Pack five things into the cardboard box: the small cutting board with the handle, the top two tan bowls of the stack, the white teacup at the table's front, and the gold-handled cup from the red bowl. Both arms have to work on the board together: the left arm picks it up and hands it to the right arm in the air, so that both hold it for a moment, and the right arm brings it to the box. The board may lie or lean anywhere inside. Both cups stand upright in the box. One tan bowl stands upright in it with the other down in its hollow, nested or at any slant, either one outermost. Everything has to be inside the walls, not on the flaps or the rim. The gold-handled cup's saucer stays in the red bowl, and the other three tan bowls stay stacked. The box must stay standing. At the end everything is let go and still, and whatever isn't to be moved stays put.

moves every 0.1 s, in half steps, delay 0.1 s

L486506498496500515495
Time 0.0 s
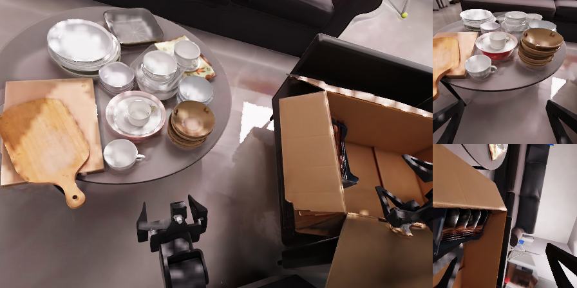C557 R628600307475536590489407534099e715605262 L511644293476538589596500526099e528668184

L471512494491500531495
L459522490489502540492
L457532490487500540495
L458536488483500537492
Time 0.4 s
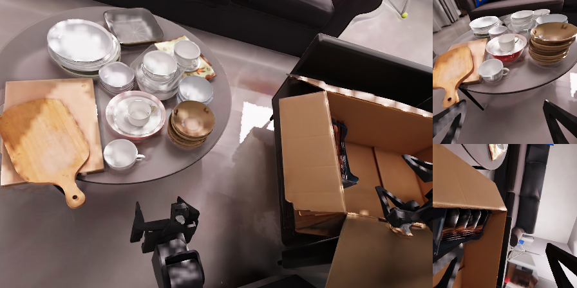C557 R628600307475536590489407534099e715605262 L504645292467535587594522527091e522666182

L461534491485502537495
L457530490487502540492
L457536490483500537495
L459536490483500537492
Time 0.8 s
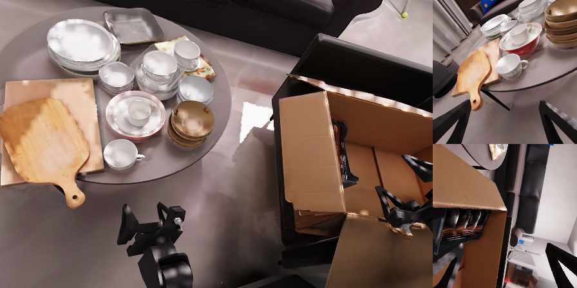C557 R628600307475536590489407534099e715605262 L496649290457532585584548524080e514663177

L459534490485502537495
L458536488485502537492
L456536487485500537495
L457534490485500537492
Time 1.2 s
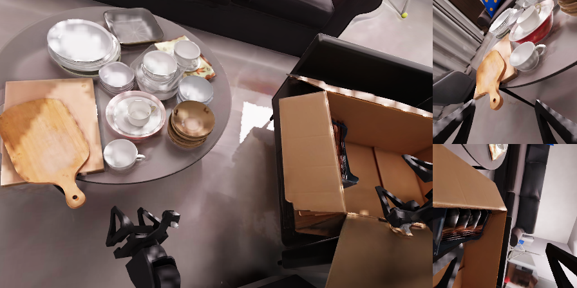C557 R628600307475536590489407534099e715605262 L488653288449525583567571520070e507659173

L457534490485500537495
L456536487483500537492
L456536487484500535495
L456534487485500537492
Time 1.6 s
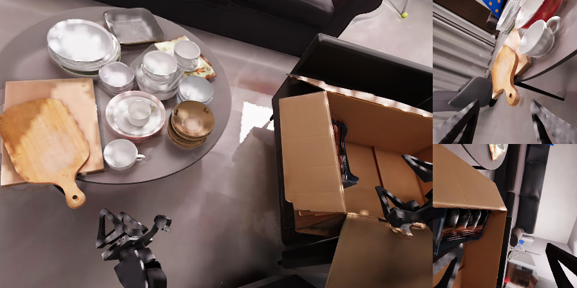C557 R628600307475536590489407534099e715605262 L479656287444517581546588514060e501656171

L456534487485500537495
L473532492488500521500
L474528490489498518495
L477520493492500521495
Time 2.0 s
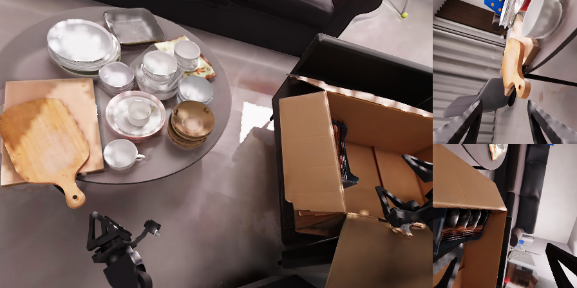C557 R628600307475536590489407534099e715605262 L473660285440510580526596508053e497653169

L473522492492500523500
L477520493491500516500
L483520495492500512495
L485512496494500515495
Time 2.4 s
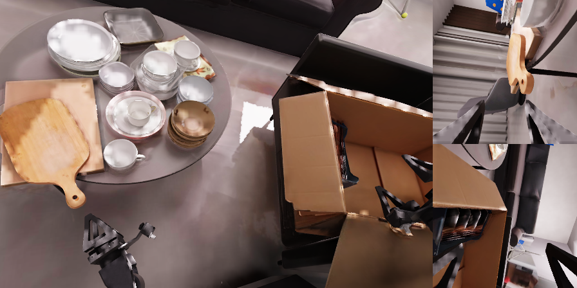C557 R628600307475536590489407534099e715605262 L469662284439505579514599505048e495652169

L483514495493500517500
L483512495493500517500
L480514496492500514500
L486510498495500511500
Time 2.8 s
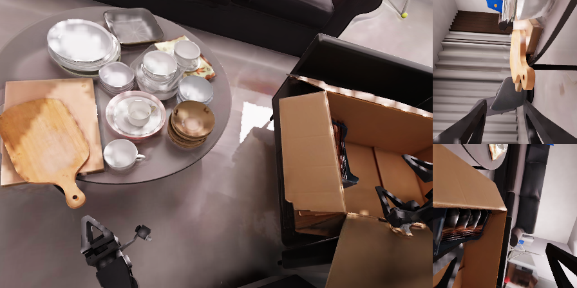C557 R628600307475536590489407534099e715605262 L467664284439501579504600502044e494651169

L492506498496500505500
L496504501
hold
hold
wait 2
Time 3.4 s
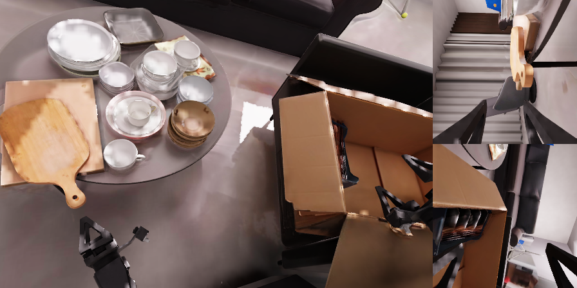C557 R628600307475536590489407534099e715605262 L465665283439501579501600500044e493650169

hold
hold
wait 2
L496512507
L489526516
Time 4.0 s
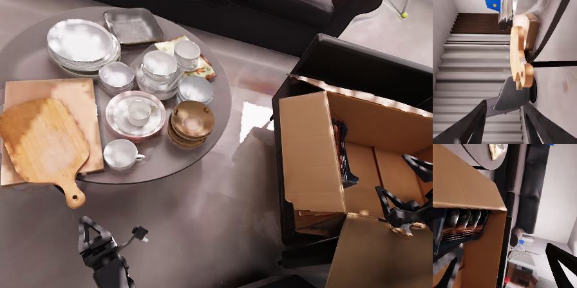C557 R628600307475536590489407534099e715605262 L465665284439501579501600500044e493650170

L479544529
L475556539
L487550530
L486538529
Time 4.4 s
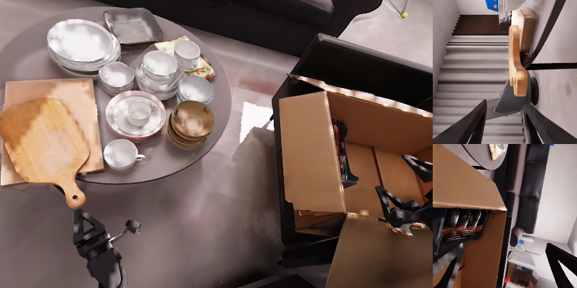C557 R628600307475536590489407534099e715605262 L460670289439499579499600500044e492651176

L478526540
L470516554
L470510556
L477512543
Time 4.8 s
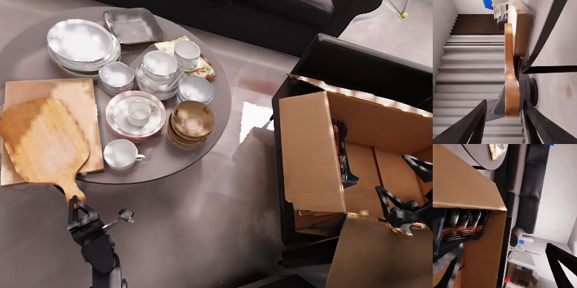C557 R628600307475536590489407534099e715605262 L454673297439499579499600500044e492651185

L482516534
L496516520
L508516508
L514514502
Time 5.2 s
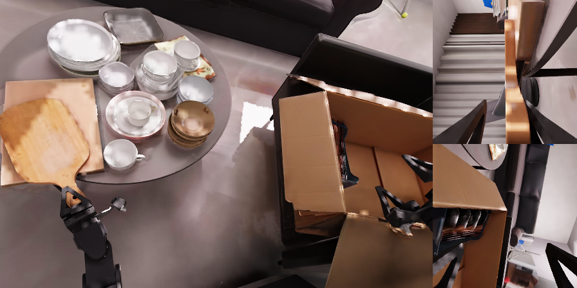C557 R628600307475536590489407534099e715605262 L448673303439500579498600499044e491650192

L516512502
L516512502501502496460
L516512502501502496460
L512510501501500498471
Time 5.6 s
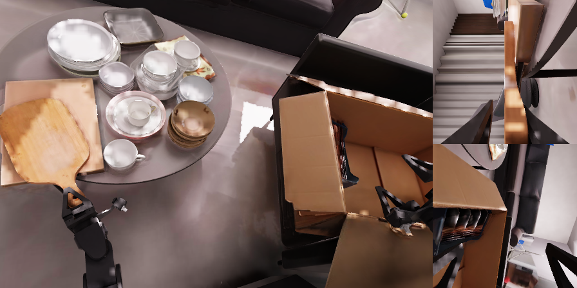C557 R628600307475536590489407534099e715605262 L449674303439500579499600499022e491650192

L506502500500500500486
L504502501500502500486
L504502501500502500486
L508488494
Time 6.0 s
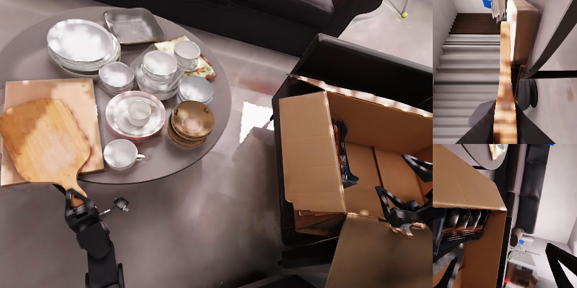C557 R628600307475536590489407534099e715605262 L450674303439500579500600500015e492651192

L512474487
L516444480
L510416478
L504390480505502504490
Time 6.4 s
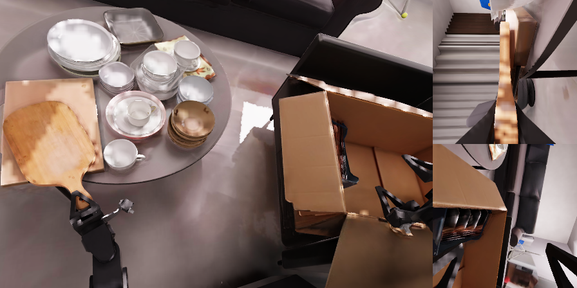C557 R628600307475536590489407534099e715605262 L454672301439504579502600496015e491651189

L502374486509502505490
L495394495512500508490
L489412503516500509490
L486438506513500506490
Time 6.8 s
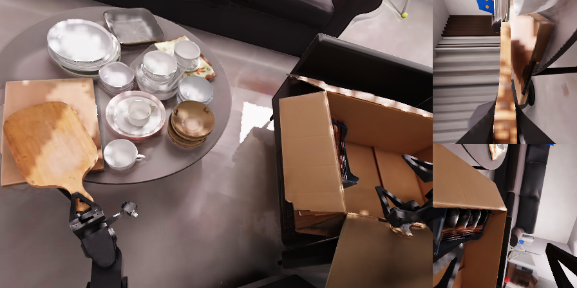C557 R628600307475536590489407534099e715605262 L457663298440507580503600494015e488648183

L484448504509500507490
L482448503510498507490
L482446503511498505490
L484452504509500505490
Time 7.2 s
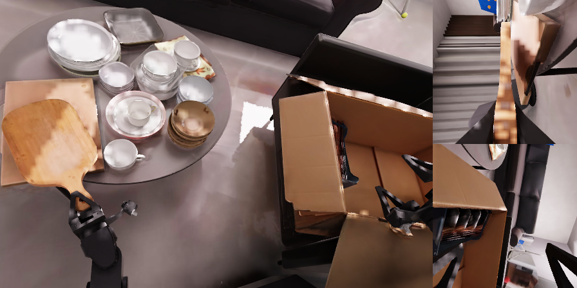C557 R628600307475536590489407534099e715605262 L456661298440505580502600495015e488648182

L491466504505500504490
L496488501
hold
hold
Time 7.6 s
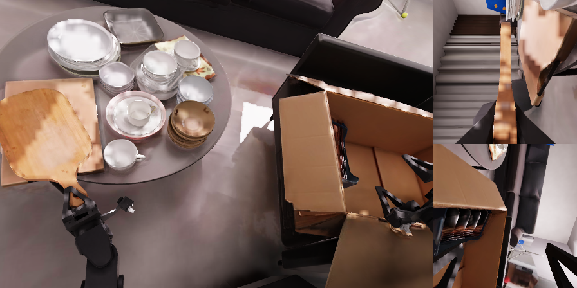C557 R628600307475536590489407534099e715605262 L455655298440501580500600499015e486646182

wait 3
L506486502499514496490
L510470501500530492490
L514430496501534496490
L513406491501532496490
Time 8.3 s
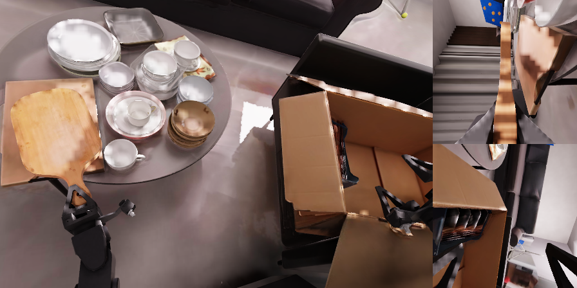C557 R628600307475536590489407534099e715605262 L457654299452506587506600497015e483643180

L530396496505534495490
L544400498505536495490
L555416497502536494490
L557422495502534494490
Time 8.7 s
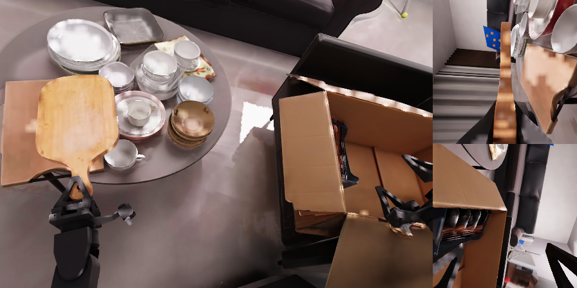C557 R628600307475536590489407534099e715605262 L464638299475508596512599495015e475633175

L563420497504534495490
L568420501506534493490
L573428500506536493490
L575438498504534493490
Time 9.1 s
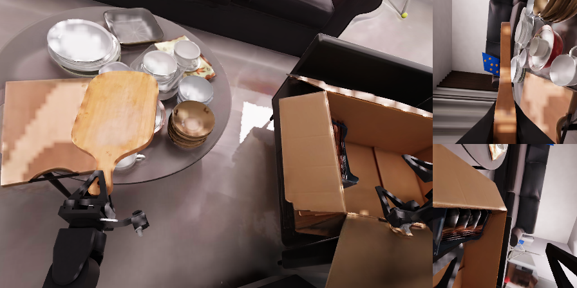C557 R628600307475536590489407534099e715605262 L477625299500509600517598491015e470626174

L571448497502532494490
L571456499502530494490
L554470501501522496490
L554476499500524494490
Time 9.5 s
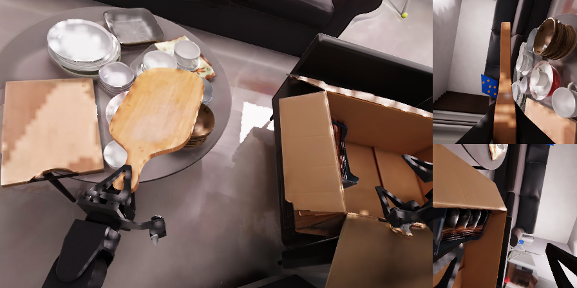C557 R628600307475536590489407534099e715605262 L491615299522507597520597489015e467622177

L561474498498528491490
L554474499499522496490
L554470499502522494490
L563472499500528492490
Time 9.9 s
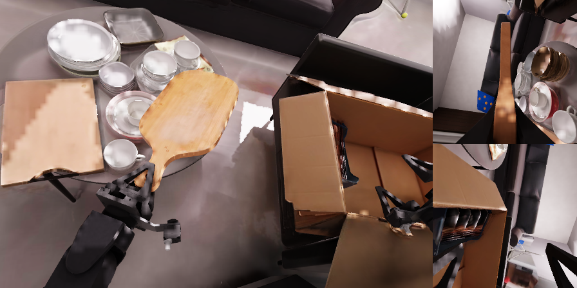C557 R628600307475536590489407534099e715605262 L501610298537506593522596485015e466621180

L556478499500524494490
L548478501500520494490
L545484502498520491490
L545488504500518492490
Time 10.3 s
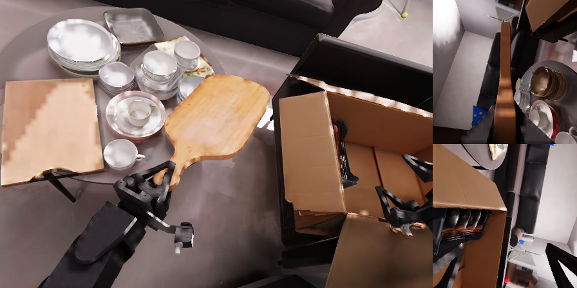C557 R628600307475536590489407534099e715605262 L511605298551505586522596481015e465619184

L538490505500514494490
L531496502498512493490
L529494502500514494490
L524496503500514492490
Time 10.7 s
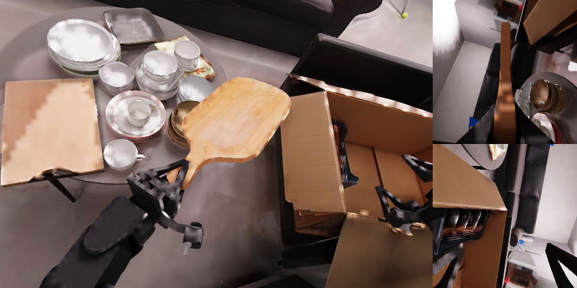C557 R628600307475536590489407534099e715605262 L516602298559504581522595479015e465619188

L521498506498514491490
L517502507496514491490
L514502508496512493490
L507504512496508493490
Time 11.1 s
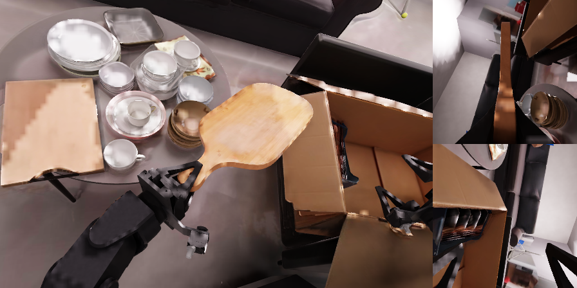C557 R628600307475536590489407534099e715605262 L521600296567502574522595477015e465619190

L503506511498506493490
L501508511498502493490
L499510510495500495490
L499510510495500495490
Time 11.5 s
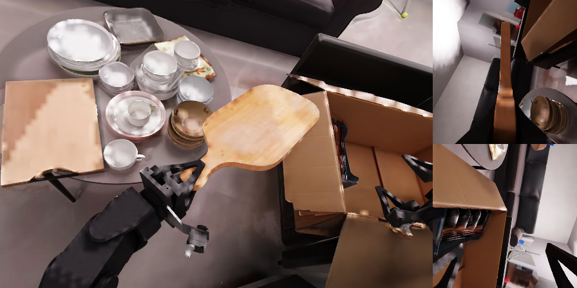C557 R628600307475536590489407534099e715605262 L522599296570502572522595477015e465618192

L500508508497500495490
L499508510
L500506508
L501506504
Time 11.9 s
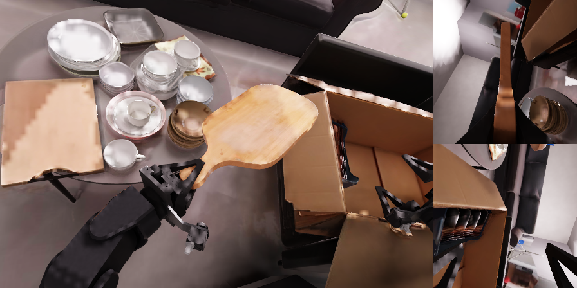C557 R628600307475536590489407534099e715605262 L522600297569501572523594476015e466619192

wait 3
R496500501e499500504
R483498501499496504500e493498510
R465496500498490506500e485494523
R446492499497484510500e477490537
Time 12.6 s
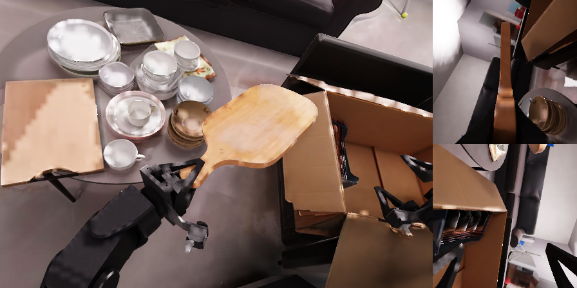C557 R626600306473536589490407534099e714605263 L522600298569501572524594475015e466619193

R432490499497480512500e468484547
R425488502495480509500e461474556
R415486501495478509500e455464564
R407482497495474509500e450454567
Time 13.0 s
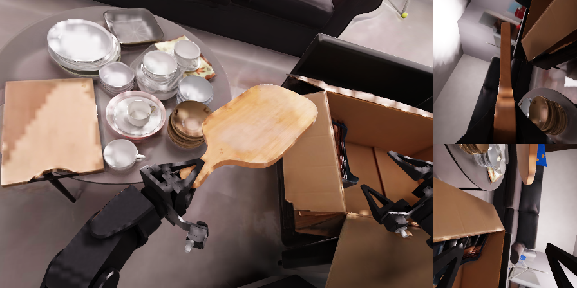C557 R613597305458535584492407535099e709600272 L522600298569501572524594475015e466619193

R408484493496474505500e447444564
R409482491498476501500e443432563
R412484490500476500500e439422560
R416486489502478499500e440414552
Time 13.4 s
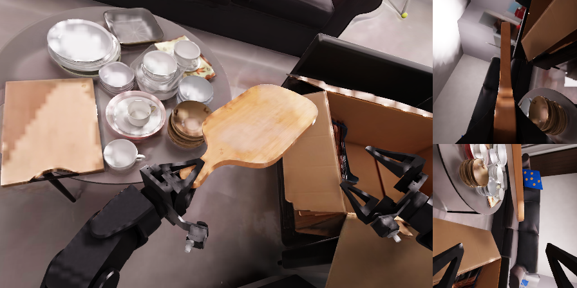C557 R595593302442534574490407535099e699589283 L522600298569501572524594475015e466619193

R429490492504482493500e442408542
R435490496505484491500e443404532
R446490501507488491500e448404523
R457494505507492490500e453410514
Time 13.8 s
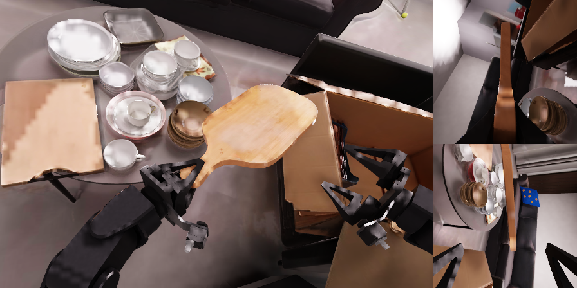C557 R581590300433533566484406531099e689571291 L522600298569501572524594475015e466619193

R467496507507494490500e459416505
R474496509507496491500e465426500
R482496512507498491500e472438496
R488498511506500493500e478454496
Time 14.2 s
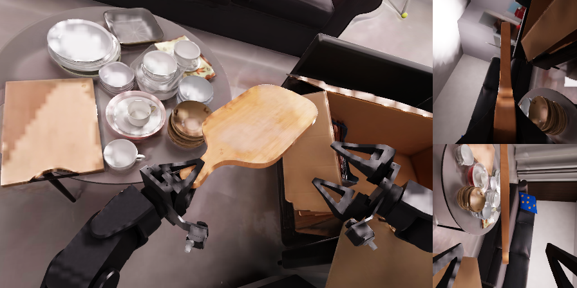C557 R575588300431534564478406525099e681556292 L522600298569501572524594475015e466619193

R493498510e486470498
R496502507e492486498
R496500505
R497500503
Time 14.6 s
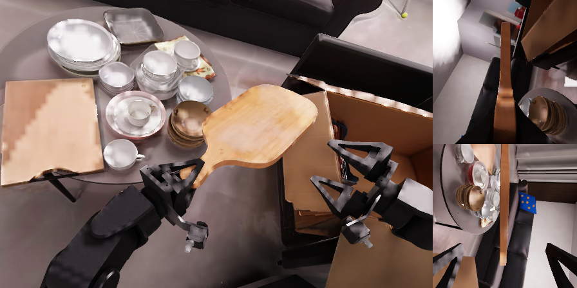C557 R574588301432534565476406524099e679551291 L522600298569501572524594475015e466619193

R497498503
R497498503
R497498503
hold
hold
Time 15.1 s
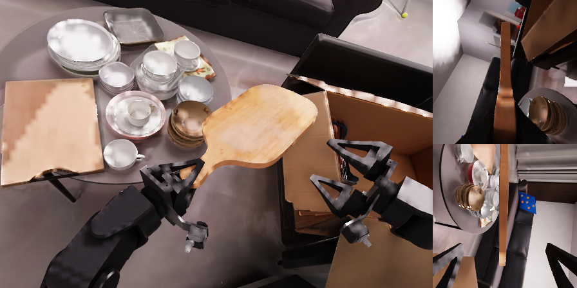C557 R574588301432534565476406523099e679550292 L522600298569501572524594475015e466619193

hold
hold
R492506512500498500478
R485512523500498500478
R478522542500502500465
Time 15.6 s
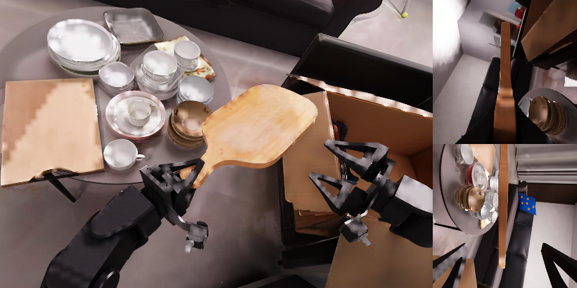C557 R572588302431533564476406523082e678550292 L522600298569501572524594475015e466619193

R472528546498502499478
R478532540497502497488
R483524532499502498494
R482520526498502499494
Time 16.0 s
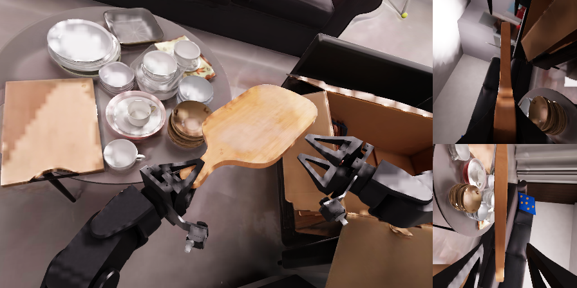C557 R568590310431533565476406522051e674552294 L522600298569501572524594475015e466619193

R481522522
R485522517
R492516512
R493514510498500499495
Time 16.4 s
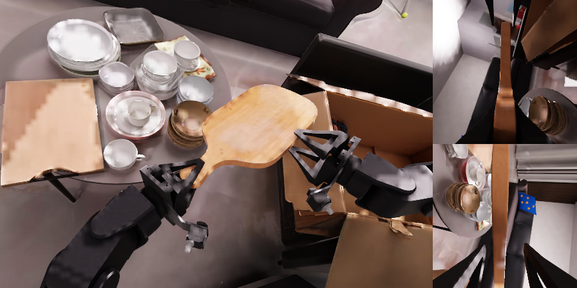C557 R564592313432533565476406523045e671553295 L522600298569501572524594475015e466619193

R492514508498500499495
R489516509
R489518509
R491516510
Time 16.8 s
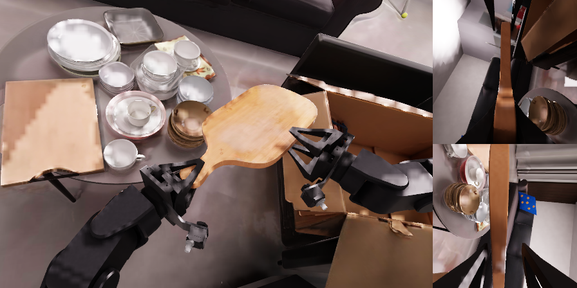C557 R563593315432533565476406523040e669553296 L522600298569501572524594475015e466619193

R496514505
R500512500
R501510498
R501510498
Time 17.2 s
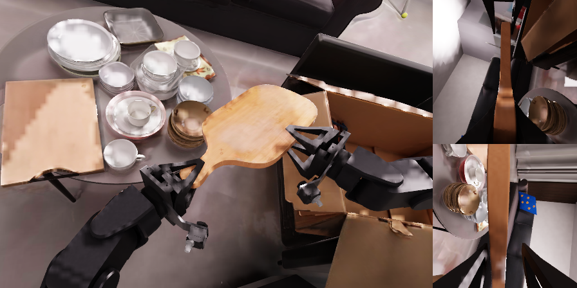C557 R562594316432533565476406523040e668554297 L522600298569501572524594475015e466619193

R501510498498498499460
R501508498498498499460
R502504501500500500475
R502500501500500500486
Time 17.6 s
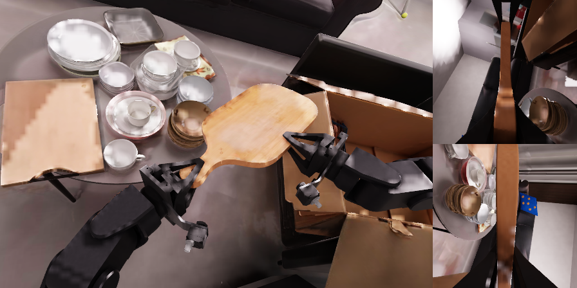C557 R561595316432534565476406524015e668555297 L522600298569501572524594476015e466619193

R502500501500500500486
R502498501500500500486
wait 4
L500500500500500500531
L500500500500500500531
L498500499500500500526
R498496499 L498500499500500500506
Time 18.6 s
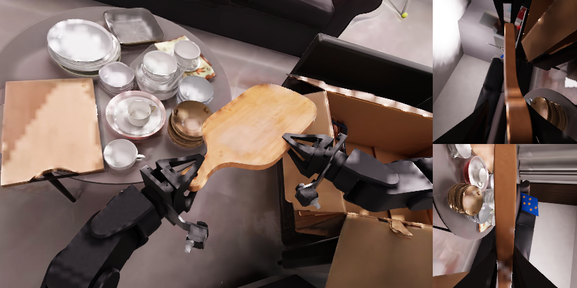C557 R562597316432535564474406524015e668555297 L522600298570501572524594476041e466619193

R498492501
R498490501
R499492502
R512492516501508502490 L485500487500500500505
R527492528500516500490 L470500473500500500505
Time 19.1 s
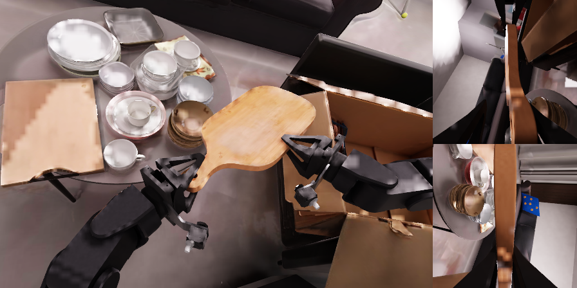C557 R562597316432535564475407525015e668555297 L522600297570500571525594476045e466619192

R551494533498520499490 L451510459498496501508
R571490535500518500490 L439516450497496503506
R573488529502516501490 L447512454
R573490506500514500490 L449524473490496499505
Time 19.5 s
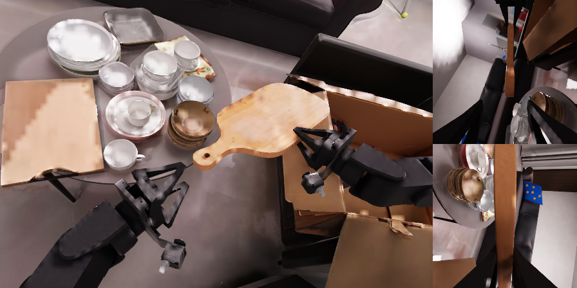C557 R571596322441536572478407529015e674555295 L513600290570498572526594477053e464616183

R568494480499510498490 L448534492484492491505
R570494472499508498490 L444544501482490491500
R570492472499510498490 L439552510478488490506
R573494471499512498490 L439552516477486487506
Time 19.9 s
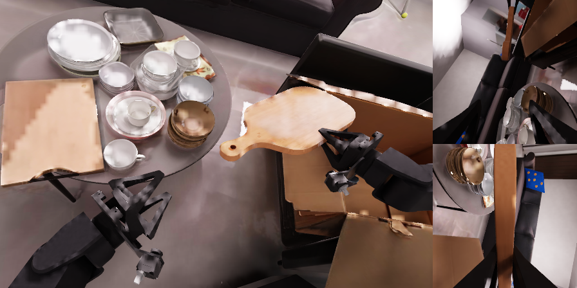C557 R585595322448537577480407531015e685555290 L506605288568500573533590470058e463613177

R567494467498508499490 L443552519479486488500
R570492466500508500490 L447558518477488487505
R571492468501512498490 L449560519475488485505
R569494468499510498490 L453560520477490485500
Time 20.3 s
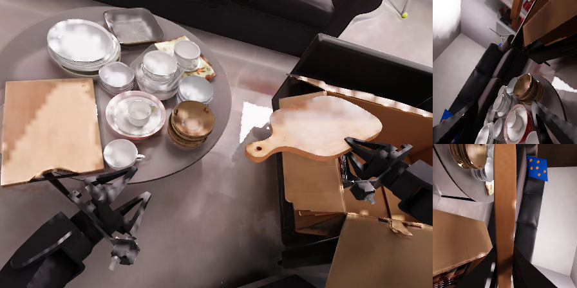C557 R599593318455538581483407534015e696555282 L496612291562504578543582462065e463613177

R566494467499510498490 L457560521478490483506
R571494468499512498490 L456558523478490483505
R567494469498510499490 L455558520477490485500
R569494468500510500490 L455558520478488483506
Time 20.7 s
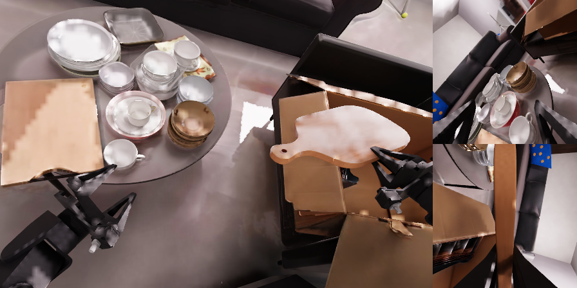C557 R612592313463540584485408537015e707556273 L487621294557508581554571455071e463615179

R571494468501512498490 L453558520477488485506
R569496468499512498490 L457560519477490485500
R568494472498510499490 L457558521480490484505
R570492472500510500490 L456560523478490483505
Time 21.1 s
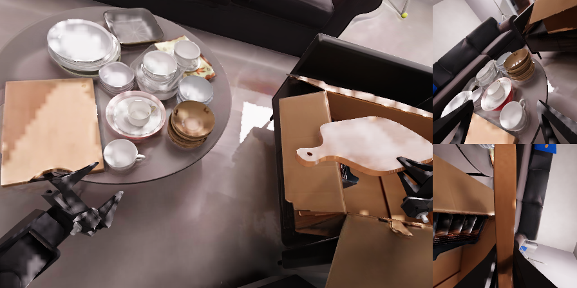C557 R626592309471541586487409539015e718558260 L479629298553513584564558450077e464616183

R570490474502512501490 L459562522478490483500
R567488475502512501490 L462562525478488483506
R567488477502512501490 L466566526475488485506
R568486480502512501490 L474566526477490485500
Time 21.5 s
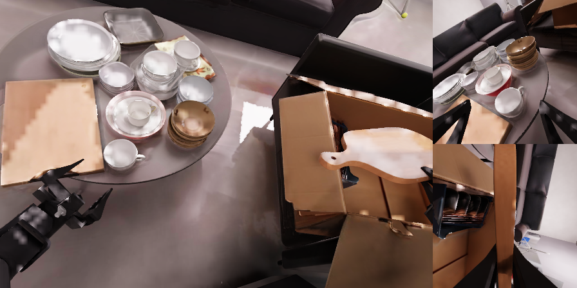C557 R641591305479543588489410542015e727564245 L471639302548519585574544448084e465618189

R569488482498512499490 L481566530480490484505
R571486485496510501490 L485568531478490483505
R572486489497510503490 L491568531478490483500
R581484500495514503490 L501566532478490483506
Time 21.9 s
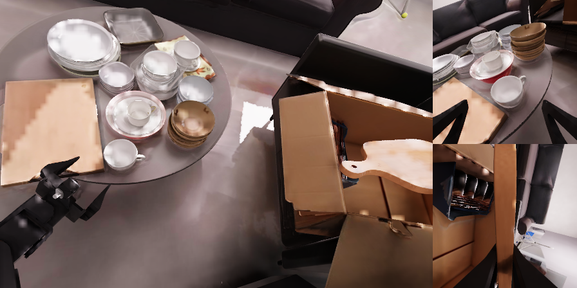C557 R653591300484547587490412546015e732571229 L467649308545525586581529449089e467620197

R585486501491514502490 L508566531478490483505
R580484504491512502490 L515564533478492483500
R584484505491512504490 L517554528478492483506
R584488505491512504490 L512542522478492483506
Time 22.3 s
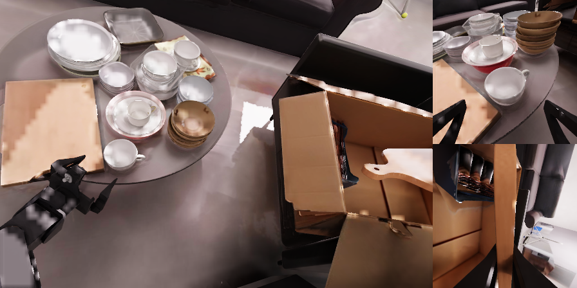C557 R667591298489555583491416554015e734579216 L469659315542532585587512453095e471624206

R586488506491514504490 L508536515479492486500
R584488503489512503490 L502520509490494491500
R584490505489512501490 L499508502
R586492506489514503490 L496506499
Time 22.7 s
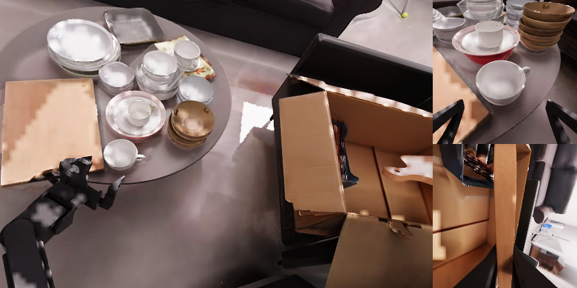C557 R681589298493561579493421561015e734582210 L471664318541538583589500455098e473626210

R584498503487512503490 L497508497
R585502501487512503490 L497506497
R582502503487512503490 L499506498
R582506503485512502490 L499506498
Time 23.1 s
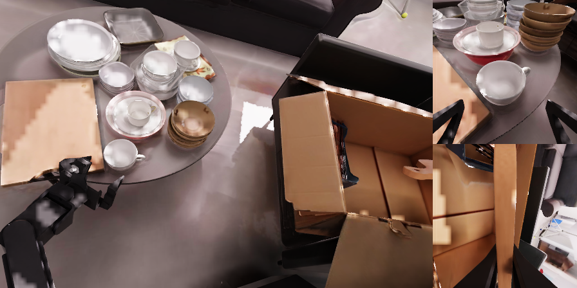C557 R696589298498568574496426567015e734583207 L471664318541538583590500455098e473626210

R582510504485512502490 L498506499
R580512504487510503490
R575522507483508501490
R574532511477508502490 L504498501
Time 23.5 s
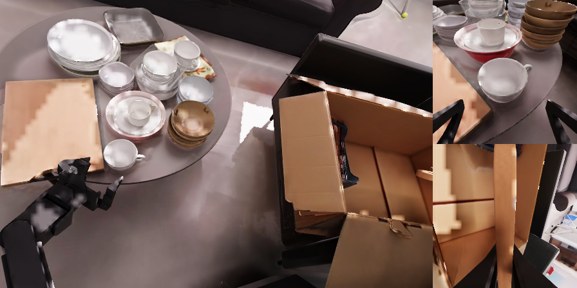C557 R711591298501575567500433575015e734582207 L470665317541538583590500456098e473626210

R559532511479506502490e502472515 L504498501
R536546519475504501490 L504496501
R524558517469500500490 L504498501
R514552518472498503490
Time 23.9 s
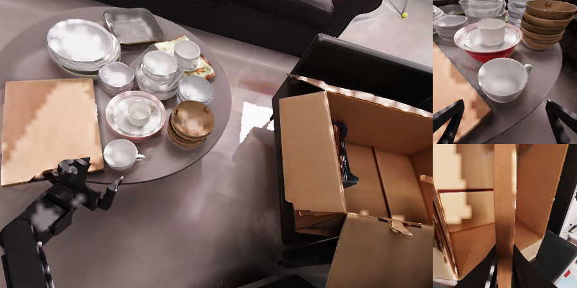C557 R721599300503584554504446584015e734578209 L470665317541538583590500456098e473626210

R507558519473500501490
R501570517468500501490
R498564516471500500490
R496564513471500500490
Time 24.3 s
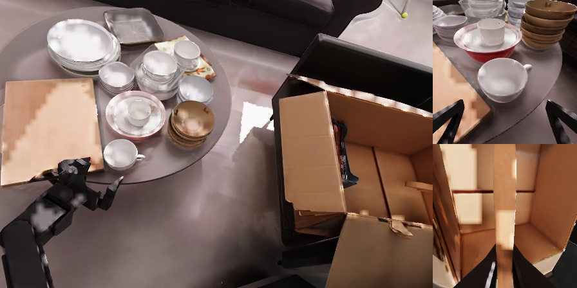C557 R722610303501592538504462592015e734574217 L470665317541538583590500456098e473626210

R497570510468500501490
R498564508471500500490
R499568502480498496490
R501572498490500499490
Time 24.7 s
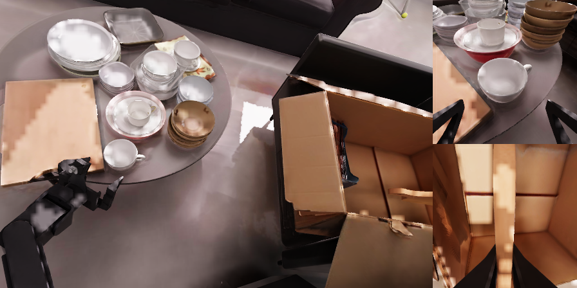C557 R722622305500597523505477597015e733570226 L470665317541538583590500456098e473626210

R496572491492498498490
R487566488493494502490
R492560485492494500490
R490554485492496500490
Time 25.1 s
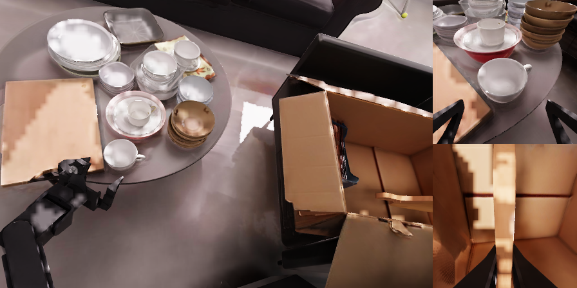C557 R723635305501598519506481598015e733570229 L470665317541538583590500456098e473626210

R492542485492498498490
R492538483494496498490
R493536488494496498490
R494532486494496498490e497488510
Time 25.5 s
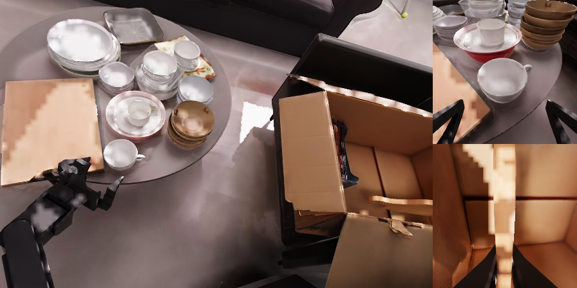C557 R722641305501598519506481598015e732570230 L470665317541538583590500456098e473626210

R493526488494496500490
R494520490494494498490
R488510505
R489516501
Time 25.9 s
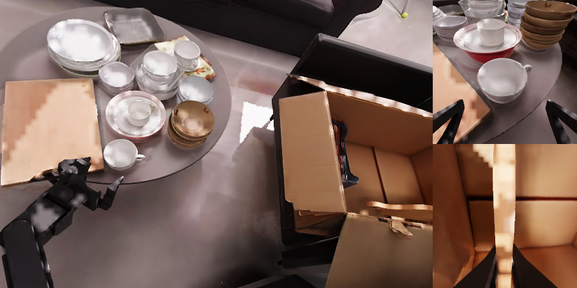C557 R723646303500599516506484598015e732569230 L470665317541538583590500456098e473626210

R491522495
R491522493494496498490
R490516491494496498490
R490510493
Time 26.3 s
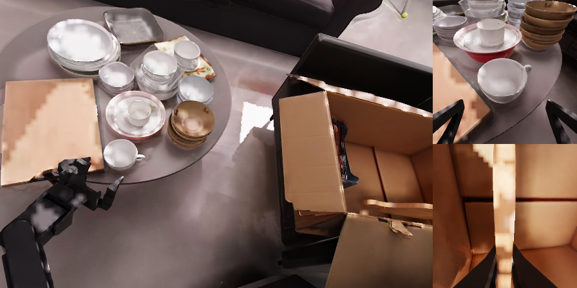C557 R723647304500598517506483598015e732569231 L470665317541538583590500456098e473626210

R491508493
R491508493
R491508493
R491506493
R495504496
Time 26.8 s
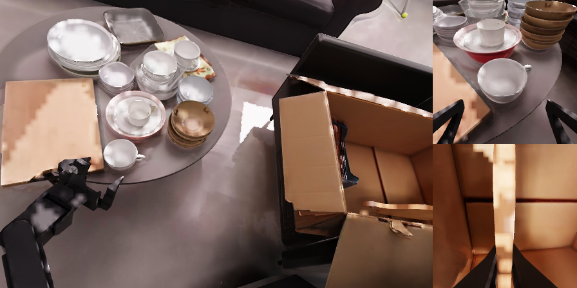C557 R722648304501599517505483598015e732568232 L470665317541538583590500456098e473626210

R497502497
R499502498
hold
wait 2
R500500500500500500531
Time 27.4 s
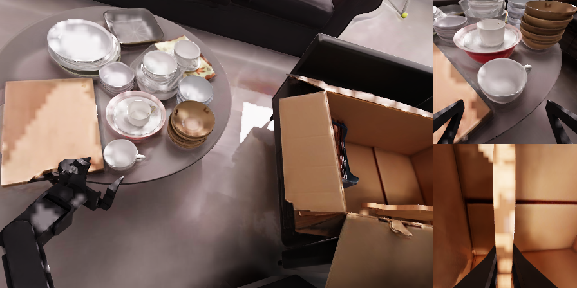C557 R722649303500599516505484599015e732568232 L470665317541538583590500456098e473626210

R500500500500500500531
R500500500500500500526
R500500500500500500507
hold
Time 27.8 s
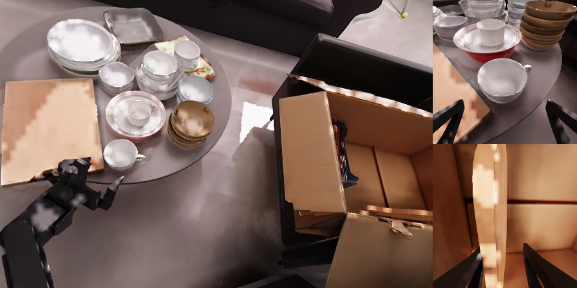C557 R722649303500599516505484599044e732568232 L470665317541538583590500456098e473626210

hold
hold
R500486500500500500521
R501472498500500500521
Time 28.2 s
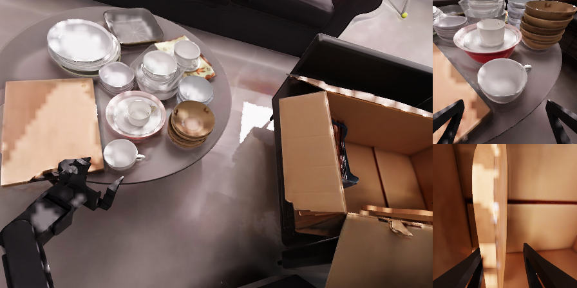C557 R722649303501599515504485599048e732568232 L470665317541538583590500456098e473626210

R499458504506502502526
R501450511512502501516
R503432519520502502506
R509416526527504501500
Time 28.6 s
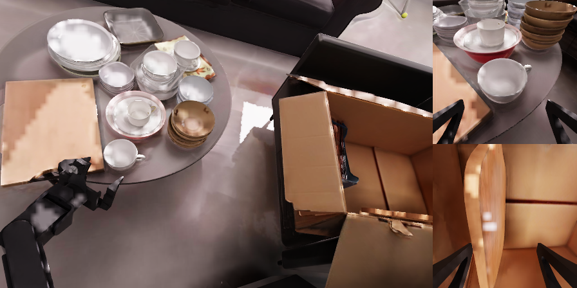C557 R721642304502598517503483598077e732569230 L470665317541538583590500456098e473626210

R507400535531504500500
R506394539529502500500
R486396542529502502494
R469400545531502502494
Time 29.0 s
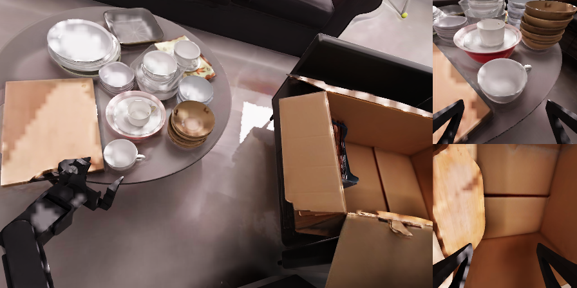C557 R721624310503594534503466594075e733570226 L470665317541538583590500456098e473626210

R452430536521498500494
R435450531512494501500
R434464529508492500500
R433474523506492502500
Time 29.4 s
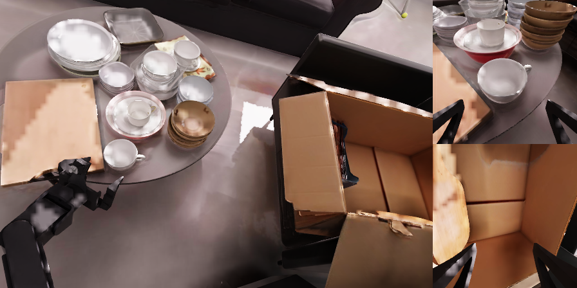C557 R711611317502589545503455589068e733570228 L470665317541538583590500456098e473626210

R431484516504492501500
R430490513504492499500
R426496512502492499495
R424500510502492501495
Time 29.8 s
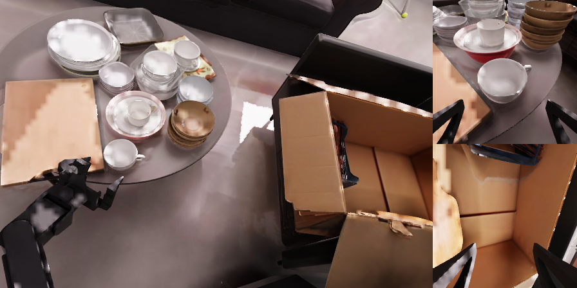C557 R698608321499587549500451587067e731568234 L470665317541538583590500456098e473626210

R424504510502490501500
R426506506500490500500
R427508507498492499500
R427506508501492498500
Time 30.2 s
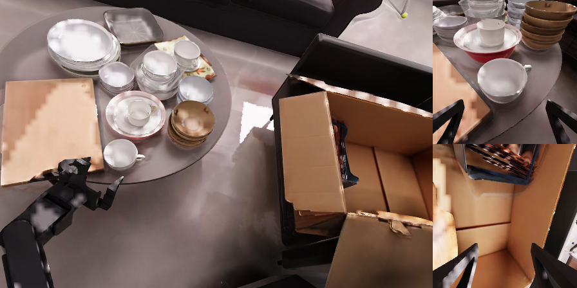C557 R683606324496586551497449586063e729567241 L470665317541538583590500456098e473626210

R427506508501492498494
R426508506500492500494
R427508507500492500500
R427508507500490500500
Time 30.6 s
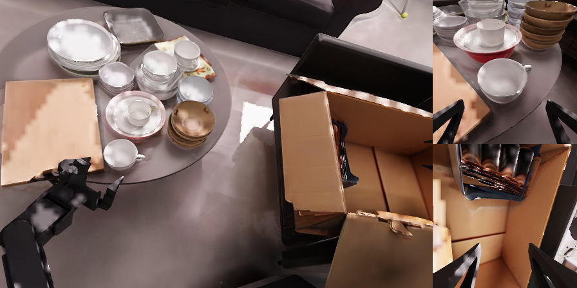C557 R668606327494585553493447585057e725565249 L470665317541538583590500456098e473626210

R427508508500492500500
R427508507500492500500
R426510504498492499494
R428510505501492498494
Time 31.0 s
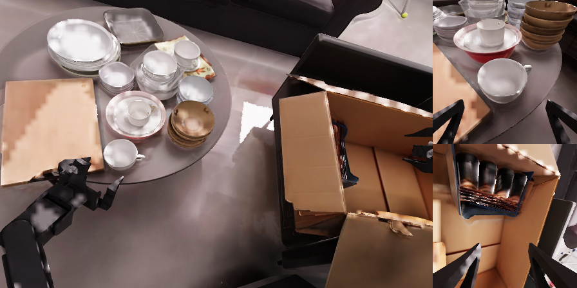C557 R654606329490584554489445583056e720564259 L470665317541538583590500456099e473626210

R427510507501492498500
R430514505501492498500
R429514507500494500500
R432516506501494498500
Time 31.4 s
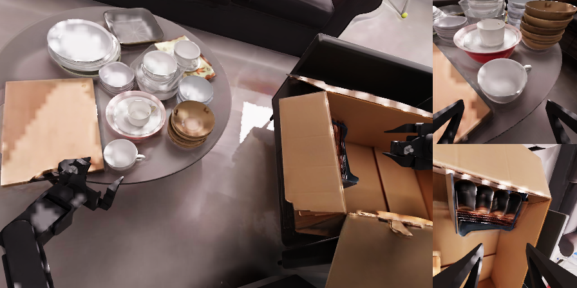C557 R639606331487583554486444582051e713563269 L470665317541538583590500456099e473626210

R431518503501492498495
R431520503501492498495
R433520502501494498500
R433522502502494499500
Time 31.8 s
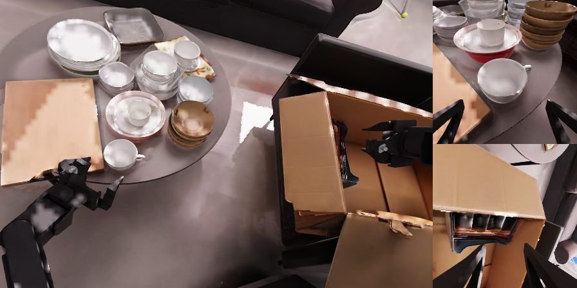C557 R624608332484582555482443580046e704563278 L470665317541538583590500456099e473626210

R433524502502494501500
R434526500500494500500
R434526500501494498494
R435528502501494498494
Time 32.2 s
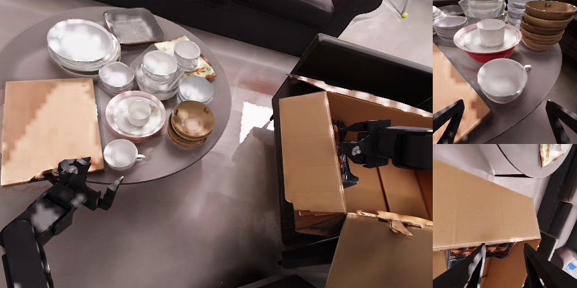C557 R610611331481581556479441578045e694564286 L470665317541538583590500456099e473626210

R439530503501496498500
R440530508501498498500e441498531
R440532508502498499500e439498531
R442528508502498499500
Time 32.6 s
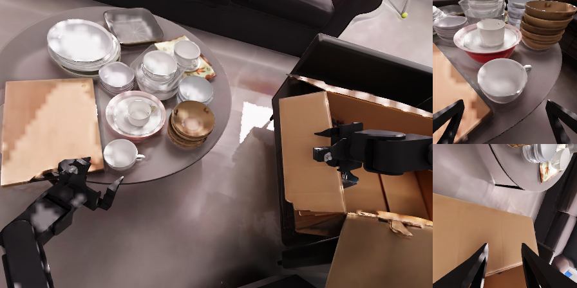C557 R595617330478580556475440576040e683565293 L470665317541538583590500456099e473626210

R439524510502498501495
R438530512502498499495
R442536508501498498500
R441536510501498498500
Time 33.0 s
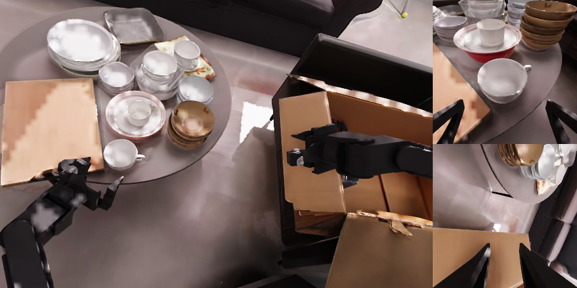C557 R582620329475579557471438573035e671567298 L470665317541538583590500456099e473626210

R442534515502498499500
R442536515502498499500
R442540513500500500494
R443542517502500501494
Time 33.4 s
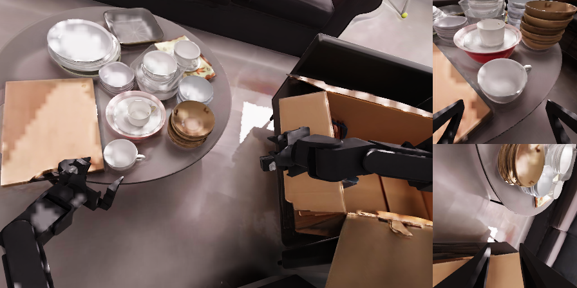C557 R568626329472577556468437571033e658570302 L470665317541538583590500456099e473626210

R445542520502500499500
R446544520503500497500
R445544524502498499500
R450548523501500498500
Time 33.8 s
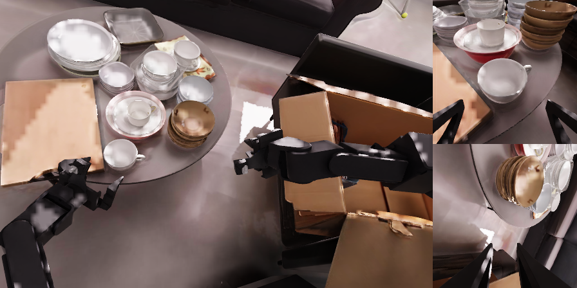C557 R555632329468576557466435568028e646574303 L470665317541538583590500456099e473626210

R459548528503502497495
R465544528502500499495
R474538526
R484530527503504497500
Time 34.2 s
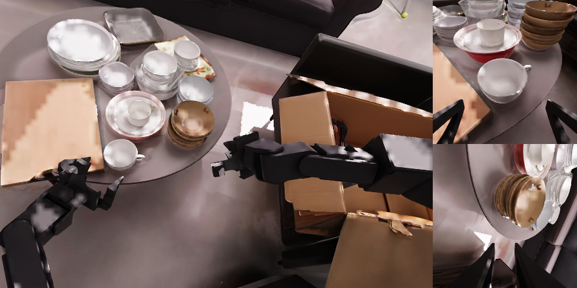C557 R544639331465575556464434566023e635578303 L470665317541538583590500456099e473626210

R489526524
R497520518
R499518516501502498500
R499516518502500499500
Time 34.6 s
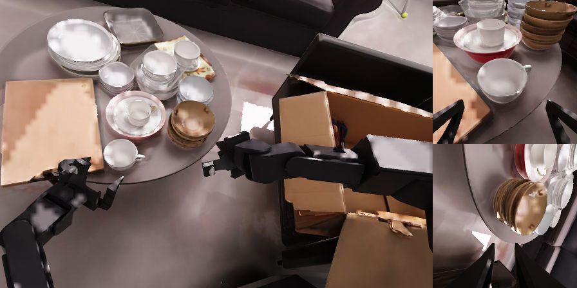C557 R540642332466575557464434565023e631580303 L470665317541538583590500456099e473626210

R497518518
R496520515501500498500
R496520515
R499516518503502497500
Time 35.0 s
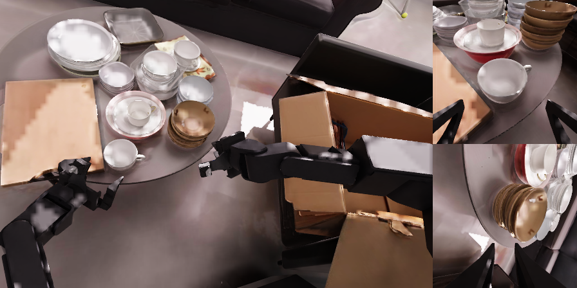C557 R538644333464574556462433564023e629581302 L470665317541538583590500456099e473626210

R501514517
R506512514
R509510513
R511508513
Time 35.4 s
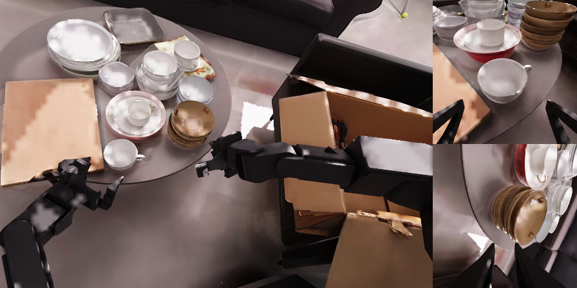C557 R537645333464574557462433563023e627581302 L470665317541538583590500456099e473626210

R511508513
R511508513
R509506511
R506504508
R505502505
R503502503
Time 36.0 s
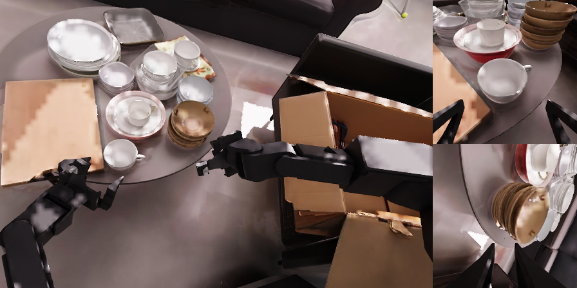C557 R538646334465574557462433564023e627581302 L470665317541538583590500456099e473626210

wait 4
R494504515
R489510530
R487516544
R480516540
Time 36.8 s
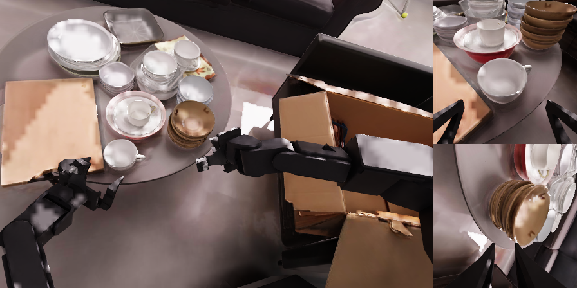C557 R537648339465574557462433564023e625582302 L470665317541538583590500456099e473626210

R480516534
R483514532
R484512529
R484510527
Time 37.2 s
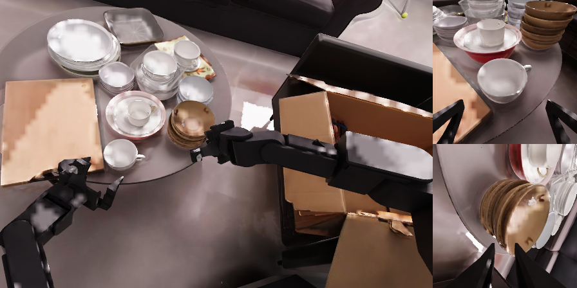C557 R534651345465574557462433564023e619582300 L470665317541538583590500456099e473626210

R483508522
R484508520
R484510518
R484512518
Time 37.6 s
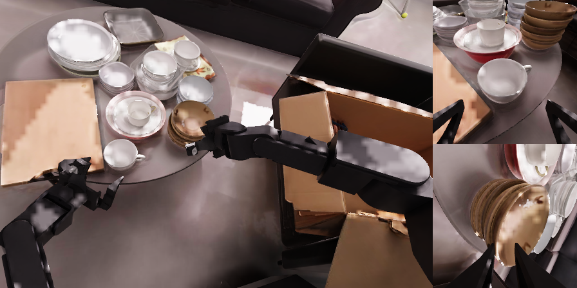C557 R531653350465574557462433564023e614583299 L470665317541538583590500456099e473626210

R487514515
R489516516
R494514507500500500491
R499510498500502500491
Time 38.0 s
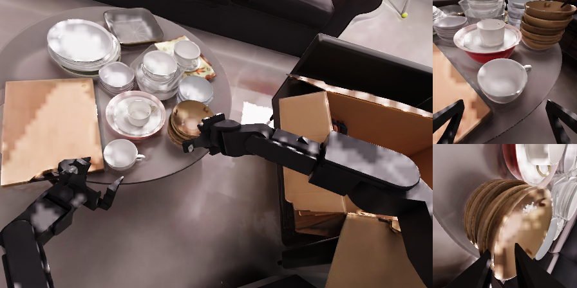C557 R530656353465574557462433564021e610585297 L470665317541538583590500456099e473626210

R498506491500500500490
R497504489499498502495
R497502489499498502489
R497502489500498500492
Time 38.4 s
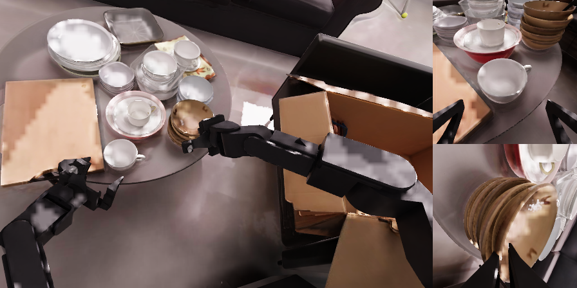C557 R530657353466574558462433564006e609586297 L470665317541538583590500456099e473626210

R500500494
R499496498
R499496498
R499484498
R499472498
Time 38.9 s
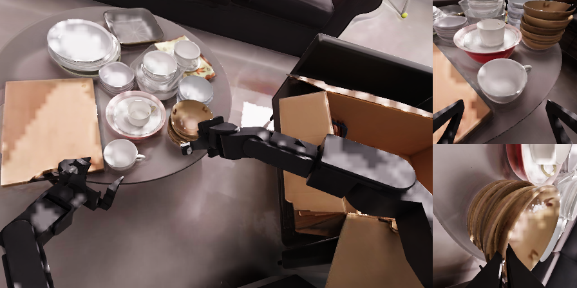C557 R530658352466574558462433564003e609586297 L470665317541538583590500456099e473626210

R499448498
R496422501
R490398507502498507498
R488392507502498507498
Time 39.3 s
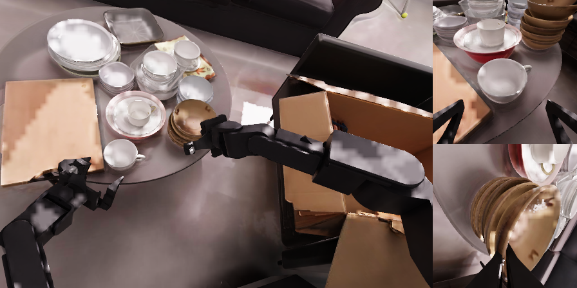C557 R531652351467576556460435564003e612582298 L470665317541538583590500456099e473626210

R491428504
R491462502
R494484498
R494486498
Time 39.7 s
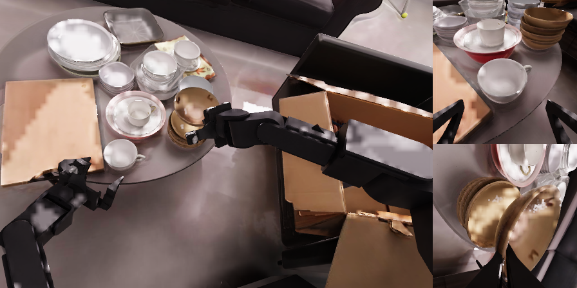C557 R530642351466575557460434563003e613576299 L470665317541538583590500456099e473626210

R496486501
R496486501
R496486501
R498488501
R498490501
R499492502
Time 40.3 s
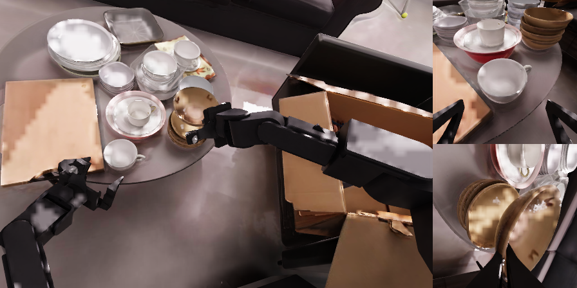C557 R530641351465575557461434564003e614576299 L470665317541538583590500456099e473626210

R499496502
hold
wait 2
R517492499500502500498
R534484497498504499498
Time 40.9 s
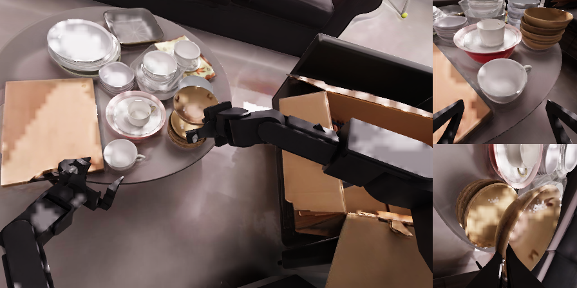C557 R530641351465575557461433564003e615575299 L470665317541538583590500456099e473626210

R555474497498504499498
R565470498
R558472492500500500498
R556474487
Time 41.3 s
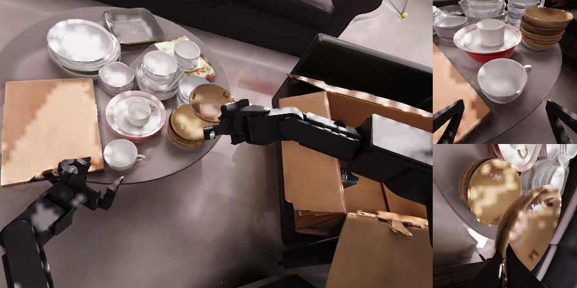C557 R542636352468575558463434566003e626573302 L470665317541538583590500456099e473626210

R552472484498500501498
R556472485
R561470490500500500498
R565470489501502498498
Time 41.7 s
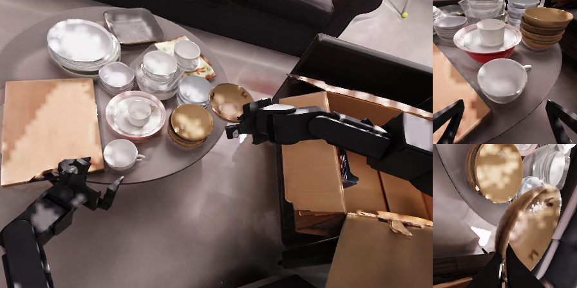C557 R554630351469576557464435567003e639569303 L470665317541538583590500456099e473626210

R560472488
R558470487498500499498
R562472488
R560470492500500500498
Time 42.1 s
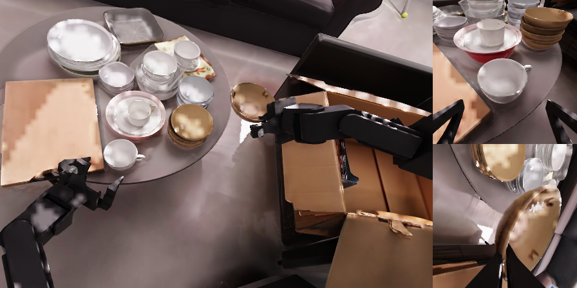C557 R567625349471577557465436568003e652566302 L470665317541538583590500456099e473626210

R562470493500502500498
R563472491
R561472490500502500498
R565474491
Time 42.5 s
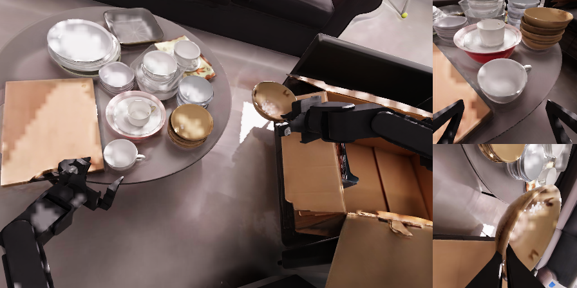C557 R580619349473577558466436569003e665562299 L470665317541538583590500456099e473626210

R564476493500502500498
R562478493
R566478496498502499498
R568480496
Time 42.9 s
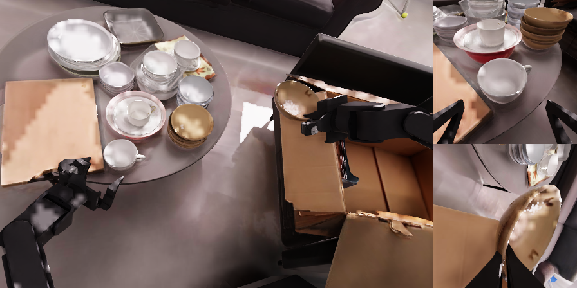C557 R594614348475578558467437570003e677560295 L470665317541538583590500456099e473626210

R566482500500502500498
R568486501500504500498
R568488501
R568490501500502500498
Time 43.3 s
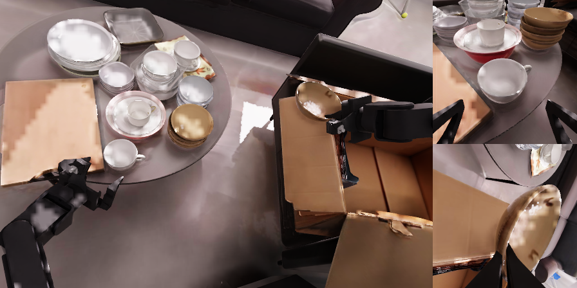C557 R607611348475578557468438572003e688558289 L470665317541538583590500456099e473626210

R571490506500504500498
R571494506500504500498
R569494507
R573498508501504498498
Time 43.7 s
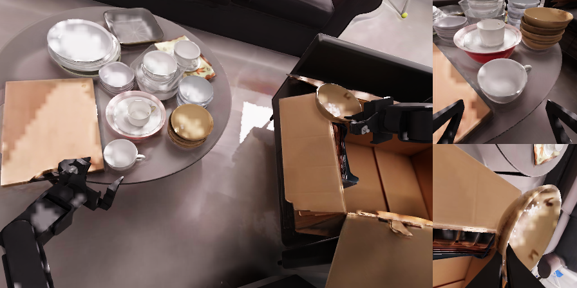C557 R622610349477579557470439573003e697558283 L470665317541538583590500456099e473626210

R573500508
R572502510501506498498
R576506511498508499498
R578508512
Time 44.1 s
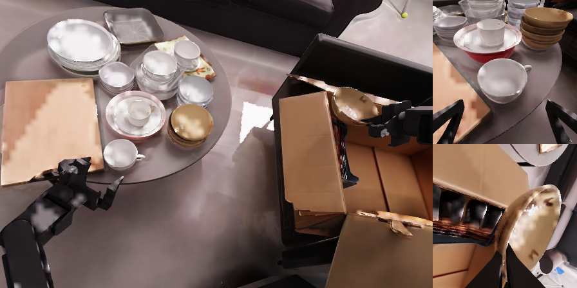C557 R635610349478579557470439573003e705559277 L470665317541538583590500456099e473626210

R581508515501508498498
R585512514501510498498
R580516512500508500498
R578518510498508499498
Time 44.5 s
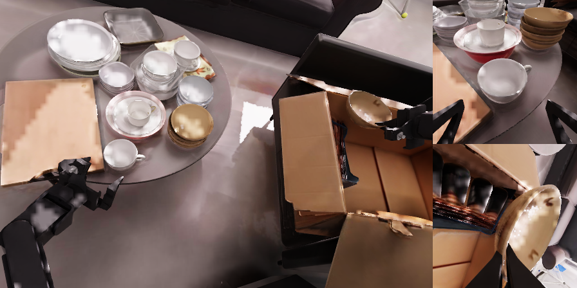C557 R648612350479579557471439574003e711560271 L470665317541538583590500456099e473626210

R583526507496508499498
R581532506496508499498
R582538504497508497498
R580544502497508497498
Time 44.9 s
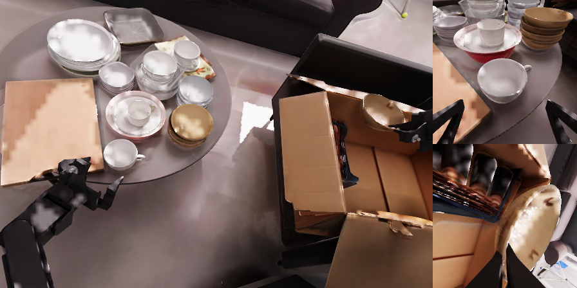C557 R661613351480579558473438574003e716562265 L470665317541538583590500456099e473626210

R580552496494508498498
R580552496493508496498
R582552496493508496498
R580552498495508496498
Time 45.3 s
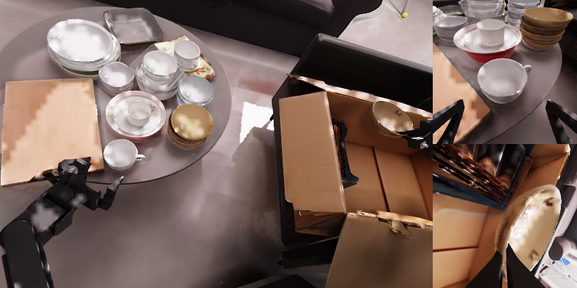C557 R674619351481579558474439575003e720564260 L470665317541538583590500456099e473626210

R580554496495510496498
R579562493493508496498
R576566495495508496498
R573566493495508496498
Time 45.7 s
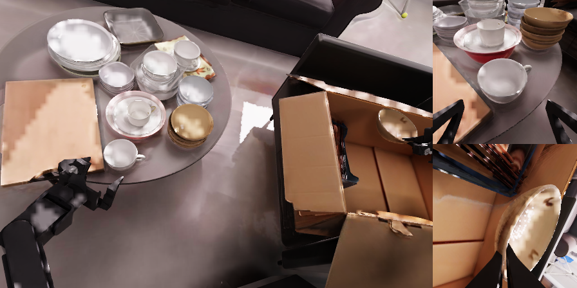C557 R686626351483579559475439575003e722565256 L470665317541538583590500456099e473626210

R567574492493508496498
R562580493493506496498
R557582491493504496498
R548586491493506496498
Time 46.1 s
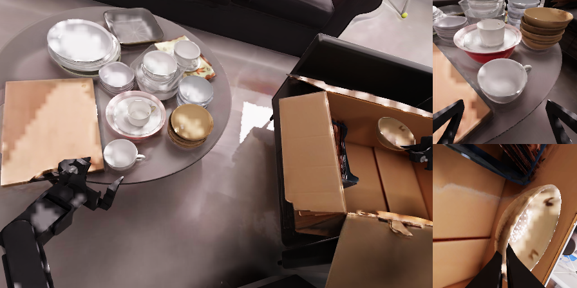C557 R695636351483580558477439576003e722568256 L470665317541538583590500456099e473626210

R540590492495506496498
R532592490495502496498
R522594490493502496498
R507594496493500494498
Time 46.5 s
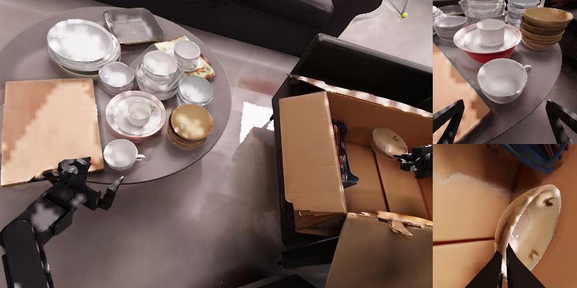C557 R702650350484579559479439577003e721571258 L470665317541538583590500456099e473626210

R499590498493500496498
R502584494493500496498
R510572494495500496498
R512558493
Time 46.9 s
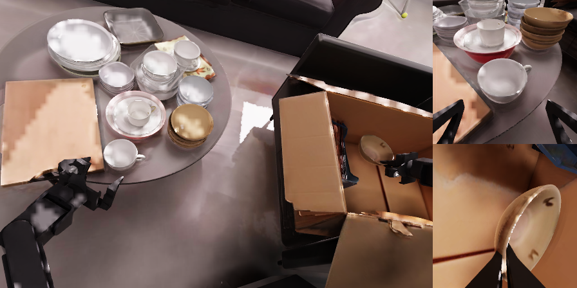C557 R701663350484580558478440577003e718575264 L470665317541538583590500456099e473626210

R510552493495502496498
R505546495
R504544495
R504536493
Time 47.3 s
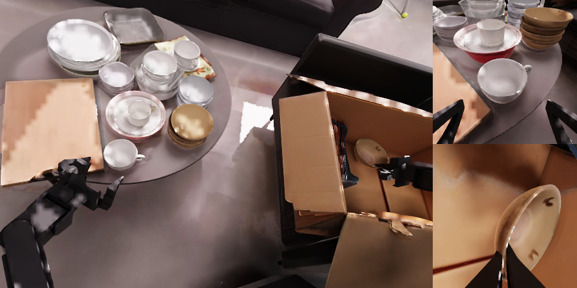C557 R701669350485580558479440577003e716577267 L470665317541538583590500456099e473626210

R506532493
R505532495
R504536493
R502536494
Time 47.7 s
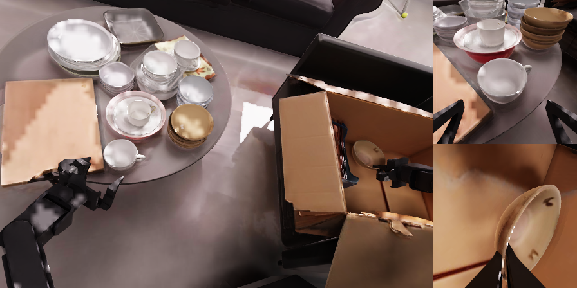C557 R702672350485580558479440577003e716579268 L470665317541538583590500456099e473626210

R504532493
R506526493
R506522493
R506520493
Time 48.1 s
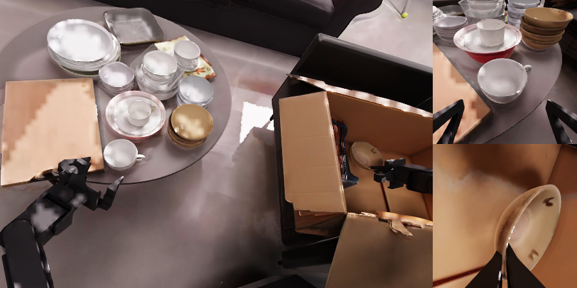C557 R701674350485580558479440577003e715580269 L470665317541538583590500456099e473626210

R504520493
R504520493
R504520493
R502516494
R501506498
hold
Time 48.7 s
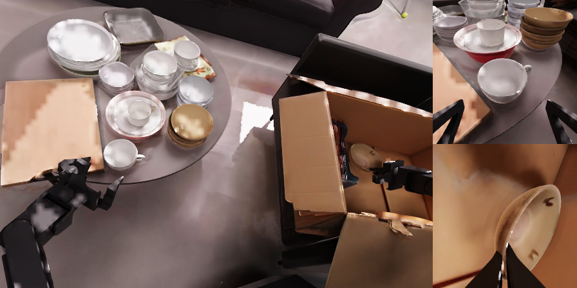C557 R702676349486581556478442578003e714581270 L470665317541538583590500456099e473626210

hold
R502502501500500500516
R500502500500500500516
R501502498500500500513
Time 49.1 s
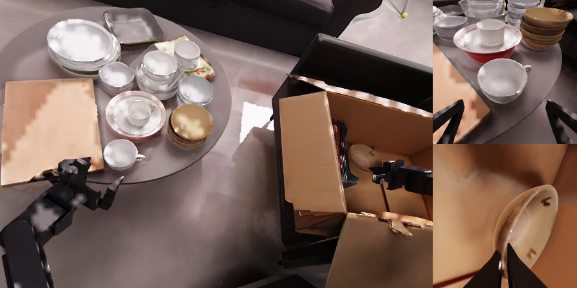C557 R702676350486581557478441578010e714581270 L470665317541538583590500456099e473626210

R499502498
R499502498
R499502498
R499502498
R501488488500498500505
R502472478500498500505
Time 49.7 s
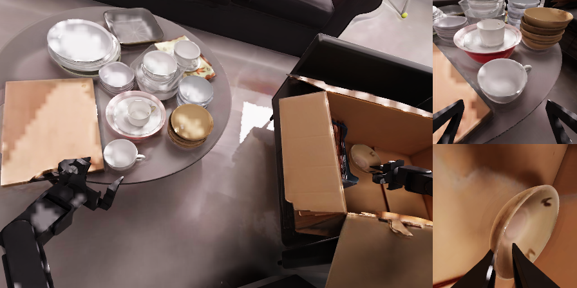C557 R702676350486581557478442578018e715580269 L470665317541538583590500456099e473626210

R504450472500498500507
R509432476504500501505
R503408488
R493394494503494503500
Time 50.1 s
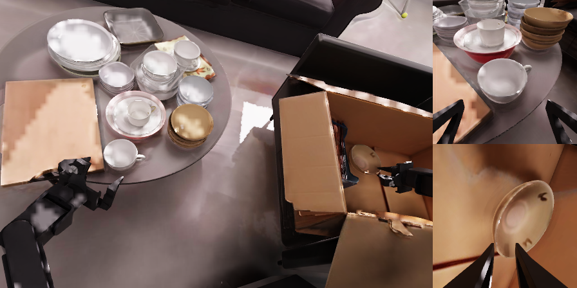C557 R704670344487583555477444580025e719576263 L470665317541538583590500456099e473626210

R488370511509494505500
R490368512509496505500
R482374505507494504500
R472374503509494505500
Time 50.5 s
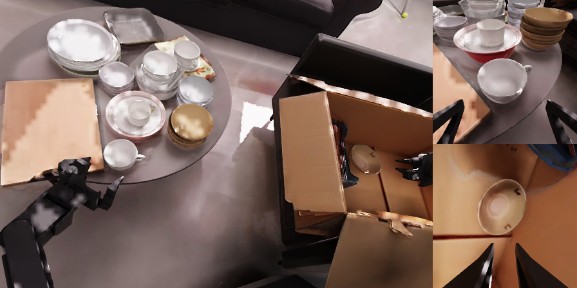C557 R704649344485583554476444579025e724570254 L470665317541538583590500456099e473626210

R448382500510494503500
R433392496510494503500
R421418492507492504500
R425436493508492502500
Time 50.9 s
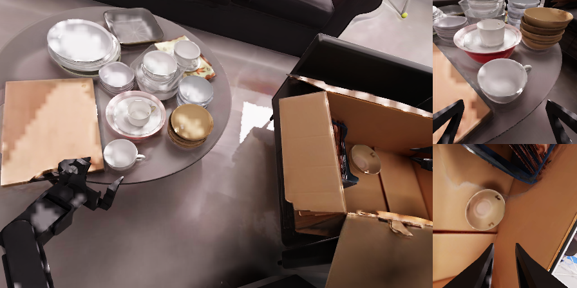C557 R695630343484581556475442577025e726567249 L470665317541538583590500456099e473626210

R427450492504494501500
R419454494506492502500
R412456496508490502500
R413462490506490502500
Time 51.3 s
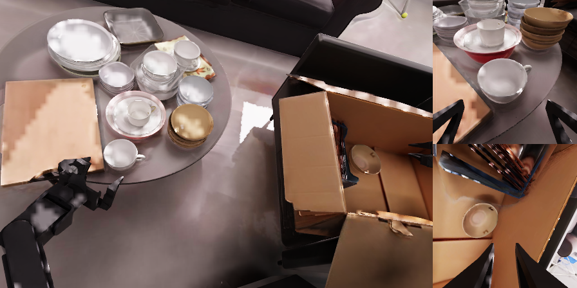C557 R683623341483581556475441577025e725566250 L470665317541538583590500456099e473626210

R417462491506492502500
R415462493506492502500
R415462493506492500500
R415462491506492502500
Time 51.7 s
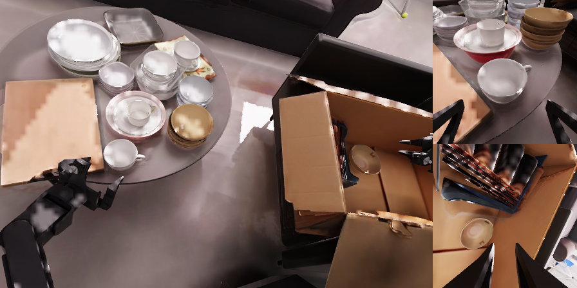C557 R669619339481580556474441576025e723565254 L470665317541538583590500456099e473626210

R413462490506490502500
R418464489506492502500
R416466489506492502500
R416466487506490500500
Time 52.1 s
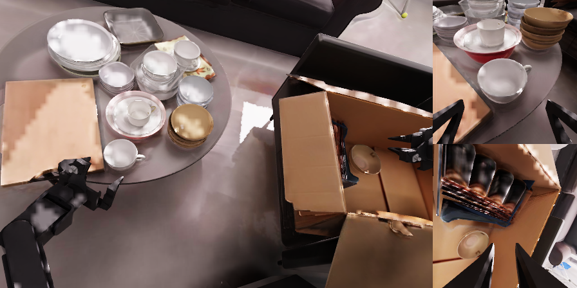C557 R655615338480580557473440575025e719563261 L470665317541538583590500456099e473626210

R418468487506490500500
R416470489506492502500
R416474487504492501500
R416476487504492501500
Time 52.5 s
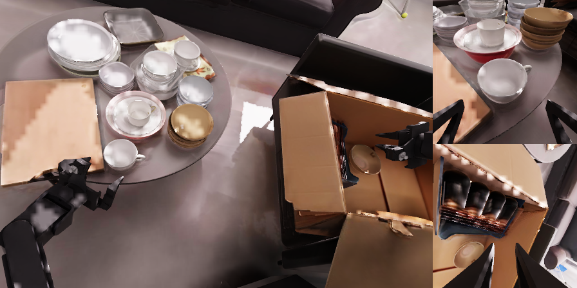C557 R640612336478579557471439574025e714561268 L470665317541538583590500456099e473626210

R416486487506492502500
R418496487506492502500
R419504485502492501500
R419516483500492500500
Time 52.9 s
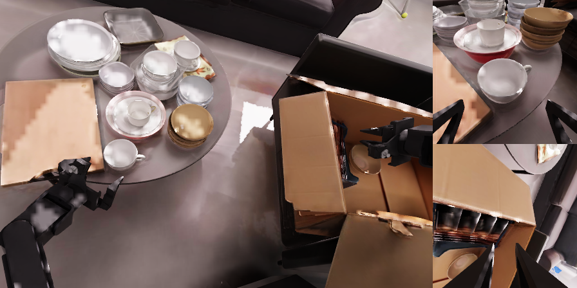C557 R625609335476577559470436571025e706560276 L470665317541538583590500456099e473626210

R421520486500492500500
R425524487501492498500
R426524489501494498500
R426528489500494500500
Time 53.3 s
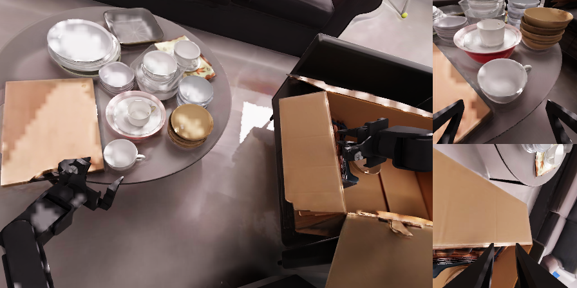C557 R610613334474577558469436570025e696561285 L470665317541538583590500456099e473626210

R431530493
R435532496502496499500e440506535
R435532502e438506535
R437532501501496498500
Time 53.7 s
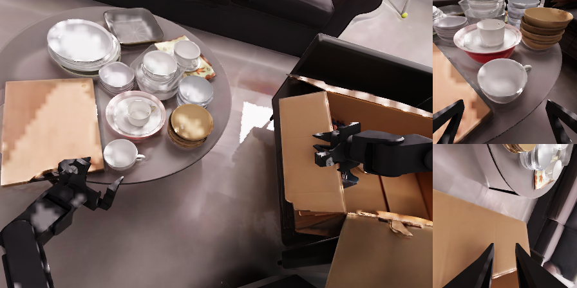C557 R596618332471576558467435569025e684563292 L470665317541538583590500456099e473626210

R435534502501496498496
R438534505
R436532505502498499500
R436532505
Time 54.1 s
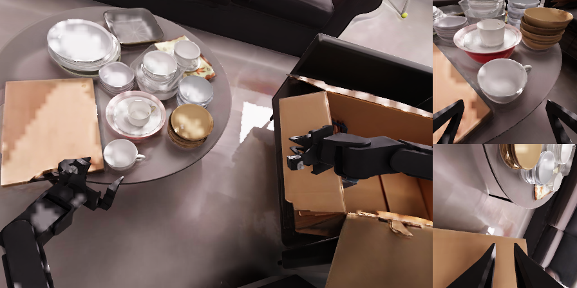C557 R582624331470576557466435568021e672566298 L470665317541538583590500456099e473626210

R438536507
R438536507502498499500
R437538509
R441538510500498500500
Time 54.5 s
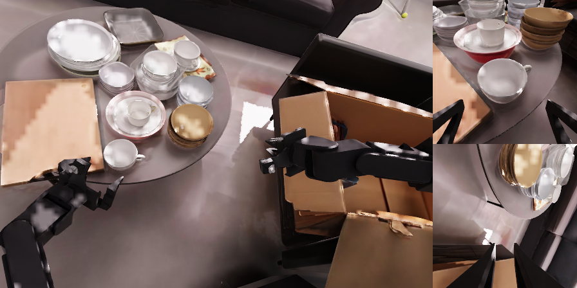C557 R569630331468576557464434567021e659570302 L470665317541538583590500456099e473626210

R440538512
R444540515502500499500
R441542519
R443544517502500499500
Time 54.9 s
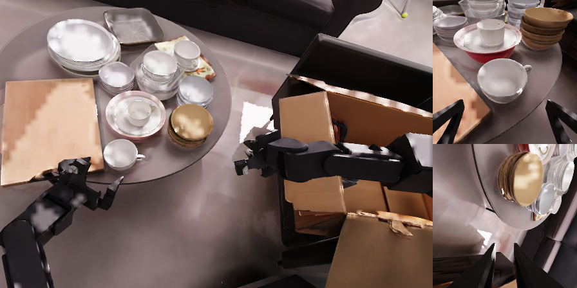C557 R556637332467575557463434566021e646575303 L470665317541538583590500456099e473626210

R449540519
R459536520502500499500
R467530520
R477526516
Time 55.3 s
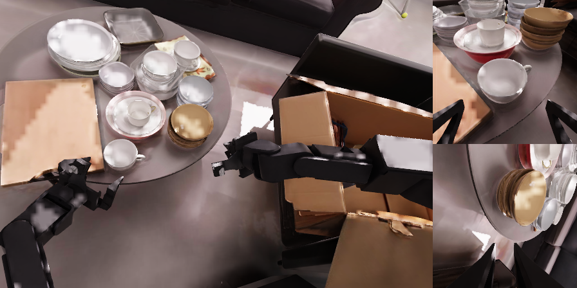C557 R546645334465575556463434565021e635579303 L470665317541538583590500456099e473626210

R482520514
R491512510
R493510510502500499500
R493510510
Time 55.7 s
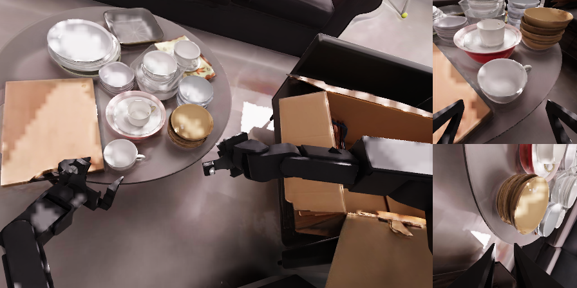C557 R542648335466575557463434565021e630581303 L470665317541538583590500456099e473626210

R491514510502498501500
R490514506
R492512508
R490510507
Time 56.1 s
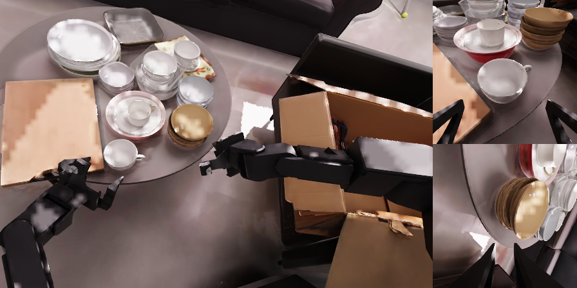C557 R540650336464574556463433564021e628582302 L470665317541538583590500456099e473626210

R492508506
R498506506
R502504507
R503502505
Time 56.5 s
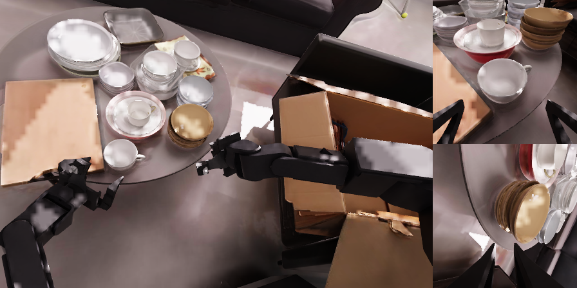C557 R538651336464574557463433564021e626583302 L470665317541538583590500456099e473626210

R503500505
R501500502
hold
hold
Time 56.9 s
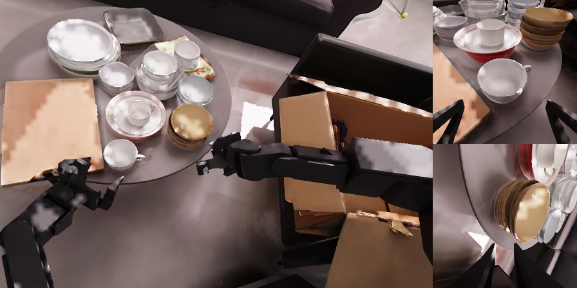C557 R538651337465574557463433564021e626583302 L470665317541538583590500456099e473626210

R494506513
R485512525
R483518532
R482518534
R488518534
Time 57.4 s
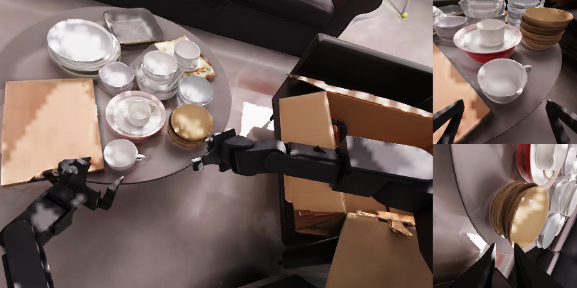C557 R535653340464574556462433564021e622584301 L470665317541538583590500456099e473626210

R488514534
R491512531
R490510526
R493510525
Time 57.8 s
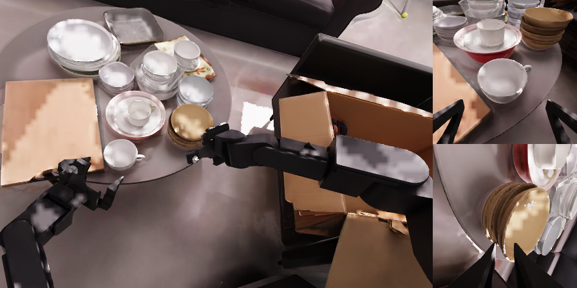C557 R532656346464574557462433564021e616585299 L470665317541538583590500456099e473626210

R492510523
R494512521
R494514521
R495516519
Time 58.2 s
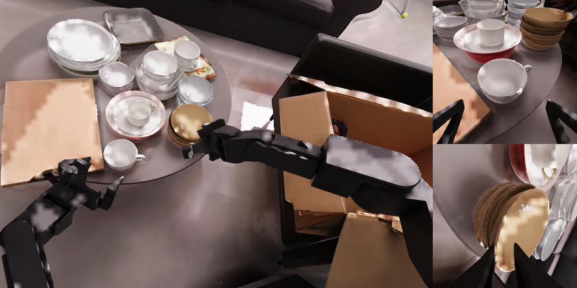C557 R530658350464574557462433564021e611586297 L470665317541538583590500456099e473626210

R495518517
R500514508501502498493
R506510502501502498493
R505508497500500500491
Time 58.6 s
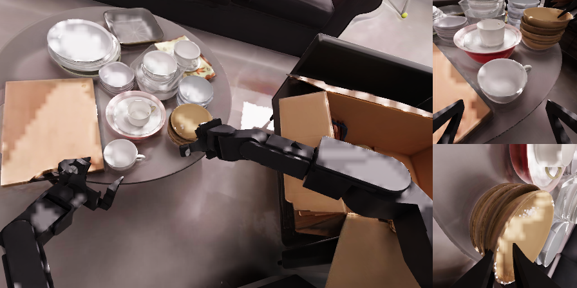C557 R529660352465574557462433564016e607587296 L470665317541538583590500456099e473626210

R505506495500498500495
R505506495500500500489
R504502495500500500492
R504502495
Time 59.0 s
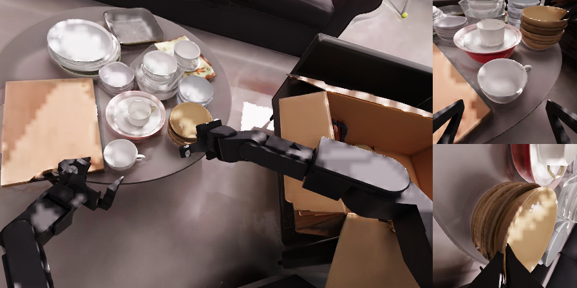C557 R529661352465574558462433564001e607588296 L470665317541538583590500456099e473626210

R502502494
R503502497
R503490497
R503476497
R502450501
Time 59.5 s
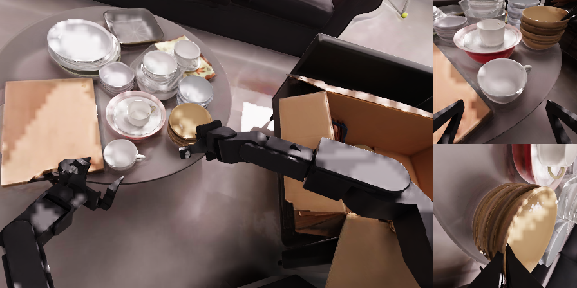C557 R529661351466574558462433563001e608587296 L470665317541538583590500456099e473626210

R501428502
R495404509
R492392512502500507499
R493424510503500505499
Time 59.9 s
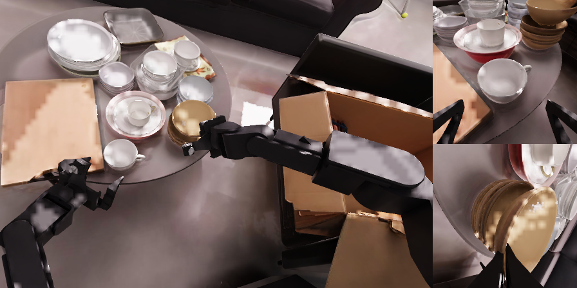C557 R530652350467576556460435564001e611582298 L470665317541538583590500456099e473626210

R494460507
R497484503e510502503
R498486501e510504503
R495484503498500506499
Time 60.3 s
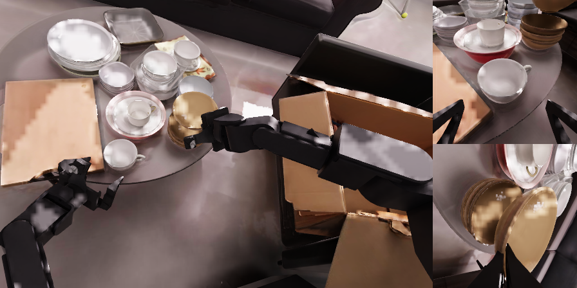C557 R530646351467575557460434563001e612578298 L470665317541538583590500456099e473626210

R501490504
R503494505
R499496502
R498496499
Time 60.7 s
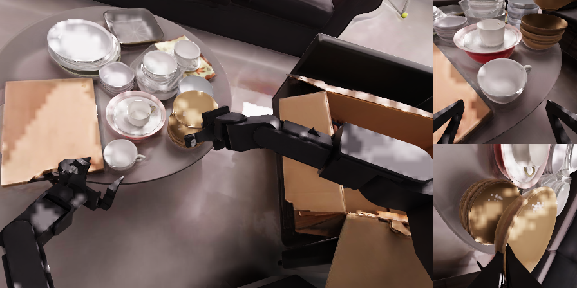C557 R530645351466575557461434564001e613579298 L470665317541538583590500456099e473626210

hold
hold
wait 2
R517492499500502500499 L504506514
R534484497500504500499 L509512527
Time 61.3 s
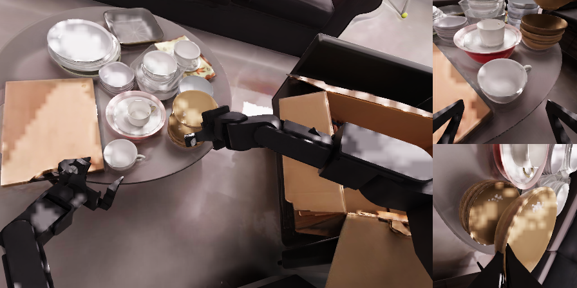C557 R530645351466575557461434564001e614578299 L470665318541538583590500456099e473626211

R554472499498504501499 L515516542
R563460499 L519522545
R554452499501502502499 L512524537
R552450494 L508524529
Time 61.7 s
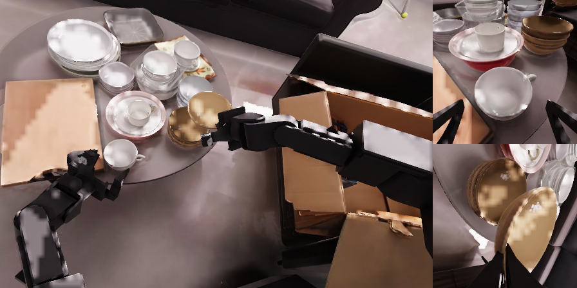C557 R542642351468576557463435566001e626577302 L473666325542537583589501455099e476624219

R551454487501500502499 L507526525
R553456488 L510524524
R557454495502502501499 L512522522
R559452496 L510520522
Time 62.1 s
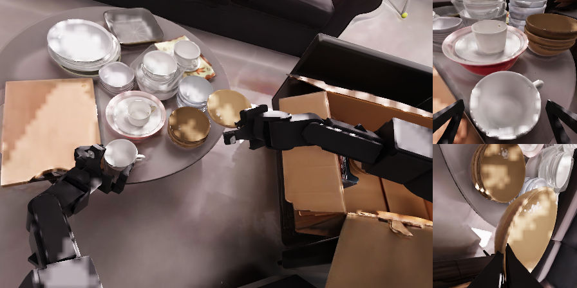C557 R554635350469576557465435567001e640573303 L475669330541537583590500455099e478622226

R556452493499500502499 L507520519
R558452494 L504516514
R559454496502502501499 L504516509
R557456495 L502514507
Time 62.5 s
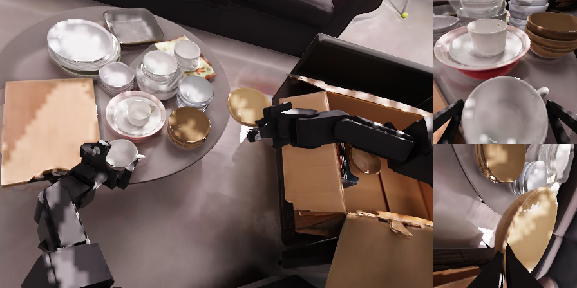C557 R566629349470577557466436569001e652569303 L477671334541537583590500455099e480619232

R558454494501502502499 L501510504
R560454494 L501508502
R559454496502502501499 L500506500
R561456497 L500506500
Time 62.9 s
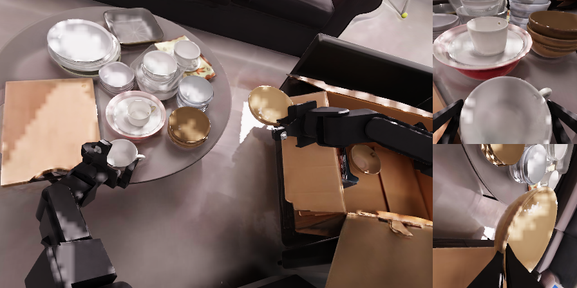C557 R579623348471577557467436570001e665566300 L477672335541537583590500456099e481618234

R561458497502502501499
R563460497 L502504501
R564462501501504502499 L502504501498500501460
R566464500 L502502501500500500460
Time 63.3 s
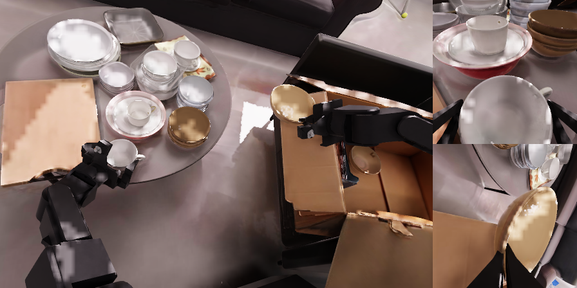C557 R592617347473577557468437570001e677562296 L477673335541538583590500456094e481618234

R564466501501502502499 L500498500500500500460
R568470503502504501499 L500502500500500500460
R567472504 L500500500500500500460
R566474502499502502499
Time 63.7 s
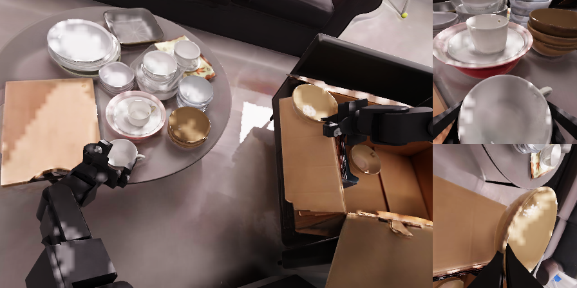C557 R606613347473578557469437572001e688561290 L477673335541538583590500456089e481618234

R569476507501504502499
R570478509502506501499
R570482509
R568484511
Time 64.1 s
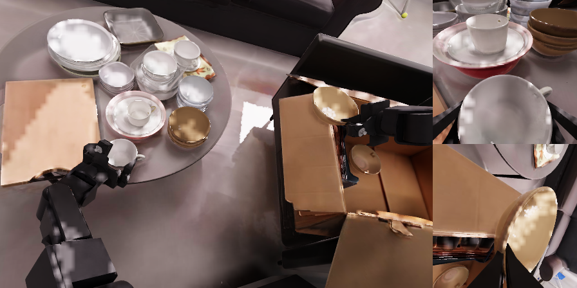C557 R620611347474579556471438573001e697560283 L477673335541538583590500456089e481618234

R573488512502506501499
R575490515501508502499
R577492515502506501499 L501488498
R581492517502506501499 L501478496
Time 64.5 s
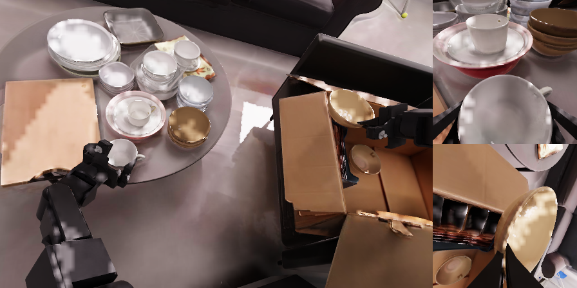C557 R633612347474579556471439574001e705560277 L477673335541539583590500456089e481619234

R580492518502510501499 L502474492
R582496517502510501499 L490452491
R581500517502508501499 L486430490506498502490
R579502514501508502499 L490416493510500501490
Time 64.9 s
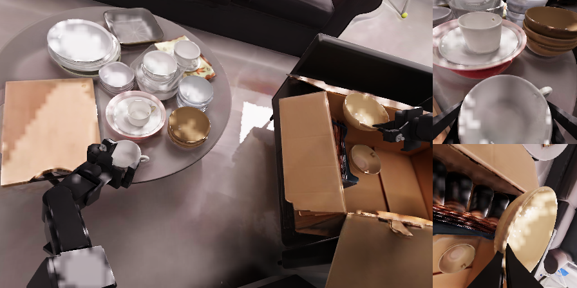C557 R646613348476579556472439574001e711562270 L480670333541542581590497456089e480623229

R581506515501510502499 L493416494510500501490
R582512511500510500499 L494420492508500502490
R581516508498508499499 L494420492510500503490
R581522506498508499499 L490446493508500502490
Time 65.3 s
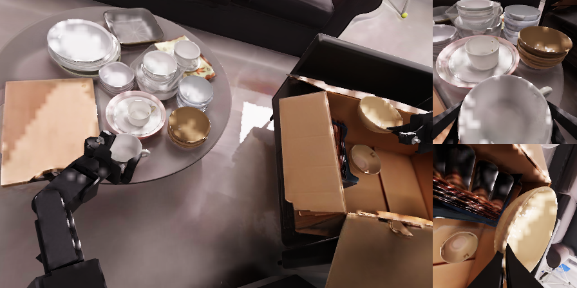C557 R660614349476579557474438574001e717563264 L481659332542541581589497455089e479626223

R583526507498510499499 L488470497506498502490
R582532504496510499499 L487484496
R582536503496508499499 L488484497
R581540500496508499499 L488482497
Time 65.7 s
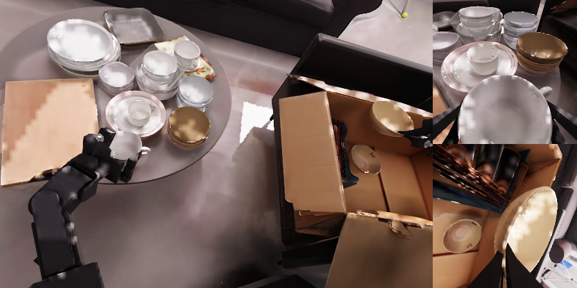C557 R673617350477578558476438575001e720564259 L481655332541540582590498455089e478627221

R582540498496510499499 L488482499
R579544500496510499499 L488486497
R579548501496508499499 L492494498
R575552498496508499499 L498496499
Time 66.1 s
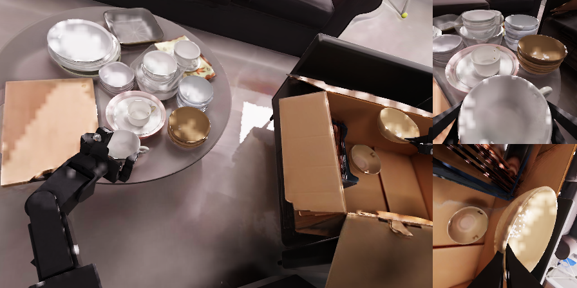C557 R685624350478579558478438576001e723566255 L479654331541539583590499456089e478627220

R571558497496510499499
R565566498497508497499
R559568498497506497499
R547574497497506497499
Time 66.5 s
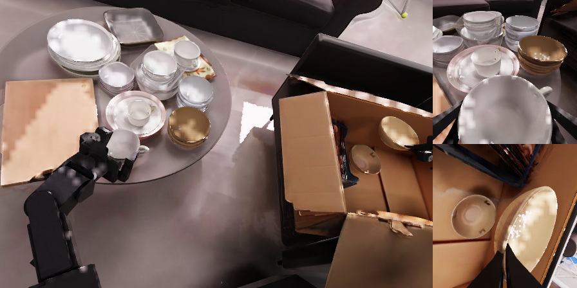C557 R695633350478579558480438576001e724568254 L479653331541539583590499456089e478627220

R540580497497506497499
R533582495495504496499
R524584496495502496499
R510582503
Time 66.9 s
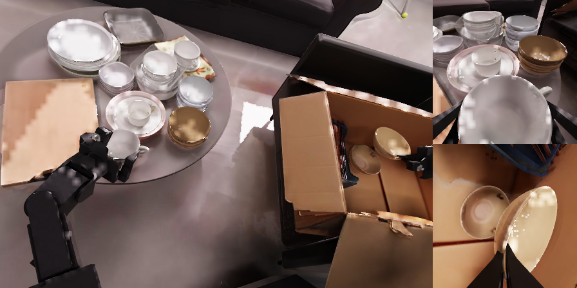C557 R701647348480579558481439577001e723570256 L479653331541539583590499456089e478627220

R501580504
R499574502
R508560502
R508546502
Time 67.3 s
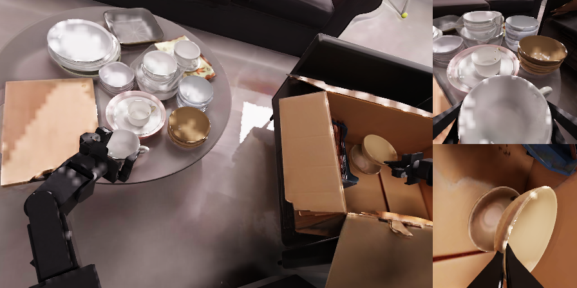C557 R701660349479579558480439577001e720574261 L479653331541539583590499456089e478627220

R507540504
R505534505
R503534503
R503524503
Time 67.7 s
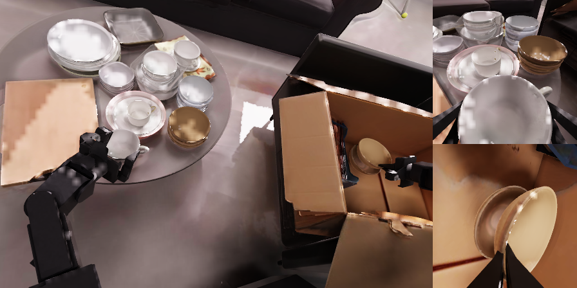C557 R701666349480579557481439577001e718576264 L479653331541539583590499456089e478627220

R506522502
R503522505
R503526503
R501526502
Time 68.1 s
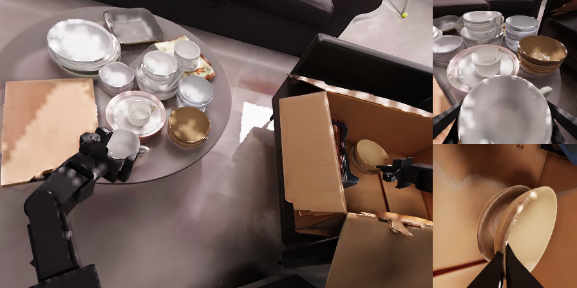C557 R702669349480579557481439577001e718577265 L479653331541539583590499456089e478627220

R503522503
R503516503
R503512503
R503508503
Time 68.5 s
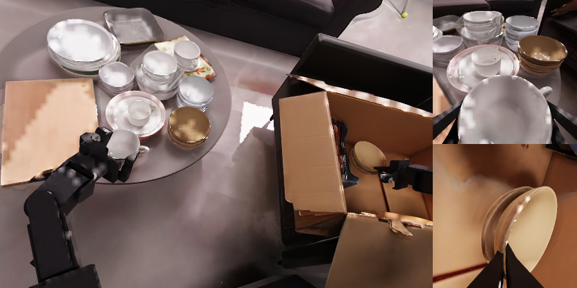C557 R702671349480580557481440577001e717578266 L479653331541539583590499456089e478627220

R503508505
R503508505
R503508503
R501506502
R502504501
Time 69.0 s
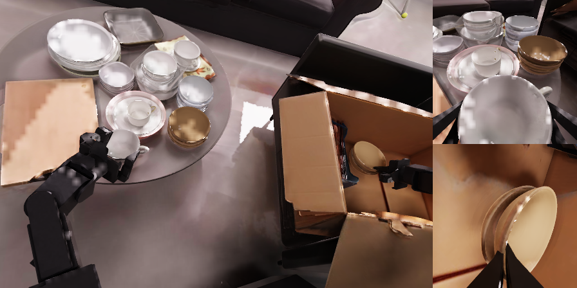C557 R702672349480580557481440578001e716579267 L479653331541539583590499456089e478627220

hold
hold
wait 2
R498500499500500500517 L511484499497506503490
R500500500500500500517 L521468498495512505490
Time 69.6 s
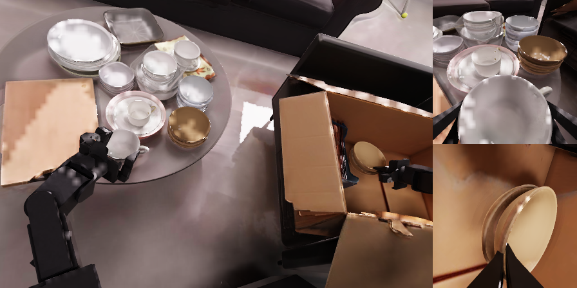C557 R702672349481580557481440578003e716579267 L479653331541540582590499456089e478627220

R500490492500500500519 L534446499498512508490
R504480485500500500507 L536426504500510508490
R505474481 L539426501502510507490
R508454477499502502505 L550426500500510506490
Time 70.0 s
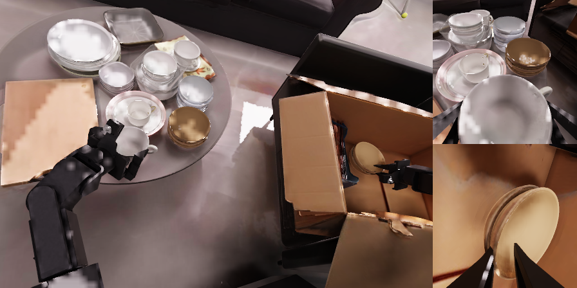C557 R702671348481580556481441578022e717578266 L486645330546545577586499449089e478626220

R507442475497504503505 L567418498498512506490
R498414485493510509500 L590416498500516508490
R493392496488514511500 L601422497500516508490
R487386509492512512500 L606440501500516506490
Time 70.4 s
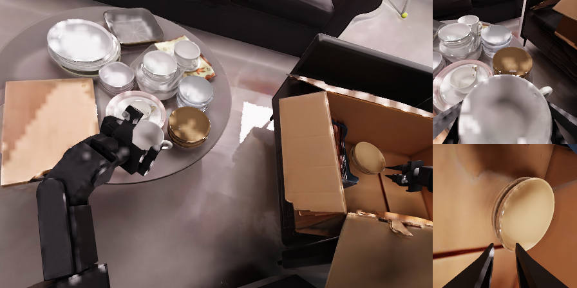C557 R705662342483585550487448584026e721573259 L496632328548551572584499445089e478627221

R488398511495512511500 L604458500500518506490
R498416501493512509500 L592470499499514504490
R498416501493512509500 L587476500498512506490
R493414502493514509500 L592478497498514506490
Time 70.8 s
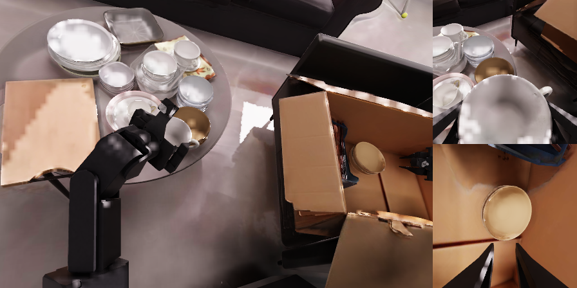C557 R702645343481588544497455589026e723569256 L511625327551554568580501440089e481628224

R494416507496514507500 L594480498499516504490
R480424505494512507500 L594480498499514504490
R464430502492512508500 L592482497497512503490
R453434505494510507500 L595482496499514504490
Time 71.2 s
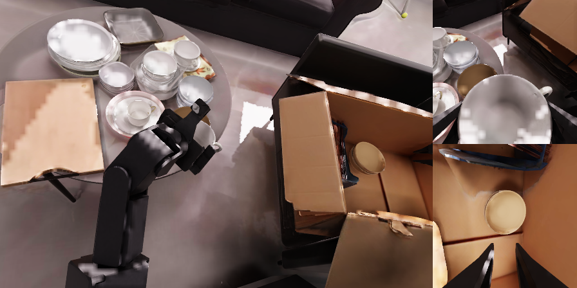C557 R699631341481590538509463592026e723566254 L525622326553557563576501435089e485629229

R445442505494510507500 L595482496499514504490
R440454498492510506500 L593484495498514506490e515484535
R435462494492506506500 L591484495498514506490e511478534
R424474489490504506500 L588484492498514508490
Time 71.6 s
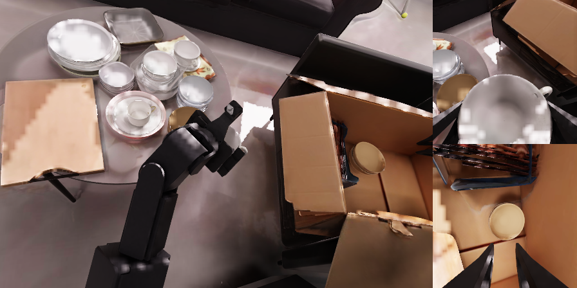C557 R689621342479592534522470593026e721564257 L540620325556560558572500430089e489629234

R421482486489506503500 L589484494496512505490
R419484483489502503500 L595486494497514503490
R416484482490502506500 L595484494499516504490e517472542
R418484483490504506500 L585486493498514506490e509462540
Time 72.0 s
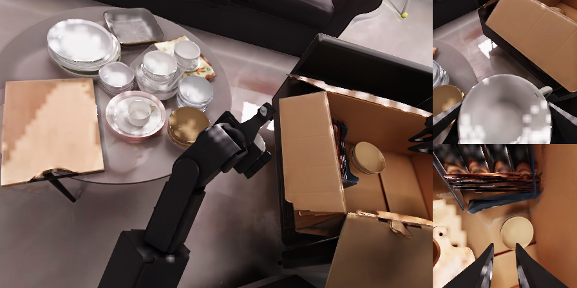C557 R676617340477593529532479593026e719562260 L555618324558563552567499426089e493627240

R419486479488502505500 L577488493497512510490
R416484480488502505500 L560492494496510507490
R416486482488504505500 L560494494496514505490e512466532
R418486481490504506500 L551494496496512505490e500456529
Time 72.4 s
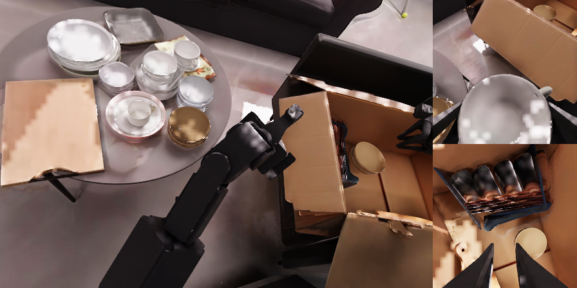C557 R662614339474594522540490591026e716561265 L566616323560566546562499422089e495622246

R418488481490504506500 L522498502500506508490
R419486479488504505500 L507504504
R419486479491502504500 L501510502
R418484481490502506500 L501510502e485474502
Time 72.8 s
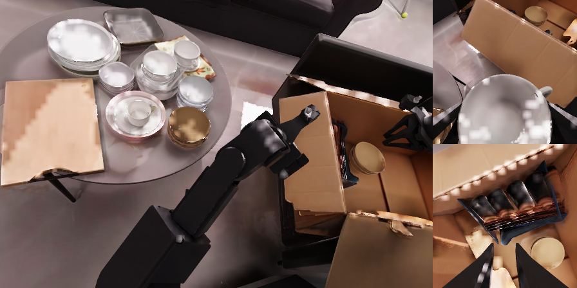C557 R647612337471594516549500587026e711559270 L571614322560567544559500419089e495617249

R419486479488504507500 L501510502e481468503
R422486482490504506500e463474527 L491508504498498508490
R419486479490504506500e461472526 L496500505
R421486480491504504500 L501500504
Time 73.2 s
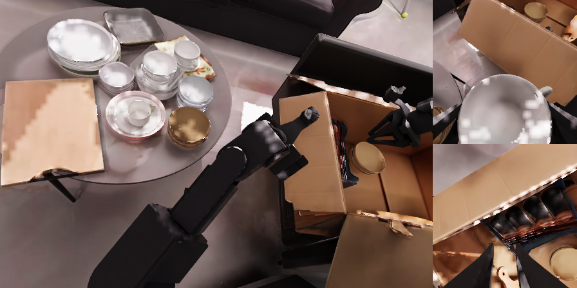C557 R632610335466594510555511583026e704556276 L571615322560568542558500419089e493614249

R421490480490504506500
R422490480490504506500 Le487476503
R421490480490504506500 Le485474502
R421488480490504507500 L494504500
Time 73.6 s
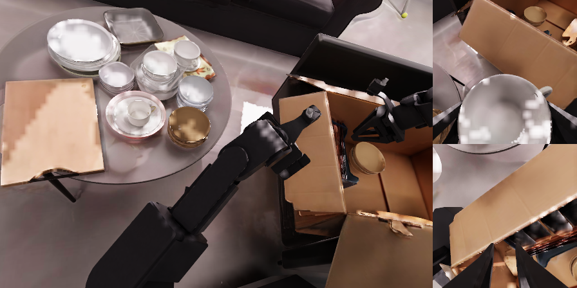C557 R619609334463593505561520576026e696553282 L572614322560567543558500419089e493613250

R417486479490504507500 L496504499
R420488482490506507500
R422492480490504507500
R430492484490506507500
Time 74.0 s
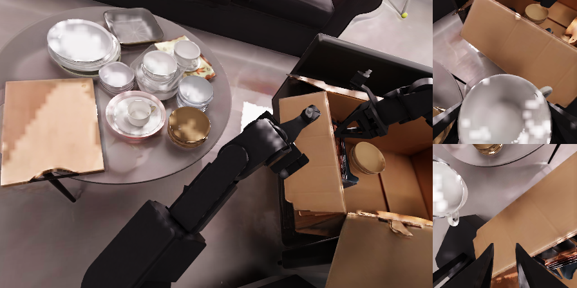C557 R603606332458591501565529570026e688551287 L572614322560568543559500419089e492611250

R439492487492506506500 Le490486499
R450492492494504507500e477530523 Le492484500
R460492495495504505500e484540520 L498498501
R468498497494504507500 L501492502
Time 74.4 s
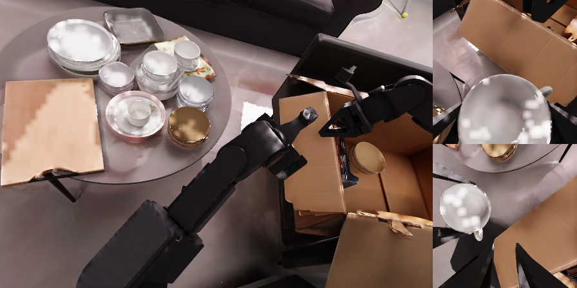C557 R592605329455589497568536564026e681553291 L571616322559568542559499419089e491610249

R480494496 L504494501
R484488499497502503500 L504496501
R484492498495506505505e495526509
R480492498496504505504e493534510
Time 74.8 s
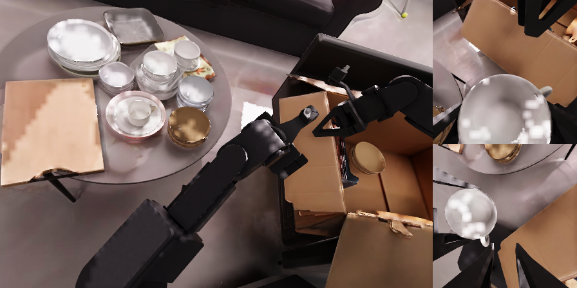C557 R589605329454588495569539561026e679557293 L571615322559568543559499419089e490610250

R479498494494502507500
R483496495495504505500
R482492499496504505500
R486494498e494524507 Le494490500
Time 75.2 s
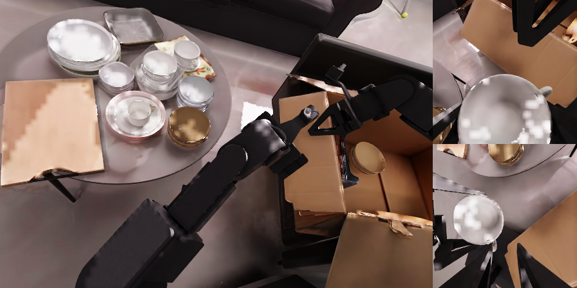C557 R585604328451587494570544557029e678561295 L571615322559568543559500419089e490609250

R492498498e498524506 Le494490500
R495500496 L494500500
R499496498 L491502502
R499494498 L496502501
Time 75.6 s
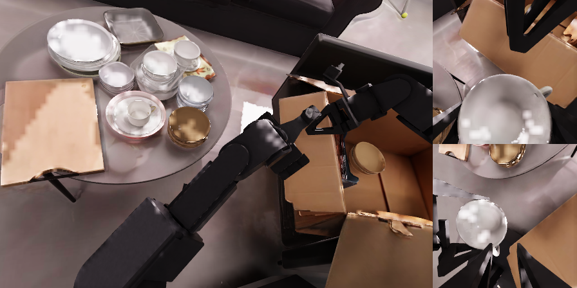C557 R584605329450587494570544556029e677563296 L572615322560568543559499419089e490608250

R499494498
R499496498
hold
hold
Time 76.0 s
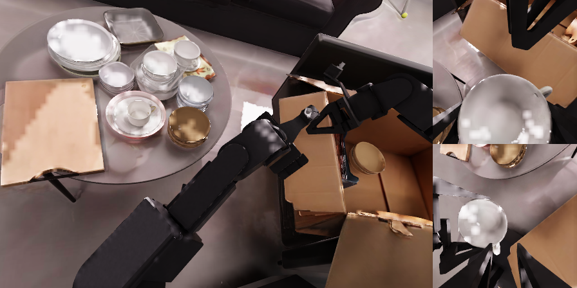C557 R584604329450586494570545556029e677564296 L571615322560568543559499419089e490608250

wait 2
R492518498498500499500
R482534499
R474552497
R474554497e480544513
R483546501e485544510
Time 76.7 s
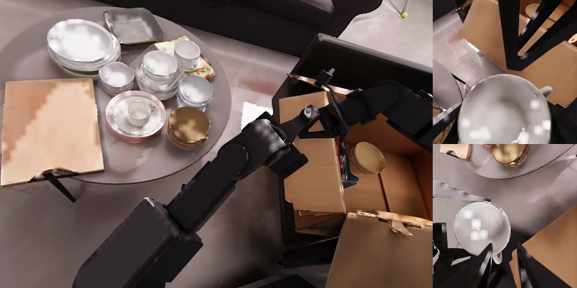C557 R581609328450586493569545556029e675567297 L571615322560568543559499419089e490608250

R486528498
R489518503499502502496
R490514507
R491520504
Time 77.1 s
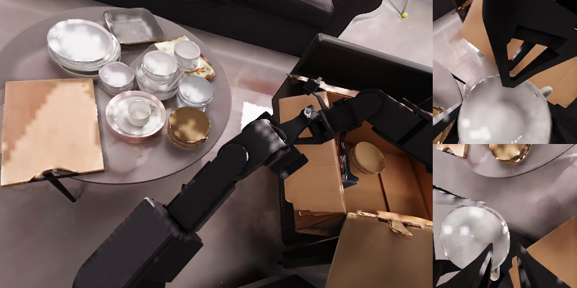C557 R578615327449586492569546556027e673572298 L571615322560568543559499419089e490608250

R491522504
R493518504
R495518505
R494520507
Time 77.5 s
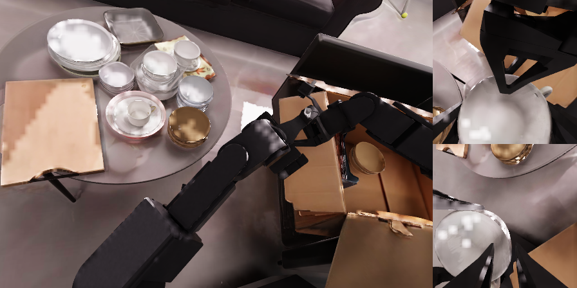C557 R576617327449585492569547556025e672574299 L571615322560568543559499419089e490608250

R495520505e491520504
R496514505e493518502
R498508501
R498500506
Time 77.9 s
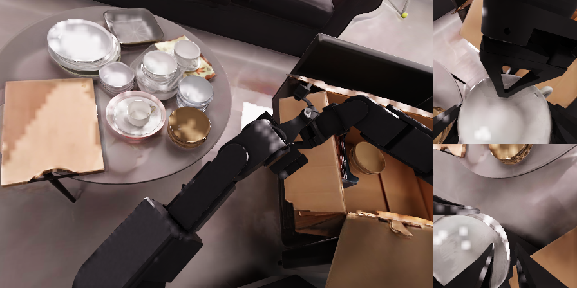C557 R575620327449586492569546556025e671576299 L571615322560568543559499419089e490608250

R500500506
R500500506
R500500506
R499500504501502498475
R499500502500500500475
R499500502502500501489
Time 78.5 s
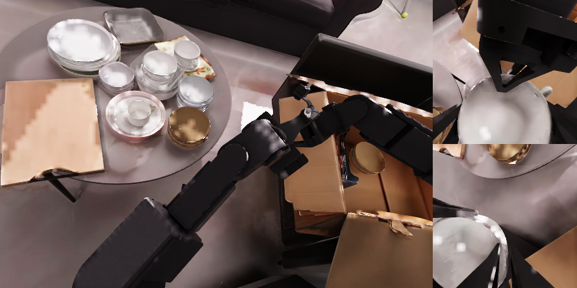C557 R575620327449586493570546555009e670576299 L571615322560568543559499419089e490608250

R500500500502500501495
R502500501500500500495
R502500501500500500495
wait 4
L500500500500500500514
L500500500500500500511
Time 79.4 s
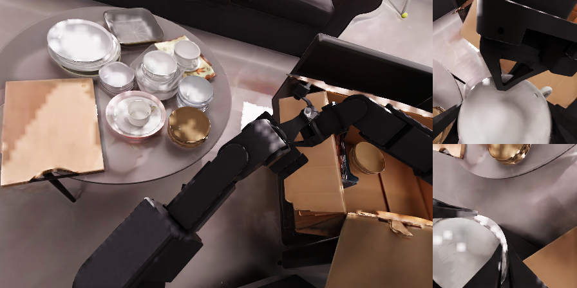C557 R575620327449586492570546555005e670576299 L571615323560568543559499419089e490608250

L500500500500500500511
hold
hold
hold
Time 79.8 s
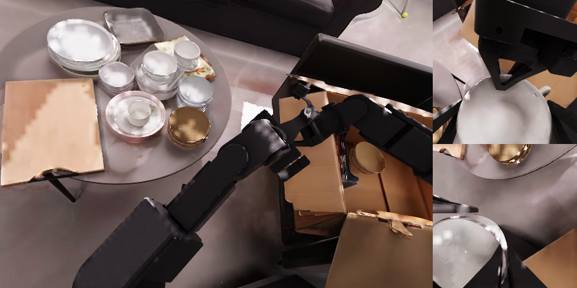C557 R575620327449586493570546555005e671576299 L571615322560568543559499419098e489608250

hold
R514492510 L488486492
R530486519 L476472483
R556480530 L458456473
R578476539502508499496 L450444471
R576470538504510499496 L449446473
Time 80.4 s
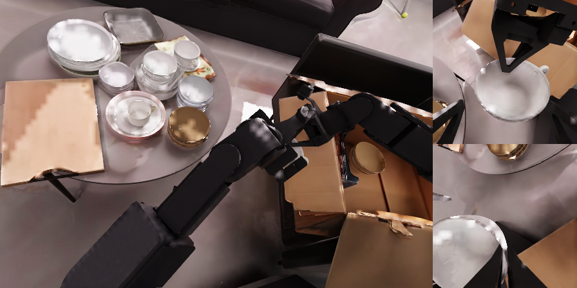C557 R581620328450586490569546556005e674576298 L566611319560569542559498419099e486606247

R572468525504508499496 L445472489509494498500
R573470514505508497496 L438496499509488496500e461496456
R578472510507510498496 L430516505507484498500e462504452
R574470502507508496496 L428532505504482499500
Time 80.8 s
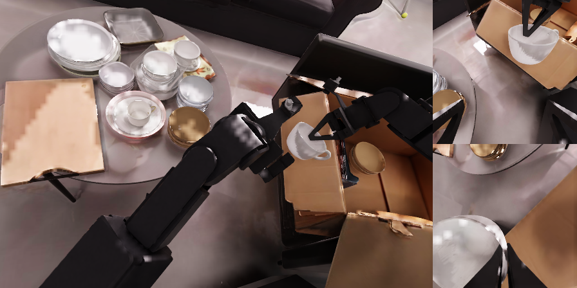C557 R596616333452587494573544552005e684573293 L554606318558565549564501423099e478604240

R572474495505504495496e553470465 L437536509505482497500
R569474497507504496496e552468463 L437534511505482495500
R576480496505508495496 L432530514507482498496
R576488495504508495496 L429532515505482497500
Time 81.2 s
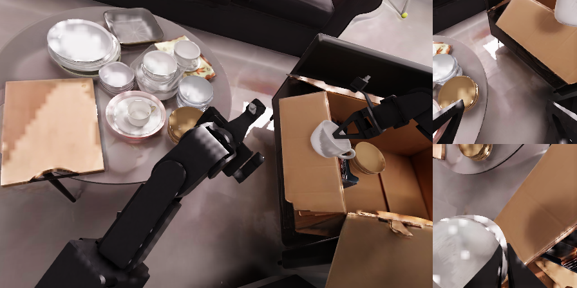C557 R610611333454589500577540550005e695569287 L542612320553562558572503431098e473606231

R574488494504506495496 L427534517503480497500
R576488496505506495496 L422538519503478497500
R578490497505506495496 L422538518505478495500
R578494497504506495496e542478456 L422538518503478497500e495526467
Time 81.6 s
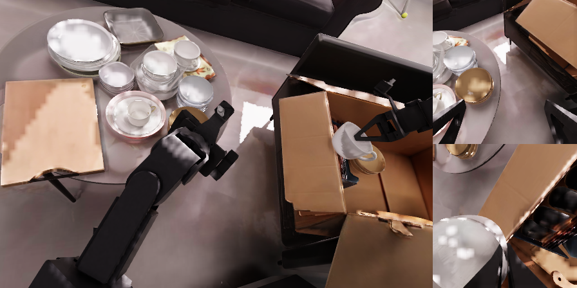C557 R624610333456590503580537547005e704567280 L529617323547557567580505440095e470609224

R576496496504508495496e537476456 L422540518503478497500e498526470
R576496496504508495496 L424536520505480495500
R578502497504506495496 L421540515503480497500
R577506499504508495496 L417540516503478497500
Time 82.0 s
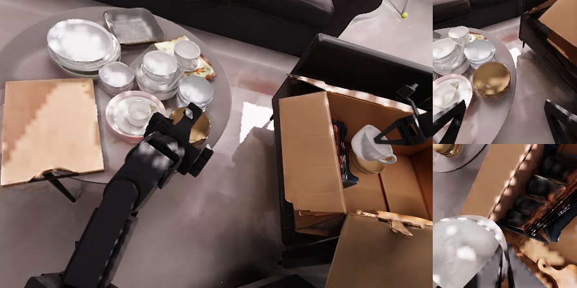C557 R639610333460591507583533544005e711565271 L516623326539553575587505451095e469612219

R577506501504510495496 L418540516503478497500
R579508501504510495496 L422540518503478497500
R580510502504508495496 L424544520503478497500
R584512505504510495496e526492460 L425548524503478497500
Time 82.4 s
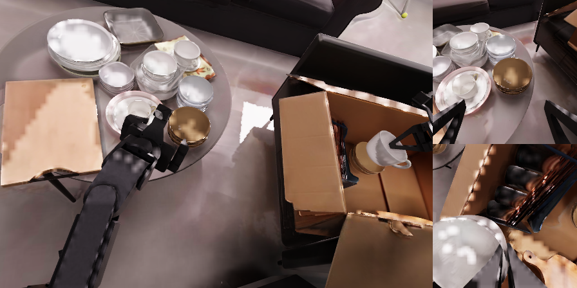C557 R652611332463592511586529543005e717565264 L503628330531548582592505462095e469614216

R585514507501514496496e523492463 L426552525501478496500
R588510506502514494496 L441556533502478494495e521532512
R586510506504512495496 L453562541504478495495e529538523
R586512506503512497496 L474566547505480491500
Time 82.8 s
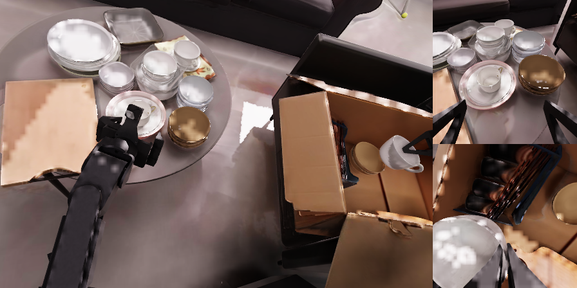C557 R667614333468594514589525539005e721565257 L488635335518545588597506477091e470616216

R588512506503512497496 L486570548502482492500
R590516505502512494496 L488568549502482492500
R586518504502514494496 L495568548502482494500
R587520502501514496496 L503558540502482494500
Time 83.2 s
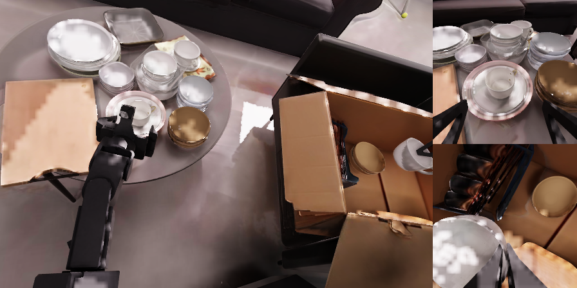C557 R681615333471594518591521535005e724566252 L484646344508539592599503490090e476622223

R587522502501512496496 L507544533504482495500
R589524500502512494496 L511534528503484497500
R589530500502514494496 L514528516501492496500
R585534499501514496496 L512518508
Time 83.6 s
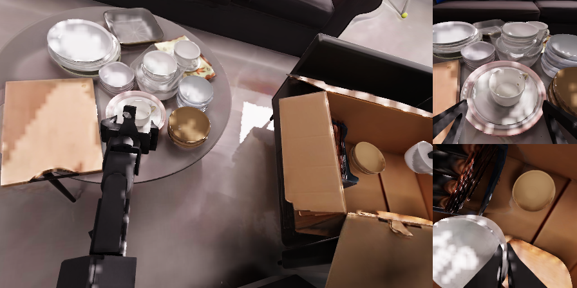C557 R695618334475594522593518532005e726567248 L483651350498536593600501502090e482625228

R584538497499512496496 L506514502
R582546496500512494496 L504514501
R578552495500514494496 L506512500
R575558492498514493496 L506510500
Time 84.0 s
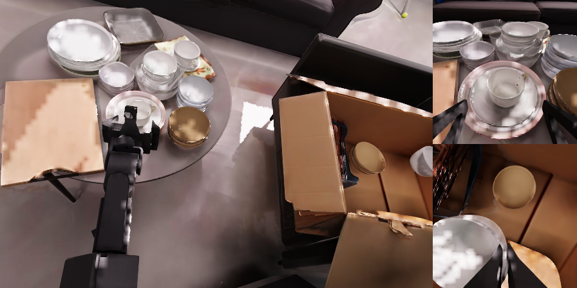C557 R708625335478594525595515527005e727567246 L483652351498536593600500502090e482626229

R567562492500512494496 L508510500
R560568492500512494496 L508508502
R555572489500512494496 L506506502
R549574489499510496496
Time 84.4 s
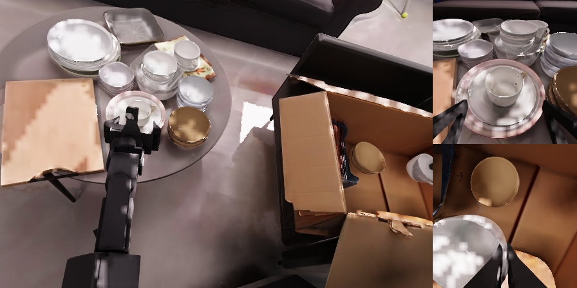C557 R717636335483594528597511522005e727568247 L484653351498536593600500502090e483626229

R540576491497508495496
R538578492497508495496
R519578497
R509578498
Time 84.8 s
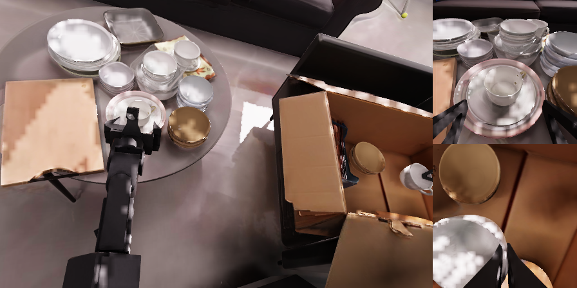C557 R725650334486594530598509517005e726570250 L484654351498536593600500502090e483626229

R509578498
R511574497
R511564497
R509552498
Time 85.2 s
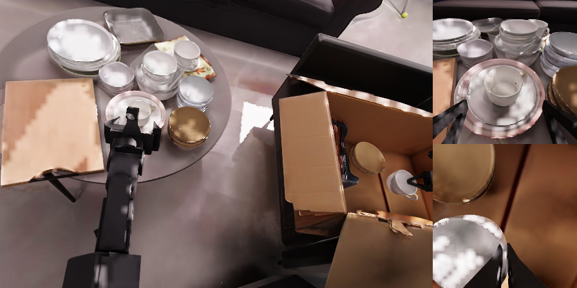C557 R725664334486594530598509517005e722574257 L484654351498536593600500502090e483626229

R506532500
R506526500
R506526500
R507530498
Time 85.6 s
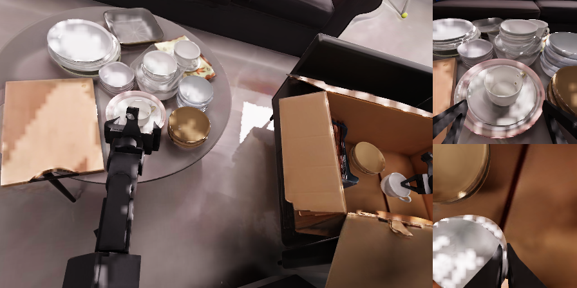C557 R725670334486594530598509517005e721576261 L484654351498536593600500502090e483626229

R504522499
R504516501
R504518501
R505522497
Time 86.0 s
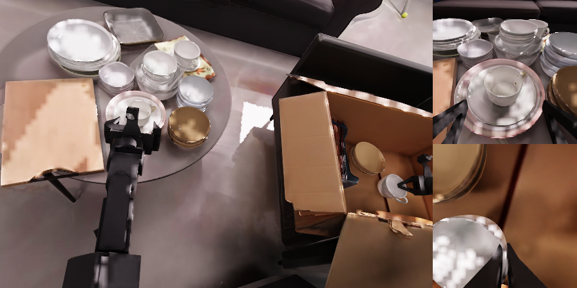C557 R725674334486595529598509517005e719578263 L484654351498536593600500502090e483626229

R502522499
R504518499
R504512499
R504506499
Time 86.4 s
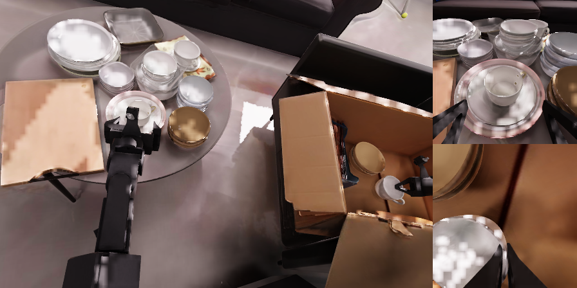C557 R725677333486595529598509517005e718579264 L484654351498536593600500502090e483626229

R504504499
R504504501
R504504501
R502504501
hold
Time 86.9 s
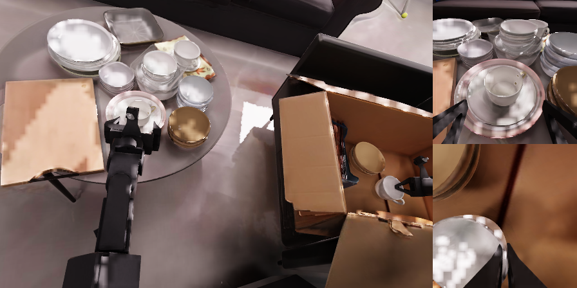C557 R726677334487595529598509516005e718580264 L484654351498536593600500502090e483626229

hold
hold
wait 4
R500500500500500500518 L499506512
R500500500500500500518 L497512524
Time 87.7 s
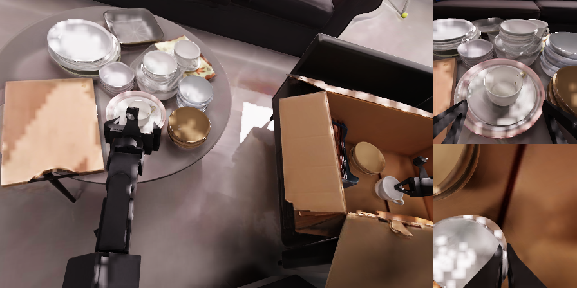C557 R726677333487595529598509516006e718580265 L484654351498536593600500502090e484626230

R504484495500500500517 L493520540
R505468491500500500505 L490520549
R506450487 L491528547
R506436485 L491536539493496502500
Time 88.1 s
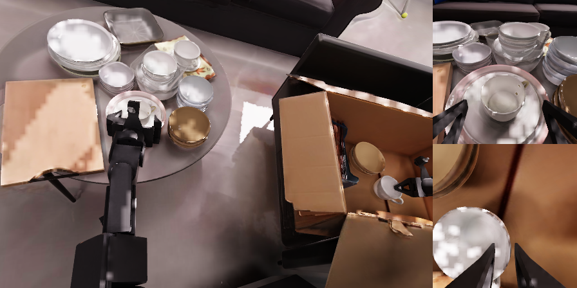C557 R726675332488595527598508516023e719578263 L484655359499534594600499502090e488624238

R498426493 L488534528493496502500
R489416503 L487526523
R483434510505496504500 L487516515
R485436508505498504500 L489514509
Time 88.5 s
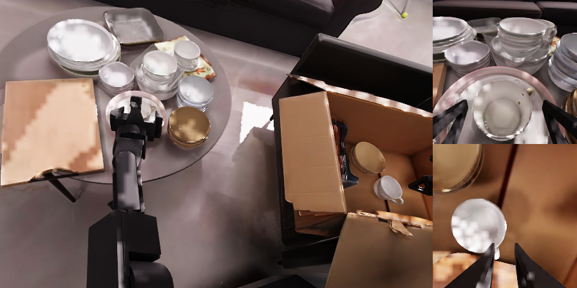C557 R728663331488596527598508515023e723573255 L484660365498535594600499503090e493619247

R491430504 L494512507
R490416512506498502500 L494510507
R493416510506498502500 L496504505
R490418507505498504500 L495500503
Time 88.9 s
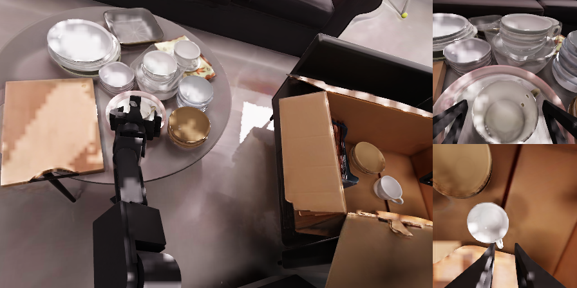C557 R727651332488596526598508516023e726570250 L483662366497536593600499503090e495617250

R492420508506498502500 L496500501
R493418509506498502500
R492416508506498502500
R493424509508498502500
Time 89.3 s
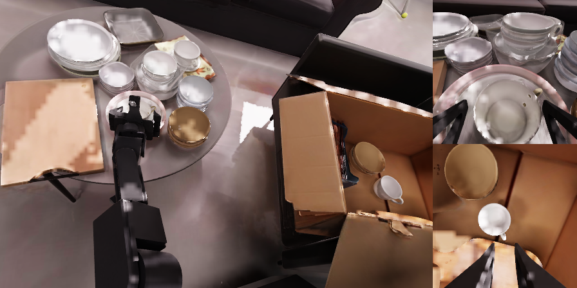C557 R727638333488596526598508516023e727568246 L483662366497537593600499504090e496616251

R495456503506498502500 L499498502499502502460
R499482498 L500500500499502502460
R499490496 L498502499500500500460
R499490496 L498502499500500500460
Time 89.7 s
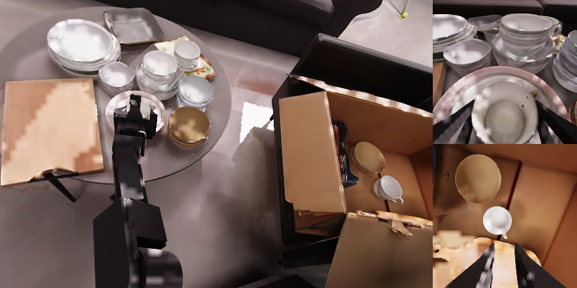C557 R726631334487595527598509516023e728568245 L483661367498536593600500503068e496615251

R499490496 L498502499500498500460
R499490496 L499502498500500500460
R501492498
R500494500
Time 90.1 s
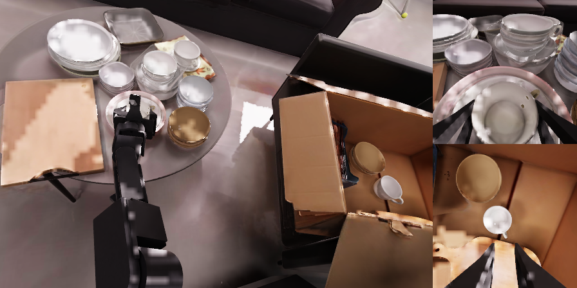C557 R726631333487595528598509517023e728568244 L483661367497536593600500503068e496615251

hold
hold
hold
hold
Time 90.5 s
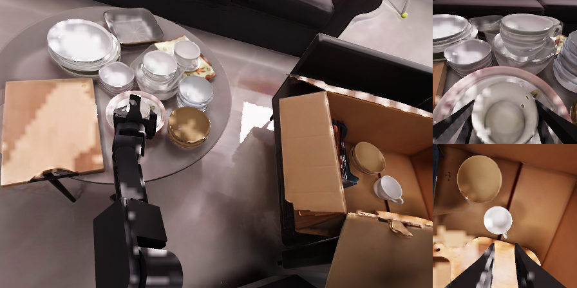C557 R726630333487595528598509517023e728568244 L483661367497536593600500503068e496615251

L501486496
L504472495
L502446492
L498428493
L499416498509500498490
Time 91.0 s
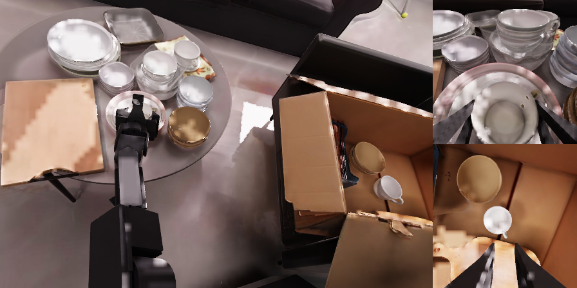C557 R726630333487595528598509517023e728568244 L484660365497541591600501502068e493618247

L501434502509500498490
L501444502509500498490
L496454499
L490452497507498498490
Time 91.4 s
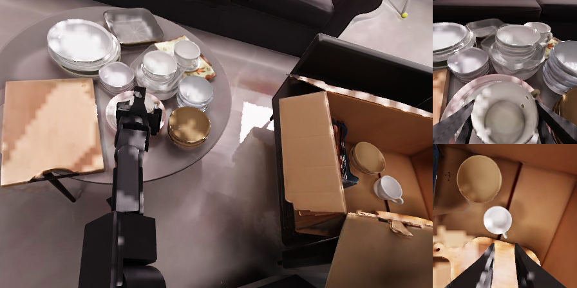C557 R726630333487595528598509517023e728568244 L486651364498539592600501501068e490618244

L488456497507498498490
L490460497505498497490
L492464498
L490464499504498499490
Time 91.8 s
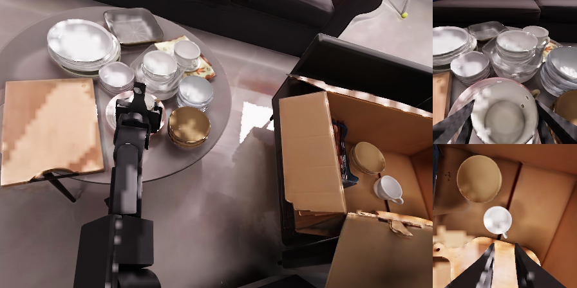C557 R726630333487595528598509517023e728568244 L486647364498539592600501502068e488618243

L490462499506498500490
L488466499507498498490e494506490
L488472499505498497490
L490478499
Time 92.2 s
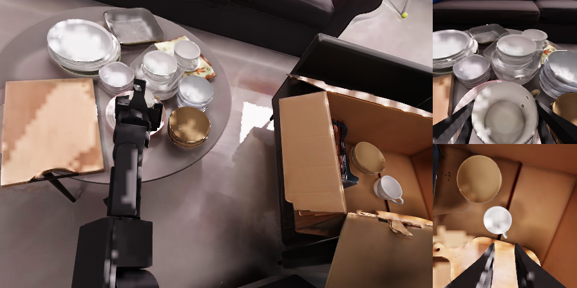C557 R726630333487595528598509517023e728568244 L485644363498539592600501502068e488618242

L498482501
L498482501
L495482503
L495482503
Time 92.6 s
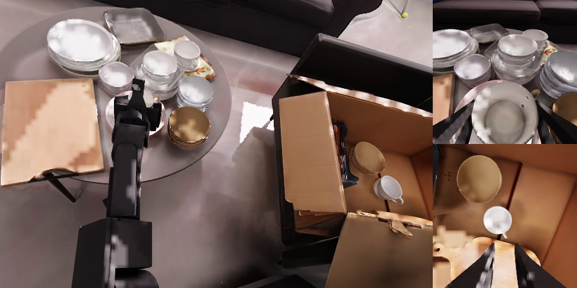C557 R726630333487595528598509517023e728568244 L485644363498539592600501502068e488619242

L496486501
L498490501
L498494499
L496496499
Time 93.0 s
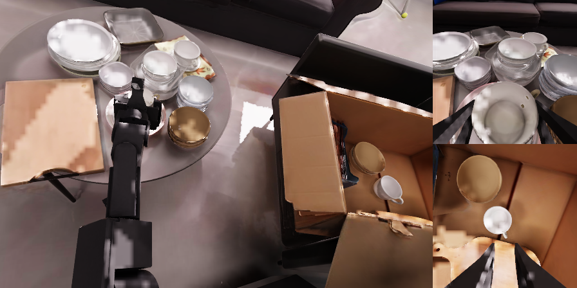C557 R726630333487595528598509517023e728568244 L485643363498538593600500502068e488619241

L496498499
L496500499
L496500499
L496500499
hold
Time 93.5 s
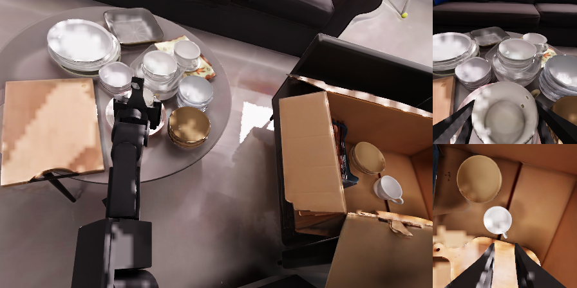C557 R726630333487595528598509517023e728568244 L485642363498537593600500502068e488619241

hold
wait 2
R482496499498496501500 L512488495498510501490
R464490496495492503500 L526478489493520504490
R436482499496490505500 L538458484495522505490
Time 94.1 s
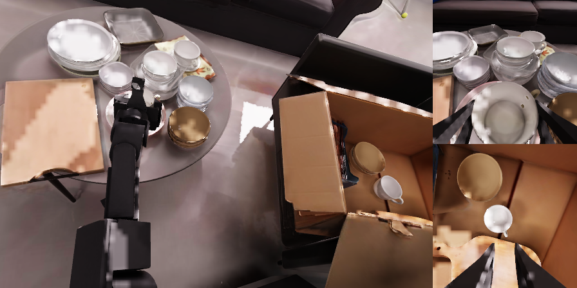C557 R725630333487596526598509518023e728568243 L486642362501540592600500498068e487618241

R421478499496490505500 L549442483498520506490
R420480498498488506500 L558442485501520504490
R419480500498488506500 L569452484499520504490
R418480497497490503500 L569460478497520503490
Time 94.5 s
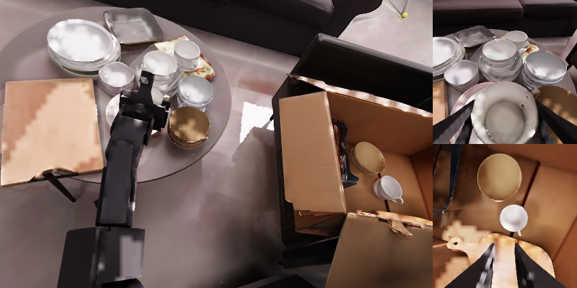C557 R713626331483596523597512521023e728568243 L493634358511544589599502487068e483617238

R417478499497488503500 L567462475497520503490
R409478499496486505500 L568472472496520505490
R406478501496486505500 L573478471495520505490
R411478500497486503500 L575482471495522503490
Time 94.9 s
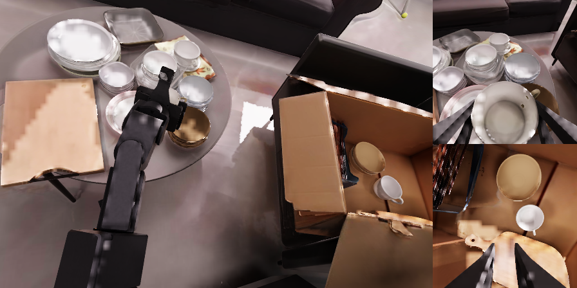C557 R701622330481596520596514524023e728567244 L504626354520547586597503476068e482617236

R411478500497488503500 L575484471497522503490
R409478497496488505500 L573488469495520505490
R412478496496486505500 L571492468495520505490e508512500
R414478496497486503500 L575492469495520505490e512514503
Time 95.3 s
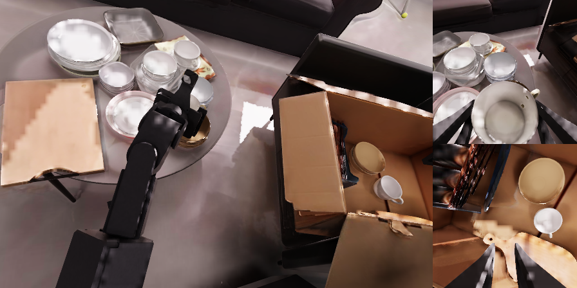C557 R687618329477596516594518529023e726566248 L516622348530550581593504464068e482617236

R411478498497488503500 L577492470496518501490
R412478496497486503500 L584484474498520499490
R412480496497486503505 L593482472498522499490
R414480496495488503505e474476540 L592486470496522501490
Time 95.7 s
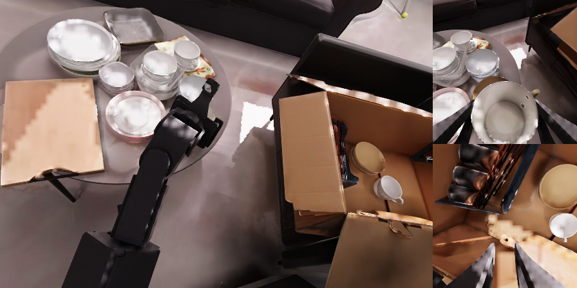C557 R672615328475596513592520533024e723565253 L527621342536555575589505454068e482618236

R414480494495488503500e472472542 L589488471496522501490
R416484495496488501500 L591490472495522503490
R417494491493488502500 L592488470495522503490
R421496492494488500500 L589482471498522501490
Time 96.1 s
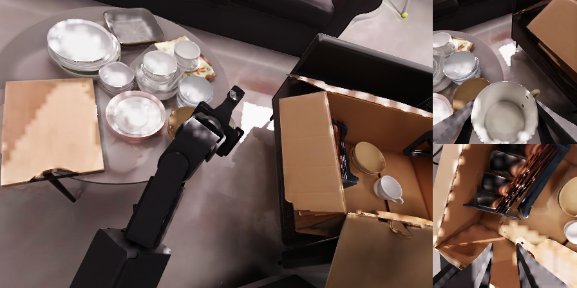C557 R658609328471595509590524537027e719561260 L539620336543559568583503444068e484619238

R418494496496488501500 L589482471498524501490
R414490496495488503500 L590484469495524503490
R416490497495488503500e454468545 L587486471495522503490
R415490499497488503500e452466545 L587484471498522501490
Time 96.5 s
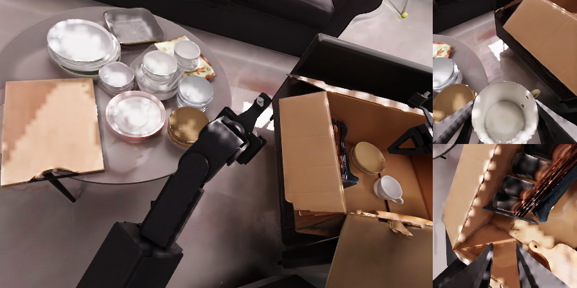C557 R643608327468595504587527542027e713558268 L552617330550562560576502434068e487618241

R423494499496490499500 L583484470498522501490
R424500497492492500500 L582486469495522503490
R423504501494492500500 L569488476495522503490
R420502504493492502500 L559490481498522501490
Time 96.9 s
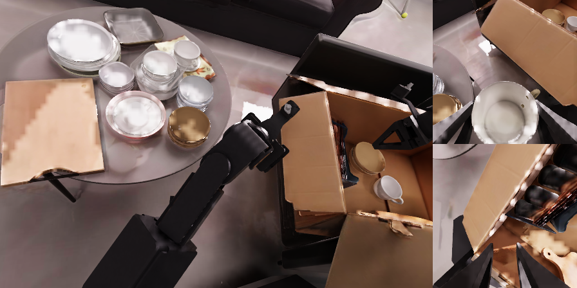C557 R629605326467594500583529547027e704554275 L564615325556565551567501426068e491617245

R425502508493494502500 L546494486495520503490
R424502512495494503500 L531500494495512503490
R423502509493494502500 L520502504e499476512
R423502509493494502500 L513508504e494478507
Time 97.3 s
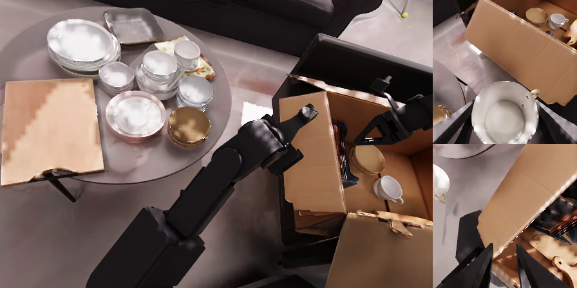C557 R614604326465594496580532551027e694552283 L570612322561565545559500419068e492615248

R421504509493494502500e440516543 L506510502
R421504509493496504500e440522541 L496510505
R423506509495496505500 L499508504
R429504509493494502500 L501506504
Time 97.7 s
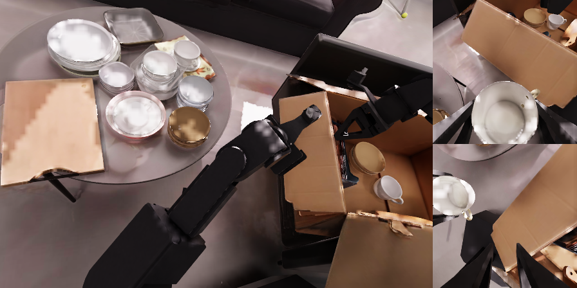C557 R600603327464593492577535553027e684553290 L571613322561566544558500419068e492613249

R437502509493496502500 L501504502e491482502
R446506508493498502500 Le491482502
R457506506495498503500e463522521 L496502501
R463506506e470524518
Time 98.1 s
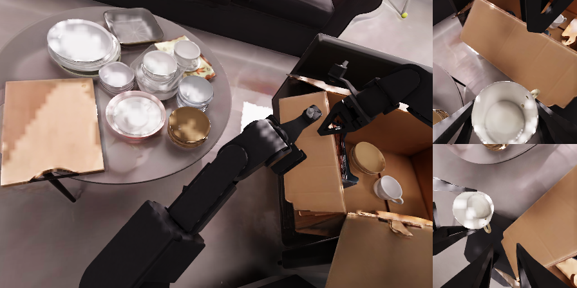C557 R590602327463592488575537555027e675553294 L572614322561566543558500418068e491611250

R474510505
R477510502496498501500
R479508502494498500500
R476508504494498500500
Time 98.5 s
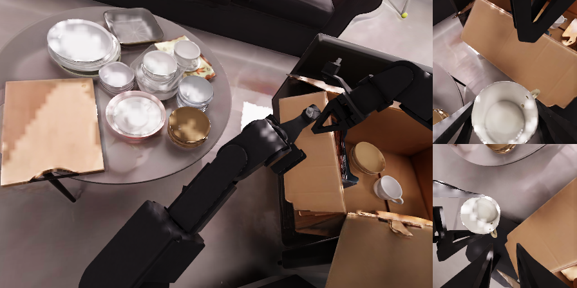C557 R586601328462592487574538556027e672555296 L572613322561566544558500419068e491611249

R474508503495496503500
R477508502495496503500 Le492488500
R477510502494498500500 Le492488500
R481510501
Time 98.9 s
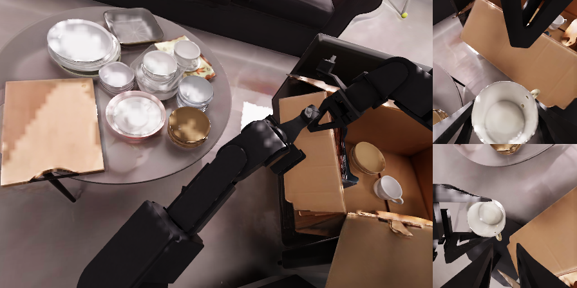C557 R583601328462591485572539557027e670555296 L572614322561566543558499419068e491610249

R485510500 L500492500
R492510500 L502494501
R491510502 L502494501
R491510502
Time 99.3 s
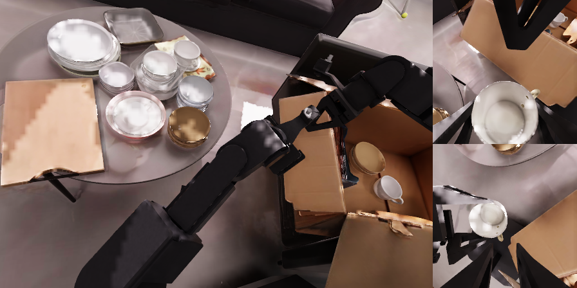C557 R582601328462591485572540558027e668556297 L571614322560567543558500419068e490610249

R492512500e494516507
R494510498e495514505
R496506501
hold
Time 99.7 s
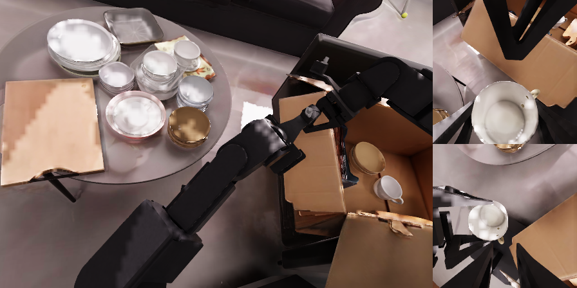C557 R581602328462591483571541557027e668557298 L572614322561566544558500419068e490609249

hold
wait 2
R494516498
R487536496
R481554493
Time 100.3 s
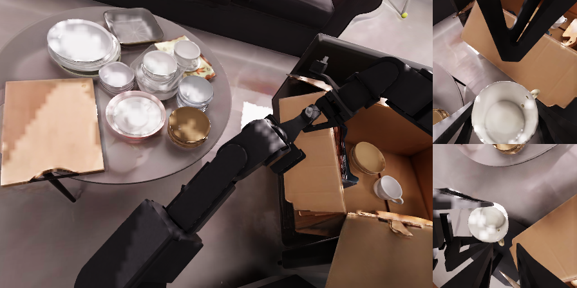C557 R580603328461591484571541557027e667558298 L572613322561566544558500419068e490609249

R482558489
R487548488
R493534490
R494530490
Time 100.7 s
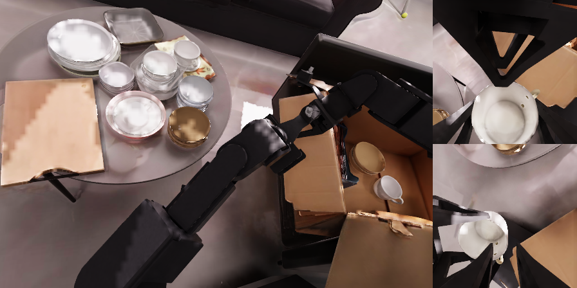C557 R577611328460590483571542556027e665562299 L572613322561566544558500419068e490609249

R492528492e496526505
R494530490e496528505
R490524485
R491512489
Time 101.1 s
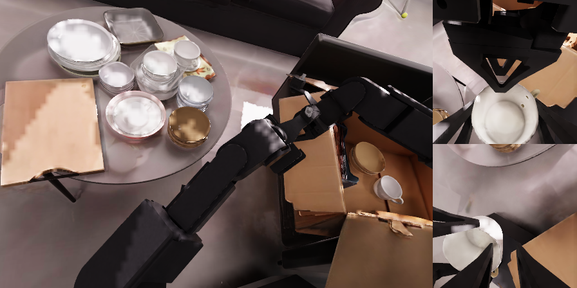C557 R576616328462591484572541556027e664566300 L571613322561566544558500419068e490609249

R491510489
R491516487
R493516488
R495510488
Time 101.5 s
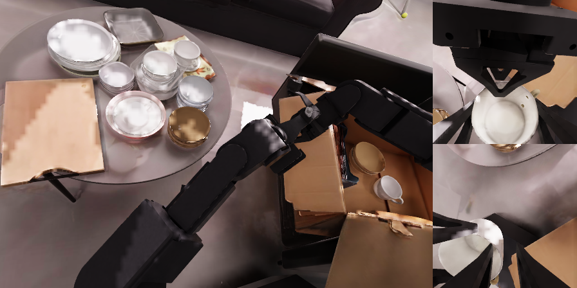C557 R575618327461591483572541556027e663567301 L571613322561566544558500419068e490609249

R497506489
R496504491
R496504491
R497504489
R498504491
R498504491499498502473
R499502496499500502473
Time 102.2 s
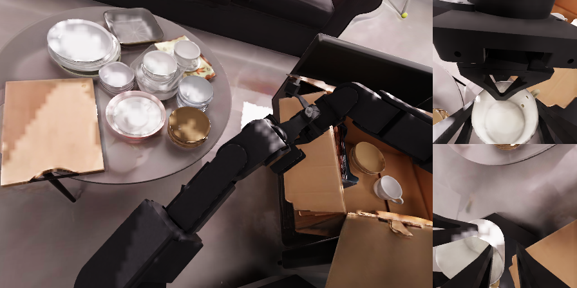C557 R574619327461591483572541556021e663568301 L571613322561566544558500419068e490609249

R501500496499500502486
R504500501500500500495
R502500501500500500495
R502500501500500500495
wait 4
L500500500500500500521
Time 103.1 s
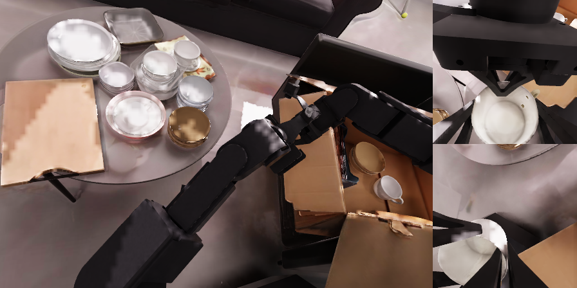C557 R574619326461590483571541557006e663568301 L571614322561566543558500419068e490609249

L500502500500500500521
L500502500500500500519
hold
hold
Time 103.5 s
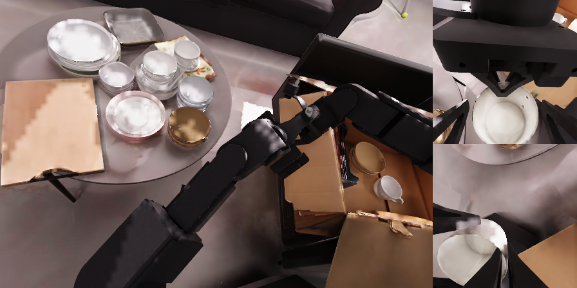C557 R574619326461590483571542557006e663568301 L572613322561566544558500419087e490609249

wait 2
R516492511 L490492491
R529486521 L481482486
R554482528 L467464476
R570476532502508499495 L464448471
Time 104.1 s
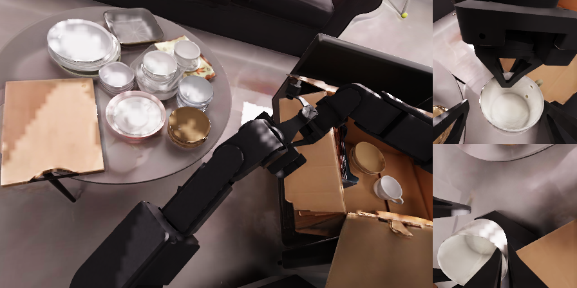C557 R577619326462590481570542558006e665568300 L569613321561567543559498419087e488608248

R568474532502508499495 L468446474
R567474519505508497495 L470450475
R567478506505510495495 L469454470e463462475
R571476499505508495495 L466452472e461456475
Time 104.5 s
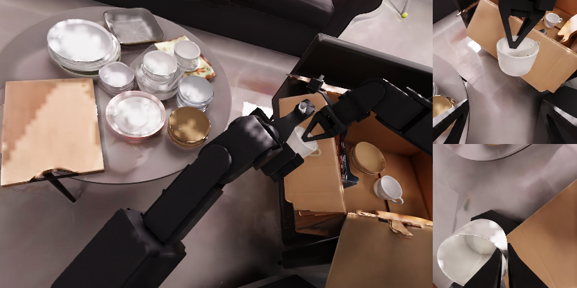C557 R590615330462591483573541554006e675566297 L562605316561567543559498419087e483605244

R572478495506508493495 L471464479
R573482493506508493495 L488480482
R569482490505506495495e551470467 L497486482
R573484493504508493495e550468464 L495490488e484476489
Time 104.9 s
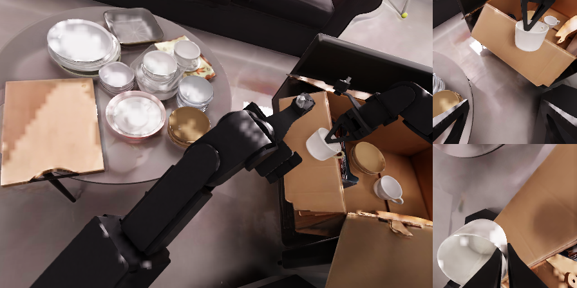C557 R604612329464593488578536551006e686563291 L557599313561566544559499419087e477599240

R574484494504510493495 L498490493e486472492
R568488494505508495495 L499496496
R572494495504508493495 L508504494
R574494496504510493495 L510506494
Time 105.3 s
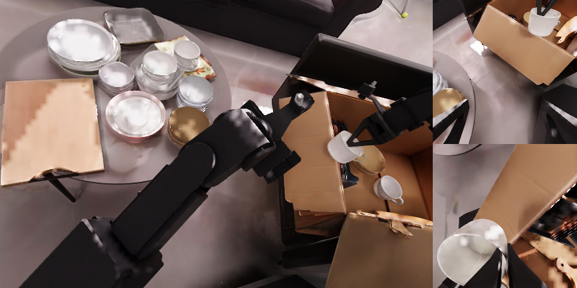C557 R618611328468594492582532547006e696560284 L555597312560566545560500420087e475596239

R569492497505508495495 L508504494
R573498498505508495495e541480458 L507502496e496486499
R575502500504510493495e537478456 L505502497e494484498
R573500500502510492495
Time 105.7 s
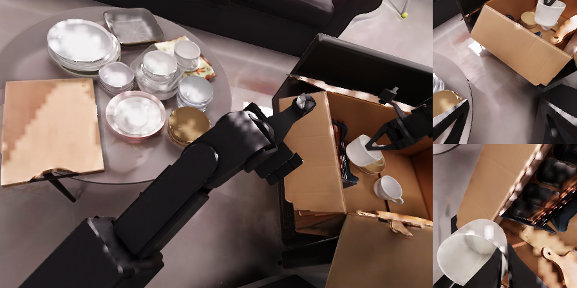C557 R632611327471596497586527542006e704559277 L556597311561566543558499419087e475595239

R572506502504508495495 L496498501
R575512500504510495495
R574512502504512495495
R570514503504510495495e527492464
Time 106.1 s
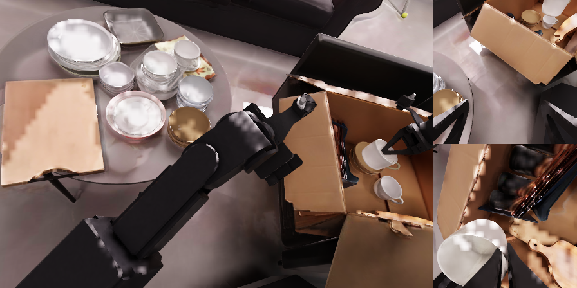C557 R647613328475597500590523537006e711558270 L556597311561566544558500419087e475594239

R569514505504508495495e522490467
R573514508504510495495
R574520509504512495495 Le497488497
R580524512504514495495 Le497486497
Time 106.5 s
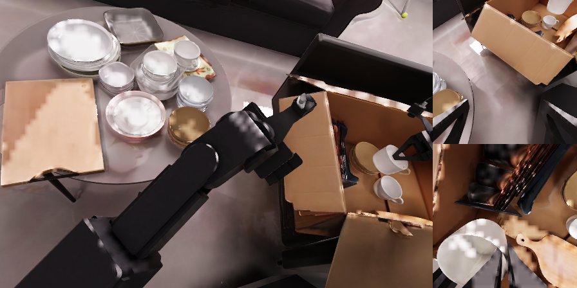C557 R659617327479598503592519535006e716558264 L556597311561566544559500419087e475594239

R575526513504514495495
R576534511504516495495
R574542509504514493495
R572546504500514494495
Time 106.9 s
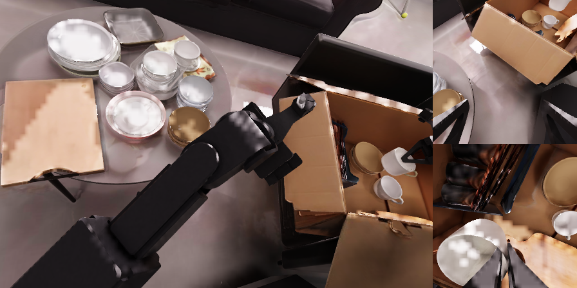C557 R671621329483598509594514530006e720561259 L556597312560566544559500419087e474592238

R566554502500514494495
R562558507502514492495
R560560502500514494495
R556564501500514494495
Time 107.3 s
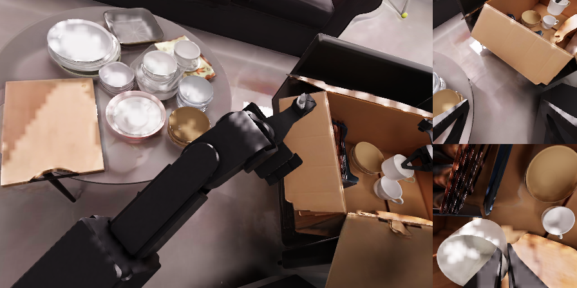C557 R681631329487598511597510524006e722563256 L556597311561566544559500419087e474592238

R552568500502514492495
R549570497500512492495
R543570495500510494495
R539572501499510496495
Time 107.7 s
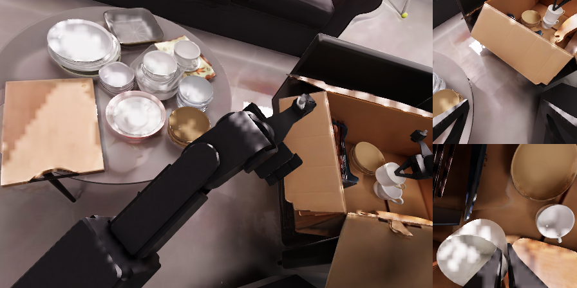C557 R687643329491598515598506519006e722566257 L556597311561566544559500419087e474592238

R536572498497508495495
R527576499497506495495
R513576504
R507572506e483530532
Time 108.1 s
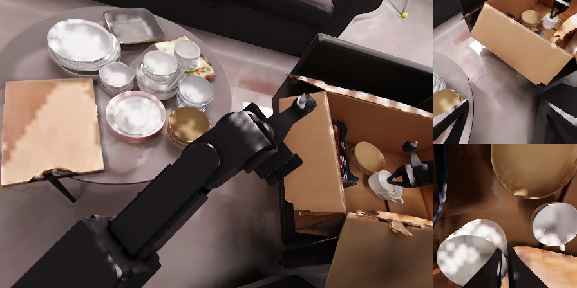C557 R693657328493598516599505514006e721569259 L556597311561566544559500419087e474592238

R509566505e486532527
R509554511
R506536516
R499528516
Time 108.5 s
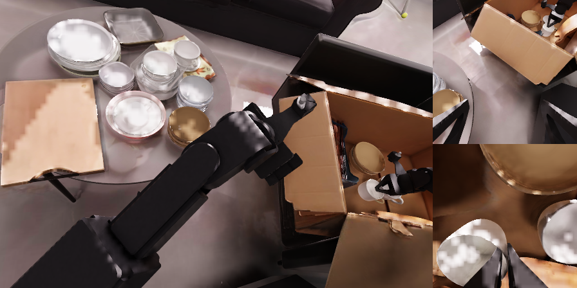C557 R694670327494599513599504515006e718573264 L556597311561566544559500419087e474592238

R501528511
R506526508
R506518508
R504516507
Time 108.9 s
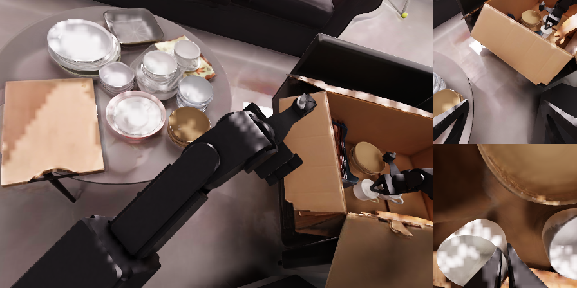C557 R693674328493599514599505515006e717575266 L556597311561566544559500419087e474592238

R504516507
R502518507
R502520507
R505518505
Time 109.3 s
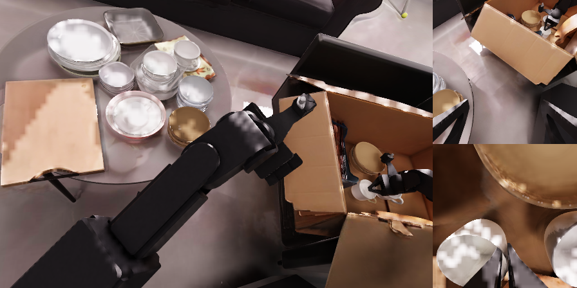C557 R693677328493599515599505515006e716576267 L556597311561566544559500419087e474592238

R505512505
R505506505
R505506505
R505506505
R505506505
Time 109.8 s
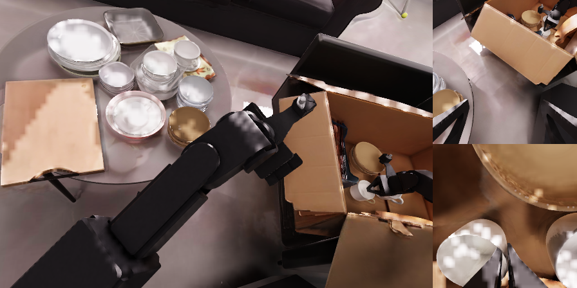C557 R693678328493599515599505515006e715577268 L556597311561566544559500419087e474592238

R503504505
hold
hold
hold
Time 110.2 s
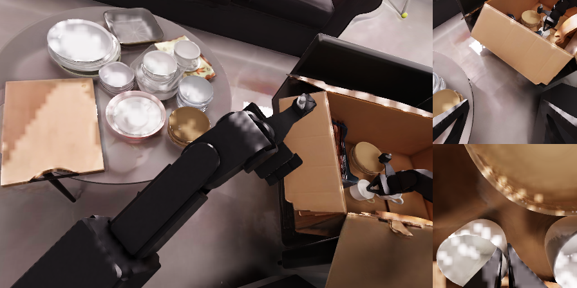C557 R694679329494599515599504514006e715577269 L556597311561566544559500419087e474592238

hold
R500500500500500500517
R498500499500500500517
R500500500500500500515
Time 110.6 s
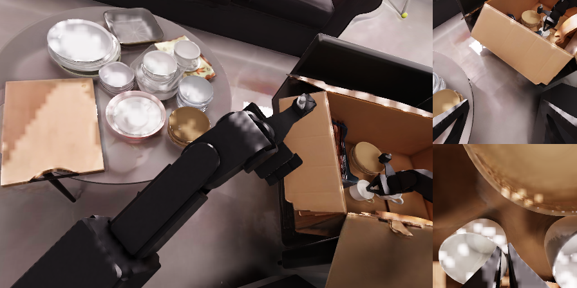C557 R694679329494599514599504514013e715577269 L556597311561566544559500419087e474592238

hold
hold
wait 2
R501482498
R502466494
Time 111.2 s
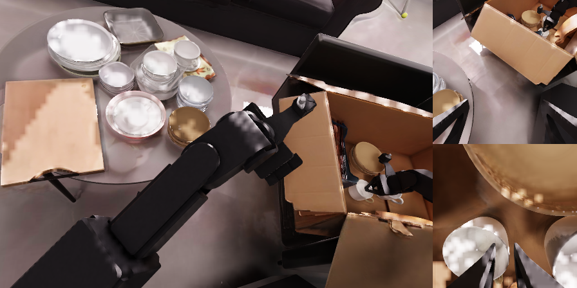C557 R694679329494599514599504514021e715577269 L556597311561566544559500419087e474592238

R502448494
R502434494
R501422496510500501515
R495408503517498499515
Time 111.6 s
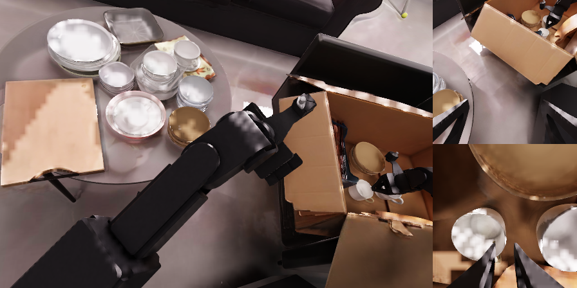C557 R695671327496599513599502513024e718574264 L556597311561566544559500419087e474592238

R487392503519498497520
R485386502521498498512
R481382503521496500518
R487382503519496497512
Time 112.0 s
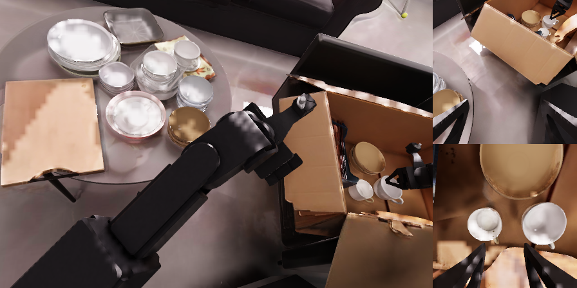C557 R696652328501597524599496513048e723569255 L556597311561566544559500419087e474592238

R488382505522496496518
R487382503523496498512
R490382499521498498518
R494382500522498496512
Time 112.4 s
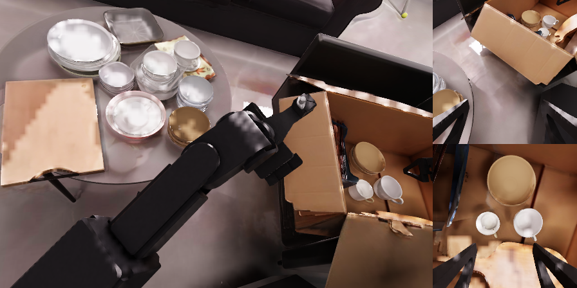C557 R695631329505594535599490513070e727567246 L556597311561566544559500419087e474592238

R491392504524498496518
R493404502522498496512
R495442496513498497507
R497470497508500500500
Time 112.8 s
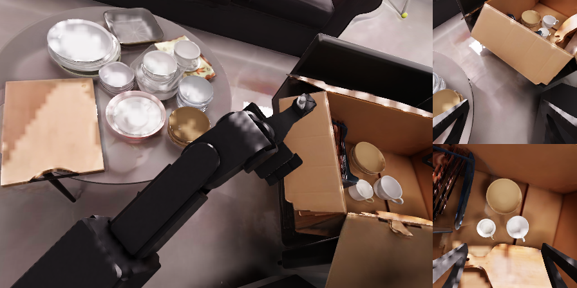C557 R694614330508589545598485512088e729567242 L556597311561566544559500419087e474592238

R500490492
R502490494
R502490494
R502492494
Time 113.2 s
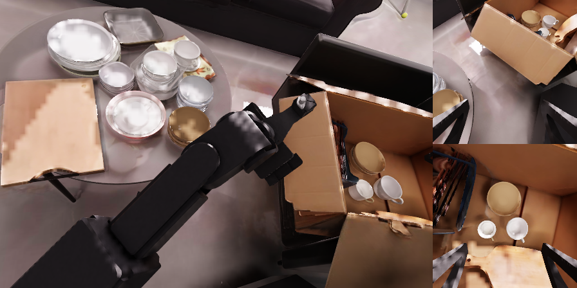C557 R694612330508588546598485512089e729567241 L556597311561566544559500419087e474592238

R501490496
R501492498
R500496500
hold
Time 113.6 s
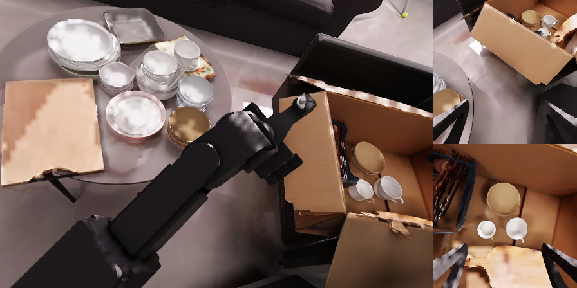C557 R694611330508588547598485512089e729567240 L556597311561566544559500419087e474592238

hold
hold
hold
hold
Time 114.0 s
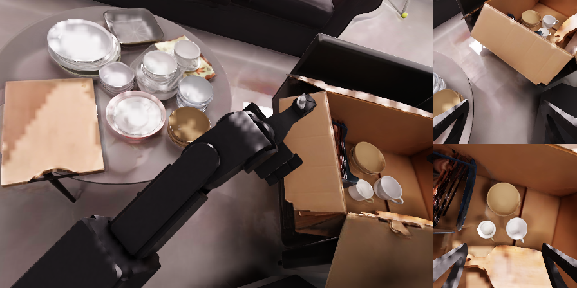C557 R694611330508588547598485512089e729567240 L556597311561566544559500419087e474592238

hold
hold
hold
hold
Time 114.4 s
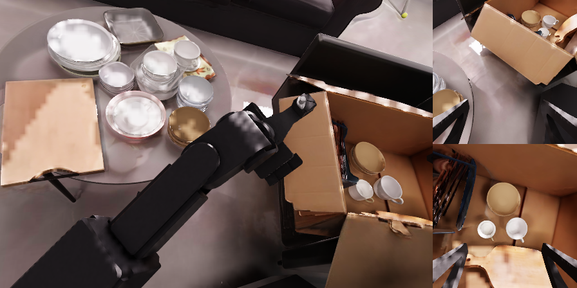C557 R694611330508588547598485512089e729567240 L556597311561566544559500419087e474592238

hold
hold
hold
hold
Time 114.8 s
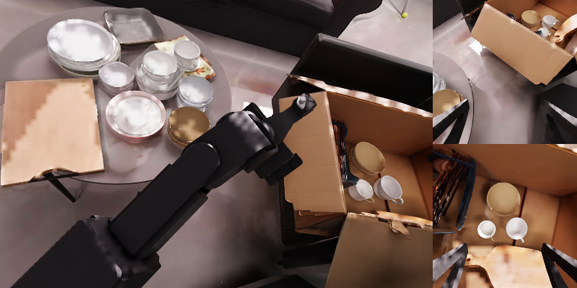C557 R694611330508588547598485512089e729567240 L556597311561566544559500419087e474592238

done
